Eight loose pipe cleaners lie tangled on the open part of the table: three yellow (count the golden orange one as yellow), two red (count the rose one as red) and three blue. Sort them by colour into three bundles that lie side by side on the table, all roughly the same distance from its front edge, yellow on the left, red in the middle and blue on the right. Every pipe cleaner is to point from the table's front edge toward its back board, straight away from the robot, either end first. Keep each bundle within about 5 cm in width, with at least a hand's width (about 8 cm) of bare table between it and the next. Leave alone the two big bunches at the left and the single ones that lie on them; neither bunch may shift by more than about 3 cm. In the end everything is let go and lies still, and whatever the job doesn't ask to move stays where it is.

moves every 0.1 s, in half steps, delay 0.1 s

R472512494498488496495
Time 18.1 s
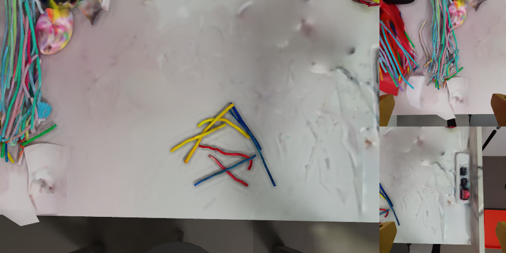C581 R590688285500587549600499502094 L413691284502589545600499498094

R447526487496476494495
R437530484496472492493
R437530484497468490493
R435532484497466488493
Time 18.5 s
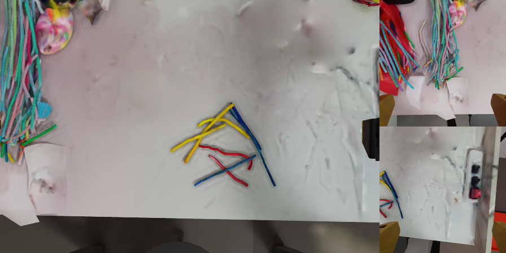C581 R581692283495589546599498514086 L413691284502589545600499498094

R443530485497470490493
R443532485497468488493
R439534484499464488493
R447530487499468488493
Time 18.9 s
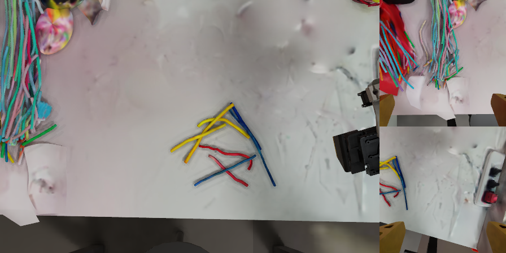C581 R568699279491591541594494534074 L413691284502589545600499498094

R447534487499466488493
R441536487499462488493
R453532487497468488493
R451534487497466488493
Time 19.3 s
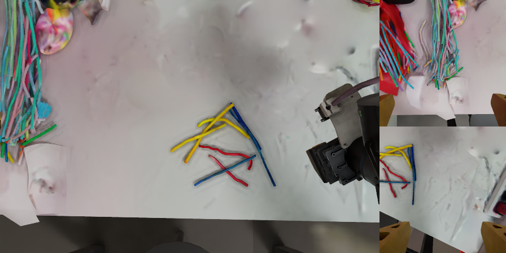C581 R560704277488592537586491550065 L413691284502589545600499498094

R445542489497462486493
R454538491497468488493
R452542491495466488493
R446546491495460486493
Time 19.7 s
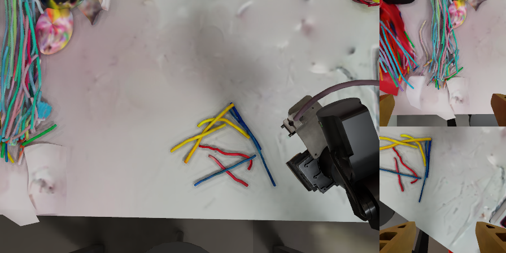C581 R551709275486593533576488564054 L413691284502589545600499498094

R456540491495466488493
R457544489493464488493
R451544489495458488493
R439554486493450486493
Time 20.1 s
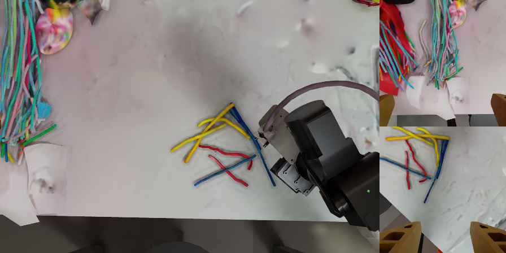C581 R543714273485595528562487577044 L413691284502589545600499498094

R439560484491448483493
R441558485491446483493
R443556483491444483493
R447554483493444486493
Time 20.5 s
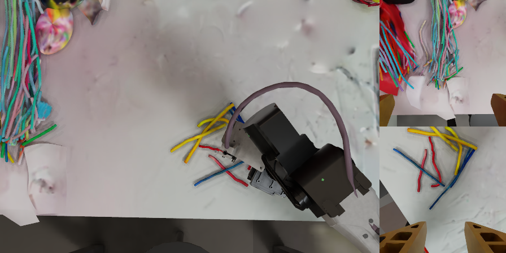C581 R532724270487598518536487593032 L413691284502589545600499498094

R449554485493444486493
R451552485491444485493
R451552485491442485500
R449546489493442490500
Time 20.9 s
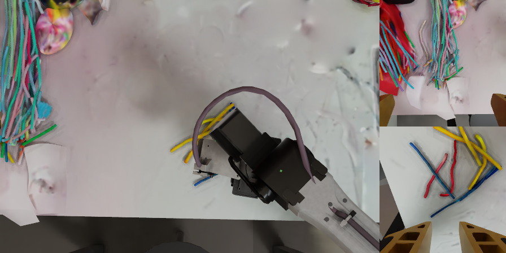C581 R527732268492599511512490599024 L413691284502589545600499498094

R448536493494442492500
R458518498496456498500
R460514498496460500500
R462512498496462500500
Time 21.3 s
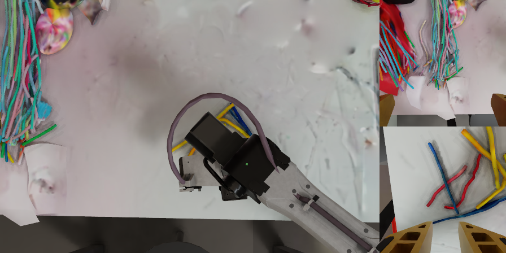C581 R522739266498600505488495599023 L413691284502589545600499498094

R460514498494462500500
R466512498496470500500
R470508496496474502500
R472506494496476502500
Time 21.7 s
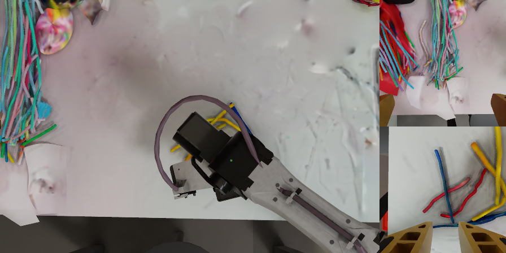C581 R519741266500600503473497596023 L413691284502589545600499498094

R470508496496474500500
R472510496494474500500
R472510496494474500500
R476506497494478500500
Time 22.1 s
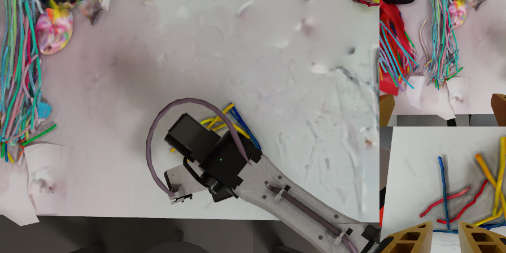C581 R517743266502600502464499593023 L413691284502589545600499498094

R480502495496484502500
R484500495496490504500
R486498495498492504500
R486498495498494504500
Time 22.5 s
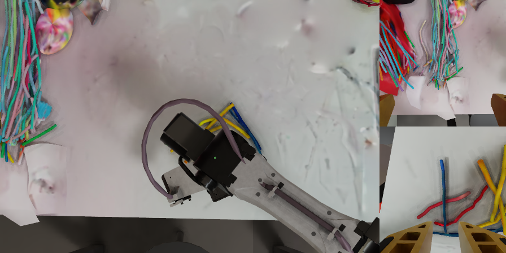C581 R516744266503600501458500591023 L413691284502589545600499498094

R486498495498494504500
R486498495498496504500
R490500497
R494502500
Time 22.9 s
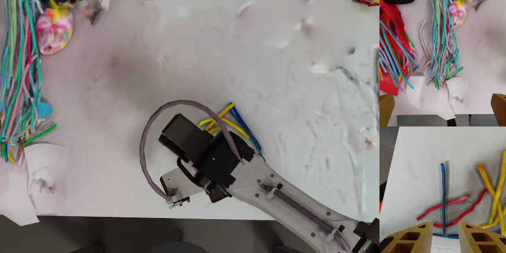C581 R515744266501600500457500590023 L413691284502589545600499498094

hold
hold
hold
hold
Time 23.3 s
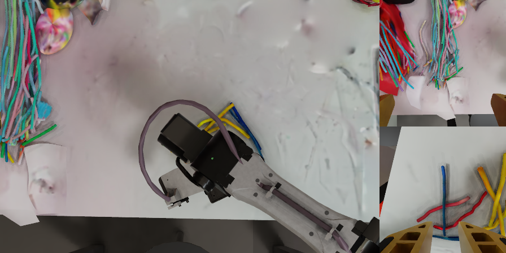C581 R514744265501600500456501590023 L413691284502589545600499498094

R498526498
R496554496
R503552490
R517562481492500492500
R515560485496500494500
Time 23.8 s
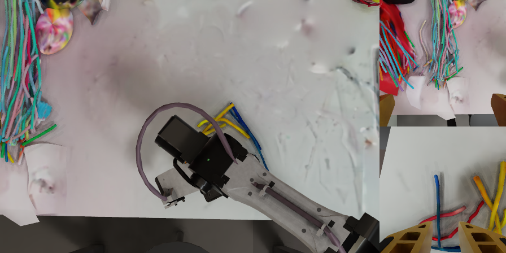C581 R512749266499600501455498589023 L413691284502589545600499498094

R515556487496500494500
R521552483494500492500
R521546485496500494500
R519540487496500496500
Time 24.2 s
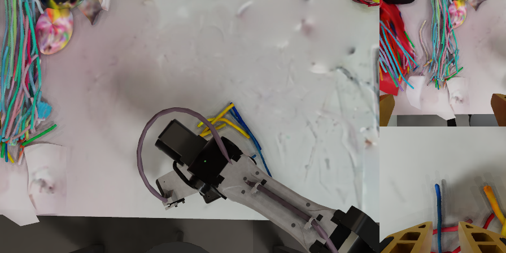C581 R512755266499600501455499589023 L413691284502589545600499498094

R519536487496500494500
R519534489496500494500
R519532489496502494500
R519532489496502494500
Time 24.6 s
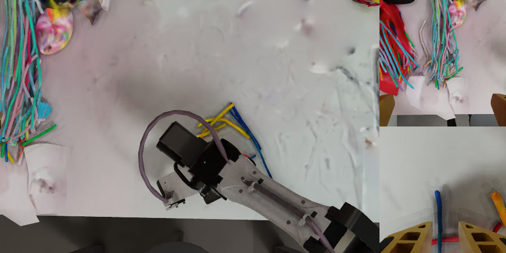C581 R512759265499600501455499589023 L413691284502589545600499498094

R517532489
R517532489
R519526487
R519520487
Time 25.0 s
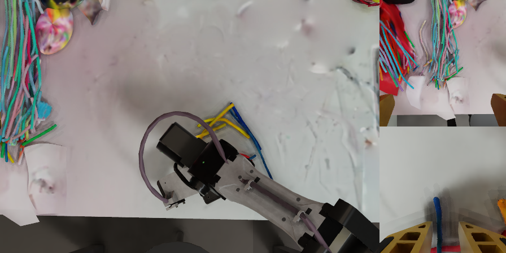C581 R512762265500600500455499589023 L413691284502589545600499498094

R519516489
R517516491
R517516489
R512512493
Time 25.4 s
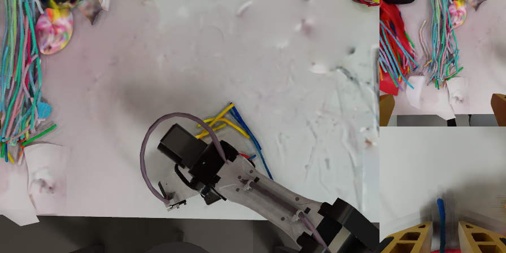C581 R513763265500600500455500589023 L413691284502589545600499498094

R512510493
R512510493
R512510493498500498495
R512510493498500498495
R510510495498502496493
R510510495500500496493
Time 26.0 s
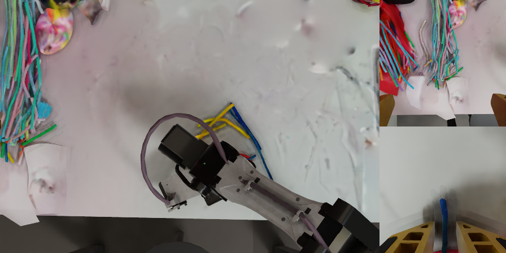C581 R513763264500600500455500589018 L413691284502589545600499498094

R510510497500500496493
R512510497500502496495
R512510497500502496495
R512510497500502496495
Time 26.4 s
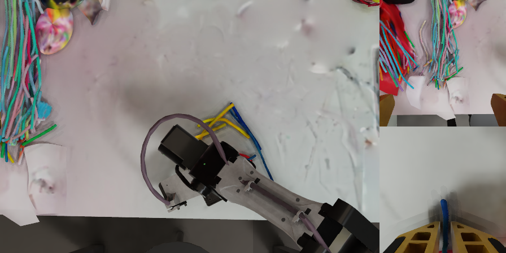C581 R513763264500600500455500589005 L413691284502589545600499498094

R512510497500502496495
R512510497
R512510497
R512510497
R510490499500502496506
R508472500
R504438502
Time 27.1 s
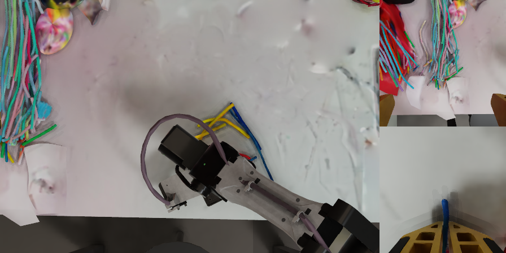C581 R514763263502600498455503589003 L413691284502589545600499498094

R493406510
R483416519510502509500
R481438519511502511500
R489462513508502508500
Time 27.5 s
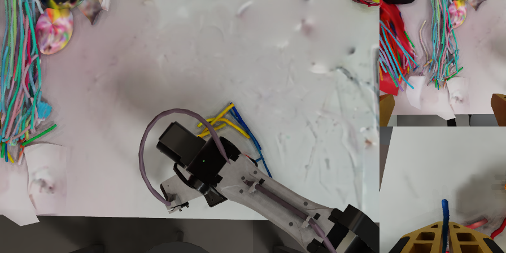C581 R514755263504600497455505589003 L413691284502589545600499498094

R495472510506502504500
R493472510506502504500
R493472512506502506500
R493476512508502506500
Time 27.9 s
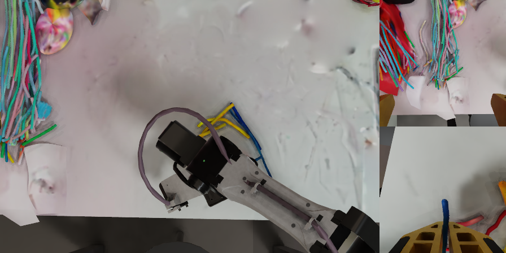C581 R514753263503600497455504589003 L413691284502589545600499498094

R498482508506502504500
R500492506
R500498504
hold
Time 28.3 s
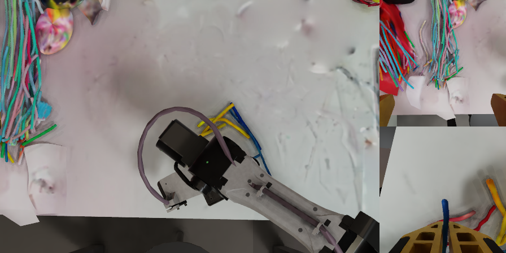C581 R513751264501600499455501589003 L413691284502589545600499498094

hold
hold
R521502523500516500500
R542502544500530500500
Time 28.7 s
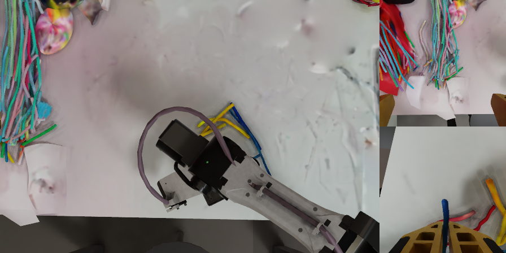C581 R513751264501600499456501590003 L413691284502589545600499498094

R540502542500530500500
R546502545500534502500
R549502547502540502500
R538504534500530502500
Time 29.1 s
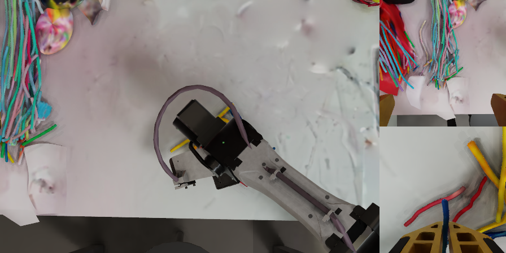C581 R520750272501600500472500596003 L413691284502589545600499498094

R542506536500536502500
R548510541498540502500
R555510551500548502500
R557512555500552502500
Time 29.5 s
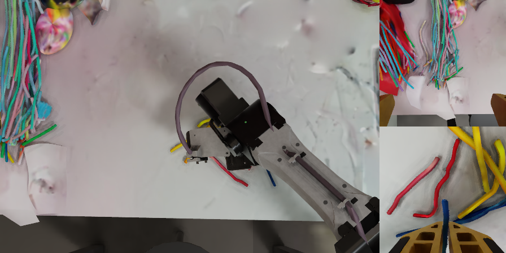C581 R527750280500600501492499600003 L413691284502589545600499498094

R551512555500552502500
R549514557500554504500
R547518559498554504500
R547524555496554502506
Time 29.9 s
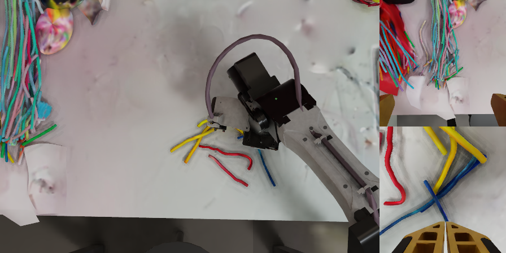C581 R536749290498600504521496598000 L413691284502589545600499498094

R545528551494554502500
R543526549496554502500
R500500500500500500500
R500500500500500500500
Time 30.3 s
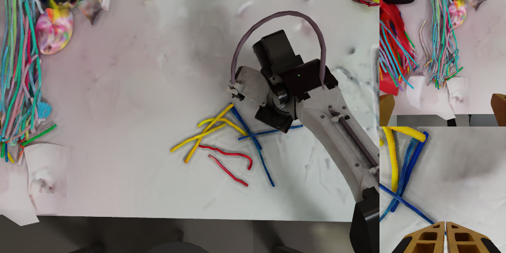C581 R544750299498600505546496589000 L413691284502589545600499498094

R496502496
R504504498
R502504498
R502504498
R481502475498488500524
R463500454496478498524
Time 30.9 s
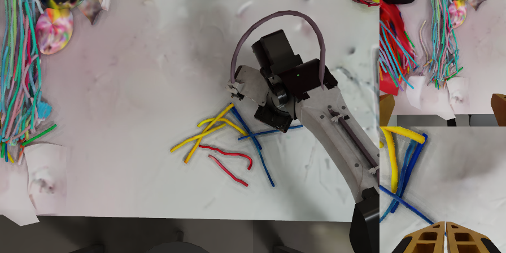C581 R543749298498600506545495589010 L413691284502589545600499498094

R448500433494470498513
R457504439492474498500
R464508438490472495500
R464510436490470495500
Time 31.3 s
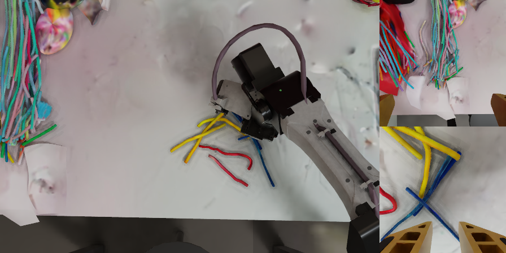C581 R535748292498600506534495594023 L413691284502589545600499498094

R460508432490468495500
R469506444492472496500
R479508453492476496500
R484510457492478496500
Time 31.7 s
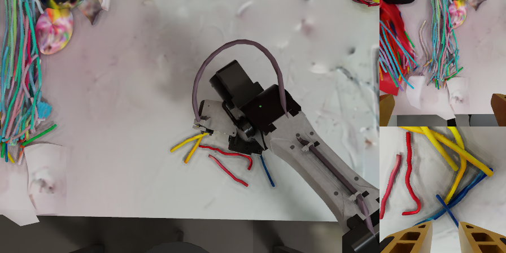C581 R529747285499600503521497598023 L413691284502589545600499498094

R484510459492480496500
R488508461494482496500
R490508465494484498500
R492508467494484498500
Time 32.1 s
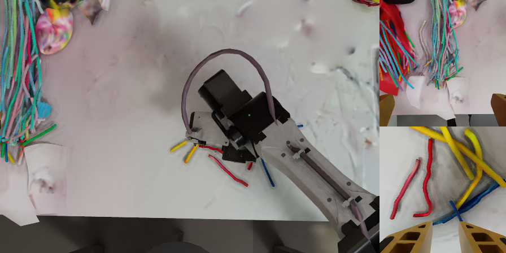C581 R526747281499600502513498599023 L413691284502589545600499498094

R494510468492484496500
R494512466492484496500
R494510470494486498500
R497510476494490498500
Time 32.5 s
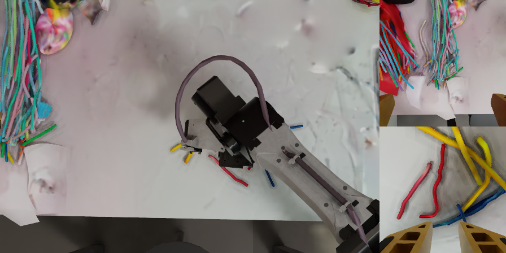C581 R524747279500600502507498600023 L413691284502589545600499498094

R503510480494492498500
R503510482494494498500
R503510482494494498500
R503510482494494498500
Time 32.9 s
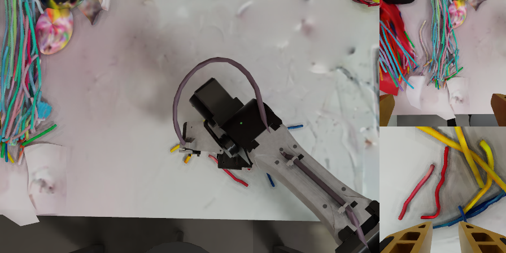C581 R523747278500600501506499600023 L413691284502589545600499498094

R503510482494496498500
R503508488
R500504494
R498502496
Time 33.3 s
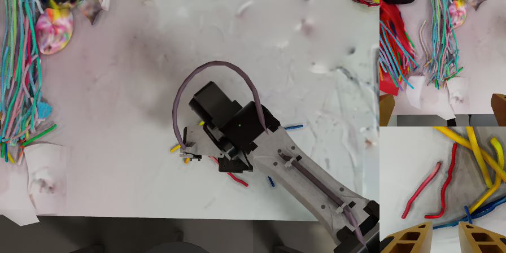C581 R524748277501600500504500600023 L413691284502589545600499498094

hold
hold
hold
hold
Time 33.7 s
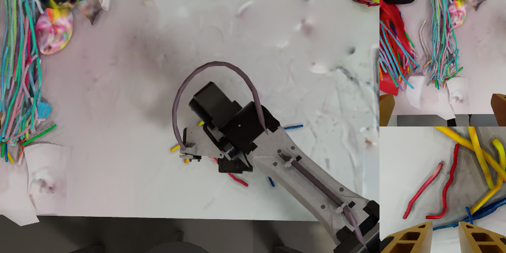C581 R524748276501600499504501600023 L413691284502589545600499498094

hold
R500526496500498500500
R500552494
R500558492
R502552494
R502544496
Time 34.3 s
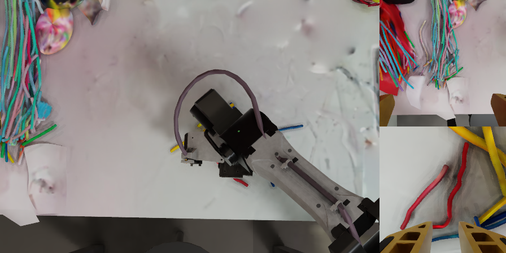C581 R524754275501600499503501600023 L413691284502589545600499498094

R502540500
R498534504
R496532506
R496526506
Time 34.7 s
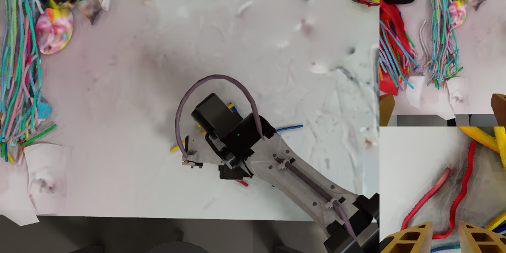C581 R524758274500600500503500600023 L413691284502589545600499498094

R498522504
R498518504
R498516504
R498516504498498498495
R498516504498498498495
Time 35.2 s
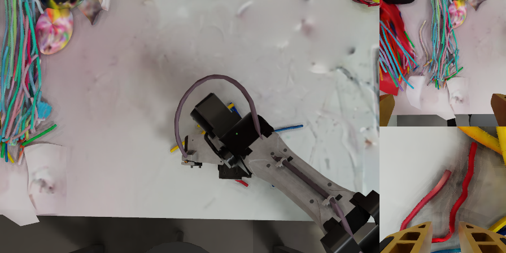C581 R524759275501600499503501600022 L413691284502589545600499498094

R498514504498500498493
R498506504500500500493
R498500504502500500493
R498498504502500500495
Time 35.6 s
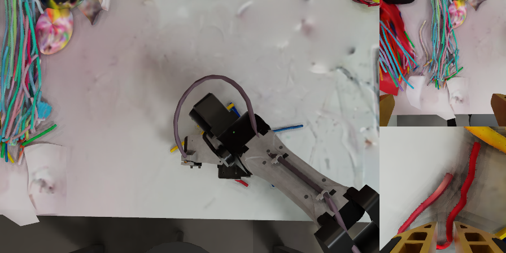C581 R524761274502600498502502600013 L413691284502589545600499498094

R498498504502500500495
R498498504502500500495
R498498504502500500495
hold
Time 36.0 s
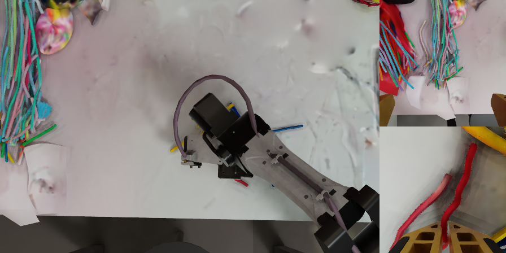C581 R524761275501600498502502600003 L413691284502589545600499498094

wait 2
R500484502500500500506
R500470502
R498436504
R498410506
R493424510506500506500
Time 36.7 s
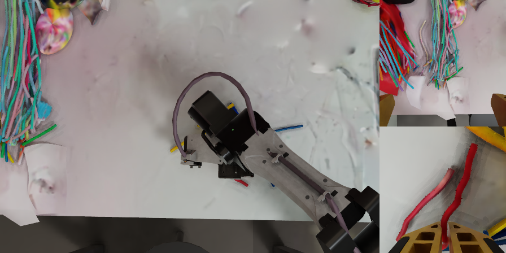C581 R525757274504600496502504600003 L413691284502589545600499498094

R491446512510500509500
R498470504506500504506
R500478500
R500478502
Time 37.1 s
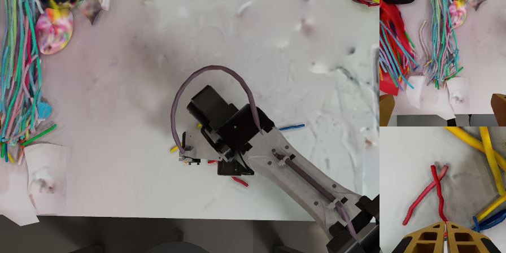C581 R524752275502600497502503600000 L413691284502589545600499498094

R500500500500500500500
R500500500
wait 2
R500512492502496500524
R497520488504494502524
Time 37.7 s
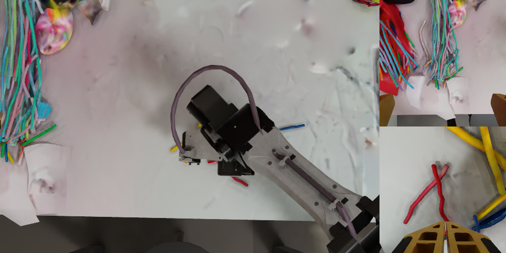C581 R524751275502600497502502600005 L413691284502589545600499498094

R503538482502494500513
R513546481
R517542485
R515538487
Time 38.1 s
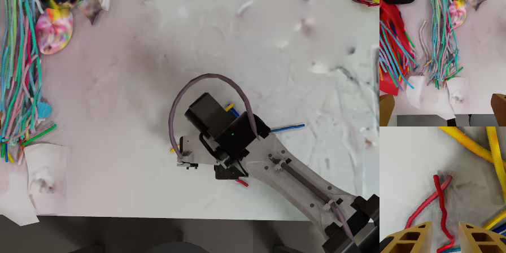C581 R522756274500600500500500600023 L413691284502589545600499498094

R511532491
R508528494496498496500
R510526493496498494500
R513524491494498494500
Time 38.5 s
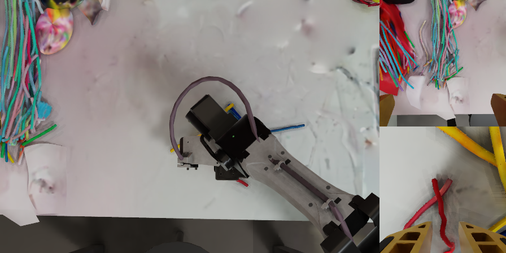C581 R522757275499600501499499600023 L413691284502589545600499498094

R513524491494500494500
R513524491494500494500
R513524491494500494495
R513522491496500494495
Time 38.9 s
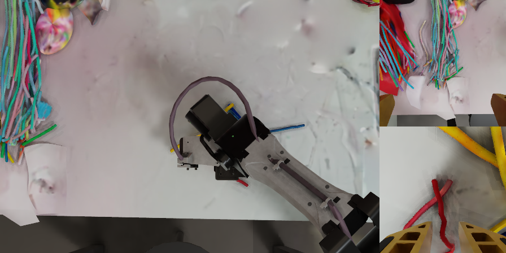C581 R522758274500600500499500600023 L413691284502589545600499498094

R508514494498500496493
R504506498498500498493
R502502500500500500493
R502500500500500500495
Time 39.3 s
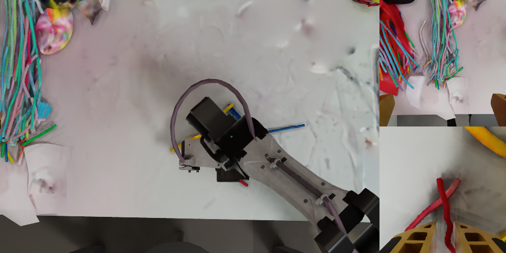C581 R523760273501600498499502600013 L413691284502589545600499498094

R502500500500500500495
R500498500500500500495
R500498500500500500495
R500498500500500500495
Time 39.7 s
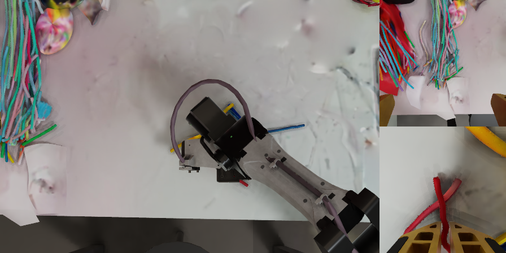C581 R523761273501600498499502600005 L413691284502589545600499498094

hold
R500498500500500500506
R500486500
R500472500
R498438504
R489404511506500504500
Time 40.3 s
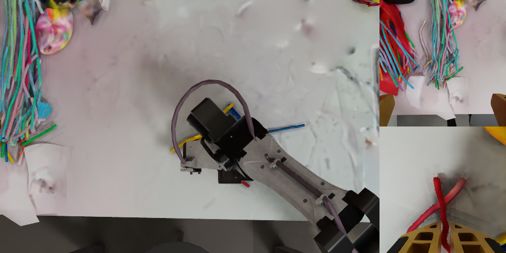C581 R526760271505600494499506600005 L413691284502589545600499498094

R481414521511500511500
R479436525513500513500
R485464515508500508500
R489474511506500506500
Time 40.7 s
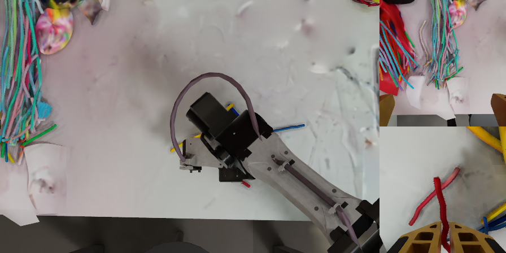C581 R524752272504600496499504600005 L413691284502589545600499498094

R489476511506500506500
R489476511506500506500
R491478510506500504500
R494482506506500504500
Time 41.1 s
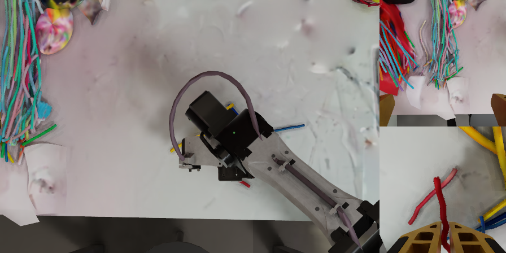C581 R523750273502600497499503600005 L413691284502589545600499498094

R496488504
R498494502
hold
hold
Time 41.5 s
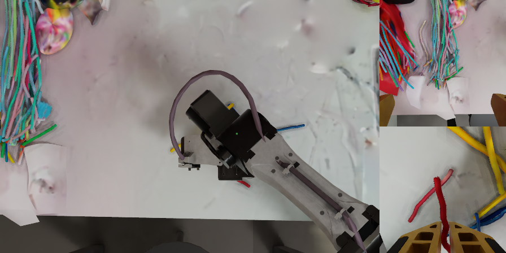C581 R523749273501600499499501600005 L413691284502589545600499498094

hold
R505500520500518500500
R510502539498534498500
R513504551498546498500
R521518553494552496500
R523528547492554494500
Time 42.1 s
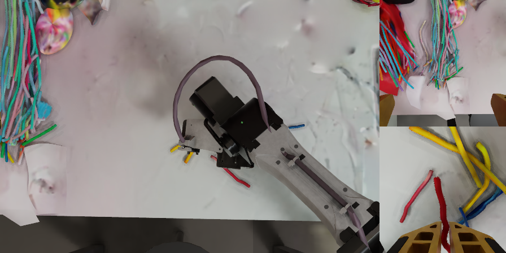C581 R523746280499600502512499599005 L413691284502589545600499498094

R521528547492556494500
R519526547492558496500
R519526545492558496500
R520528543492558496500
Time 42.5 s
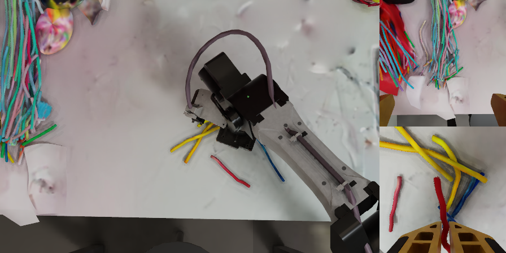C581 R526747290499600501541500591005 L413691284502589545600499498094

R518530543492558496500
R518530541492558496500
R518530541492558496500
R518532539492558496500
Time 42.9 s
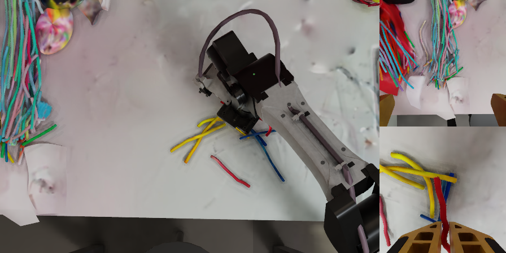C581 R528747297500600501561500579005 L413691284502589545600499498094

R516532539492558496500
R516534535490558495500
R516534535490560495500
R516536533492560496500
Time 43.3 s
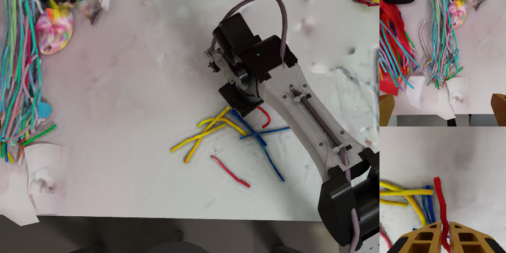C581 R530748305500600500582500557005 L413691284502589545600499498094

R516536533492560498500
R516538531492560498500
R514538529490560497500
R514540527490560497500
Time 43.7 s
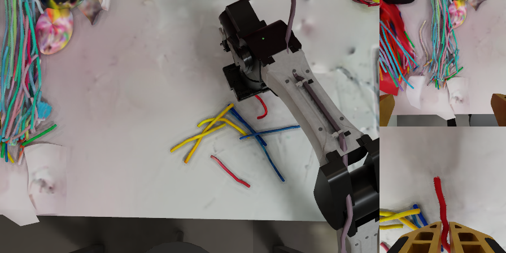C581 R531750311500600500595500532005 L413691284502589545600499498094

R513542525490560497500
R513544523490560497500
R513546523490560497500
R509550513490544497500
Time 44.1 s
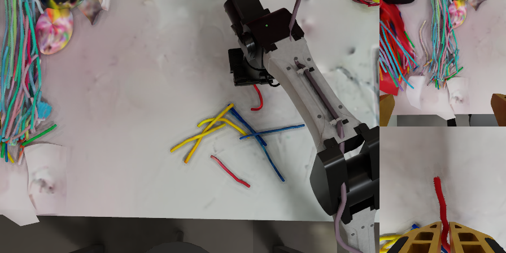C581 R533752316500600500600500509005 L413691284502589545600499498094

R506552502490528497500
R504550496492516498500
R502550494492510498500
R504552492490508497500
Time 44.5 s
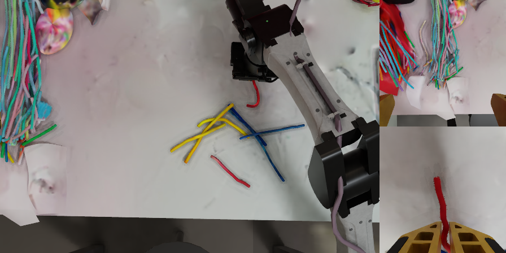C581 R533754319500600500600500495005 L413691284502589545600499498094

R505556490488506497500
R504560492488504497500
R504558492488504497500
R507550490488504497500
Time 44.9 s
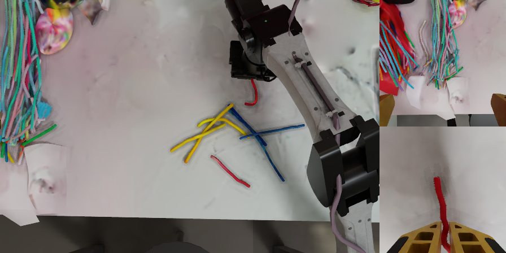C581 R533755319500600500600500495005 L413691284502589545600499498094

R507544490488504497500
R507540490490504497500
R505540490490504497500
R505540490490504497500
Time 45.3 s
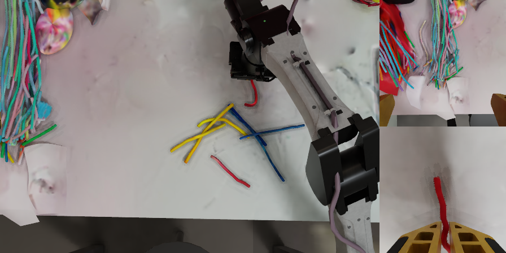C581 R533757319501600499600499495005 L413691284502589545600499498094

R504534492492504498500
R504522494494502500500
R502510496
R502506496
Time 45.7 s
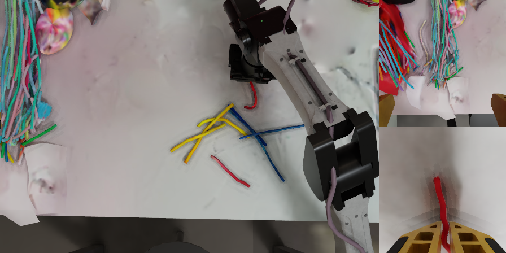C581 R533761318502600496600498493005 L413691284502589545600499498094

R500506494
R500504494
R500502496
hold
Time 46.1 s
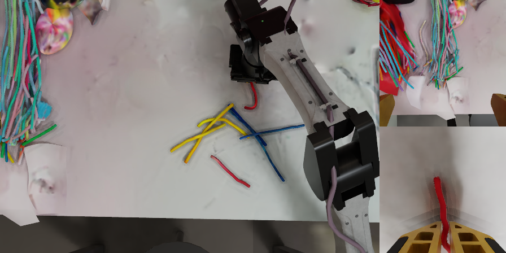C581 R533761318501600495600498493005 L413691284502589545600499498094

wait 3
R500502498500500500516
R500502498500500500516
R500498502500500500510
R498494506
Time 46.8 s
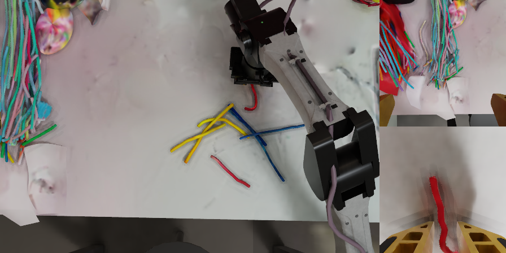C581 R534762317502600494600498493020 L413691284502589545600499498094

R498494508
R498494508
R495448512
R493404518
R496406506508516502500
R500438492510532503500
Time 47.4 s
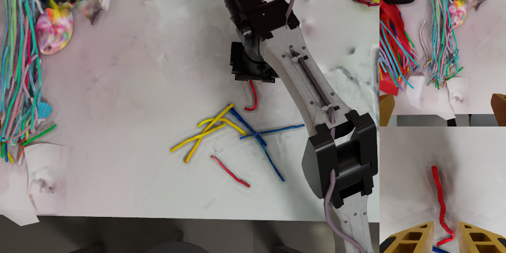C581 R534754318502600493600497493021 L413691284502589545600499498094

R512466463504546500500
R515464453506552500500
R515460453510556501500
R517462453510558501500
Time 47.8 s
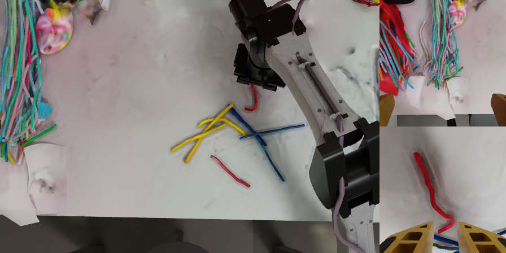C581 R536752313502600492596496473021 L413691284502589545600499498094

R517470453508558500500
R517476453506560498500
R517478455506560498500
R515480457506558498500
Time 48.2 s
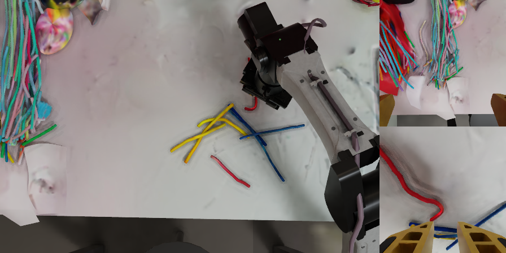C581 R539751306502600494584495447021 L413691284502589545600499498094

R513480457508558500500
R513480457508558500500
R511480457506558498500
R508482460506556498500
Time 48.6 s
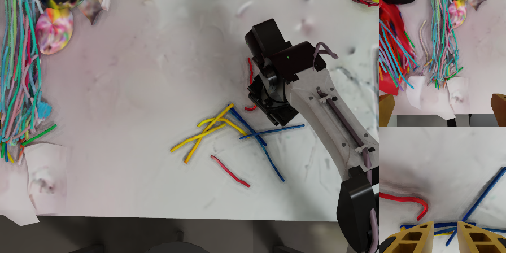C581 R542751298501600495563495422021 L413691284502589545600499498094

R504484472508540500500
R505484474506538500500
R505482474506536500500
R505482474506534500500
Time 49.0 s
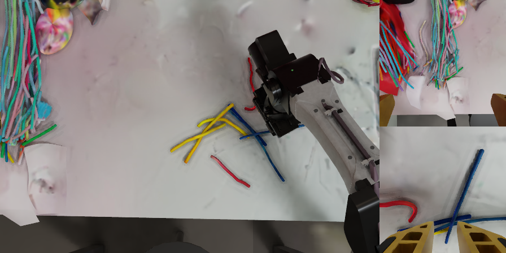C581 R544751294501600495545495411021 L413691284502589545600499498094

R501482482506526500500
R501484482506524500500
R501486480506524500500
R505486476506528500500
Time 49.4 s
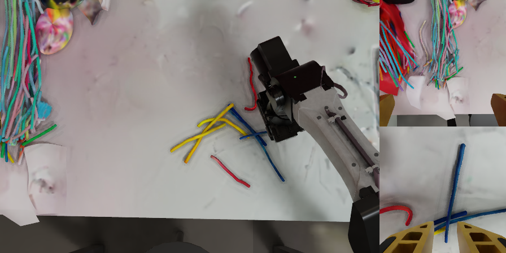C581 R544751292501600495533495406021 L413691284502589545600499498094

R503484480508526500500
R501484484506518500500
R501484490506510498500
R500486492506504498500
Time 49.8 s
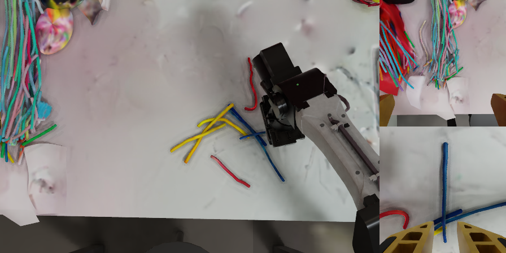C581 R545751290501600496523496403021 L413691284502589545600499498094

R500486492
R502486492
R502486494
R502488498
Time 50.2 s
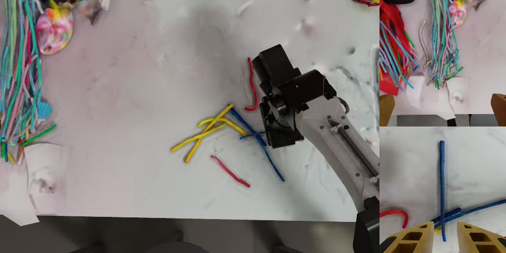C581 R545750290500600497522497402021 L413691284502589545600499498094

R502494498
R504500500
R504500500
hold
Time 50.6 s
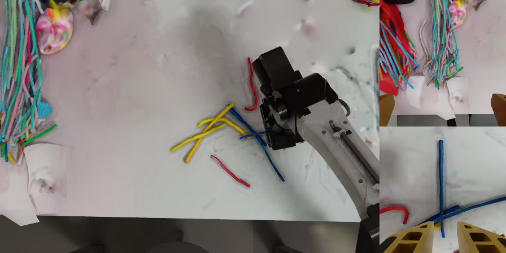C581 R545749289501600498522498402021 L413691284502589545600499498094

hold
hold
hold
R510528507
R517556511
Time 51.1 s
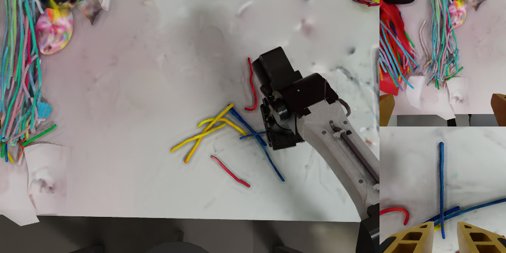C581 R545750290501600500522500402021 L413691284502589545600499498094

R520566501
R521568491492498498500
R515560489490498497500
R511554491490498497500
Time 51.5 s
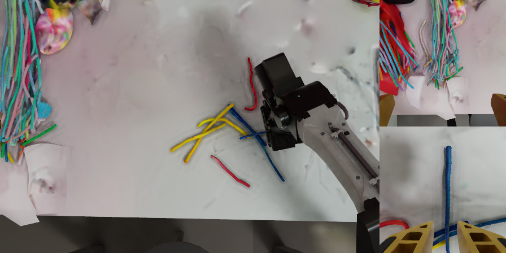C581 R546756291500600503522503402021 L413691284502589545600499498094

R508544494490498497500
R508542494490498497500
R508536494492500498500
R510530493492500498500
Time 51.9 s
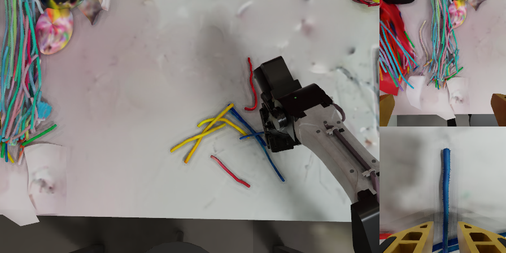C581 R546761290500600502522502402021 L413691284502589545600499498094

R508524494492500498500
R508522494492500498500
R508522496492500498495
R508522496492500498495
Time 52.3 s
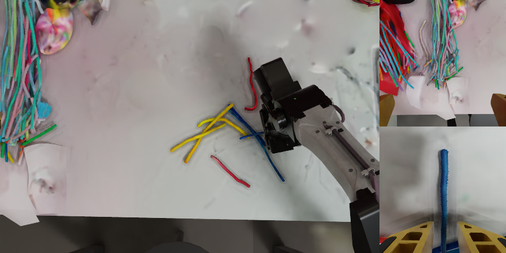C581 R546762290500600501522501402020 L413691284502589545600499498094

R506516498494498500493
R504512498496498500493
R504512498496500500494
R502512496496500498495
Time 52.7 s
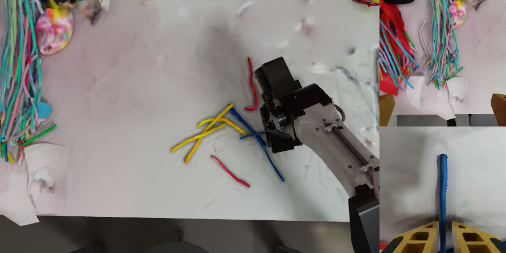C581 R547763290500600500522500402010 L413691284502589545600499498094

R502512496496500498495
R502510496496500498495
R502510496
R502510496
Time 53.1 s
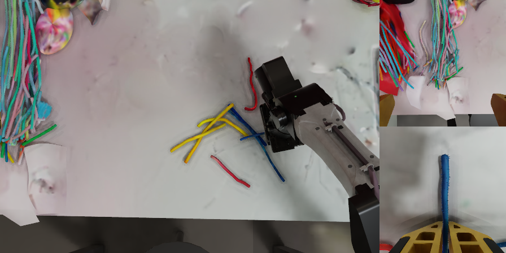C581 R547763290500600500522500402003 L413691284502589545600499498094

R502510496
R500492498496500498506
R500472502
R498438504
R495406512
R489416525512500505500
R488436527516500507500
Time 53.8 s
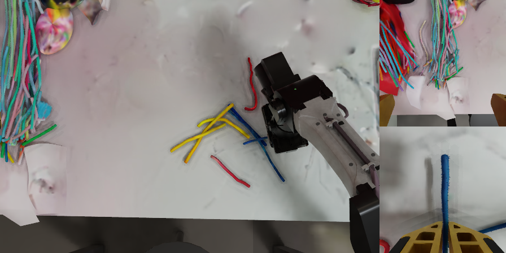C581 R548758288504600492522492403003 L413691284502589545600499498094

R491454520514500507500
R493458516512500505500
R491458516512500505500
R491458516512500505500
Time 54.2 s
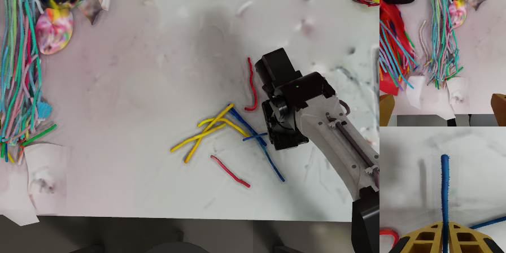C581 R548756289503600494522493403003 L413691284502589545600499498094

R493466514512500505500
R496478508508500504500
R498492502
hold
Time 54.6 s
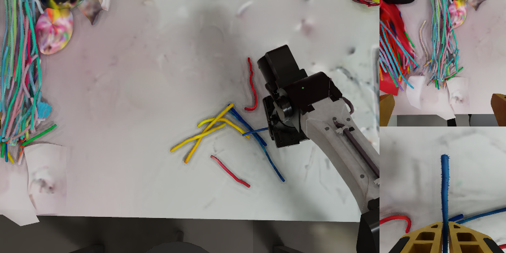C581 R547751291501600499522499402003 L413691284502589545600499498094

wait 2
R507502512500484500500
R518502527500468498500
R526504538500456498500
R530512536498450496500
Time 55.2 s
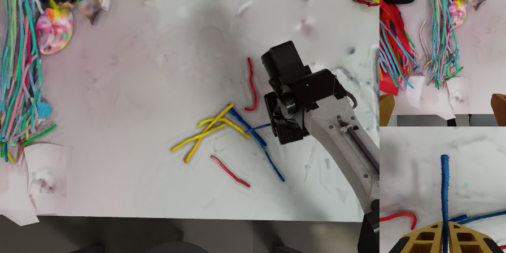C581 R548748295500600502531502405003 L413691284502589545600499498094

R530524532496446494500
R532526530496444494500
R530524532496442494500
R530524534496442492500
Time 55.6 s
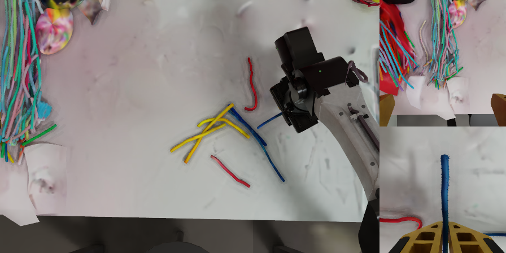C581 R552749300500600503551503414003 L413691284502589545600499498094

R528524534496442492500
R528526532496442494500
R528528530496442494500
R526528528496442494500
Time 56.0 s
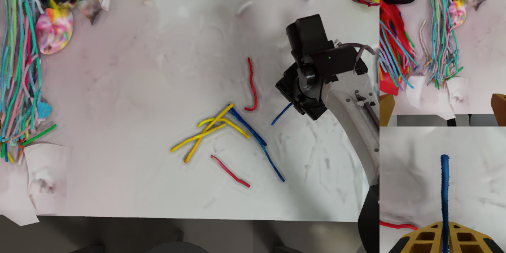C581 R556750305501600504572503431003 L413691284502589545600499498094

R524530527496442494500
R524530527498442494500
R524530529498442494500
R522532529498442494500
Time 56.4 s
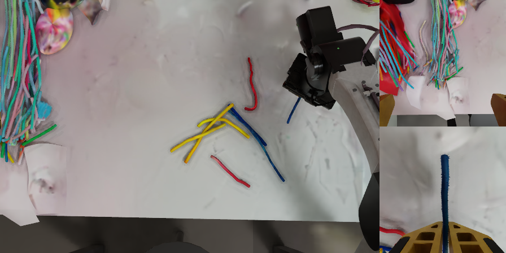C581 R560751310501600505590501456003 L413691284502589545600499498094

R520534529498442496500
R521536525498444496500
R519538523498444496500
R515538523498444496500
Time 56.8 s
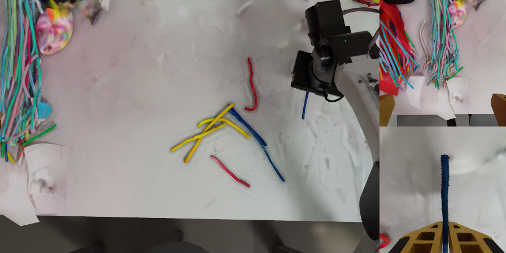C581 R563753314501600507598501478003 L413691284502589545600499498094

R509542515498458498500
R506544508496474498500
R502546500494486500500
R502550494492492500500
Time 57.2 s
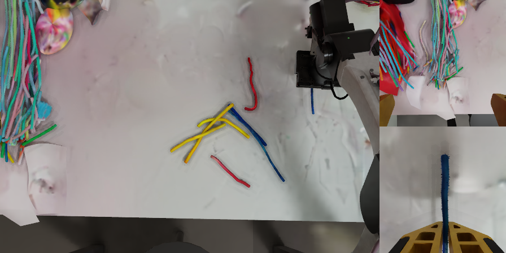C581 R564755317500600509600500497003 L413691284502589545600499498094

R502548492492496500500
R502548492490498499500
R502552492490500499500
R502550492490500499500
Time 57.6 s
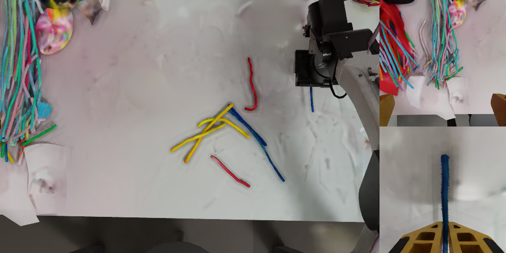C581 R564757318500599510600500499003 L413691284502589545600499498094

R502542492490500499500
R503536490492500500500
R503534490492500500500
R503532490492500500500
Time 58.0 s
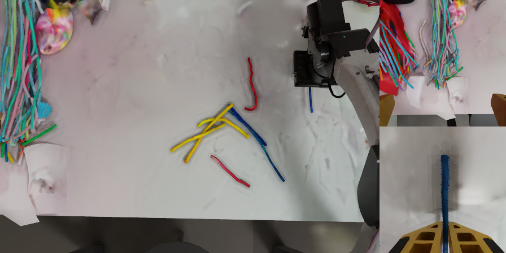C581 R564758318501600509600500499003 L413691284502589545600499498094

R503532490492500500500
R503528490494500500500
R502518492
R501512490
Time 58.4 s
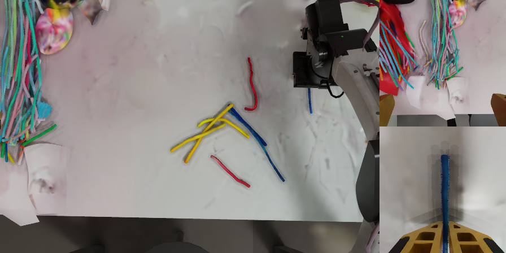C581 R564761318501600508600499499003 L413691284502589545600499498094

R500508494
R500506496
hold
hold
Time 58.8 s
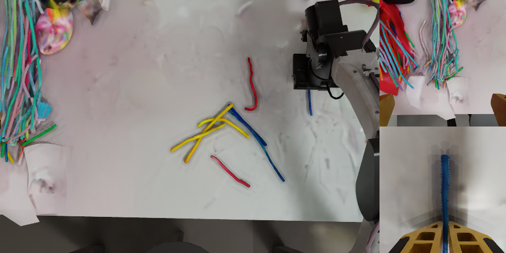C581 R564762317501600506600499499003 L413691284502589545600499498094

hold
hold
R500500500500500500517
R500500500500500500517
R500500500500500500510
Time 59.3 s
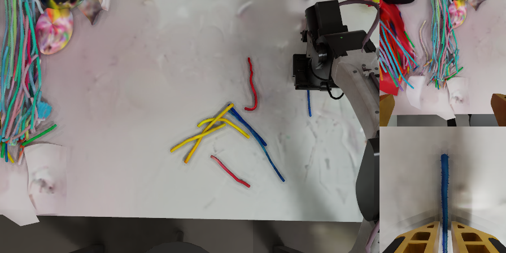C581 R564762317501600506600499499019 L413691284502589545600499498094

hold
hold
hold
R498454506
R497410512
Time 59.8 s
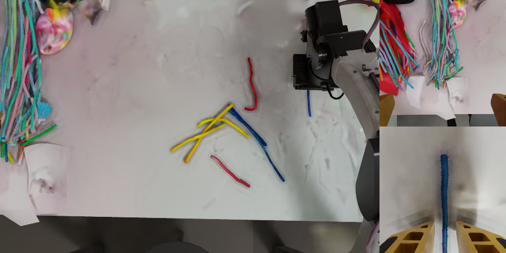C581 R564762316501600504600499499019 L413691284502589545600499498094

R478406499504490502505
R459424490512480503505
R448442457508472502500
R451450453506474500500
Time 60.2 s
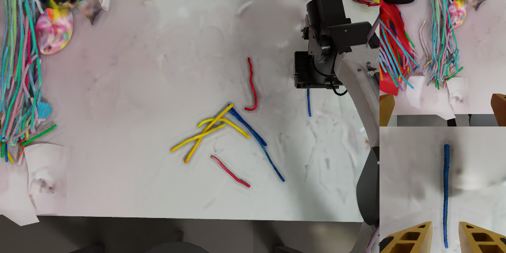C581 R563755314502600503600498503024 L413691284502589545600499498094

R449458449506474500500
R449466443504474500500
R442468431502470500500
R453466449506474502500
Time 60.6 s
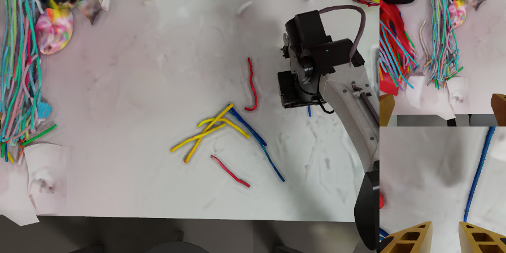C581 R553752303502600500598498520024 L413691284502589545600499498094

R453468451506474502500
R451472447506474502500
R442474437506468502500
R453474451506474502500
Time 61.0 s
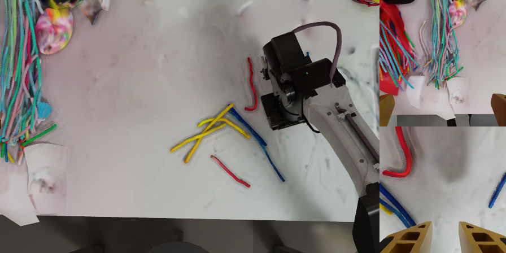C581 R547752294502600499595498531024 L413691284502589545600499498094

R453474453506476504500
R449476447506474504500
R442478435504470504500
R453476453506476504500
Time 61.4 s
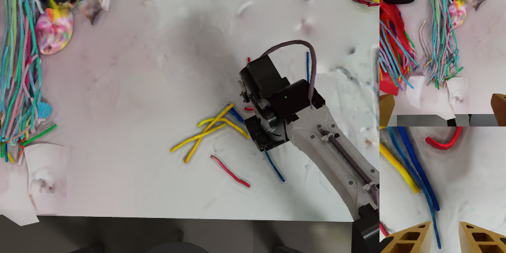C581 R539751283503600499588498547024 L413691284502589545600499498094

R453478453506474504500
R453480449504474504500
R451480447504472504500
R462478460504478506500
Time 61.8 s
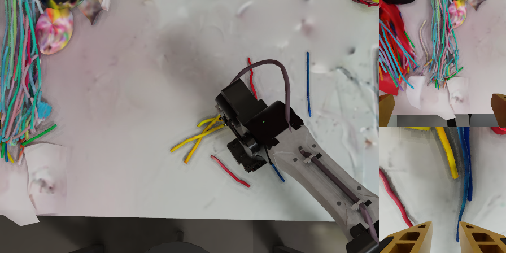C581 R533751276504600498582498557024 L413691284502589545600499498094

R470478466504480506500
R472478470504482506500
R472480470502482506500
R475480475502484506500
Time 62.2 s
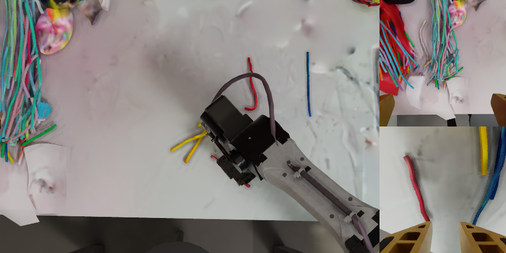C581 R529751271504600498576498566024 L413691284502589545600499498094

R477480477502486506500
R479480479502488506500
R481480477502488506500
R483480477502490506500
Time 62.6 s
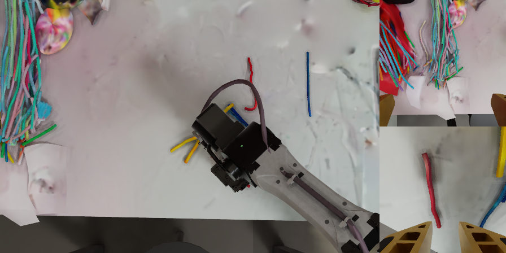C581 R526751268504600498571498570024 L413691284502589545600499498094

R483480479502490506500
R487478485502492506500
R489478489502494506500
R490478491502496506500
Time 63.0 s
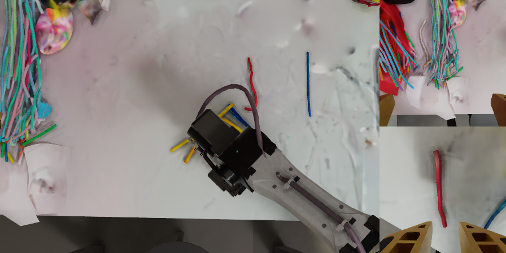C581 R525752267504600498569499573024 L413691284502589545600499498094

R490478491504496506500
R490478491504498506500
R490478491502498506500
R492482494
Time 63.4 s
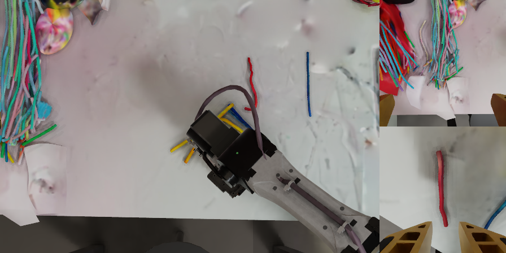C581 R524750266503600499568499573024 L413691284502589545600499498094

R496490496
R496494498
R498496500
R498496502
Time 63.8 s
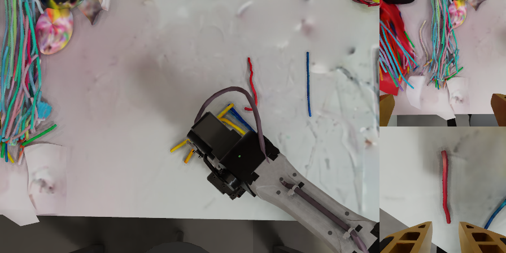C581 R524749266502600499568500574024 L413691284502589545600499498094

R498498502
R498498502
R498498504
R498498504
R498498504
R498498502
R498498502
R498498502
R498498502
R498498502
R498498502
R498498502
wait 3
R498530502
R498560502500498500500
R504560496
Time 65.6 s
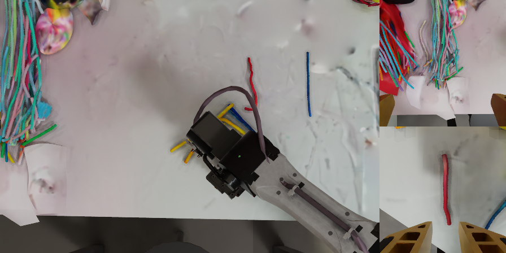C581 R522749267499600501568500574024 L413691284502589545600499498094

R523568479491498489500
R525568477491498489500
R523566479493498490500
R523564479491498489500
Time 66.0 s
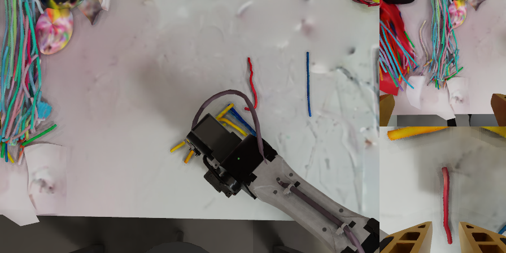C581 R522756267497600503568500574024 L413691284502589545600499498094

R521558481491498489500
R521554481491498489500
R521548483493498490500
R519542483493498490500
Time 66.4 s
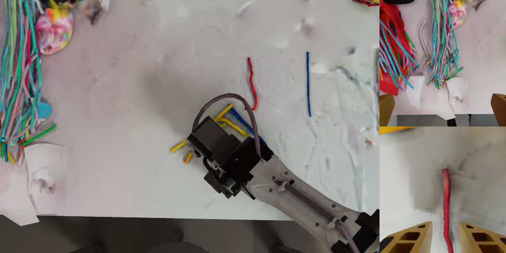C581 R522759267497600503568500574024 L413691284502589545600499498094

R521538483493498490500
R521536483493498490500
R521534483493498490495
R521534483493498490495
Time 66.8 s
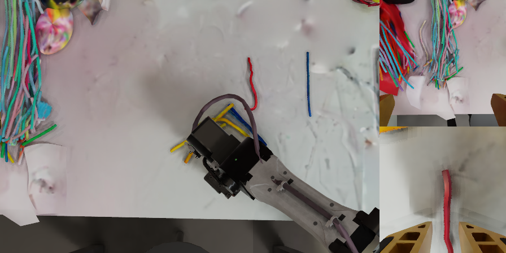C581 R522760267497600503568500574023 L413691284502589545600499498094

R521534483493498490493
R517526487494498492493
R508514492496498496493
R508510494498498496494
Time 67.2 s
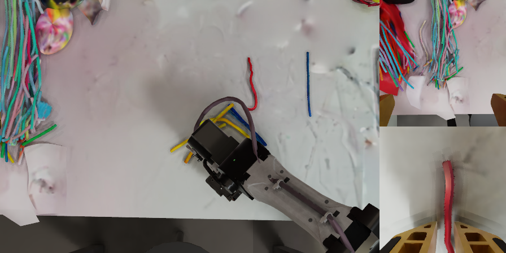C581 R524763266500600500568500574012 L413691284502589545600499498094

R508510496498500496495
R508510494498500496495
R506510494496500496495
R506510494
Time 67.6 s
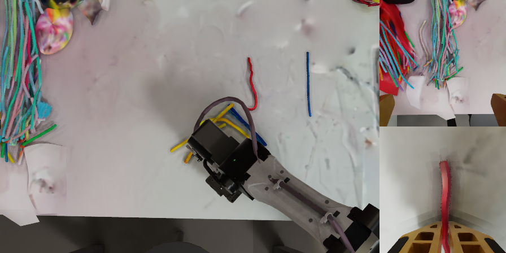C581 R523763266500600500568500574004 L413691284502589545600499498094

R506510494
R506510494
R504490496496500498506
R502470498
R500438502
R489406511
R479416523510500509500
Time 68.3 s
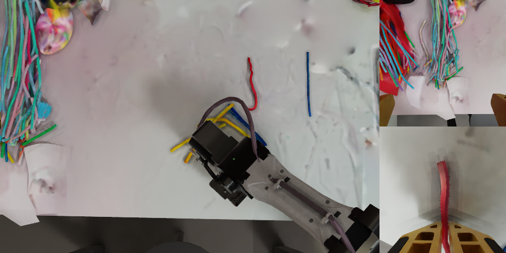C581 R527760263506600494567500574004 L413691284502589545600499498094

R474434527513500513500
R479454521511500513500
R483460517509500511500
R483462517509500511500
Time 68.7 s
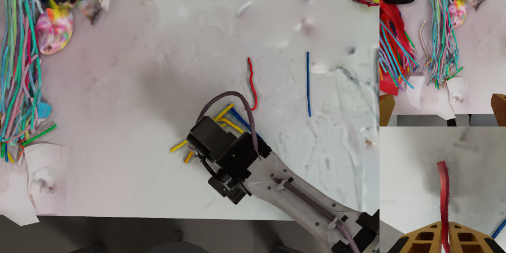C581 R526756264506600495567500574004 L413691284502589545600499498094

R483462517509500511500
R485466515510500509500
R491478510506500506500
R498492504
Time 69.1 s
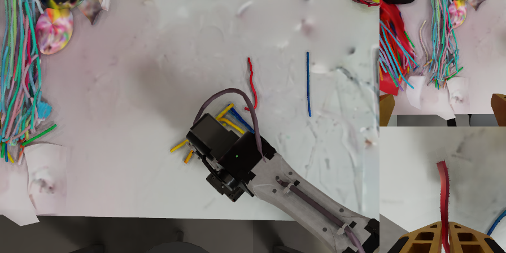C581 R523751266501600499567500574004 L413691284502589545600499498094

hold
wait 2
R504500530498514502500
R509500561498526506500
R506502562498528506500
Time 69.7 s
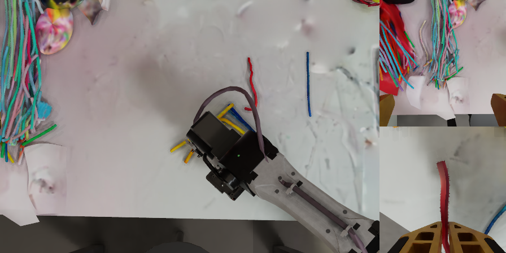C581 R524749268500600500569500572004 L413691284502589545600499498094

R508514563492534506500
R506518564488538507500
R505518552488532507500
R507518554487536509500
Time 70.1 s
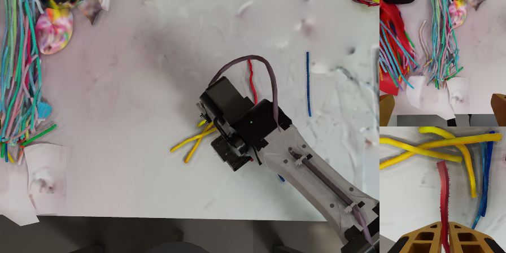C581 R525748281495600501580503560004 L413691284502589545600499498094

R505516558487542511500
R506518572487550513500
R508520573485552513500
R506524568483554513500
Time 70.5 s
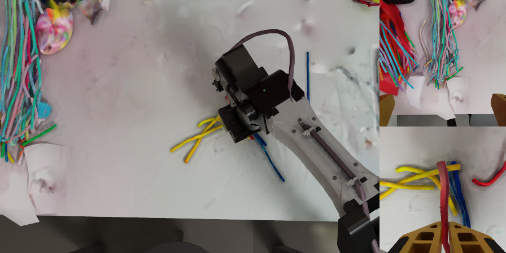C581 R527748294488599501591510540004 L413691284502589545600499498094

R502526564483554513500
R503528560483554513500
R503530556485554513500
R500528534485540511500
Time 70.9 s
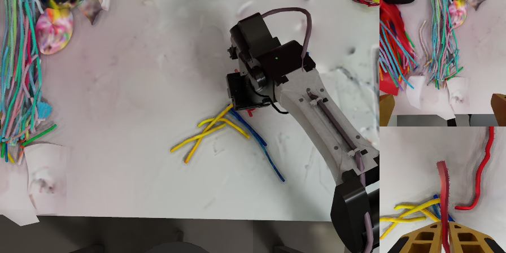C581 R528748305483599501597517518004 L413691284502589545600499498094

R501534526485538511500
R498534528487538511500
R498536532487536509500
R499542522490528507500
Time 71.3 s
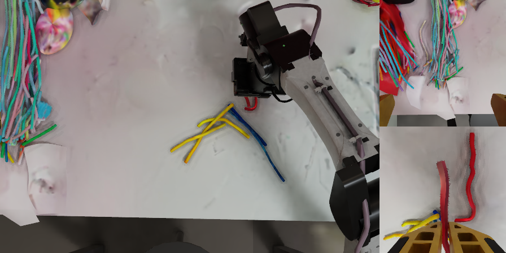C581 R529750310478598501598522500004 L413691284502589545600499498094

R495544512492518506500
R498546502492510504500
R500552494488508501500
R503554490488506499500
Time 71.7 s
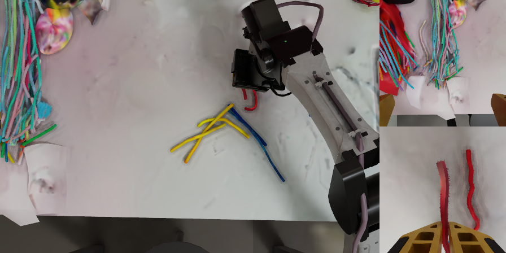C581 R528751314476597504597525493004 L413691284502589545600499498094

R503556490486506499500
R502556492488504499500
R502554492488504499500
R503548490488504499500
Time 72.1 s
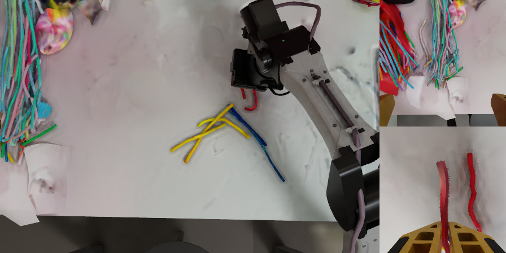C581 R527753315476597504597525493004 L413691284502589545600499498094

R505542488488504499500
R505540490488504499500
R505540490488504499500
R505538490488504499500
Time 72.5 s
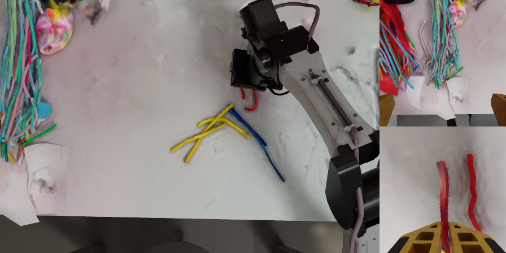C581 R527754315476597503597524492004 L413691284502589545600499498094

R502530492492504500500
R502518494496504500500
R502510494
R502506494
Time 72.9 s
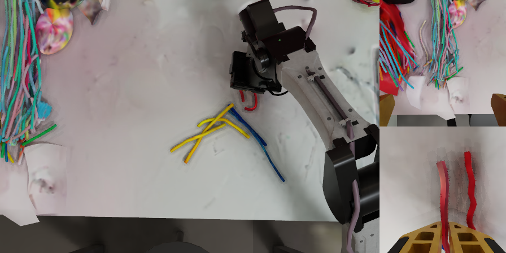C581 R528758314476597500597524490004 L413691284502589545600499498094

hold
hold
hold
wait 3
R500498502500500500514
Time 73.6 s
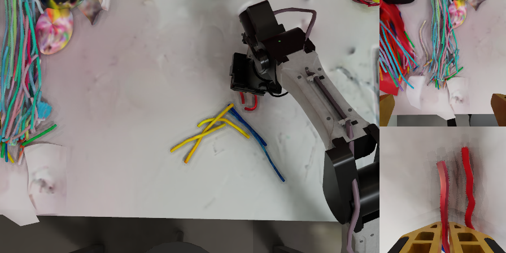C581 R528759313476597500597524489004 L413691284502589545600499498094

R500498500500500500510
hold
hold
hold
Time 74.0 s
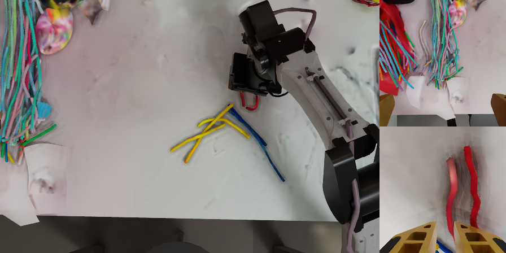C581 R528759313476597500597524489015 L413691284502589545600499498094

hold
hold
R498454508
R495408514
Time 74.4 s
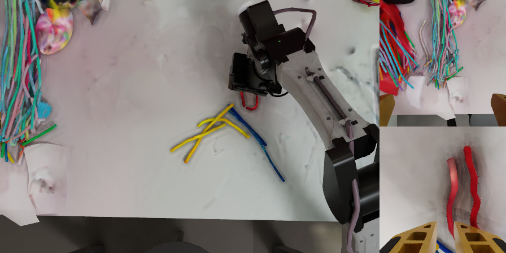C581 R528758313477597499597523489015 L413691284502589545600499498094

R470408502504512500500
R447434487508526498500
R452462467502528494500
R445466451502534492500
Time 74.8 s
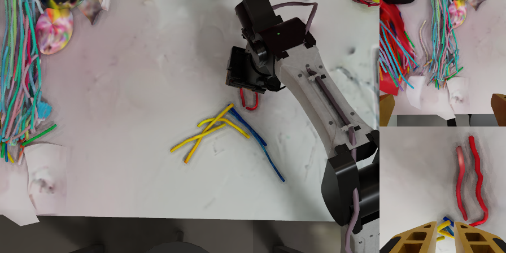C581 R524750311477597497596522482015 L413691284502589545600499498094

R449470447503542490500
R462474460503538490500
R460478460503542488500
R456482455503546486500
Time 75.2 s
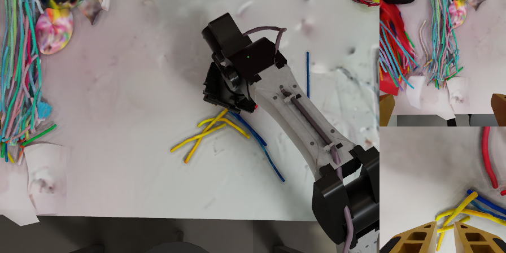C581 R515749302482598497592516465015 L413691284502589545600499498094

R468480464505538488500
R464480462507540490500
R464482458505546488500
R459482454505554486500
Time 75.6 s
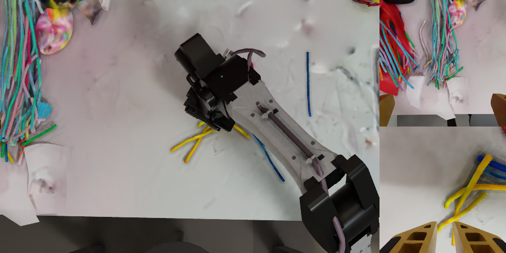C581 R509750295487599497586510450015 L413691284502589545600499498094

R453484451503554486500
R470482470505542488500
R473482484507540490500
R473486490507538490500
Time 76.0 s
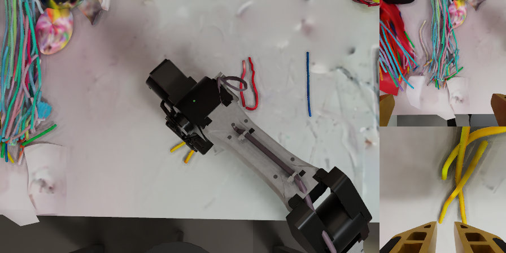C581 R502750287493600498572504431015 L413691284502589545600499498094

R473492486505534490500
R477498489505526490500
R482498491505524490500
R482496495506522492500
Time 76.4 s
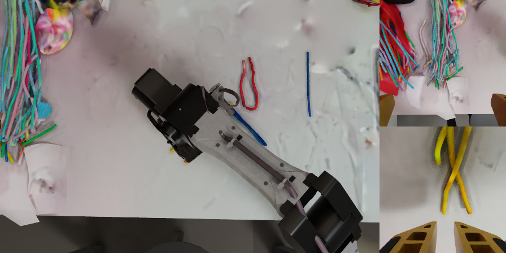C581 R499749284496600497562500422015 L413691284502589545600499498094

R482494495506520492500
R482494495506518492500
R484496495504516492500
R484496495504516492500
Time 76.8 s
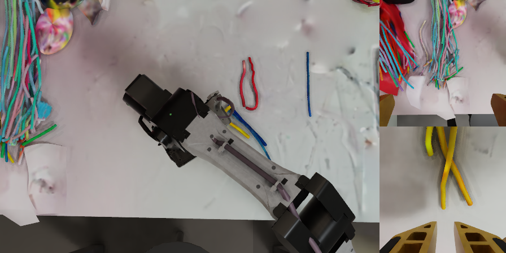C581 R496750281499600497553498415015 L413691284502589545600499498094

R486496497506512494500
R490494501506508496500
R494494504506504496500
R496494506506500496500
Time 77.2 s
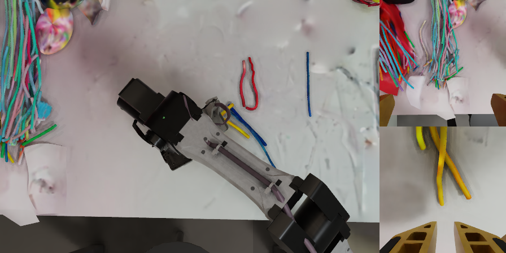C581 R495750280500600496549497413015 L413691284502589545600499498094

R496494506506498496500
R496494506506498496500
R496496504506498496500
R498498502
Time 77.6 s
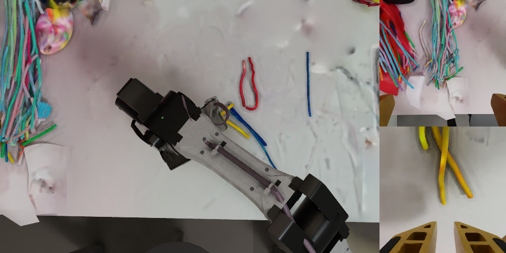C581 R495749281500600498549498413015 L413691284502589545600499498094

hold
hold
hold
hold
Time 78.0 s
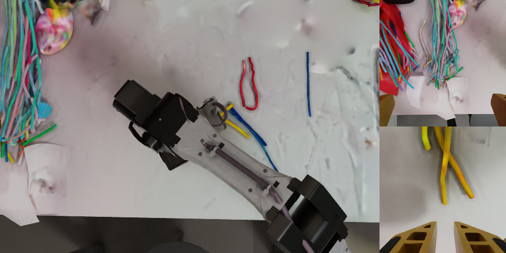C581 R495749281501600499549499413015 L413691284502589545600499498094

hold
R504528504500500500507
R510556509500500500507
R516570503
R527574492494500494500
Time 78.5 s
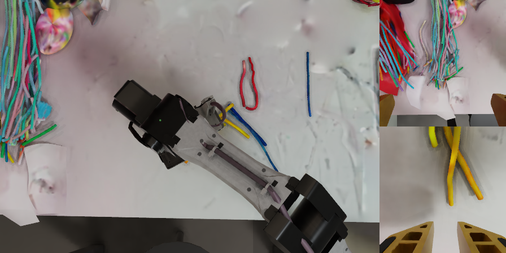C581 R494754282500600501549501413021 L413691284502589545600499498094

R523558491494500496500
R518546495
R516538497
R516536497
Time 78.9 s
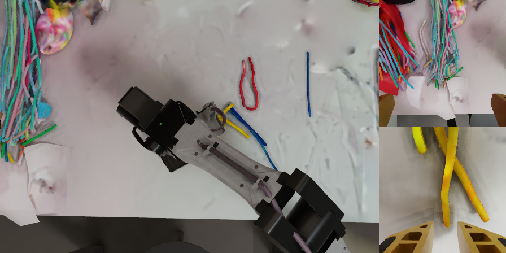C581 R494760281500600500549500413021 L413691284502589545600499498094

R516530497
R516524497
R516520497
R516518497
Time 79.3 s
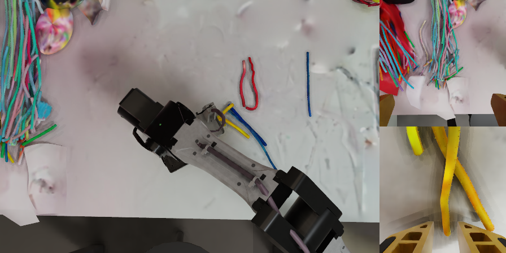C581 R494762281501600500549500413021 L413691284502589545600499498094

R516516497496500498495
R514516499496500498495
R514516499498500498493
R512512499498500498493
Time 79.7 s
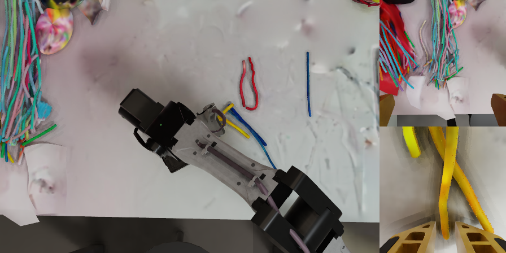C581 R495763281501600500549500413015 L413691284502589545600499498094

R514512497496500498494
R514512495496498498495
R514512495496498498495
R512512495496498496495
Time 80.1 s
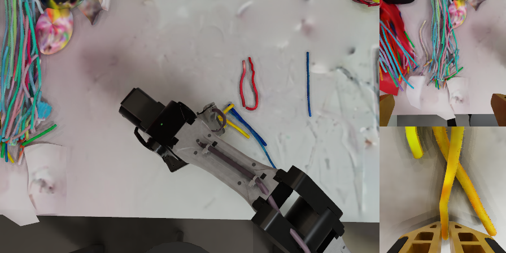C581 R495763281500600500549500413005 L413691284502589545600499498094

R512512495
R512512495
R512512495
R510492497496500498506
R508472498
R506440500
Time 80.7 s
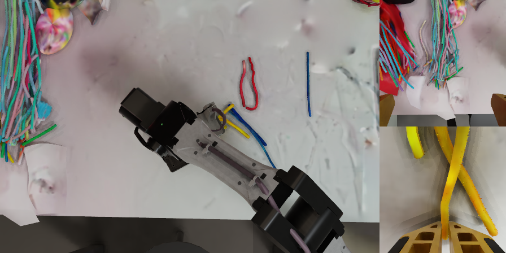C581 R496763281501600499549499413004 L413691284502589545600499498094

R494406508
R479416515508500508500
R477440515509500511500
R485460509508500508500
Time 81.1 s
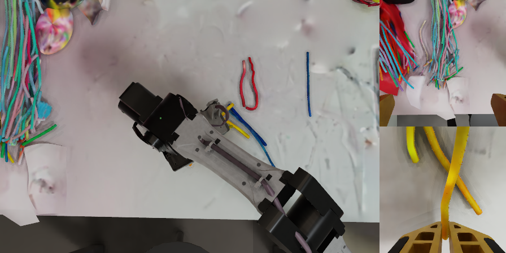C581 R497756280505600496549494413004 L413691284502589545600499498094

R488462507506500508500
R485462509506500508500
R485462509506500508500
R488468507506500508500
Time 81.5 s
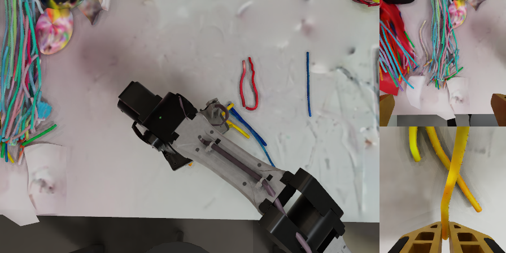C581 R497755281505600497549495413004 L413691284502589545600499498094

R494476504504500506500
R496480502
R496486500
R498494500
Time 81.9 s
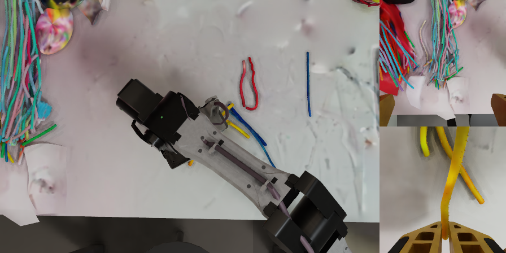C581 R496752282502600499549498413004 L413691284502589545600499498094

hold
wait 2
R499500510500484500500
R501500524498470502500
R502504534498456502500
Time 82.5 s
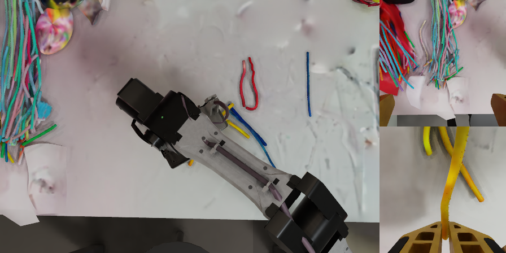C581 R495750282501600500551499414004 L413691284502589545600499498094

R504518538496450500500
R506532534492446498500
R504544530490444495500
R506548528488444493500
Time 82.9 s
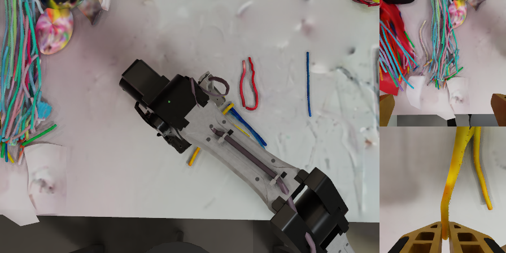C581 R495746289498600501569503428004 L413691284502589545600499498094

R504546526490444495500
R502546526490444495500
R504544526490444495500
R502546526490442497500
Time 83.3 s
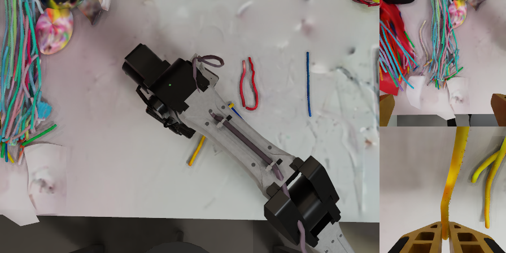C581 R495747294498600499585501448004 L413691284502589545600499498094

R504550526490442497500
R505550524490442497500
R505552522490444497500
R503554520490444497500
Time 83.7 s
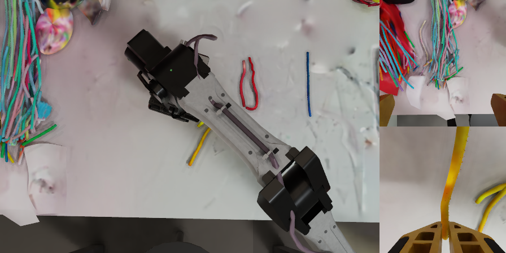C581 R496749299499600498596501472004 L413691284502589545600499498094

R503556518490444497500
R503558516490444497500
R503560514490444497500
R504562508490458497500
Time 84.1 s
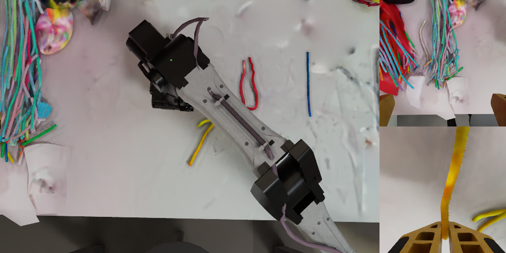C581 R496751303499600497600501498004 L413691284502589545600499498094

R502564502490474495500
R502562496490486495500
R502562496492494496500
R502560496492496496500
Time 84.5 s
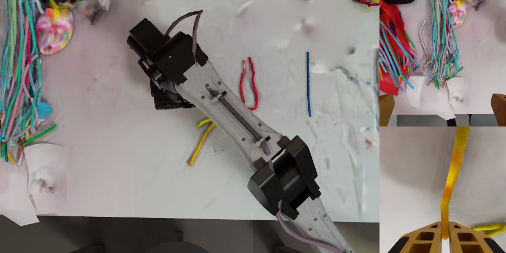C581 R496754304500600496599501511004 L413691284502589545600499498094

R504562492488498493500
R502560494488498493500
R502560496490498493500
R502554496490498495500
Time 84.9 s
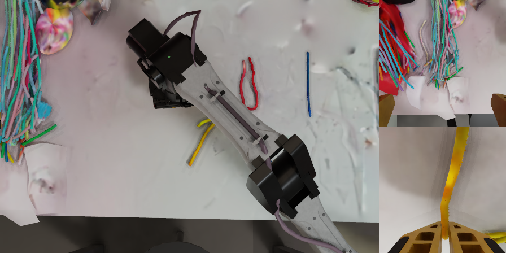C581 R495756305499600496599501512004 L413691284502589545600499498094

R502546494492498496500
R504544494492498496500
R504544492490500495500
R504544492490500495500
R504540494492500496500
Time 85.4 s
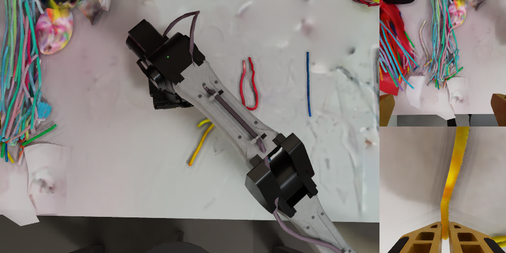C581 R495759304501600494599500512004 L413691284502589545600499498094

R502526496
R502510500
hold
hold
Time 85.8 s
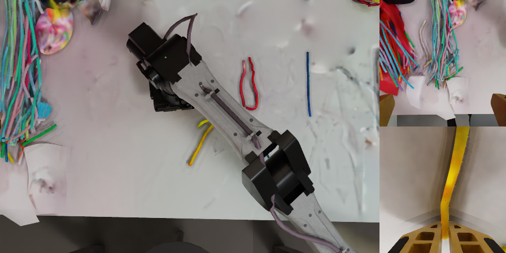C581 R496762304502600492599499512004 L413691284502589545600499498094

hold
R500504498
R500504496
R500502496
R502502498
hold
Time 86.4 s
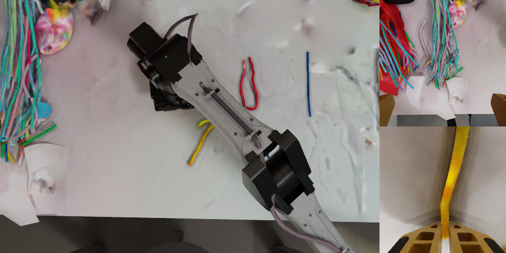C581 R496762304502600492599499512004 L413691284502589545600499498094

hold
R500500498500500500519
R500500498500500500519
R500498500500500500511
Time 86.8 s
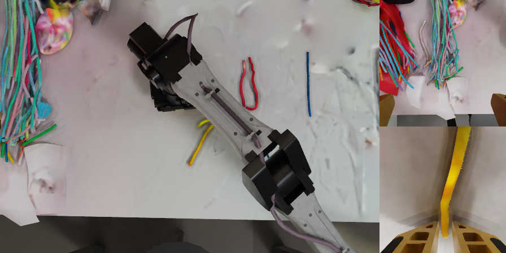C581 R496763304502600492599499512022 L413691284502589545600499498094

hold
hold
hold
R494454504508500508500
R489408509515500515500
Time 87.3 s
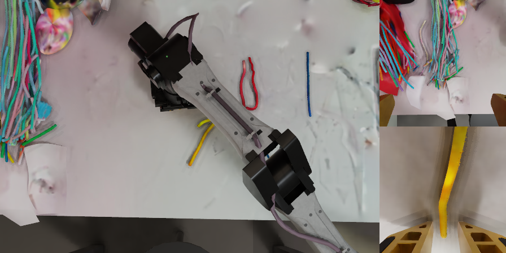C581 R496763304502600492599499512022 L413691284502589545600499498094

R503400484515514511500
R514396461514530509500
R516414467512530507500
R517442457510536503500
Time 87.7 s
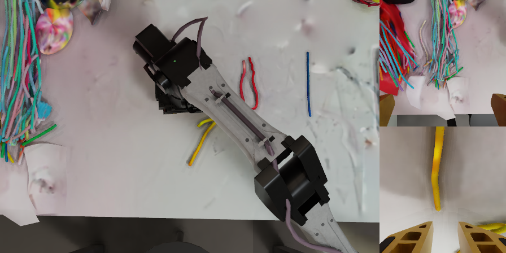C581 R499754300499600495600501505022 L413691284502589545600499498094

R521466449508540500500
R521472453504536498500
R516464463508536500500
R514462471510536501500
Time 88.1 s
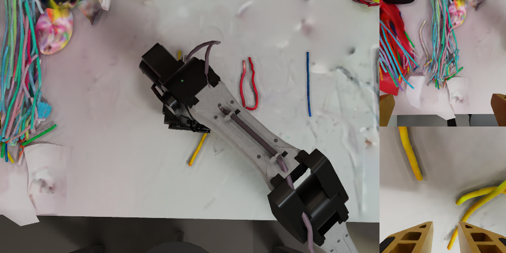C581 R502753292500600494599499489022 L413691284502589545600499498094

R518464469510534499500
R509466480510528501500
R509468486512526501500
R509468490512524501500
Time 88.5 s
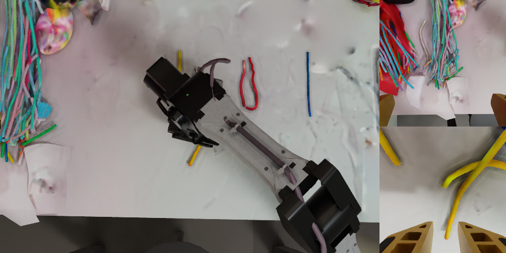C581 R505753286501600493597497475022 L413691284502589545600499498094

R509468488512520501500
R506466492512518501500
R506468492512518501500
R506468494512518501500
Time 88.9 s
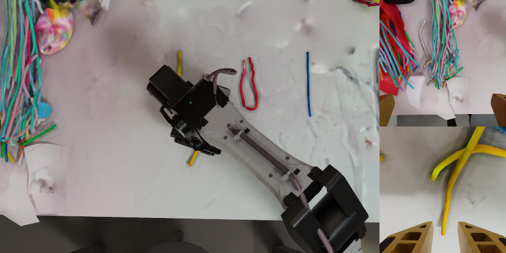C581 R507753283502600493594496467022 L413691284502589545600499498094

R506470494512516501500
R502468500512512501500
R500470504512508501500
R500470508512506501500
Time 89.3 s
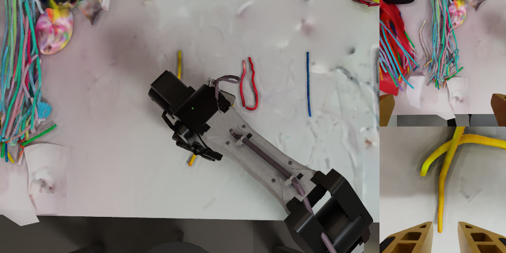C581 R508753281502600493592495461022 L413691284502589545600499498094

R500470508512504501500
R500470508512502503500
R500470508512502503500
R500474506510502503500
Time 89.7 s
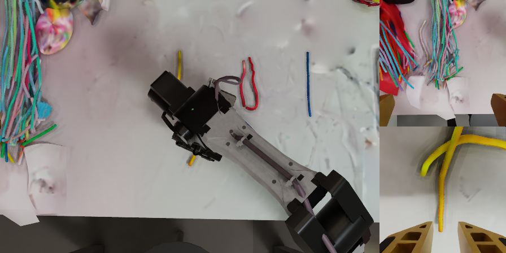C581 R508752282502600495591496460022 L413691284502589545600499498094

R500484504506502500500
R500496502
hold
hold
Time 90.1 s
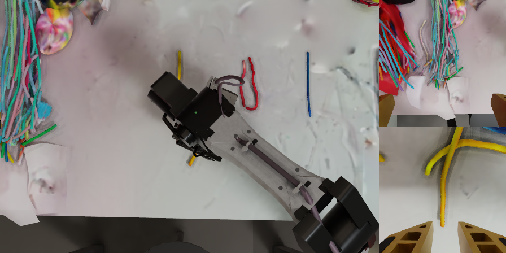C581 R508749282501600499591498459022 L413691284502589545600499498094

hold
R500528508
R501558514500504500500
R508572506
R518578495492504494500
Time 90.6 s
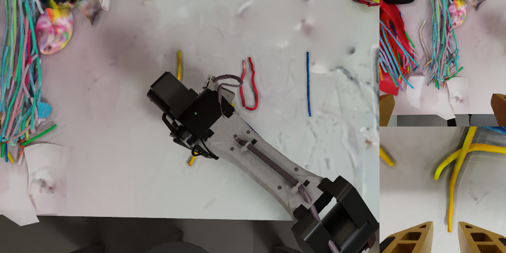C581 R506752284498600502591503458022 L413691284502589545600499498094

R519570491490502491500
R514564493492502492500
R512554497492502494500
R512550497492502494500
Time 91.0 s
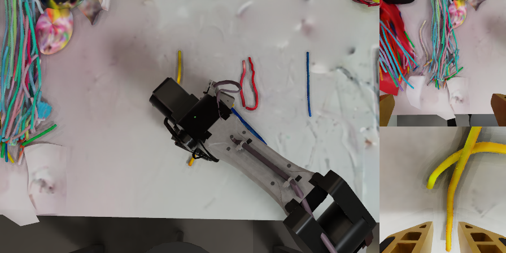C581 R506759284499600502591502458022 L413691284502589545600499498094

R512544495492502494500
R512540495492502494500
R512534495492502494500
R512532497494502494500
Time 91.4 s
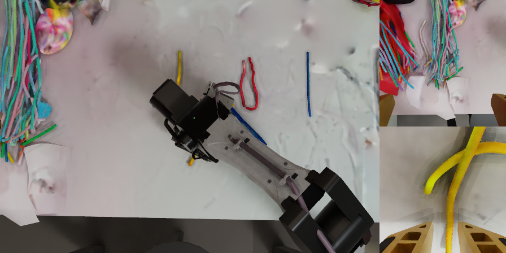C581 R506760283499600501591502458022 L413691284502589545600499498094

R512532497494502494495
R512530497494502494495
R512524497494500496493
R508514500496500498493
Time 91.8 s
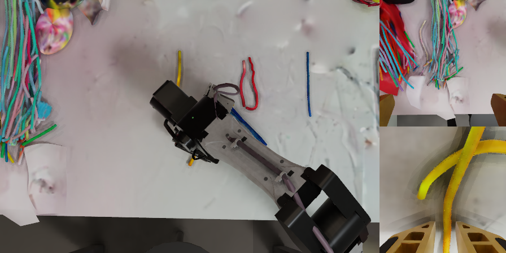C581 R507763283500600500591500458017 L413691284502589545600499498094

R508512500496500498494
R508510498496500498495
R506510498496500498495
R506510496498500498495
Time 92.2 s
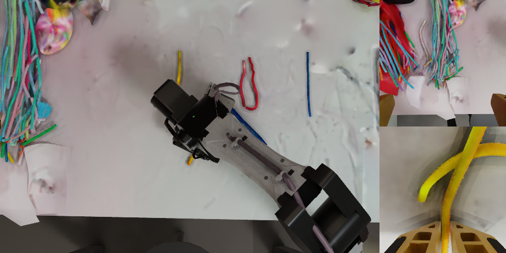C581 R507763284500600500590500457004 L413691284502589545600499498094

R504510496
R504510496
R504510496
R502492498498500498506
R500472500
R498438502
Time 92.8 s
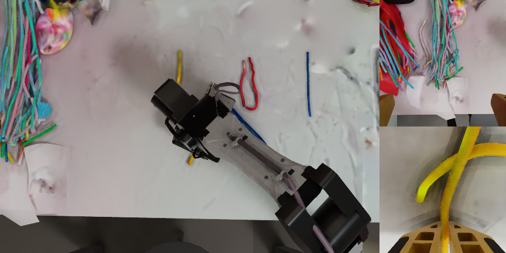C581 R508763283502600498590498457004 L413691284502589545600499498094

R489406509
R479414519508500508500
R475436521511500511500
R481452517509500511500
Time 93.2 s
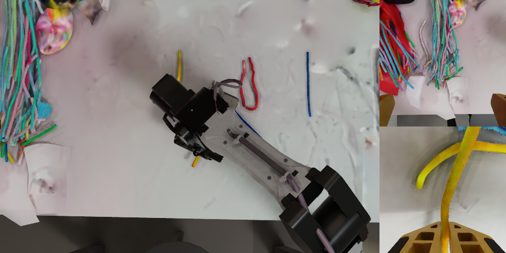C581 R509757282505600495590493457004 L413691284502589545600499498094

R483456513510500509500
R483458513509498511500
R483458513509500511500
R485462511508500508500
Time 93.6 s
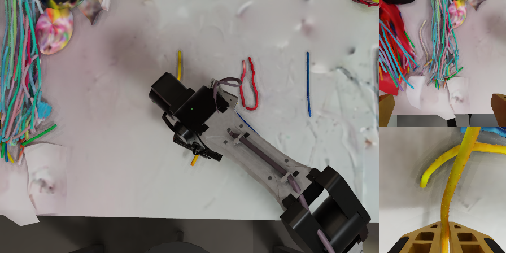C581 R509756283505600495590494457004 L413691284502589545600499498094

R487466509508500508500
R492478506506500506500
R498492500
hold
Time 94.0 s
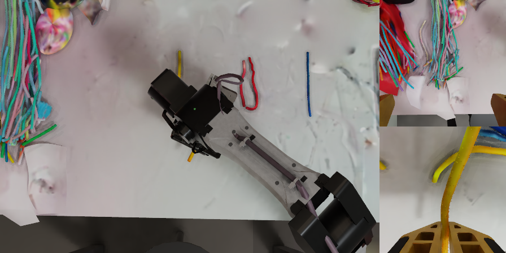C581 R507751284501600499590499457004 L413691284502589545600499498094

R500504496
R500504496
R502504498
R502504498
R502504498
R502504496
R502504498
R502504498
R502504498
R502504496
R502502496
R500500498
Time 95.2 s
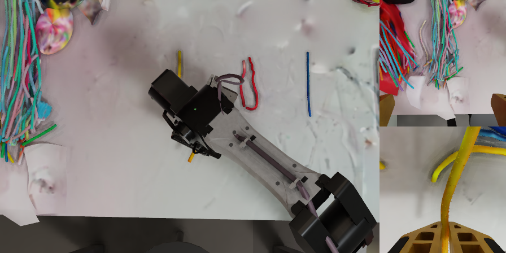C581 R507751284501600499590498457004 L413691284502589545600499498094

hold
hold
R493500526498484502500
R485500549498468504500
R476504571498456508500
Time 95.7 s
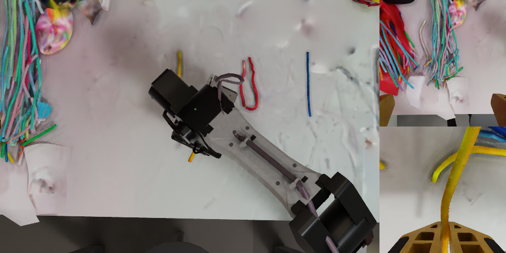C581 R506749287499600500592501461004 L413691284502589545600499498094

R476522571494448506500
R478532561492444506500
R477534557492440508500
R477532555492440508500
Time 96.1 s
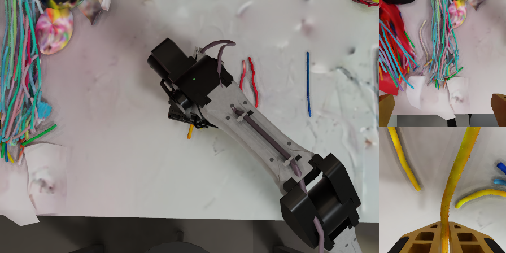C581 R504750297497600500598503480004 L413691284502589545600499498094

R479534553492440508500
R484534533492456506500
R485538525492456506500
R487538523492458506500
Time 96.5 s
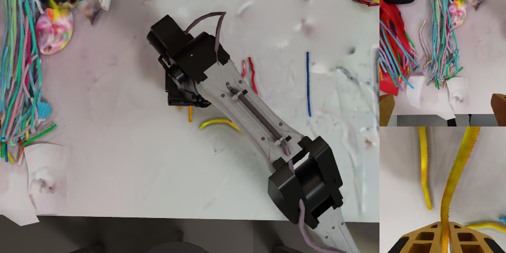C581 R502752305495600497600505504004 L413691284502589545600499498094

R487540523494462508500
R493546514492474504500
R494544504492484502500
R492542500494490502500
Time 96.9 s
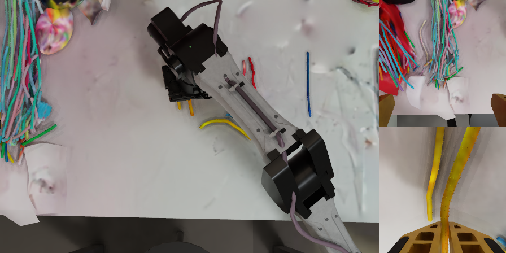C581 R501755308493600495598507518004 L413691284502589545600499498094

R494542498494494502500
R496542496492494502500
R498544494490496499500
R496546498490496499500
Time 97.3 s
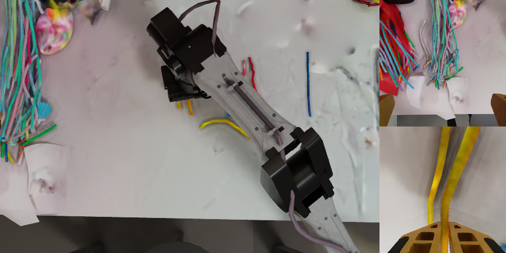C581 R500756309492600496598508521004 L413691284502589545600499498094

R496546498490496497500
R496542498492496500500
R496530500494498500500
R496524500494498502500
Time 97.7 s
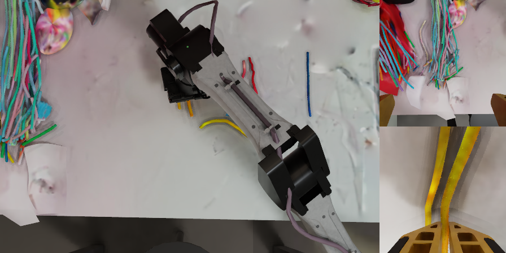C581 R500759308493600494597508521004 L413691284502589545600499498094

R496524500494498502500
R496524500494498502500
R496520500
R498514500
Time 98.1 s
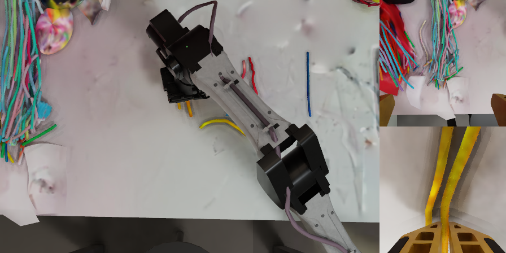C581 R499761308493600493597508521004 L413691284502589545600499498094

R498504500
hold
hold
hold
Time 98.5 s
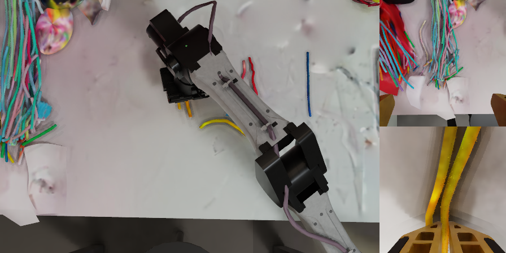C581 R499762308492599492597509522004 L413691284502589545600499498094

hold
hold
R502502500500500498514
R502502500500500498511
R500502500500500498506
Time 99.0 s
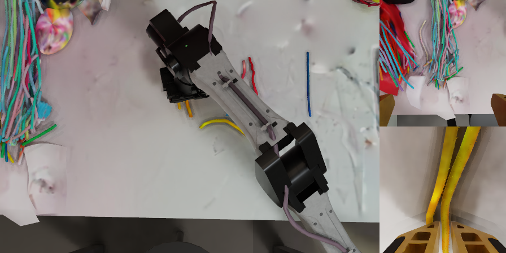C581 R499762309492599492597509522016 L413691284502589545600499498094

hold
hold
hold
R498454506506500504500
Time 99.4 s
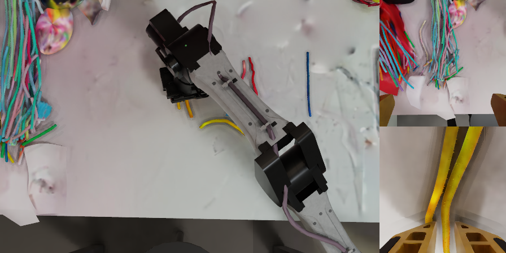C581 R499762309492599492597509522016 L413691284502589545600499498094

R491410512512500509500
R512410495512496507507
R537426478512492505507
R563442456508490500500
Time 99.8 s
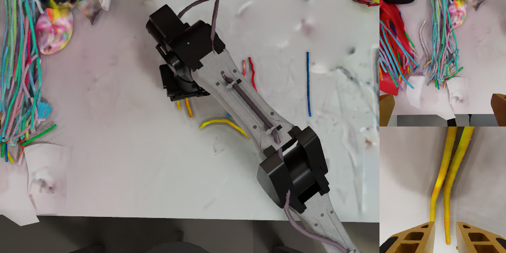C581 R500755307492599493597510523020 L413691284502589545600499498094

R554450465508492500500
R556460463508490498500
R562472460508490498500
R575476448508488496500
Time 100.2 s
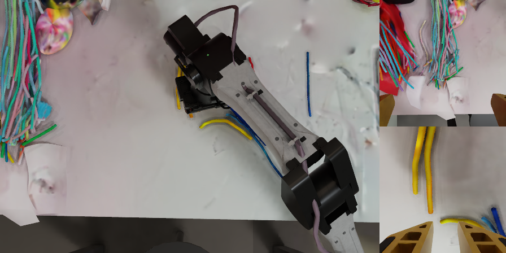C581 R508751301492599493596509527022 L413691284502589545600499498094

R560472463508490496500
R560472463510490497500
R563480458510488497500
R577484446508488494500
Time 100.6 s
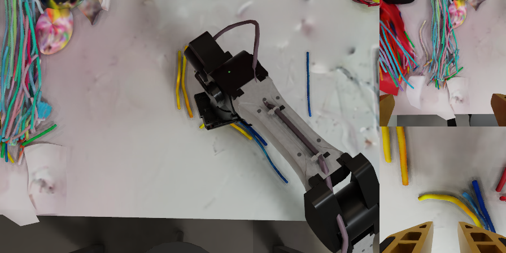C581 R518751293494600493595507531022 L413691284502589545600499498094

R560482461508490496500
R560482463508488496500
R560488461508488496500
R565490456508488496500
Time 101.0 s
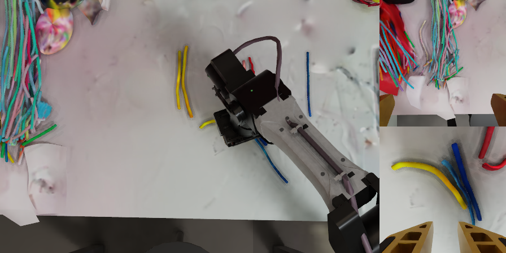C581 R527750286497600494593505536022 L413691284502589545600499498094

R550488469510490497500
R544488474508490496500
R537490478508492496500
R537492478506492498500
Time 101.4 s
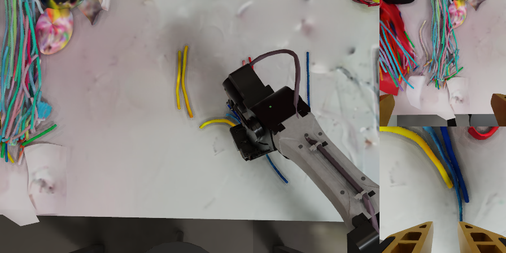C581 R535750280499600495591503540022 L413691284502589545600499498094

R531492482508494498500
R527492484508494498500
R525492485506494498500
R525492485506494498500
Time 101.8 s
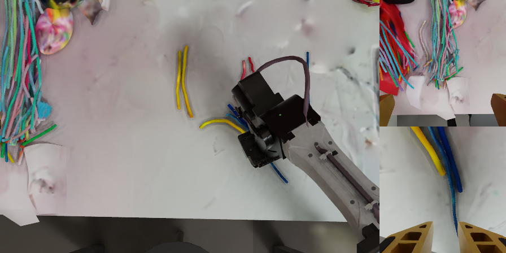C581 R538749278500600495590502543022 L413691284502589545600499498094

R525494485506496498500
R525494485506496498500
R519494491506498498500
R514494495506498498500
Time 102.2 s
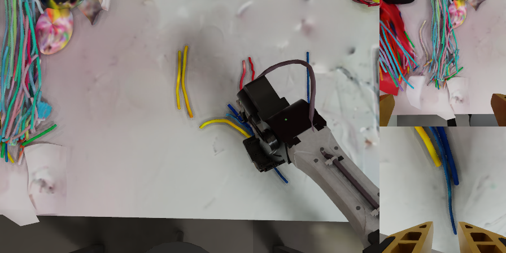C581 R540749276501600495590502544022 L413691284502589545600499498094

R510494495506498500500
R510494495506498500500
R510494495506500500500
R510494495506500500500
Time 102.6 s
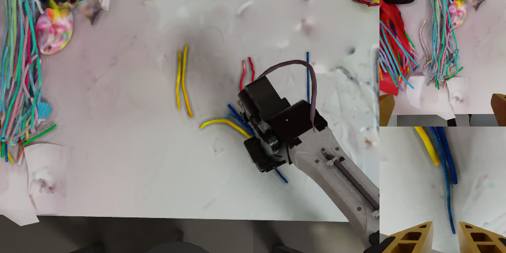C581 R541749276501600496589501545022 L413691284502589545600499498094

R508494496
R506498498
hold
hold
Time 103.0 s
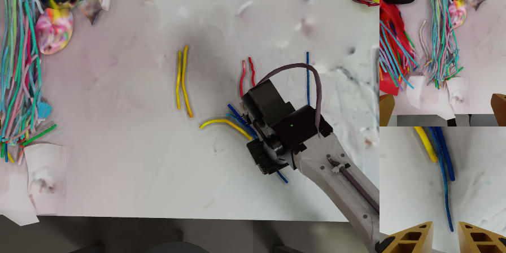C581 R542748275501600498589500545022 L413691284502589545600499498094

hold
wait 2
R507502484500492500500
R516504471500482500500
R520512465500474500500
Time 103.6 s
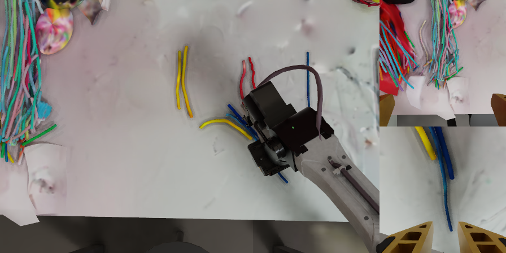C581 R543749274501600498588500547022 L413691284502589545600499498094

R516520471500470500500
R511536479498478500500
R507548484498486498500
R503548490498492498500
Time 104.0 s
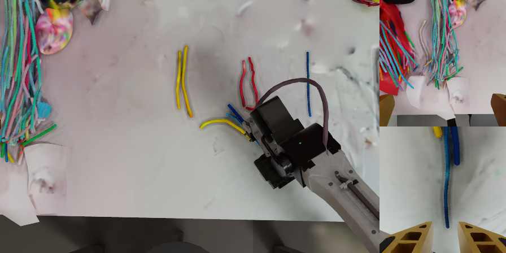C581 R545754270500600500582500557022 L413691284502589545600499498094

R503546490496496498500
R502544492494498498500
R503544490492498496500
R503538490492498496500
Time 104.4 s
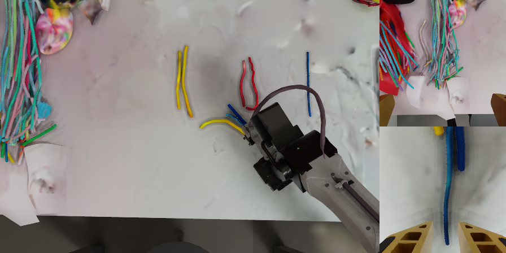C581 R545759270499600501581500558022 L413691284502589545600499498094

R503534490492498496500
R502526492494500498500
R502522492494500498500
R500518492494500498500
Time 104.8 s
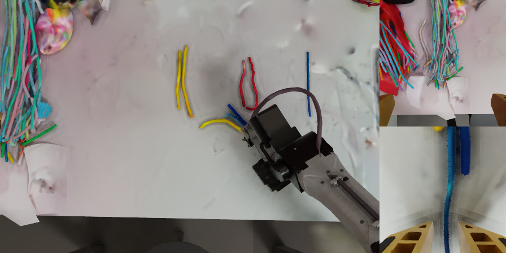C581 R546762270499600501581500558022 L413691284502589545600499498094

R500514492494500496500
R500514492492500496495
R500514492492500498495
R500514494494500498493
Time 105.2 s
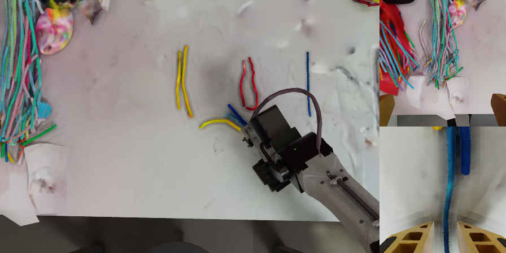C581 R546762269500600501581500558019 L413691284502589545600499498094

R500510494494500498493
R500510494496500498494
R500510494496500498495
R502510494496500498495
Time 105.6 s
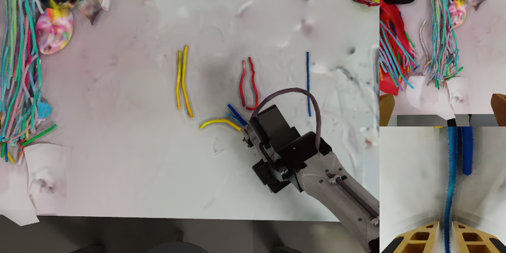C581 R546763269500600501581500558009 L413691284502589545600499498094

R502510494496500498495
R502510494
R502508494
R502508494
R502508494
R502490498496500498506
R500470500
R498436504
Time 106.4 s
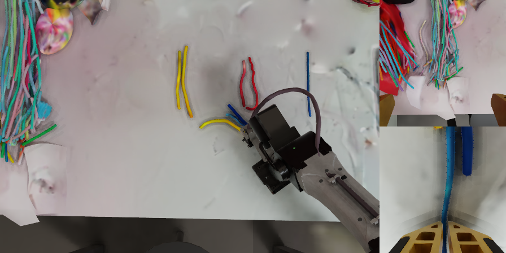C581 R546762269500600499581500558003 L413691284502589545600499498094

R491408512
R485422521510500507500
R482442529516500509500
R487464519512500507500
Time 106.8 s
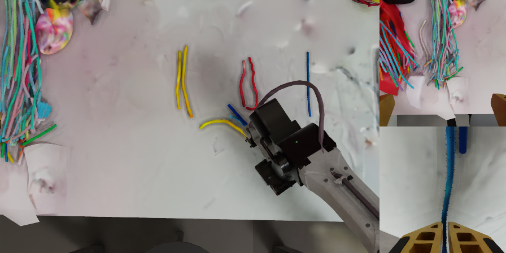C581 R547754268503600495581500558003 L413691284502589545600499498094

R491472514508500504500
R489472515508500504500
R489472515510500507500
R491476516508500506500
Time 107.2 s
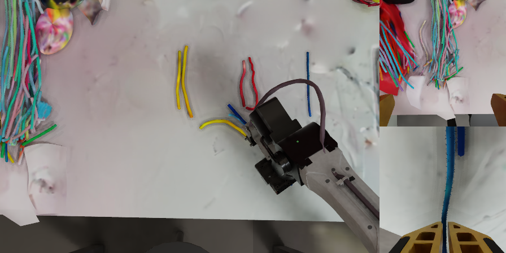C581 R546753268503600496581500558003 L413691284502589545600499498094

R496484508506500504500
R496494504
hold
hold
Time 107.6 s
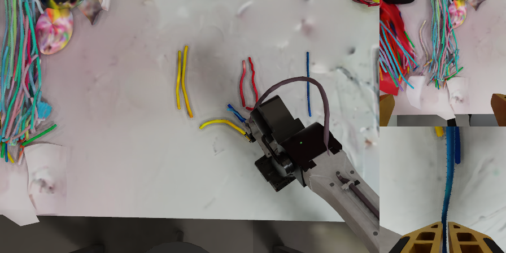C581 R545751270501600499581500558003 L413691284502589545600499498094

hold
R519500523498512500500
R537502546498524500500
R543504555498528500500
R545516553494532498500
R547520555492534498500
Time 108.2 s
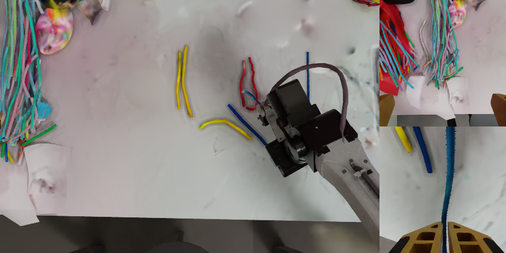C581 R551749277500600501588500548003 L413691284502589545600499498094

R539518546494530498500
R543520547494534498500
R545522553494540498500
R538522540494532498500
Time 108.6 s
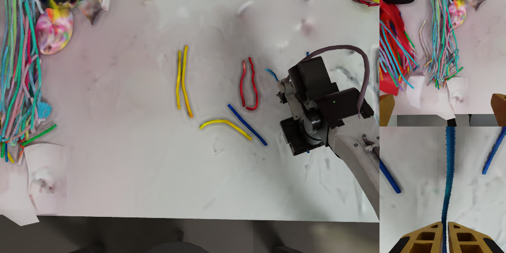C581 R558750287500600500594500533003 L413691284502589545600499498094

R536526538492536498500
R538528540492538498500
R532526534494534500500
R529532526492534500500
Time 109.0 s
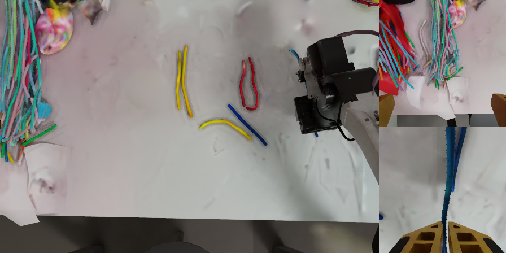C581 R564752294500600499599500516003 L413691284502589545600499498094

R525532525494532500500
R525534525492532500500
R517530517494526500500
R507532510496518500500
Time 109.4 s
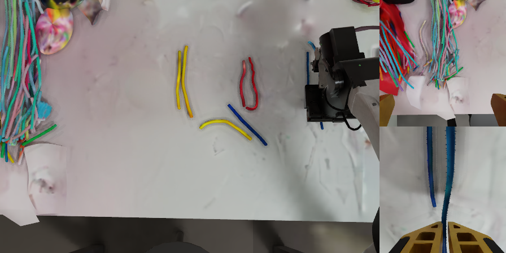C581 R568755299500600497600500499003 L413691284502589545600499498094

R502534504496510500500
R502538502494508500500
R502542496492506500500
R502540496494504500500
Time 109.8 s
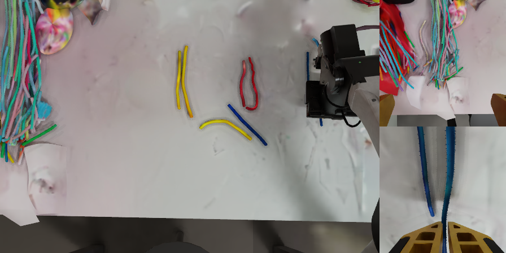C581 R568756300500600498600500497003 L413691284502589545600499498094

R504538496494504500500
R504540494492504500500
R505540490490504499500
R505536490490504499500
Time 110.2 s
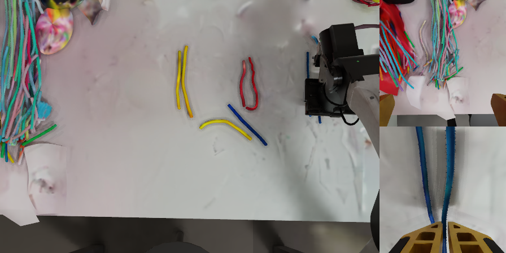C581 R568758302500600499600500496003 L413691284502589545600499498094

R505530490492504500500
R505528490492504500500
R503528490492504500500
R503528490492504500500
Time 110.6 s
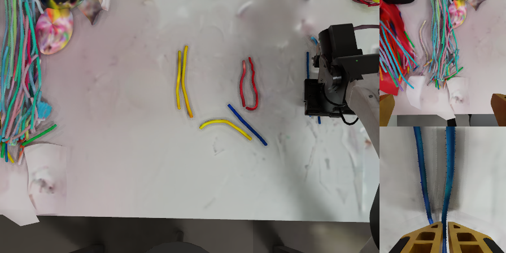C581 R568759302500600498600500496003 L413691284502589545600499498094

R503522490494502500500
R502514492
R502508492
R500506492
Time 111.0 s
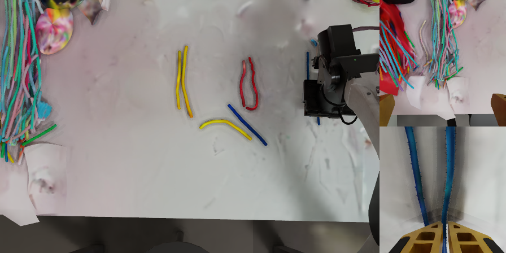C581 R569761301500600497600500495003 L413691284502589545600499498094

R500506494
R500504494
R500504494
R500504494
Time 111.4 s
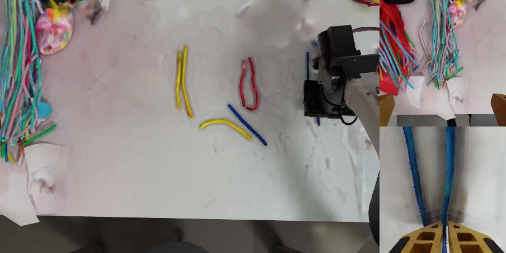C581 R569762301500600497600500495003 L413691284502589545600499498094

R500502494
R500502496
hold
hold
R500500498498500500517
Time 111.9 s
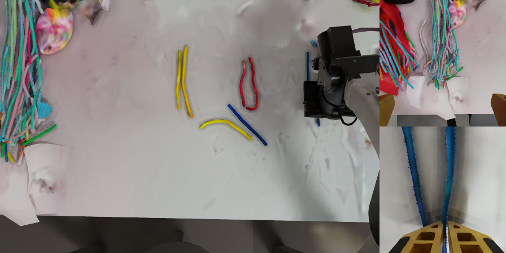C581 R569762301500600497600499495003 L413691284502589545600499498094

R500500498498500500517
R500498502500500500510
R498496504
R498496504
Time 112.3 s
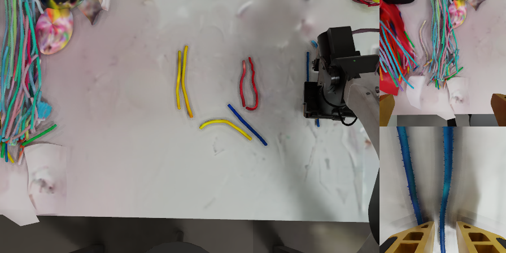C581 R569763301501600496600499495019 L413691284502589545600499498094

R498496504
R497452510
R497406516
R473400520510486501505
R447414521522470503505
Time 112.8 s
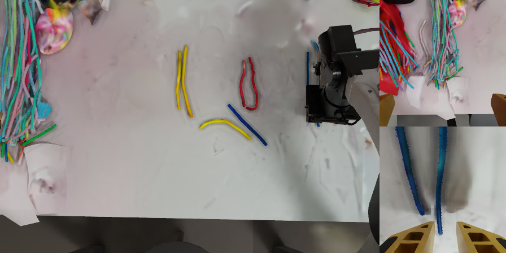C581 R569758297502599488600498495020 L413691284502589545600499498094

R430438496518458505500
R421448485516450505500
R425460476514448505500
R430470470510448505500
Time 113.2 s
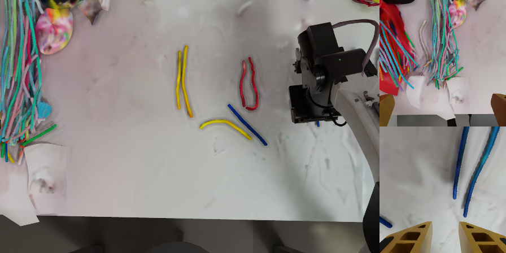C581 R558752295502600493599499517024 L413691284502589545600499498094

R433472474510446505500
R437474478512448505500
R455474489512462505500
R458472494514464507500
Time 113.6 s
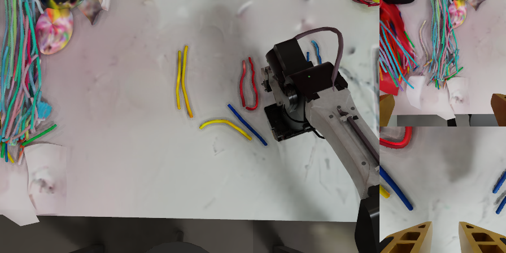C581 R549752289504600492592500540024 L413691284502589545600499498094

R462472496514466507500
R460472494512466507500
R466472498512472507500
R470472502512476507500
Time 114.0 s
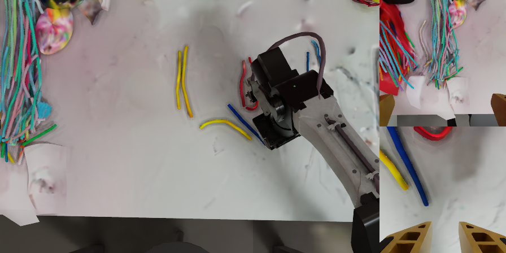C581 R545752286504600492586501552024 L413691284502589545600499498094

R474472502512478507500
R472472502514476507500
R472472502514476507500
R472472500512476507500
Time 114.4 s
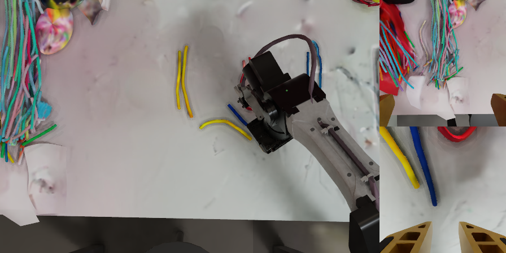C581 R542752285504600493581501559024 L413691284502589545600499498094

R474472502512478507500
R478472505512484507500
R484472507512488507500
R485472509512492507500
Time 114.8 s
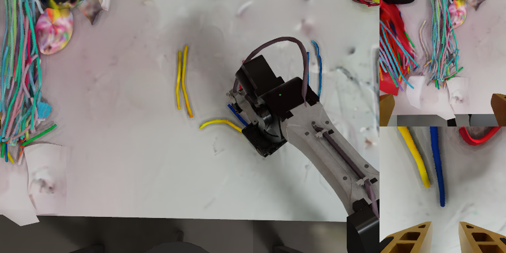C581 R541752284504600493577501564024 L413691284502589545600499498094

R487472509512492507500
R487472509512492507500
R487472509512492507500
R490476507510494505500
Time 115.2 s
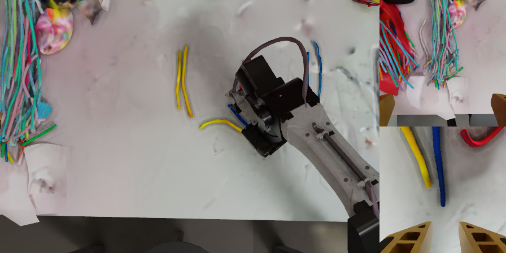C581 R540751284503600495576501565024 L413691284502589545600499498094

R494486506506496502500
R496494504
R498496506
R496496504
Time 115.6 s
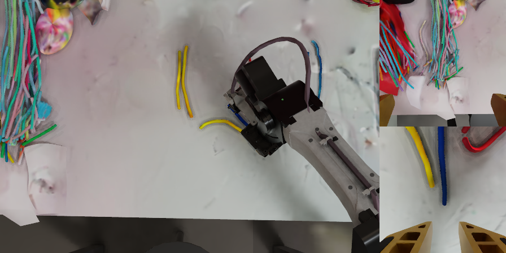C581 R539749284502600497574500567024 L413691284502589545600499498094

R498496504
R498496504
R498496504
R498496504
R498496504
R498496504
R498496504
R498498504
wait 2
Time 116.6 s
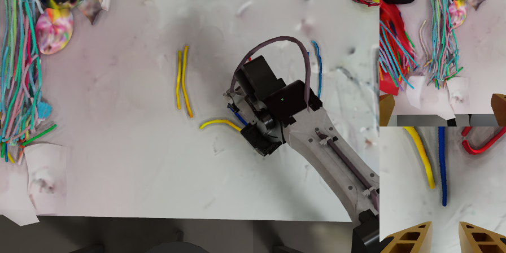C581 R539749285501600498574500567024 L413691284502589545600499498094

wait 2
R500530500
R498560500
R505562488
R516568467486502493500
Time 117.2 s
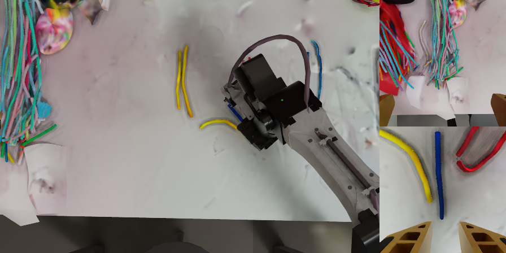C581 R537751288498600504574499567024 L413691284502589545600499498094

R518568467486502493500
R516568469486502491500
R518566469484502491500
R516562471486500491500
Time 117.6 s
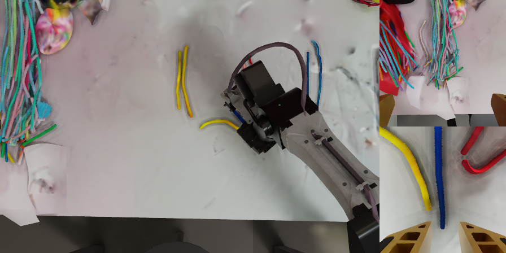C581 R537757288498600504574499567024 L413691284502589545600499498094

R516556471486502493500
R516550473486502493500
R516544473486502491500
R516540473486500491500
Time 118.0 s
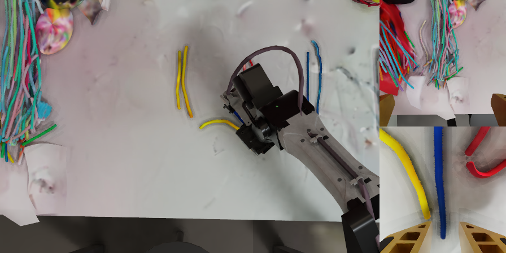C581 R537759288498600504574499567024 L413691284502589545600499498094

R518538473486502491500
R516536473486502493495
R516536473488500493495
R516536473488500493493
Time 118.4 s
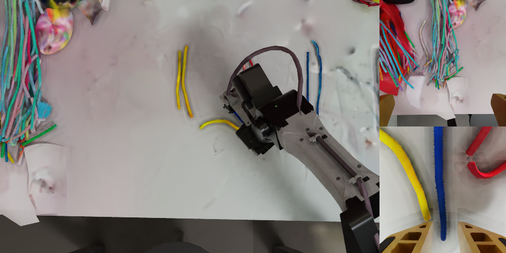C581 R537760287498600503574499567021 L413691284502589545600499498094

R513528479490502493493
R507514488494502496493
R506512492496502498494
R506512492496500498495
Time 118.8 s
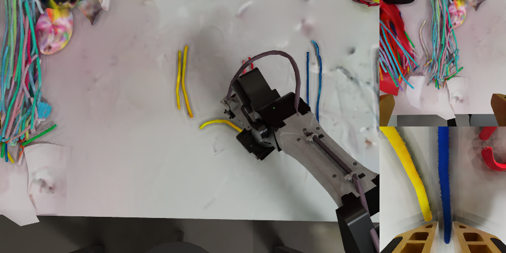C581 R538763285500600500574500567010 L413691284502589545600499498094

R506512492496500498495
R508512492496500498495
R506512492
R508512492
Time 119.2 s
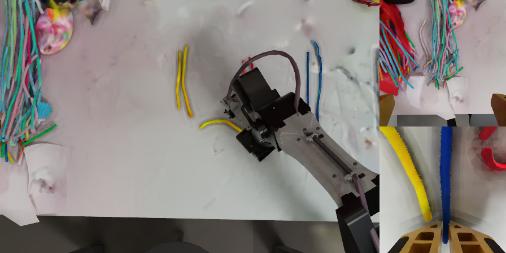C581 R538763285500600500574500567004 L413691284502589545600499498094

R508512492
R506492494496500498506
R504472498
R502438500
R495406512
R487416525510502507500
R484434531516502509500
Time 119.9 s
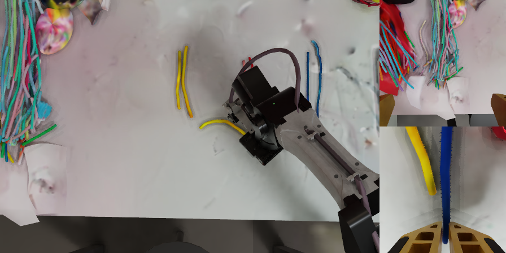C581 R540758281504600492574502567004 L413691284502589545600499498094

R489454525514502507500
R493462520512500507500
R491462520512500507500
R491462520512500507500
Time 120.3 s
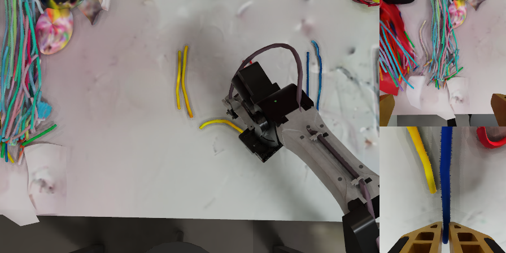C581 R539755283503600494574501567004 L413691284502589545600499498094

R491466518510500507500
R495478512506500504500
R498490504
hold
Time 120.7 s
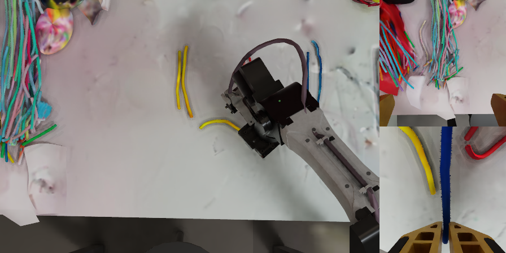C581 R538751285501600499574500567004 L413691284502589545600499498094

hold
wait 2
R525500515500514500500
R550502533500530500500
R552502533500530498500
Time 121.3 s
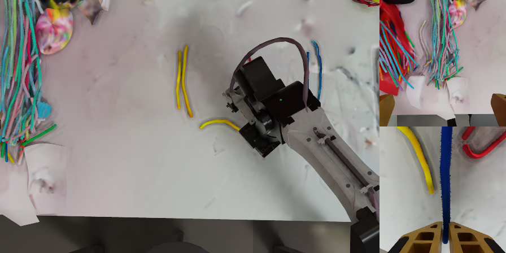C581 R541751287500600499578500563004 L413691284502589545600499498094

R556504535500536498500
R560508538498542498500
R547512527496534498500
R550520529494538498500
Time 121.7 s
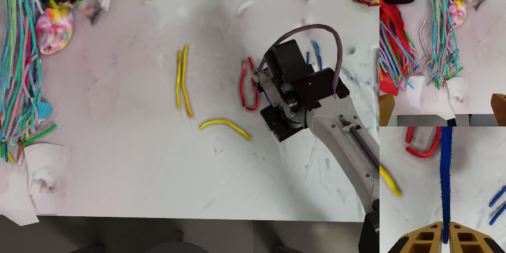C581 R549749293499600501587500549004 L413691284502589545600499498094

R556528529492542498500
R562534534492548498500
R562534532492552498500
R539530520492538498500
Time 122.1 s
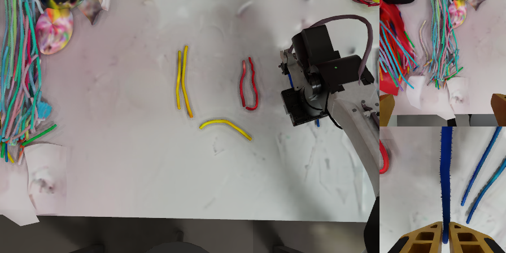C581 R558750299500600501596500529004 L413691284502589545600499498094

R533534516492536498500
R529536516494534500500
R531540514494536500500
R522536509494526500500
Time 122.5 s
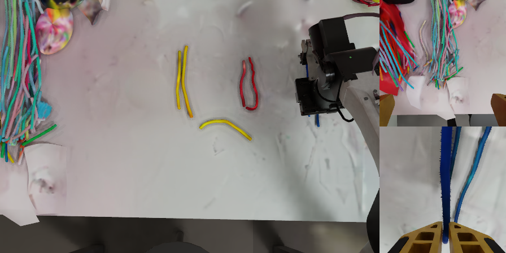C581 R564752302500600500599500511004 L413691284502589545600499498094

R510538507494516500500
R504540504494508500500
R502542502496506500500
R502542500494504500500
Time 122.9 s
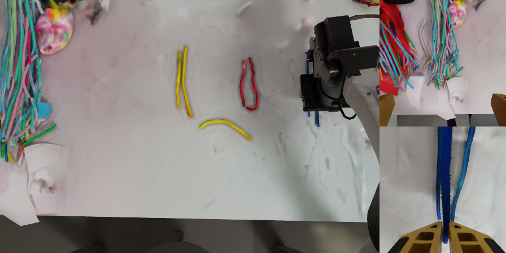C581 R565754304500600500600500504004 L413691284502589545600499498094

R504542494492504500500
R504546492490504497500
R504546496492504498500
R504542494492504500500
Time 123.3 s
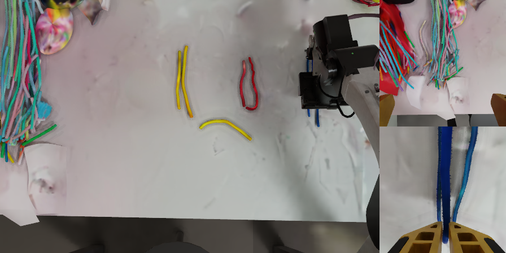C581 R565756306500600501600500503004 L413691284502589545600499498094

R505538490490502499500
R505534488490502497500
R505534488490502497500
R505532490492504500500
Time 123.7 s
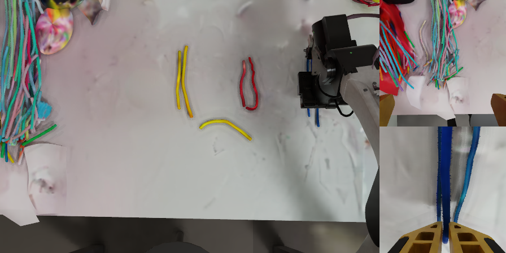C581 R565757306500600501600500503004 L413691284502589545600499498094

R505530490492502500500
R505526490494502500500
R503518490
R503512490
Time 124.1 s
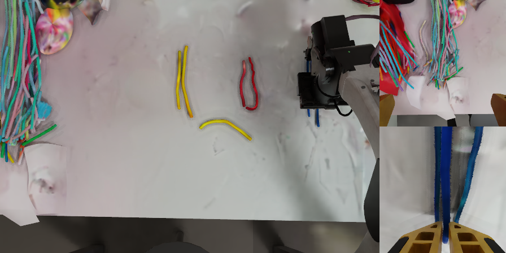C581 R566760305500600499600500503004 L413691284502589545600499498094

R500508492
R502504496
hold
hold
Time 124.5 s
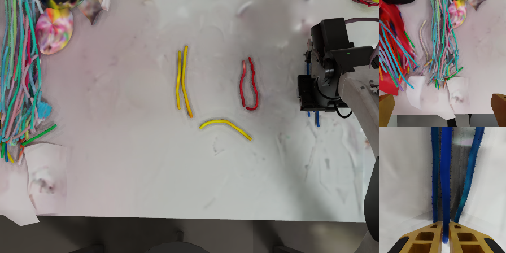C581 R566761305500600498600500502004 L413691284502589545600499498094

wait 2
R498500500500500500514
R500500500500500500514
R500500500500500500509
hold
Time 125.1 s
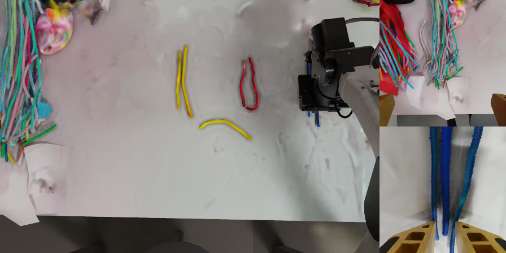C581 R566761305500600498600500502017 L413691284502589545600499498094

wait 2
R498456506
R497410512
R469406512504486500508
R441422515514470503508
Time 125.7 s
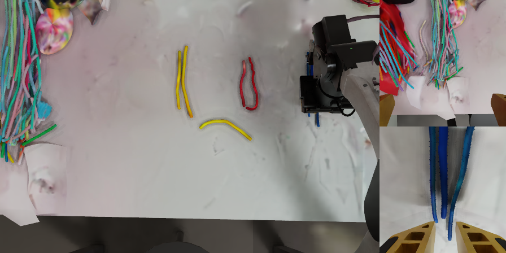C581 R566756303501600493600499502020 L413691284502589545600499498094

R446448501512472503500
R434454494512462503500
R428456490512456503500
R419460483510448505500
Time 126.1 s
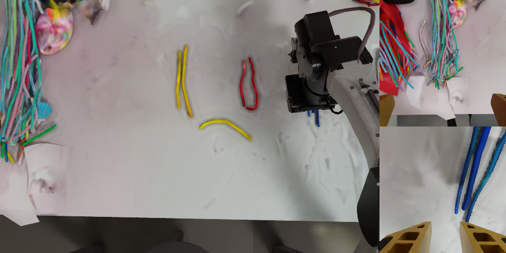C581 R556752302502600494598500518025 L413691284502589545600499498094

R415464479510444505500
R421468479510444505500
R425470480508444504500
R429472478508444504500
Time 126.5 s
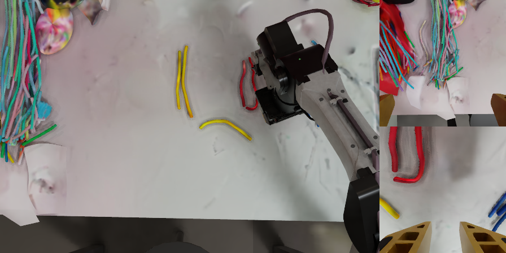C581 R545752298502600494591500541025 L413691284502589545600499498094

R433472482508446504500
R451472489508460504500
R456474493508462504500
R458474496508464504500
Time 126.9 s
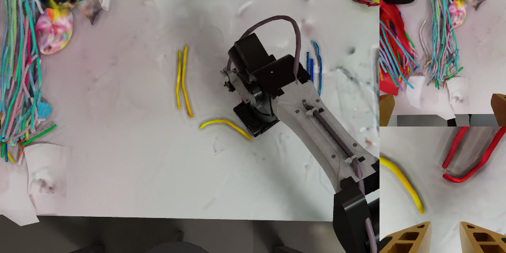C581 R536752293503600495578501562025 L413691284502589545600499498094

R456476497508464504500
R464476502508470504500
R468476506508474504500
R470476506508476504500
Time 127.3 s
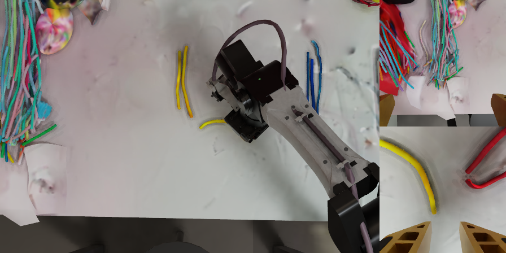C581 R532752291503600495569502572025 L413691284502589545600499498094

R468478504508476504500
R468480504506476504500
R468480504506476504500
R468480506506476504500
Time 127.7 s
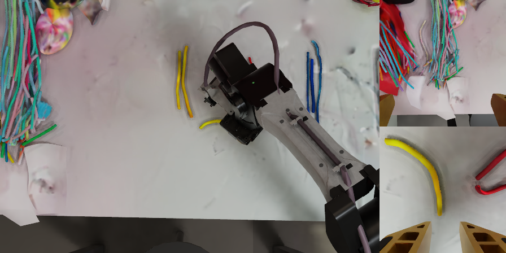C581 R529751290502600496562501578025 L413691284502589545600499498094

R476484505506482502500
R482484507504486502500
R486484507504490502500
R485484509504492502500
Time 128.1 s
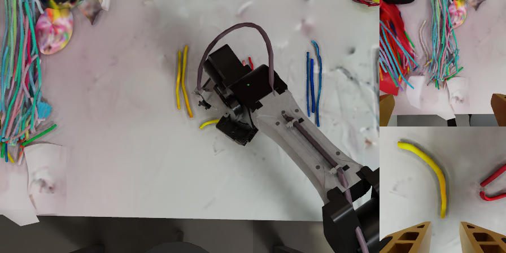C581 R528751290502600496558502581025 L413691284502589545600499498094

R485484509506494502500
R485484509506494502500
R490486505504494502500
R494490502
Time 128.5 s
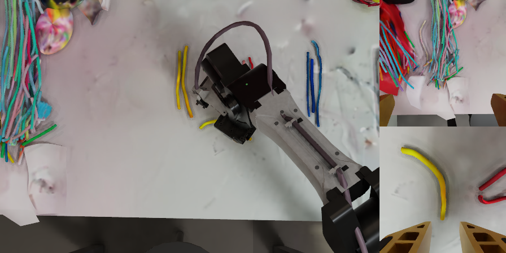C581 R526750291501600498557501582025 L413691284502589545600499498094

R498494500
R500496500
R500496500
hold
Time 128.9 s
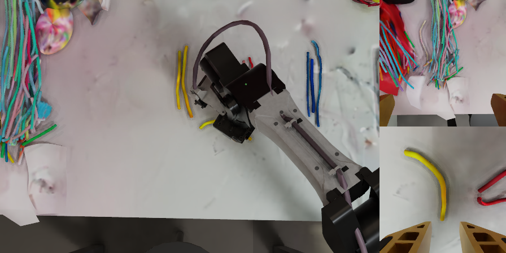C581 R526749291501600498555501583025 L413691284502589545600499498094

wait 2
R498528498
R498558498
R502556492
R513560479492500494500
R513558479492502496500
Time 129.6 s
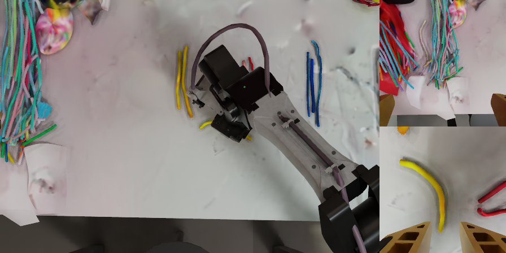C581 R525753292499600501555500583025 L413691284502589545600499498094

R513558481492502496500
R513558481492502494500
R511552485492502496500
R511548485494502496500
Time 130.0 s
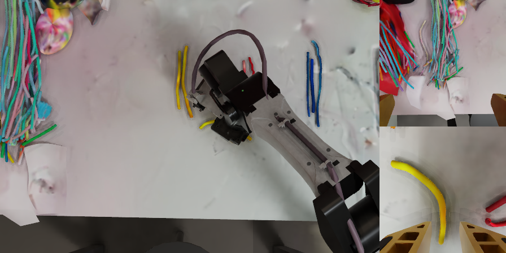C581 R525758292499600501555500583025 L413691284502589545600499498094

R511540483494502496500
R513534483492502496500
R511530483492502496500
R511528485494502496500
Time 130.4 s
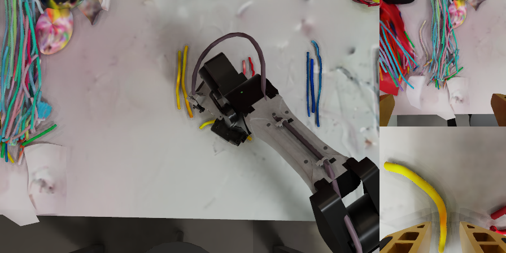C581 R525761292499600501555500583025 L413691284502589545600499498094

R511528485494502496495
R511526485494502496495
R509520486494502496493
R504512494496500498493
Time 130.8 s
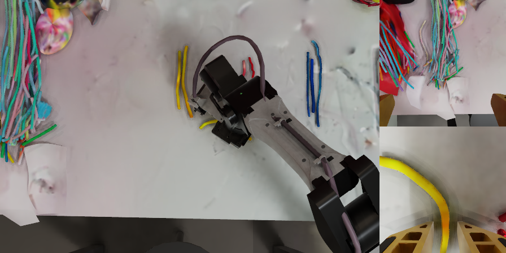C581 R526763291500600500555500583019 L413691284502589545600499498094

R504510494498500498493
R504510494498500498494
R504510494498500498495
R504510494496500498495
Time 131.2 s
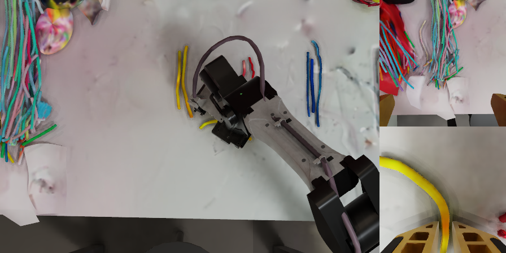C581 R526763291500600500555500583010 L413691284502589545600499498094

R504510494496500498495
R506510494496502498495
R506510494
R506510494
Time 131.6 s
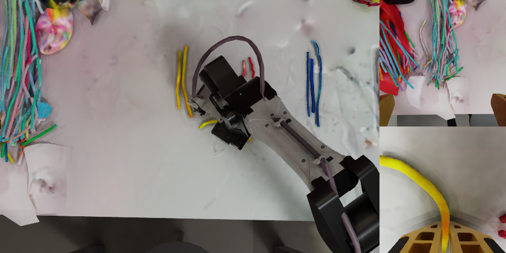C581 R526763291500600500555500584004 L413691284502589545600499498094

R506510494
R504490498496500498506
R502470500
R500438504
R491406516
R487418525510502507500
R485438525514502509500
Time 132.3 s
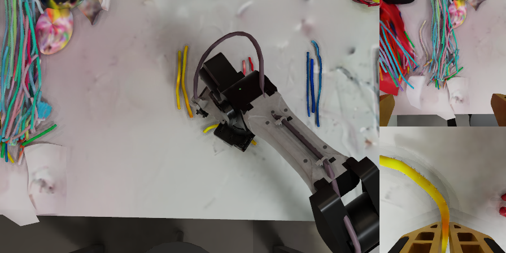C581 R527758288505600493555503583004 L413691284502589545600499498094

R489454519512502509500
R491456518512502507500
R491454518512500507500
R491454518512500507500
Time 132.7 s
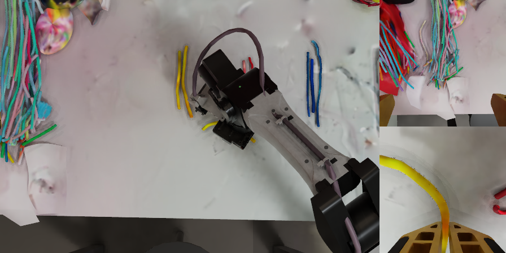C581 R527756289504600494555503583004 L413691284502589545600499498094

R489460515510500507500
R493474510508500504500
R498490504
hold
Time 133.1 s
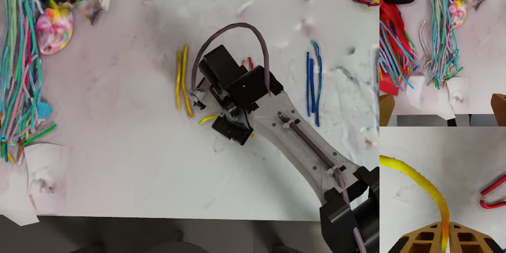C581 R525751291501600499555501583004 L413691284502589545600499498094

hold
hold
R487502511498518500500
R473502522498534500500
R462508532498546502500
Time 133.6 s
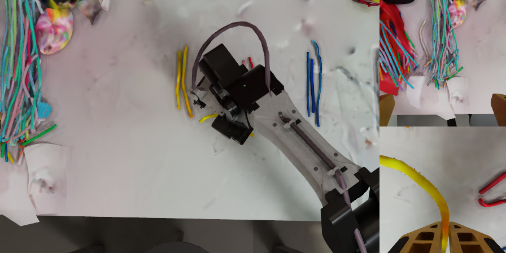C581 R524749292500600500558500581004 L413691284502589545600499498094

R462526526494552500500
R465534522490556497500
R465530522490558499500
R463528524492560500500
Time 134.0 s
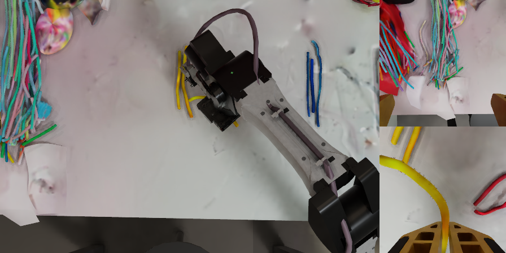C581 R518748298499600501576500565004 L413691284502589545600499498094

R465528522490560499500
R465532522490560499500
R465534520490560501500
R465536518490560501500
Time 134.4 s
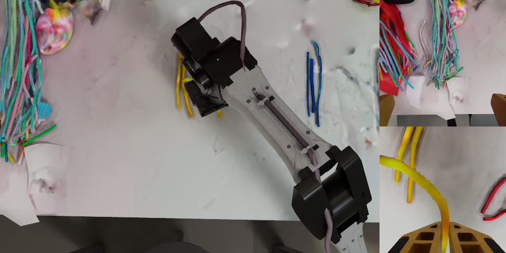C581 R512748304499600502593500537004 L413691284502589545600499498094

R465536516490560501500
R465538516490560501500
R467542514490560501500
R469544512490560501500
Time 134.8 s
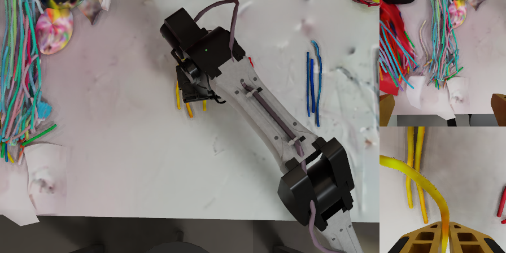C581 R507749309497600502600502509004 L413691284502589545600499498094

R471546510488560501500
R473548508488558501500
R475552509488558501500
R484556503490542499500
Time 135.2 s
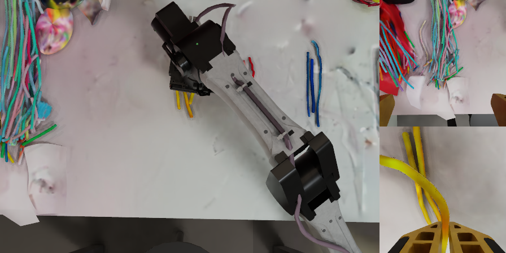C581 R503751312496600502599504484004 L413691284502589545600499498094

R490556497490526499500
R494554492490514497500
R496558492490506497500
R499560488488504497500
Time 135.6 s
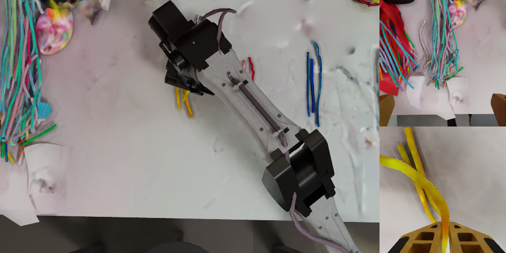C581 R502752313495600503595506470004 L413691284502589545600499498094

R499564488488500495500
R499568490486500495500
R499564490488500495500
R498556492488500495500
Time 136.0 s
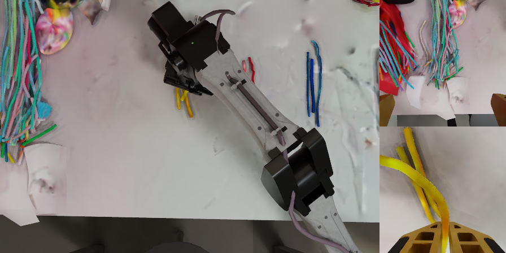C581 R502755313496600502595505469004 L413691284502589545600499498094

R498542492492500498500
R498540492492500498500
R499538490490500497500
R499538490490500497500
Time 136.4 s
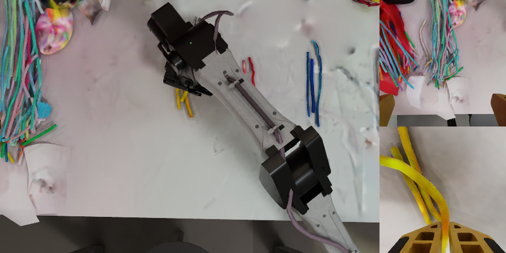C581 R501757313496600502595504469004 L413691284502589545600499498094

R498536492492500498500
R498520494
R498506498
hold
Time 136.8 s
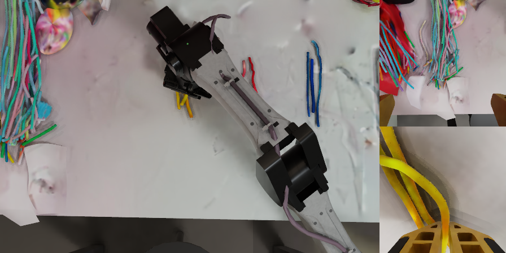C581 R501761312497600498595502469004 L413691284502589545600499498094

hold
hold
R500502500500500500515
R500502500500500500515
R502502500500500500509
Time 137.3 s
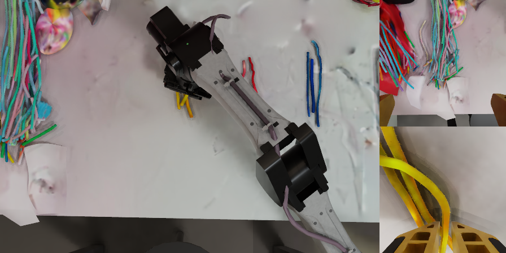C581 R501761312497600498595502469018 L413691284502589545600499498094

hold
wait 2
R498456504506500504500
R493412510512500509500
R511386477512500507512
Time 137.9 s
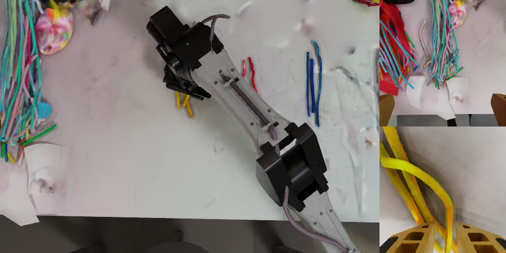C581 R502760312497600497595502469018 L413691284502589545600499498094

R527370449512500507512
R540386426510500505506
R538410428510500505500
R542440428506500502500
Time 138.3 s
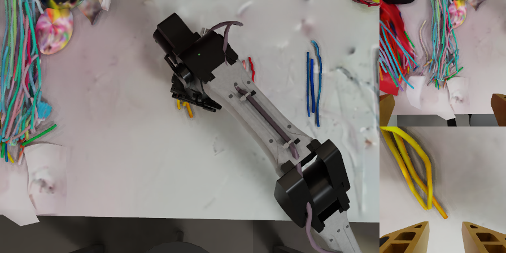C581 R506747303496600499595504469030 L413691284502589545600499498094

R533462446
R533466446
R536464440506500500500
R542460428
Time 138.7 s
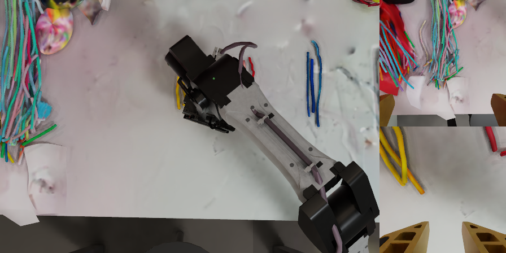C581 R512745292497600498595502469030 L413691284502589545600499498094

R531458448508502502500
R533462450508502500500
R539470444506502500500
R546472431506502498500
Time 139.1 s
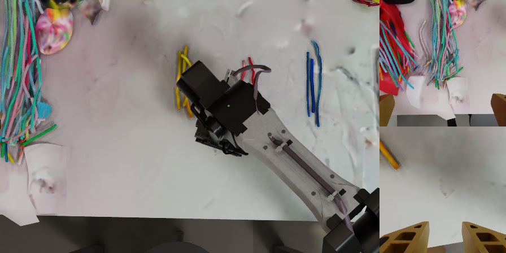C581 R517742281498600497595501470030 L413691284502589545600499498094

R535472450508502500500
R535472450508502500500
R541478444508502498500
R546480437506502496500
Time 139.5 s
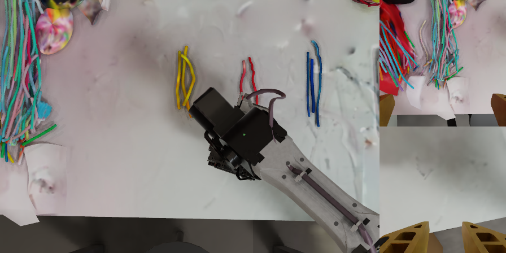C581 R524740269499600496595500470030 L413691284502589545600499498094

R537478452508502498500
R532482462508502498500
R532486464506502496500
R532486468506502496500
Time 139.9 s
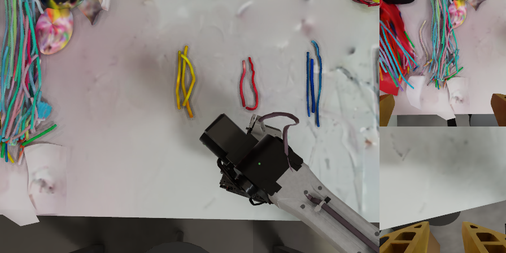C581 R528739261499600496595500470030 L413691284502589545600499498094

R528486474506502498500
R525486479506502498500
R523488481506500496500
R521488483506500496500
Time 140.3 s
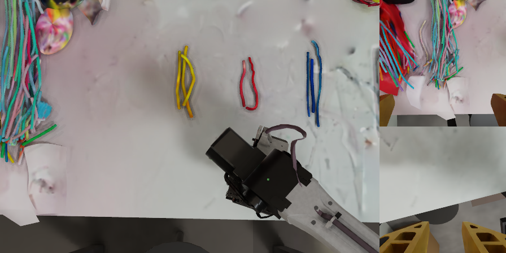C581 R530739257499600497595500469030 L413691284502589545600499498094

R523490485506500496500
R523490485506502496500
R523488487506502496500
R519488491506502496500
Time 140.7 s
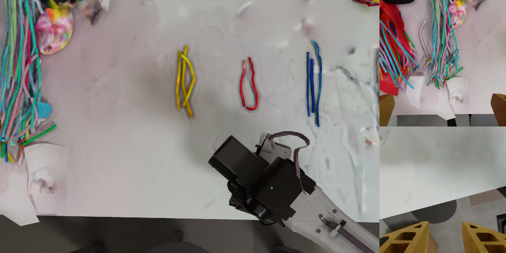C581 R532739254500600496595499469030 L413691284502589545600499498094

R516490497506500498500
R514490499506500498500
R514490501506500498500
R512490501506500498500
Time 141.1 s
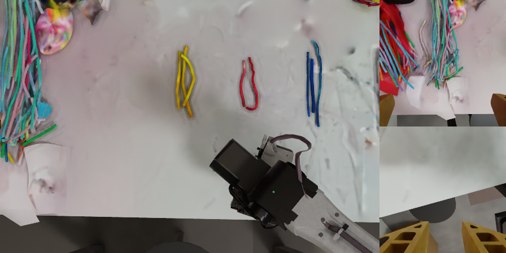C581 R532738253500600497595499469030 L413691284502589545600499498094

R512490501506500498500
R512492501
R508496502
R504500502
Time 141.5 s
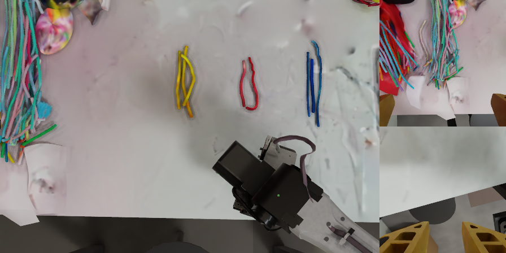C581 R533737253500600499595500469030 L413691284502589545600499498094

hold
hold
hold
hold
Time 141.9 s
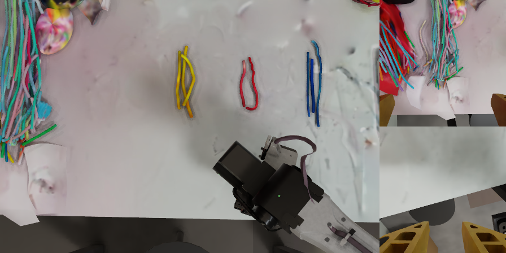C581 R534737254500600500595499469030 L413691284502589545600499498094

hold
hold
hold
hold
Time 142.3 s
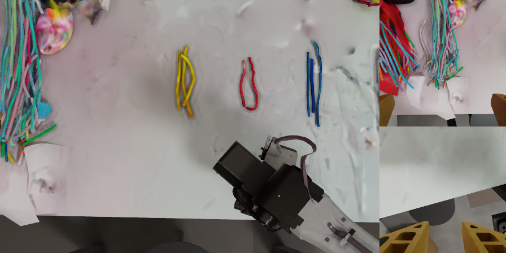C581 R534737254500600500595499469030 L413691284502589545600499498094

hold
hold
hold
hold
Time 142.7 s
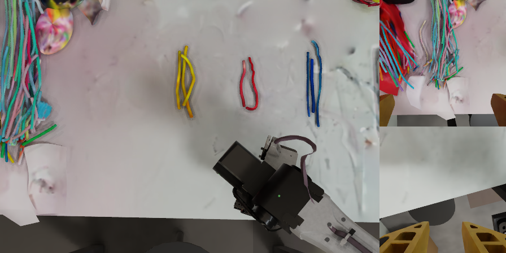C581 R534737254500600500595499469030 L413691284502589545600499498094

hold
hold
hold
hold
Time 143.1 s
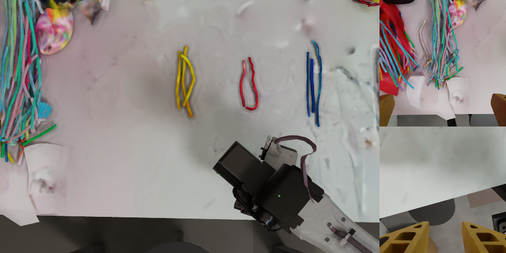C581 R534737254500600500595499469030 L413691284502589545600499498094

done
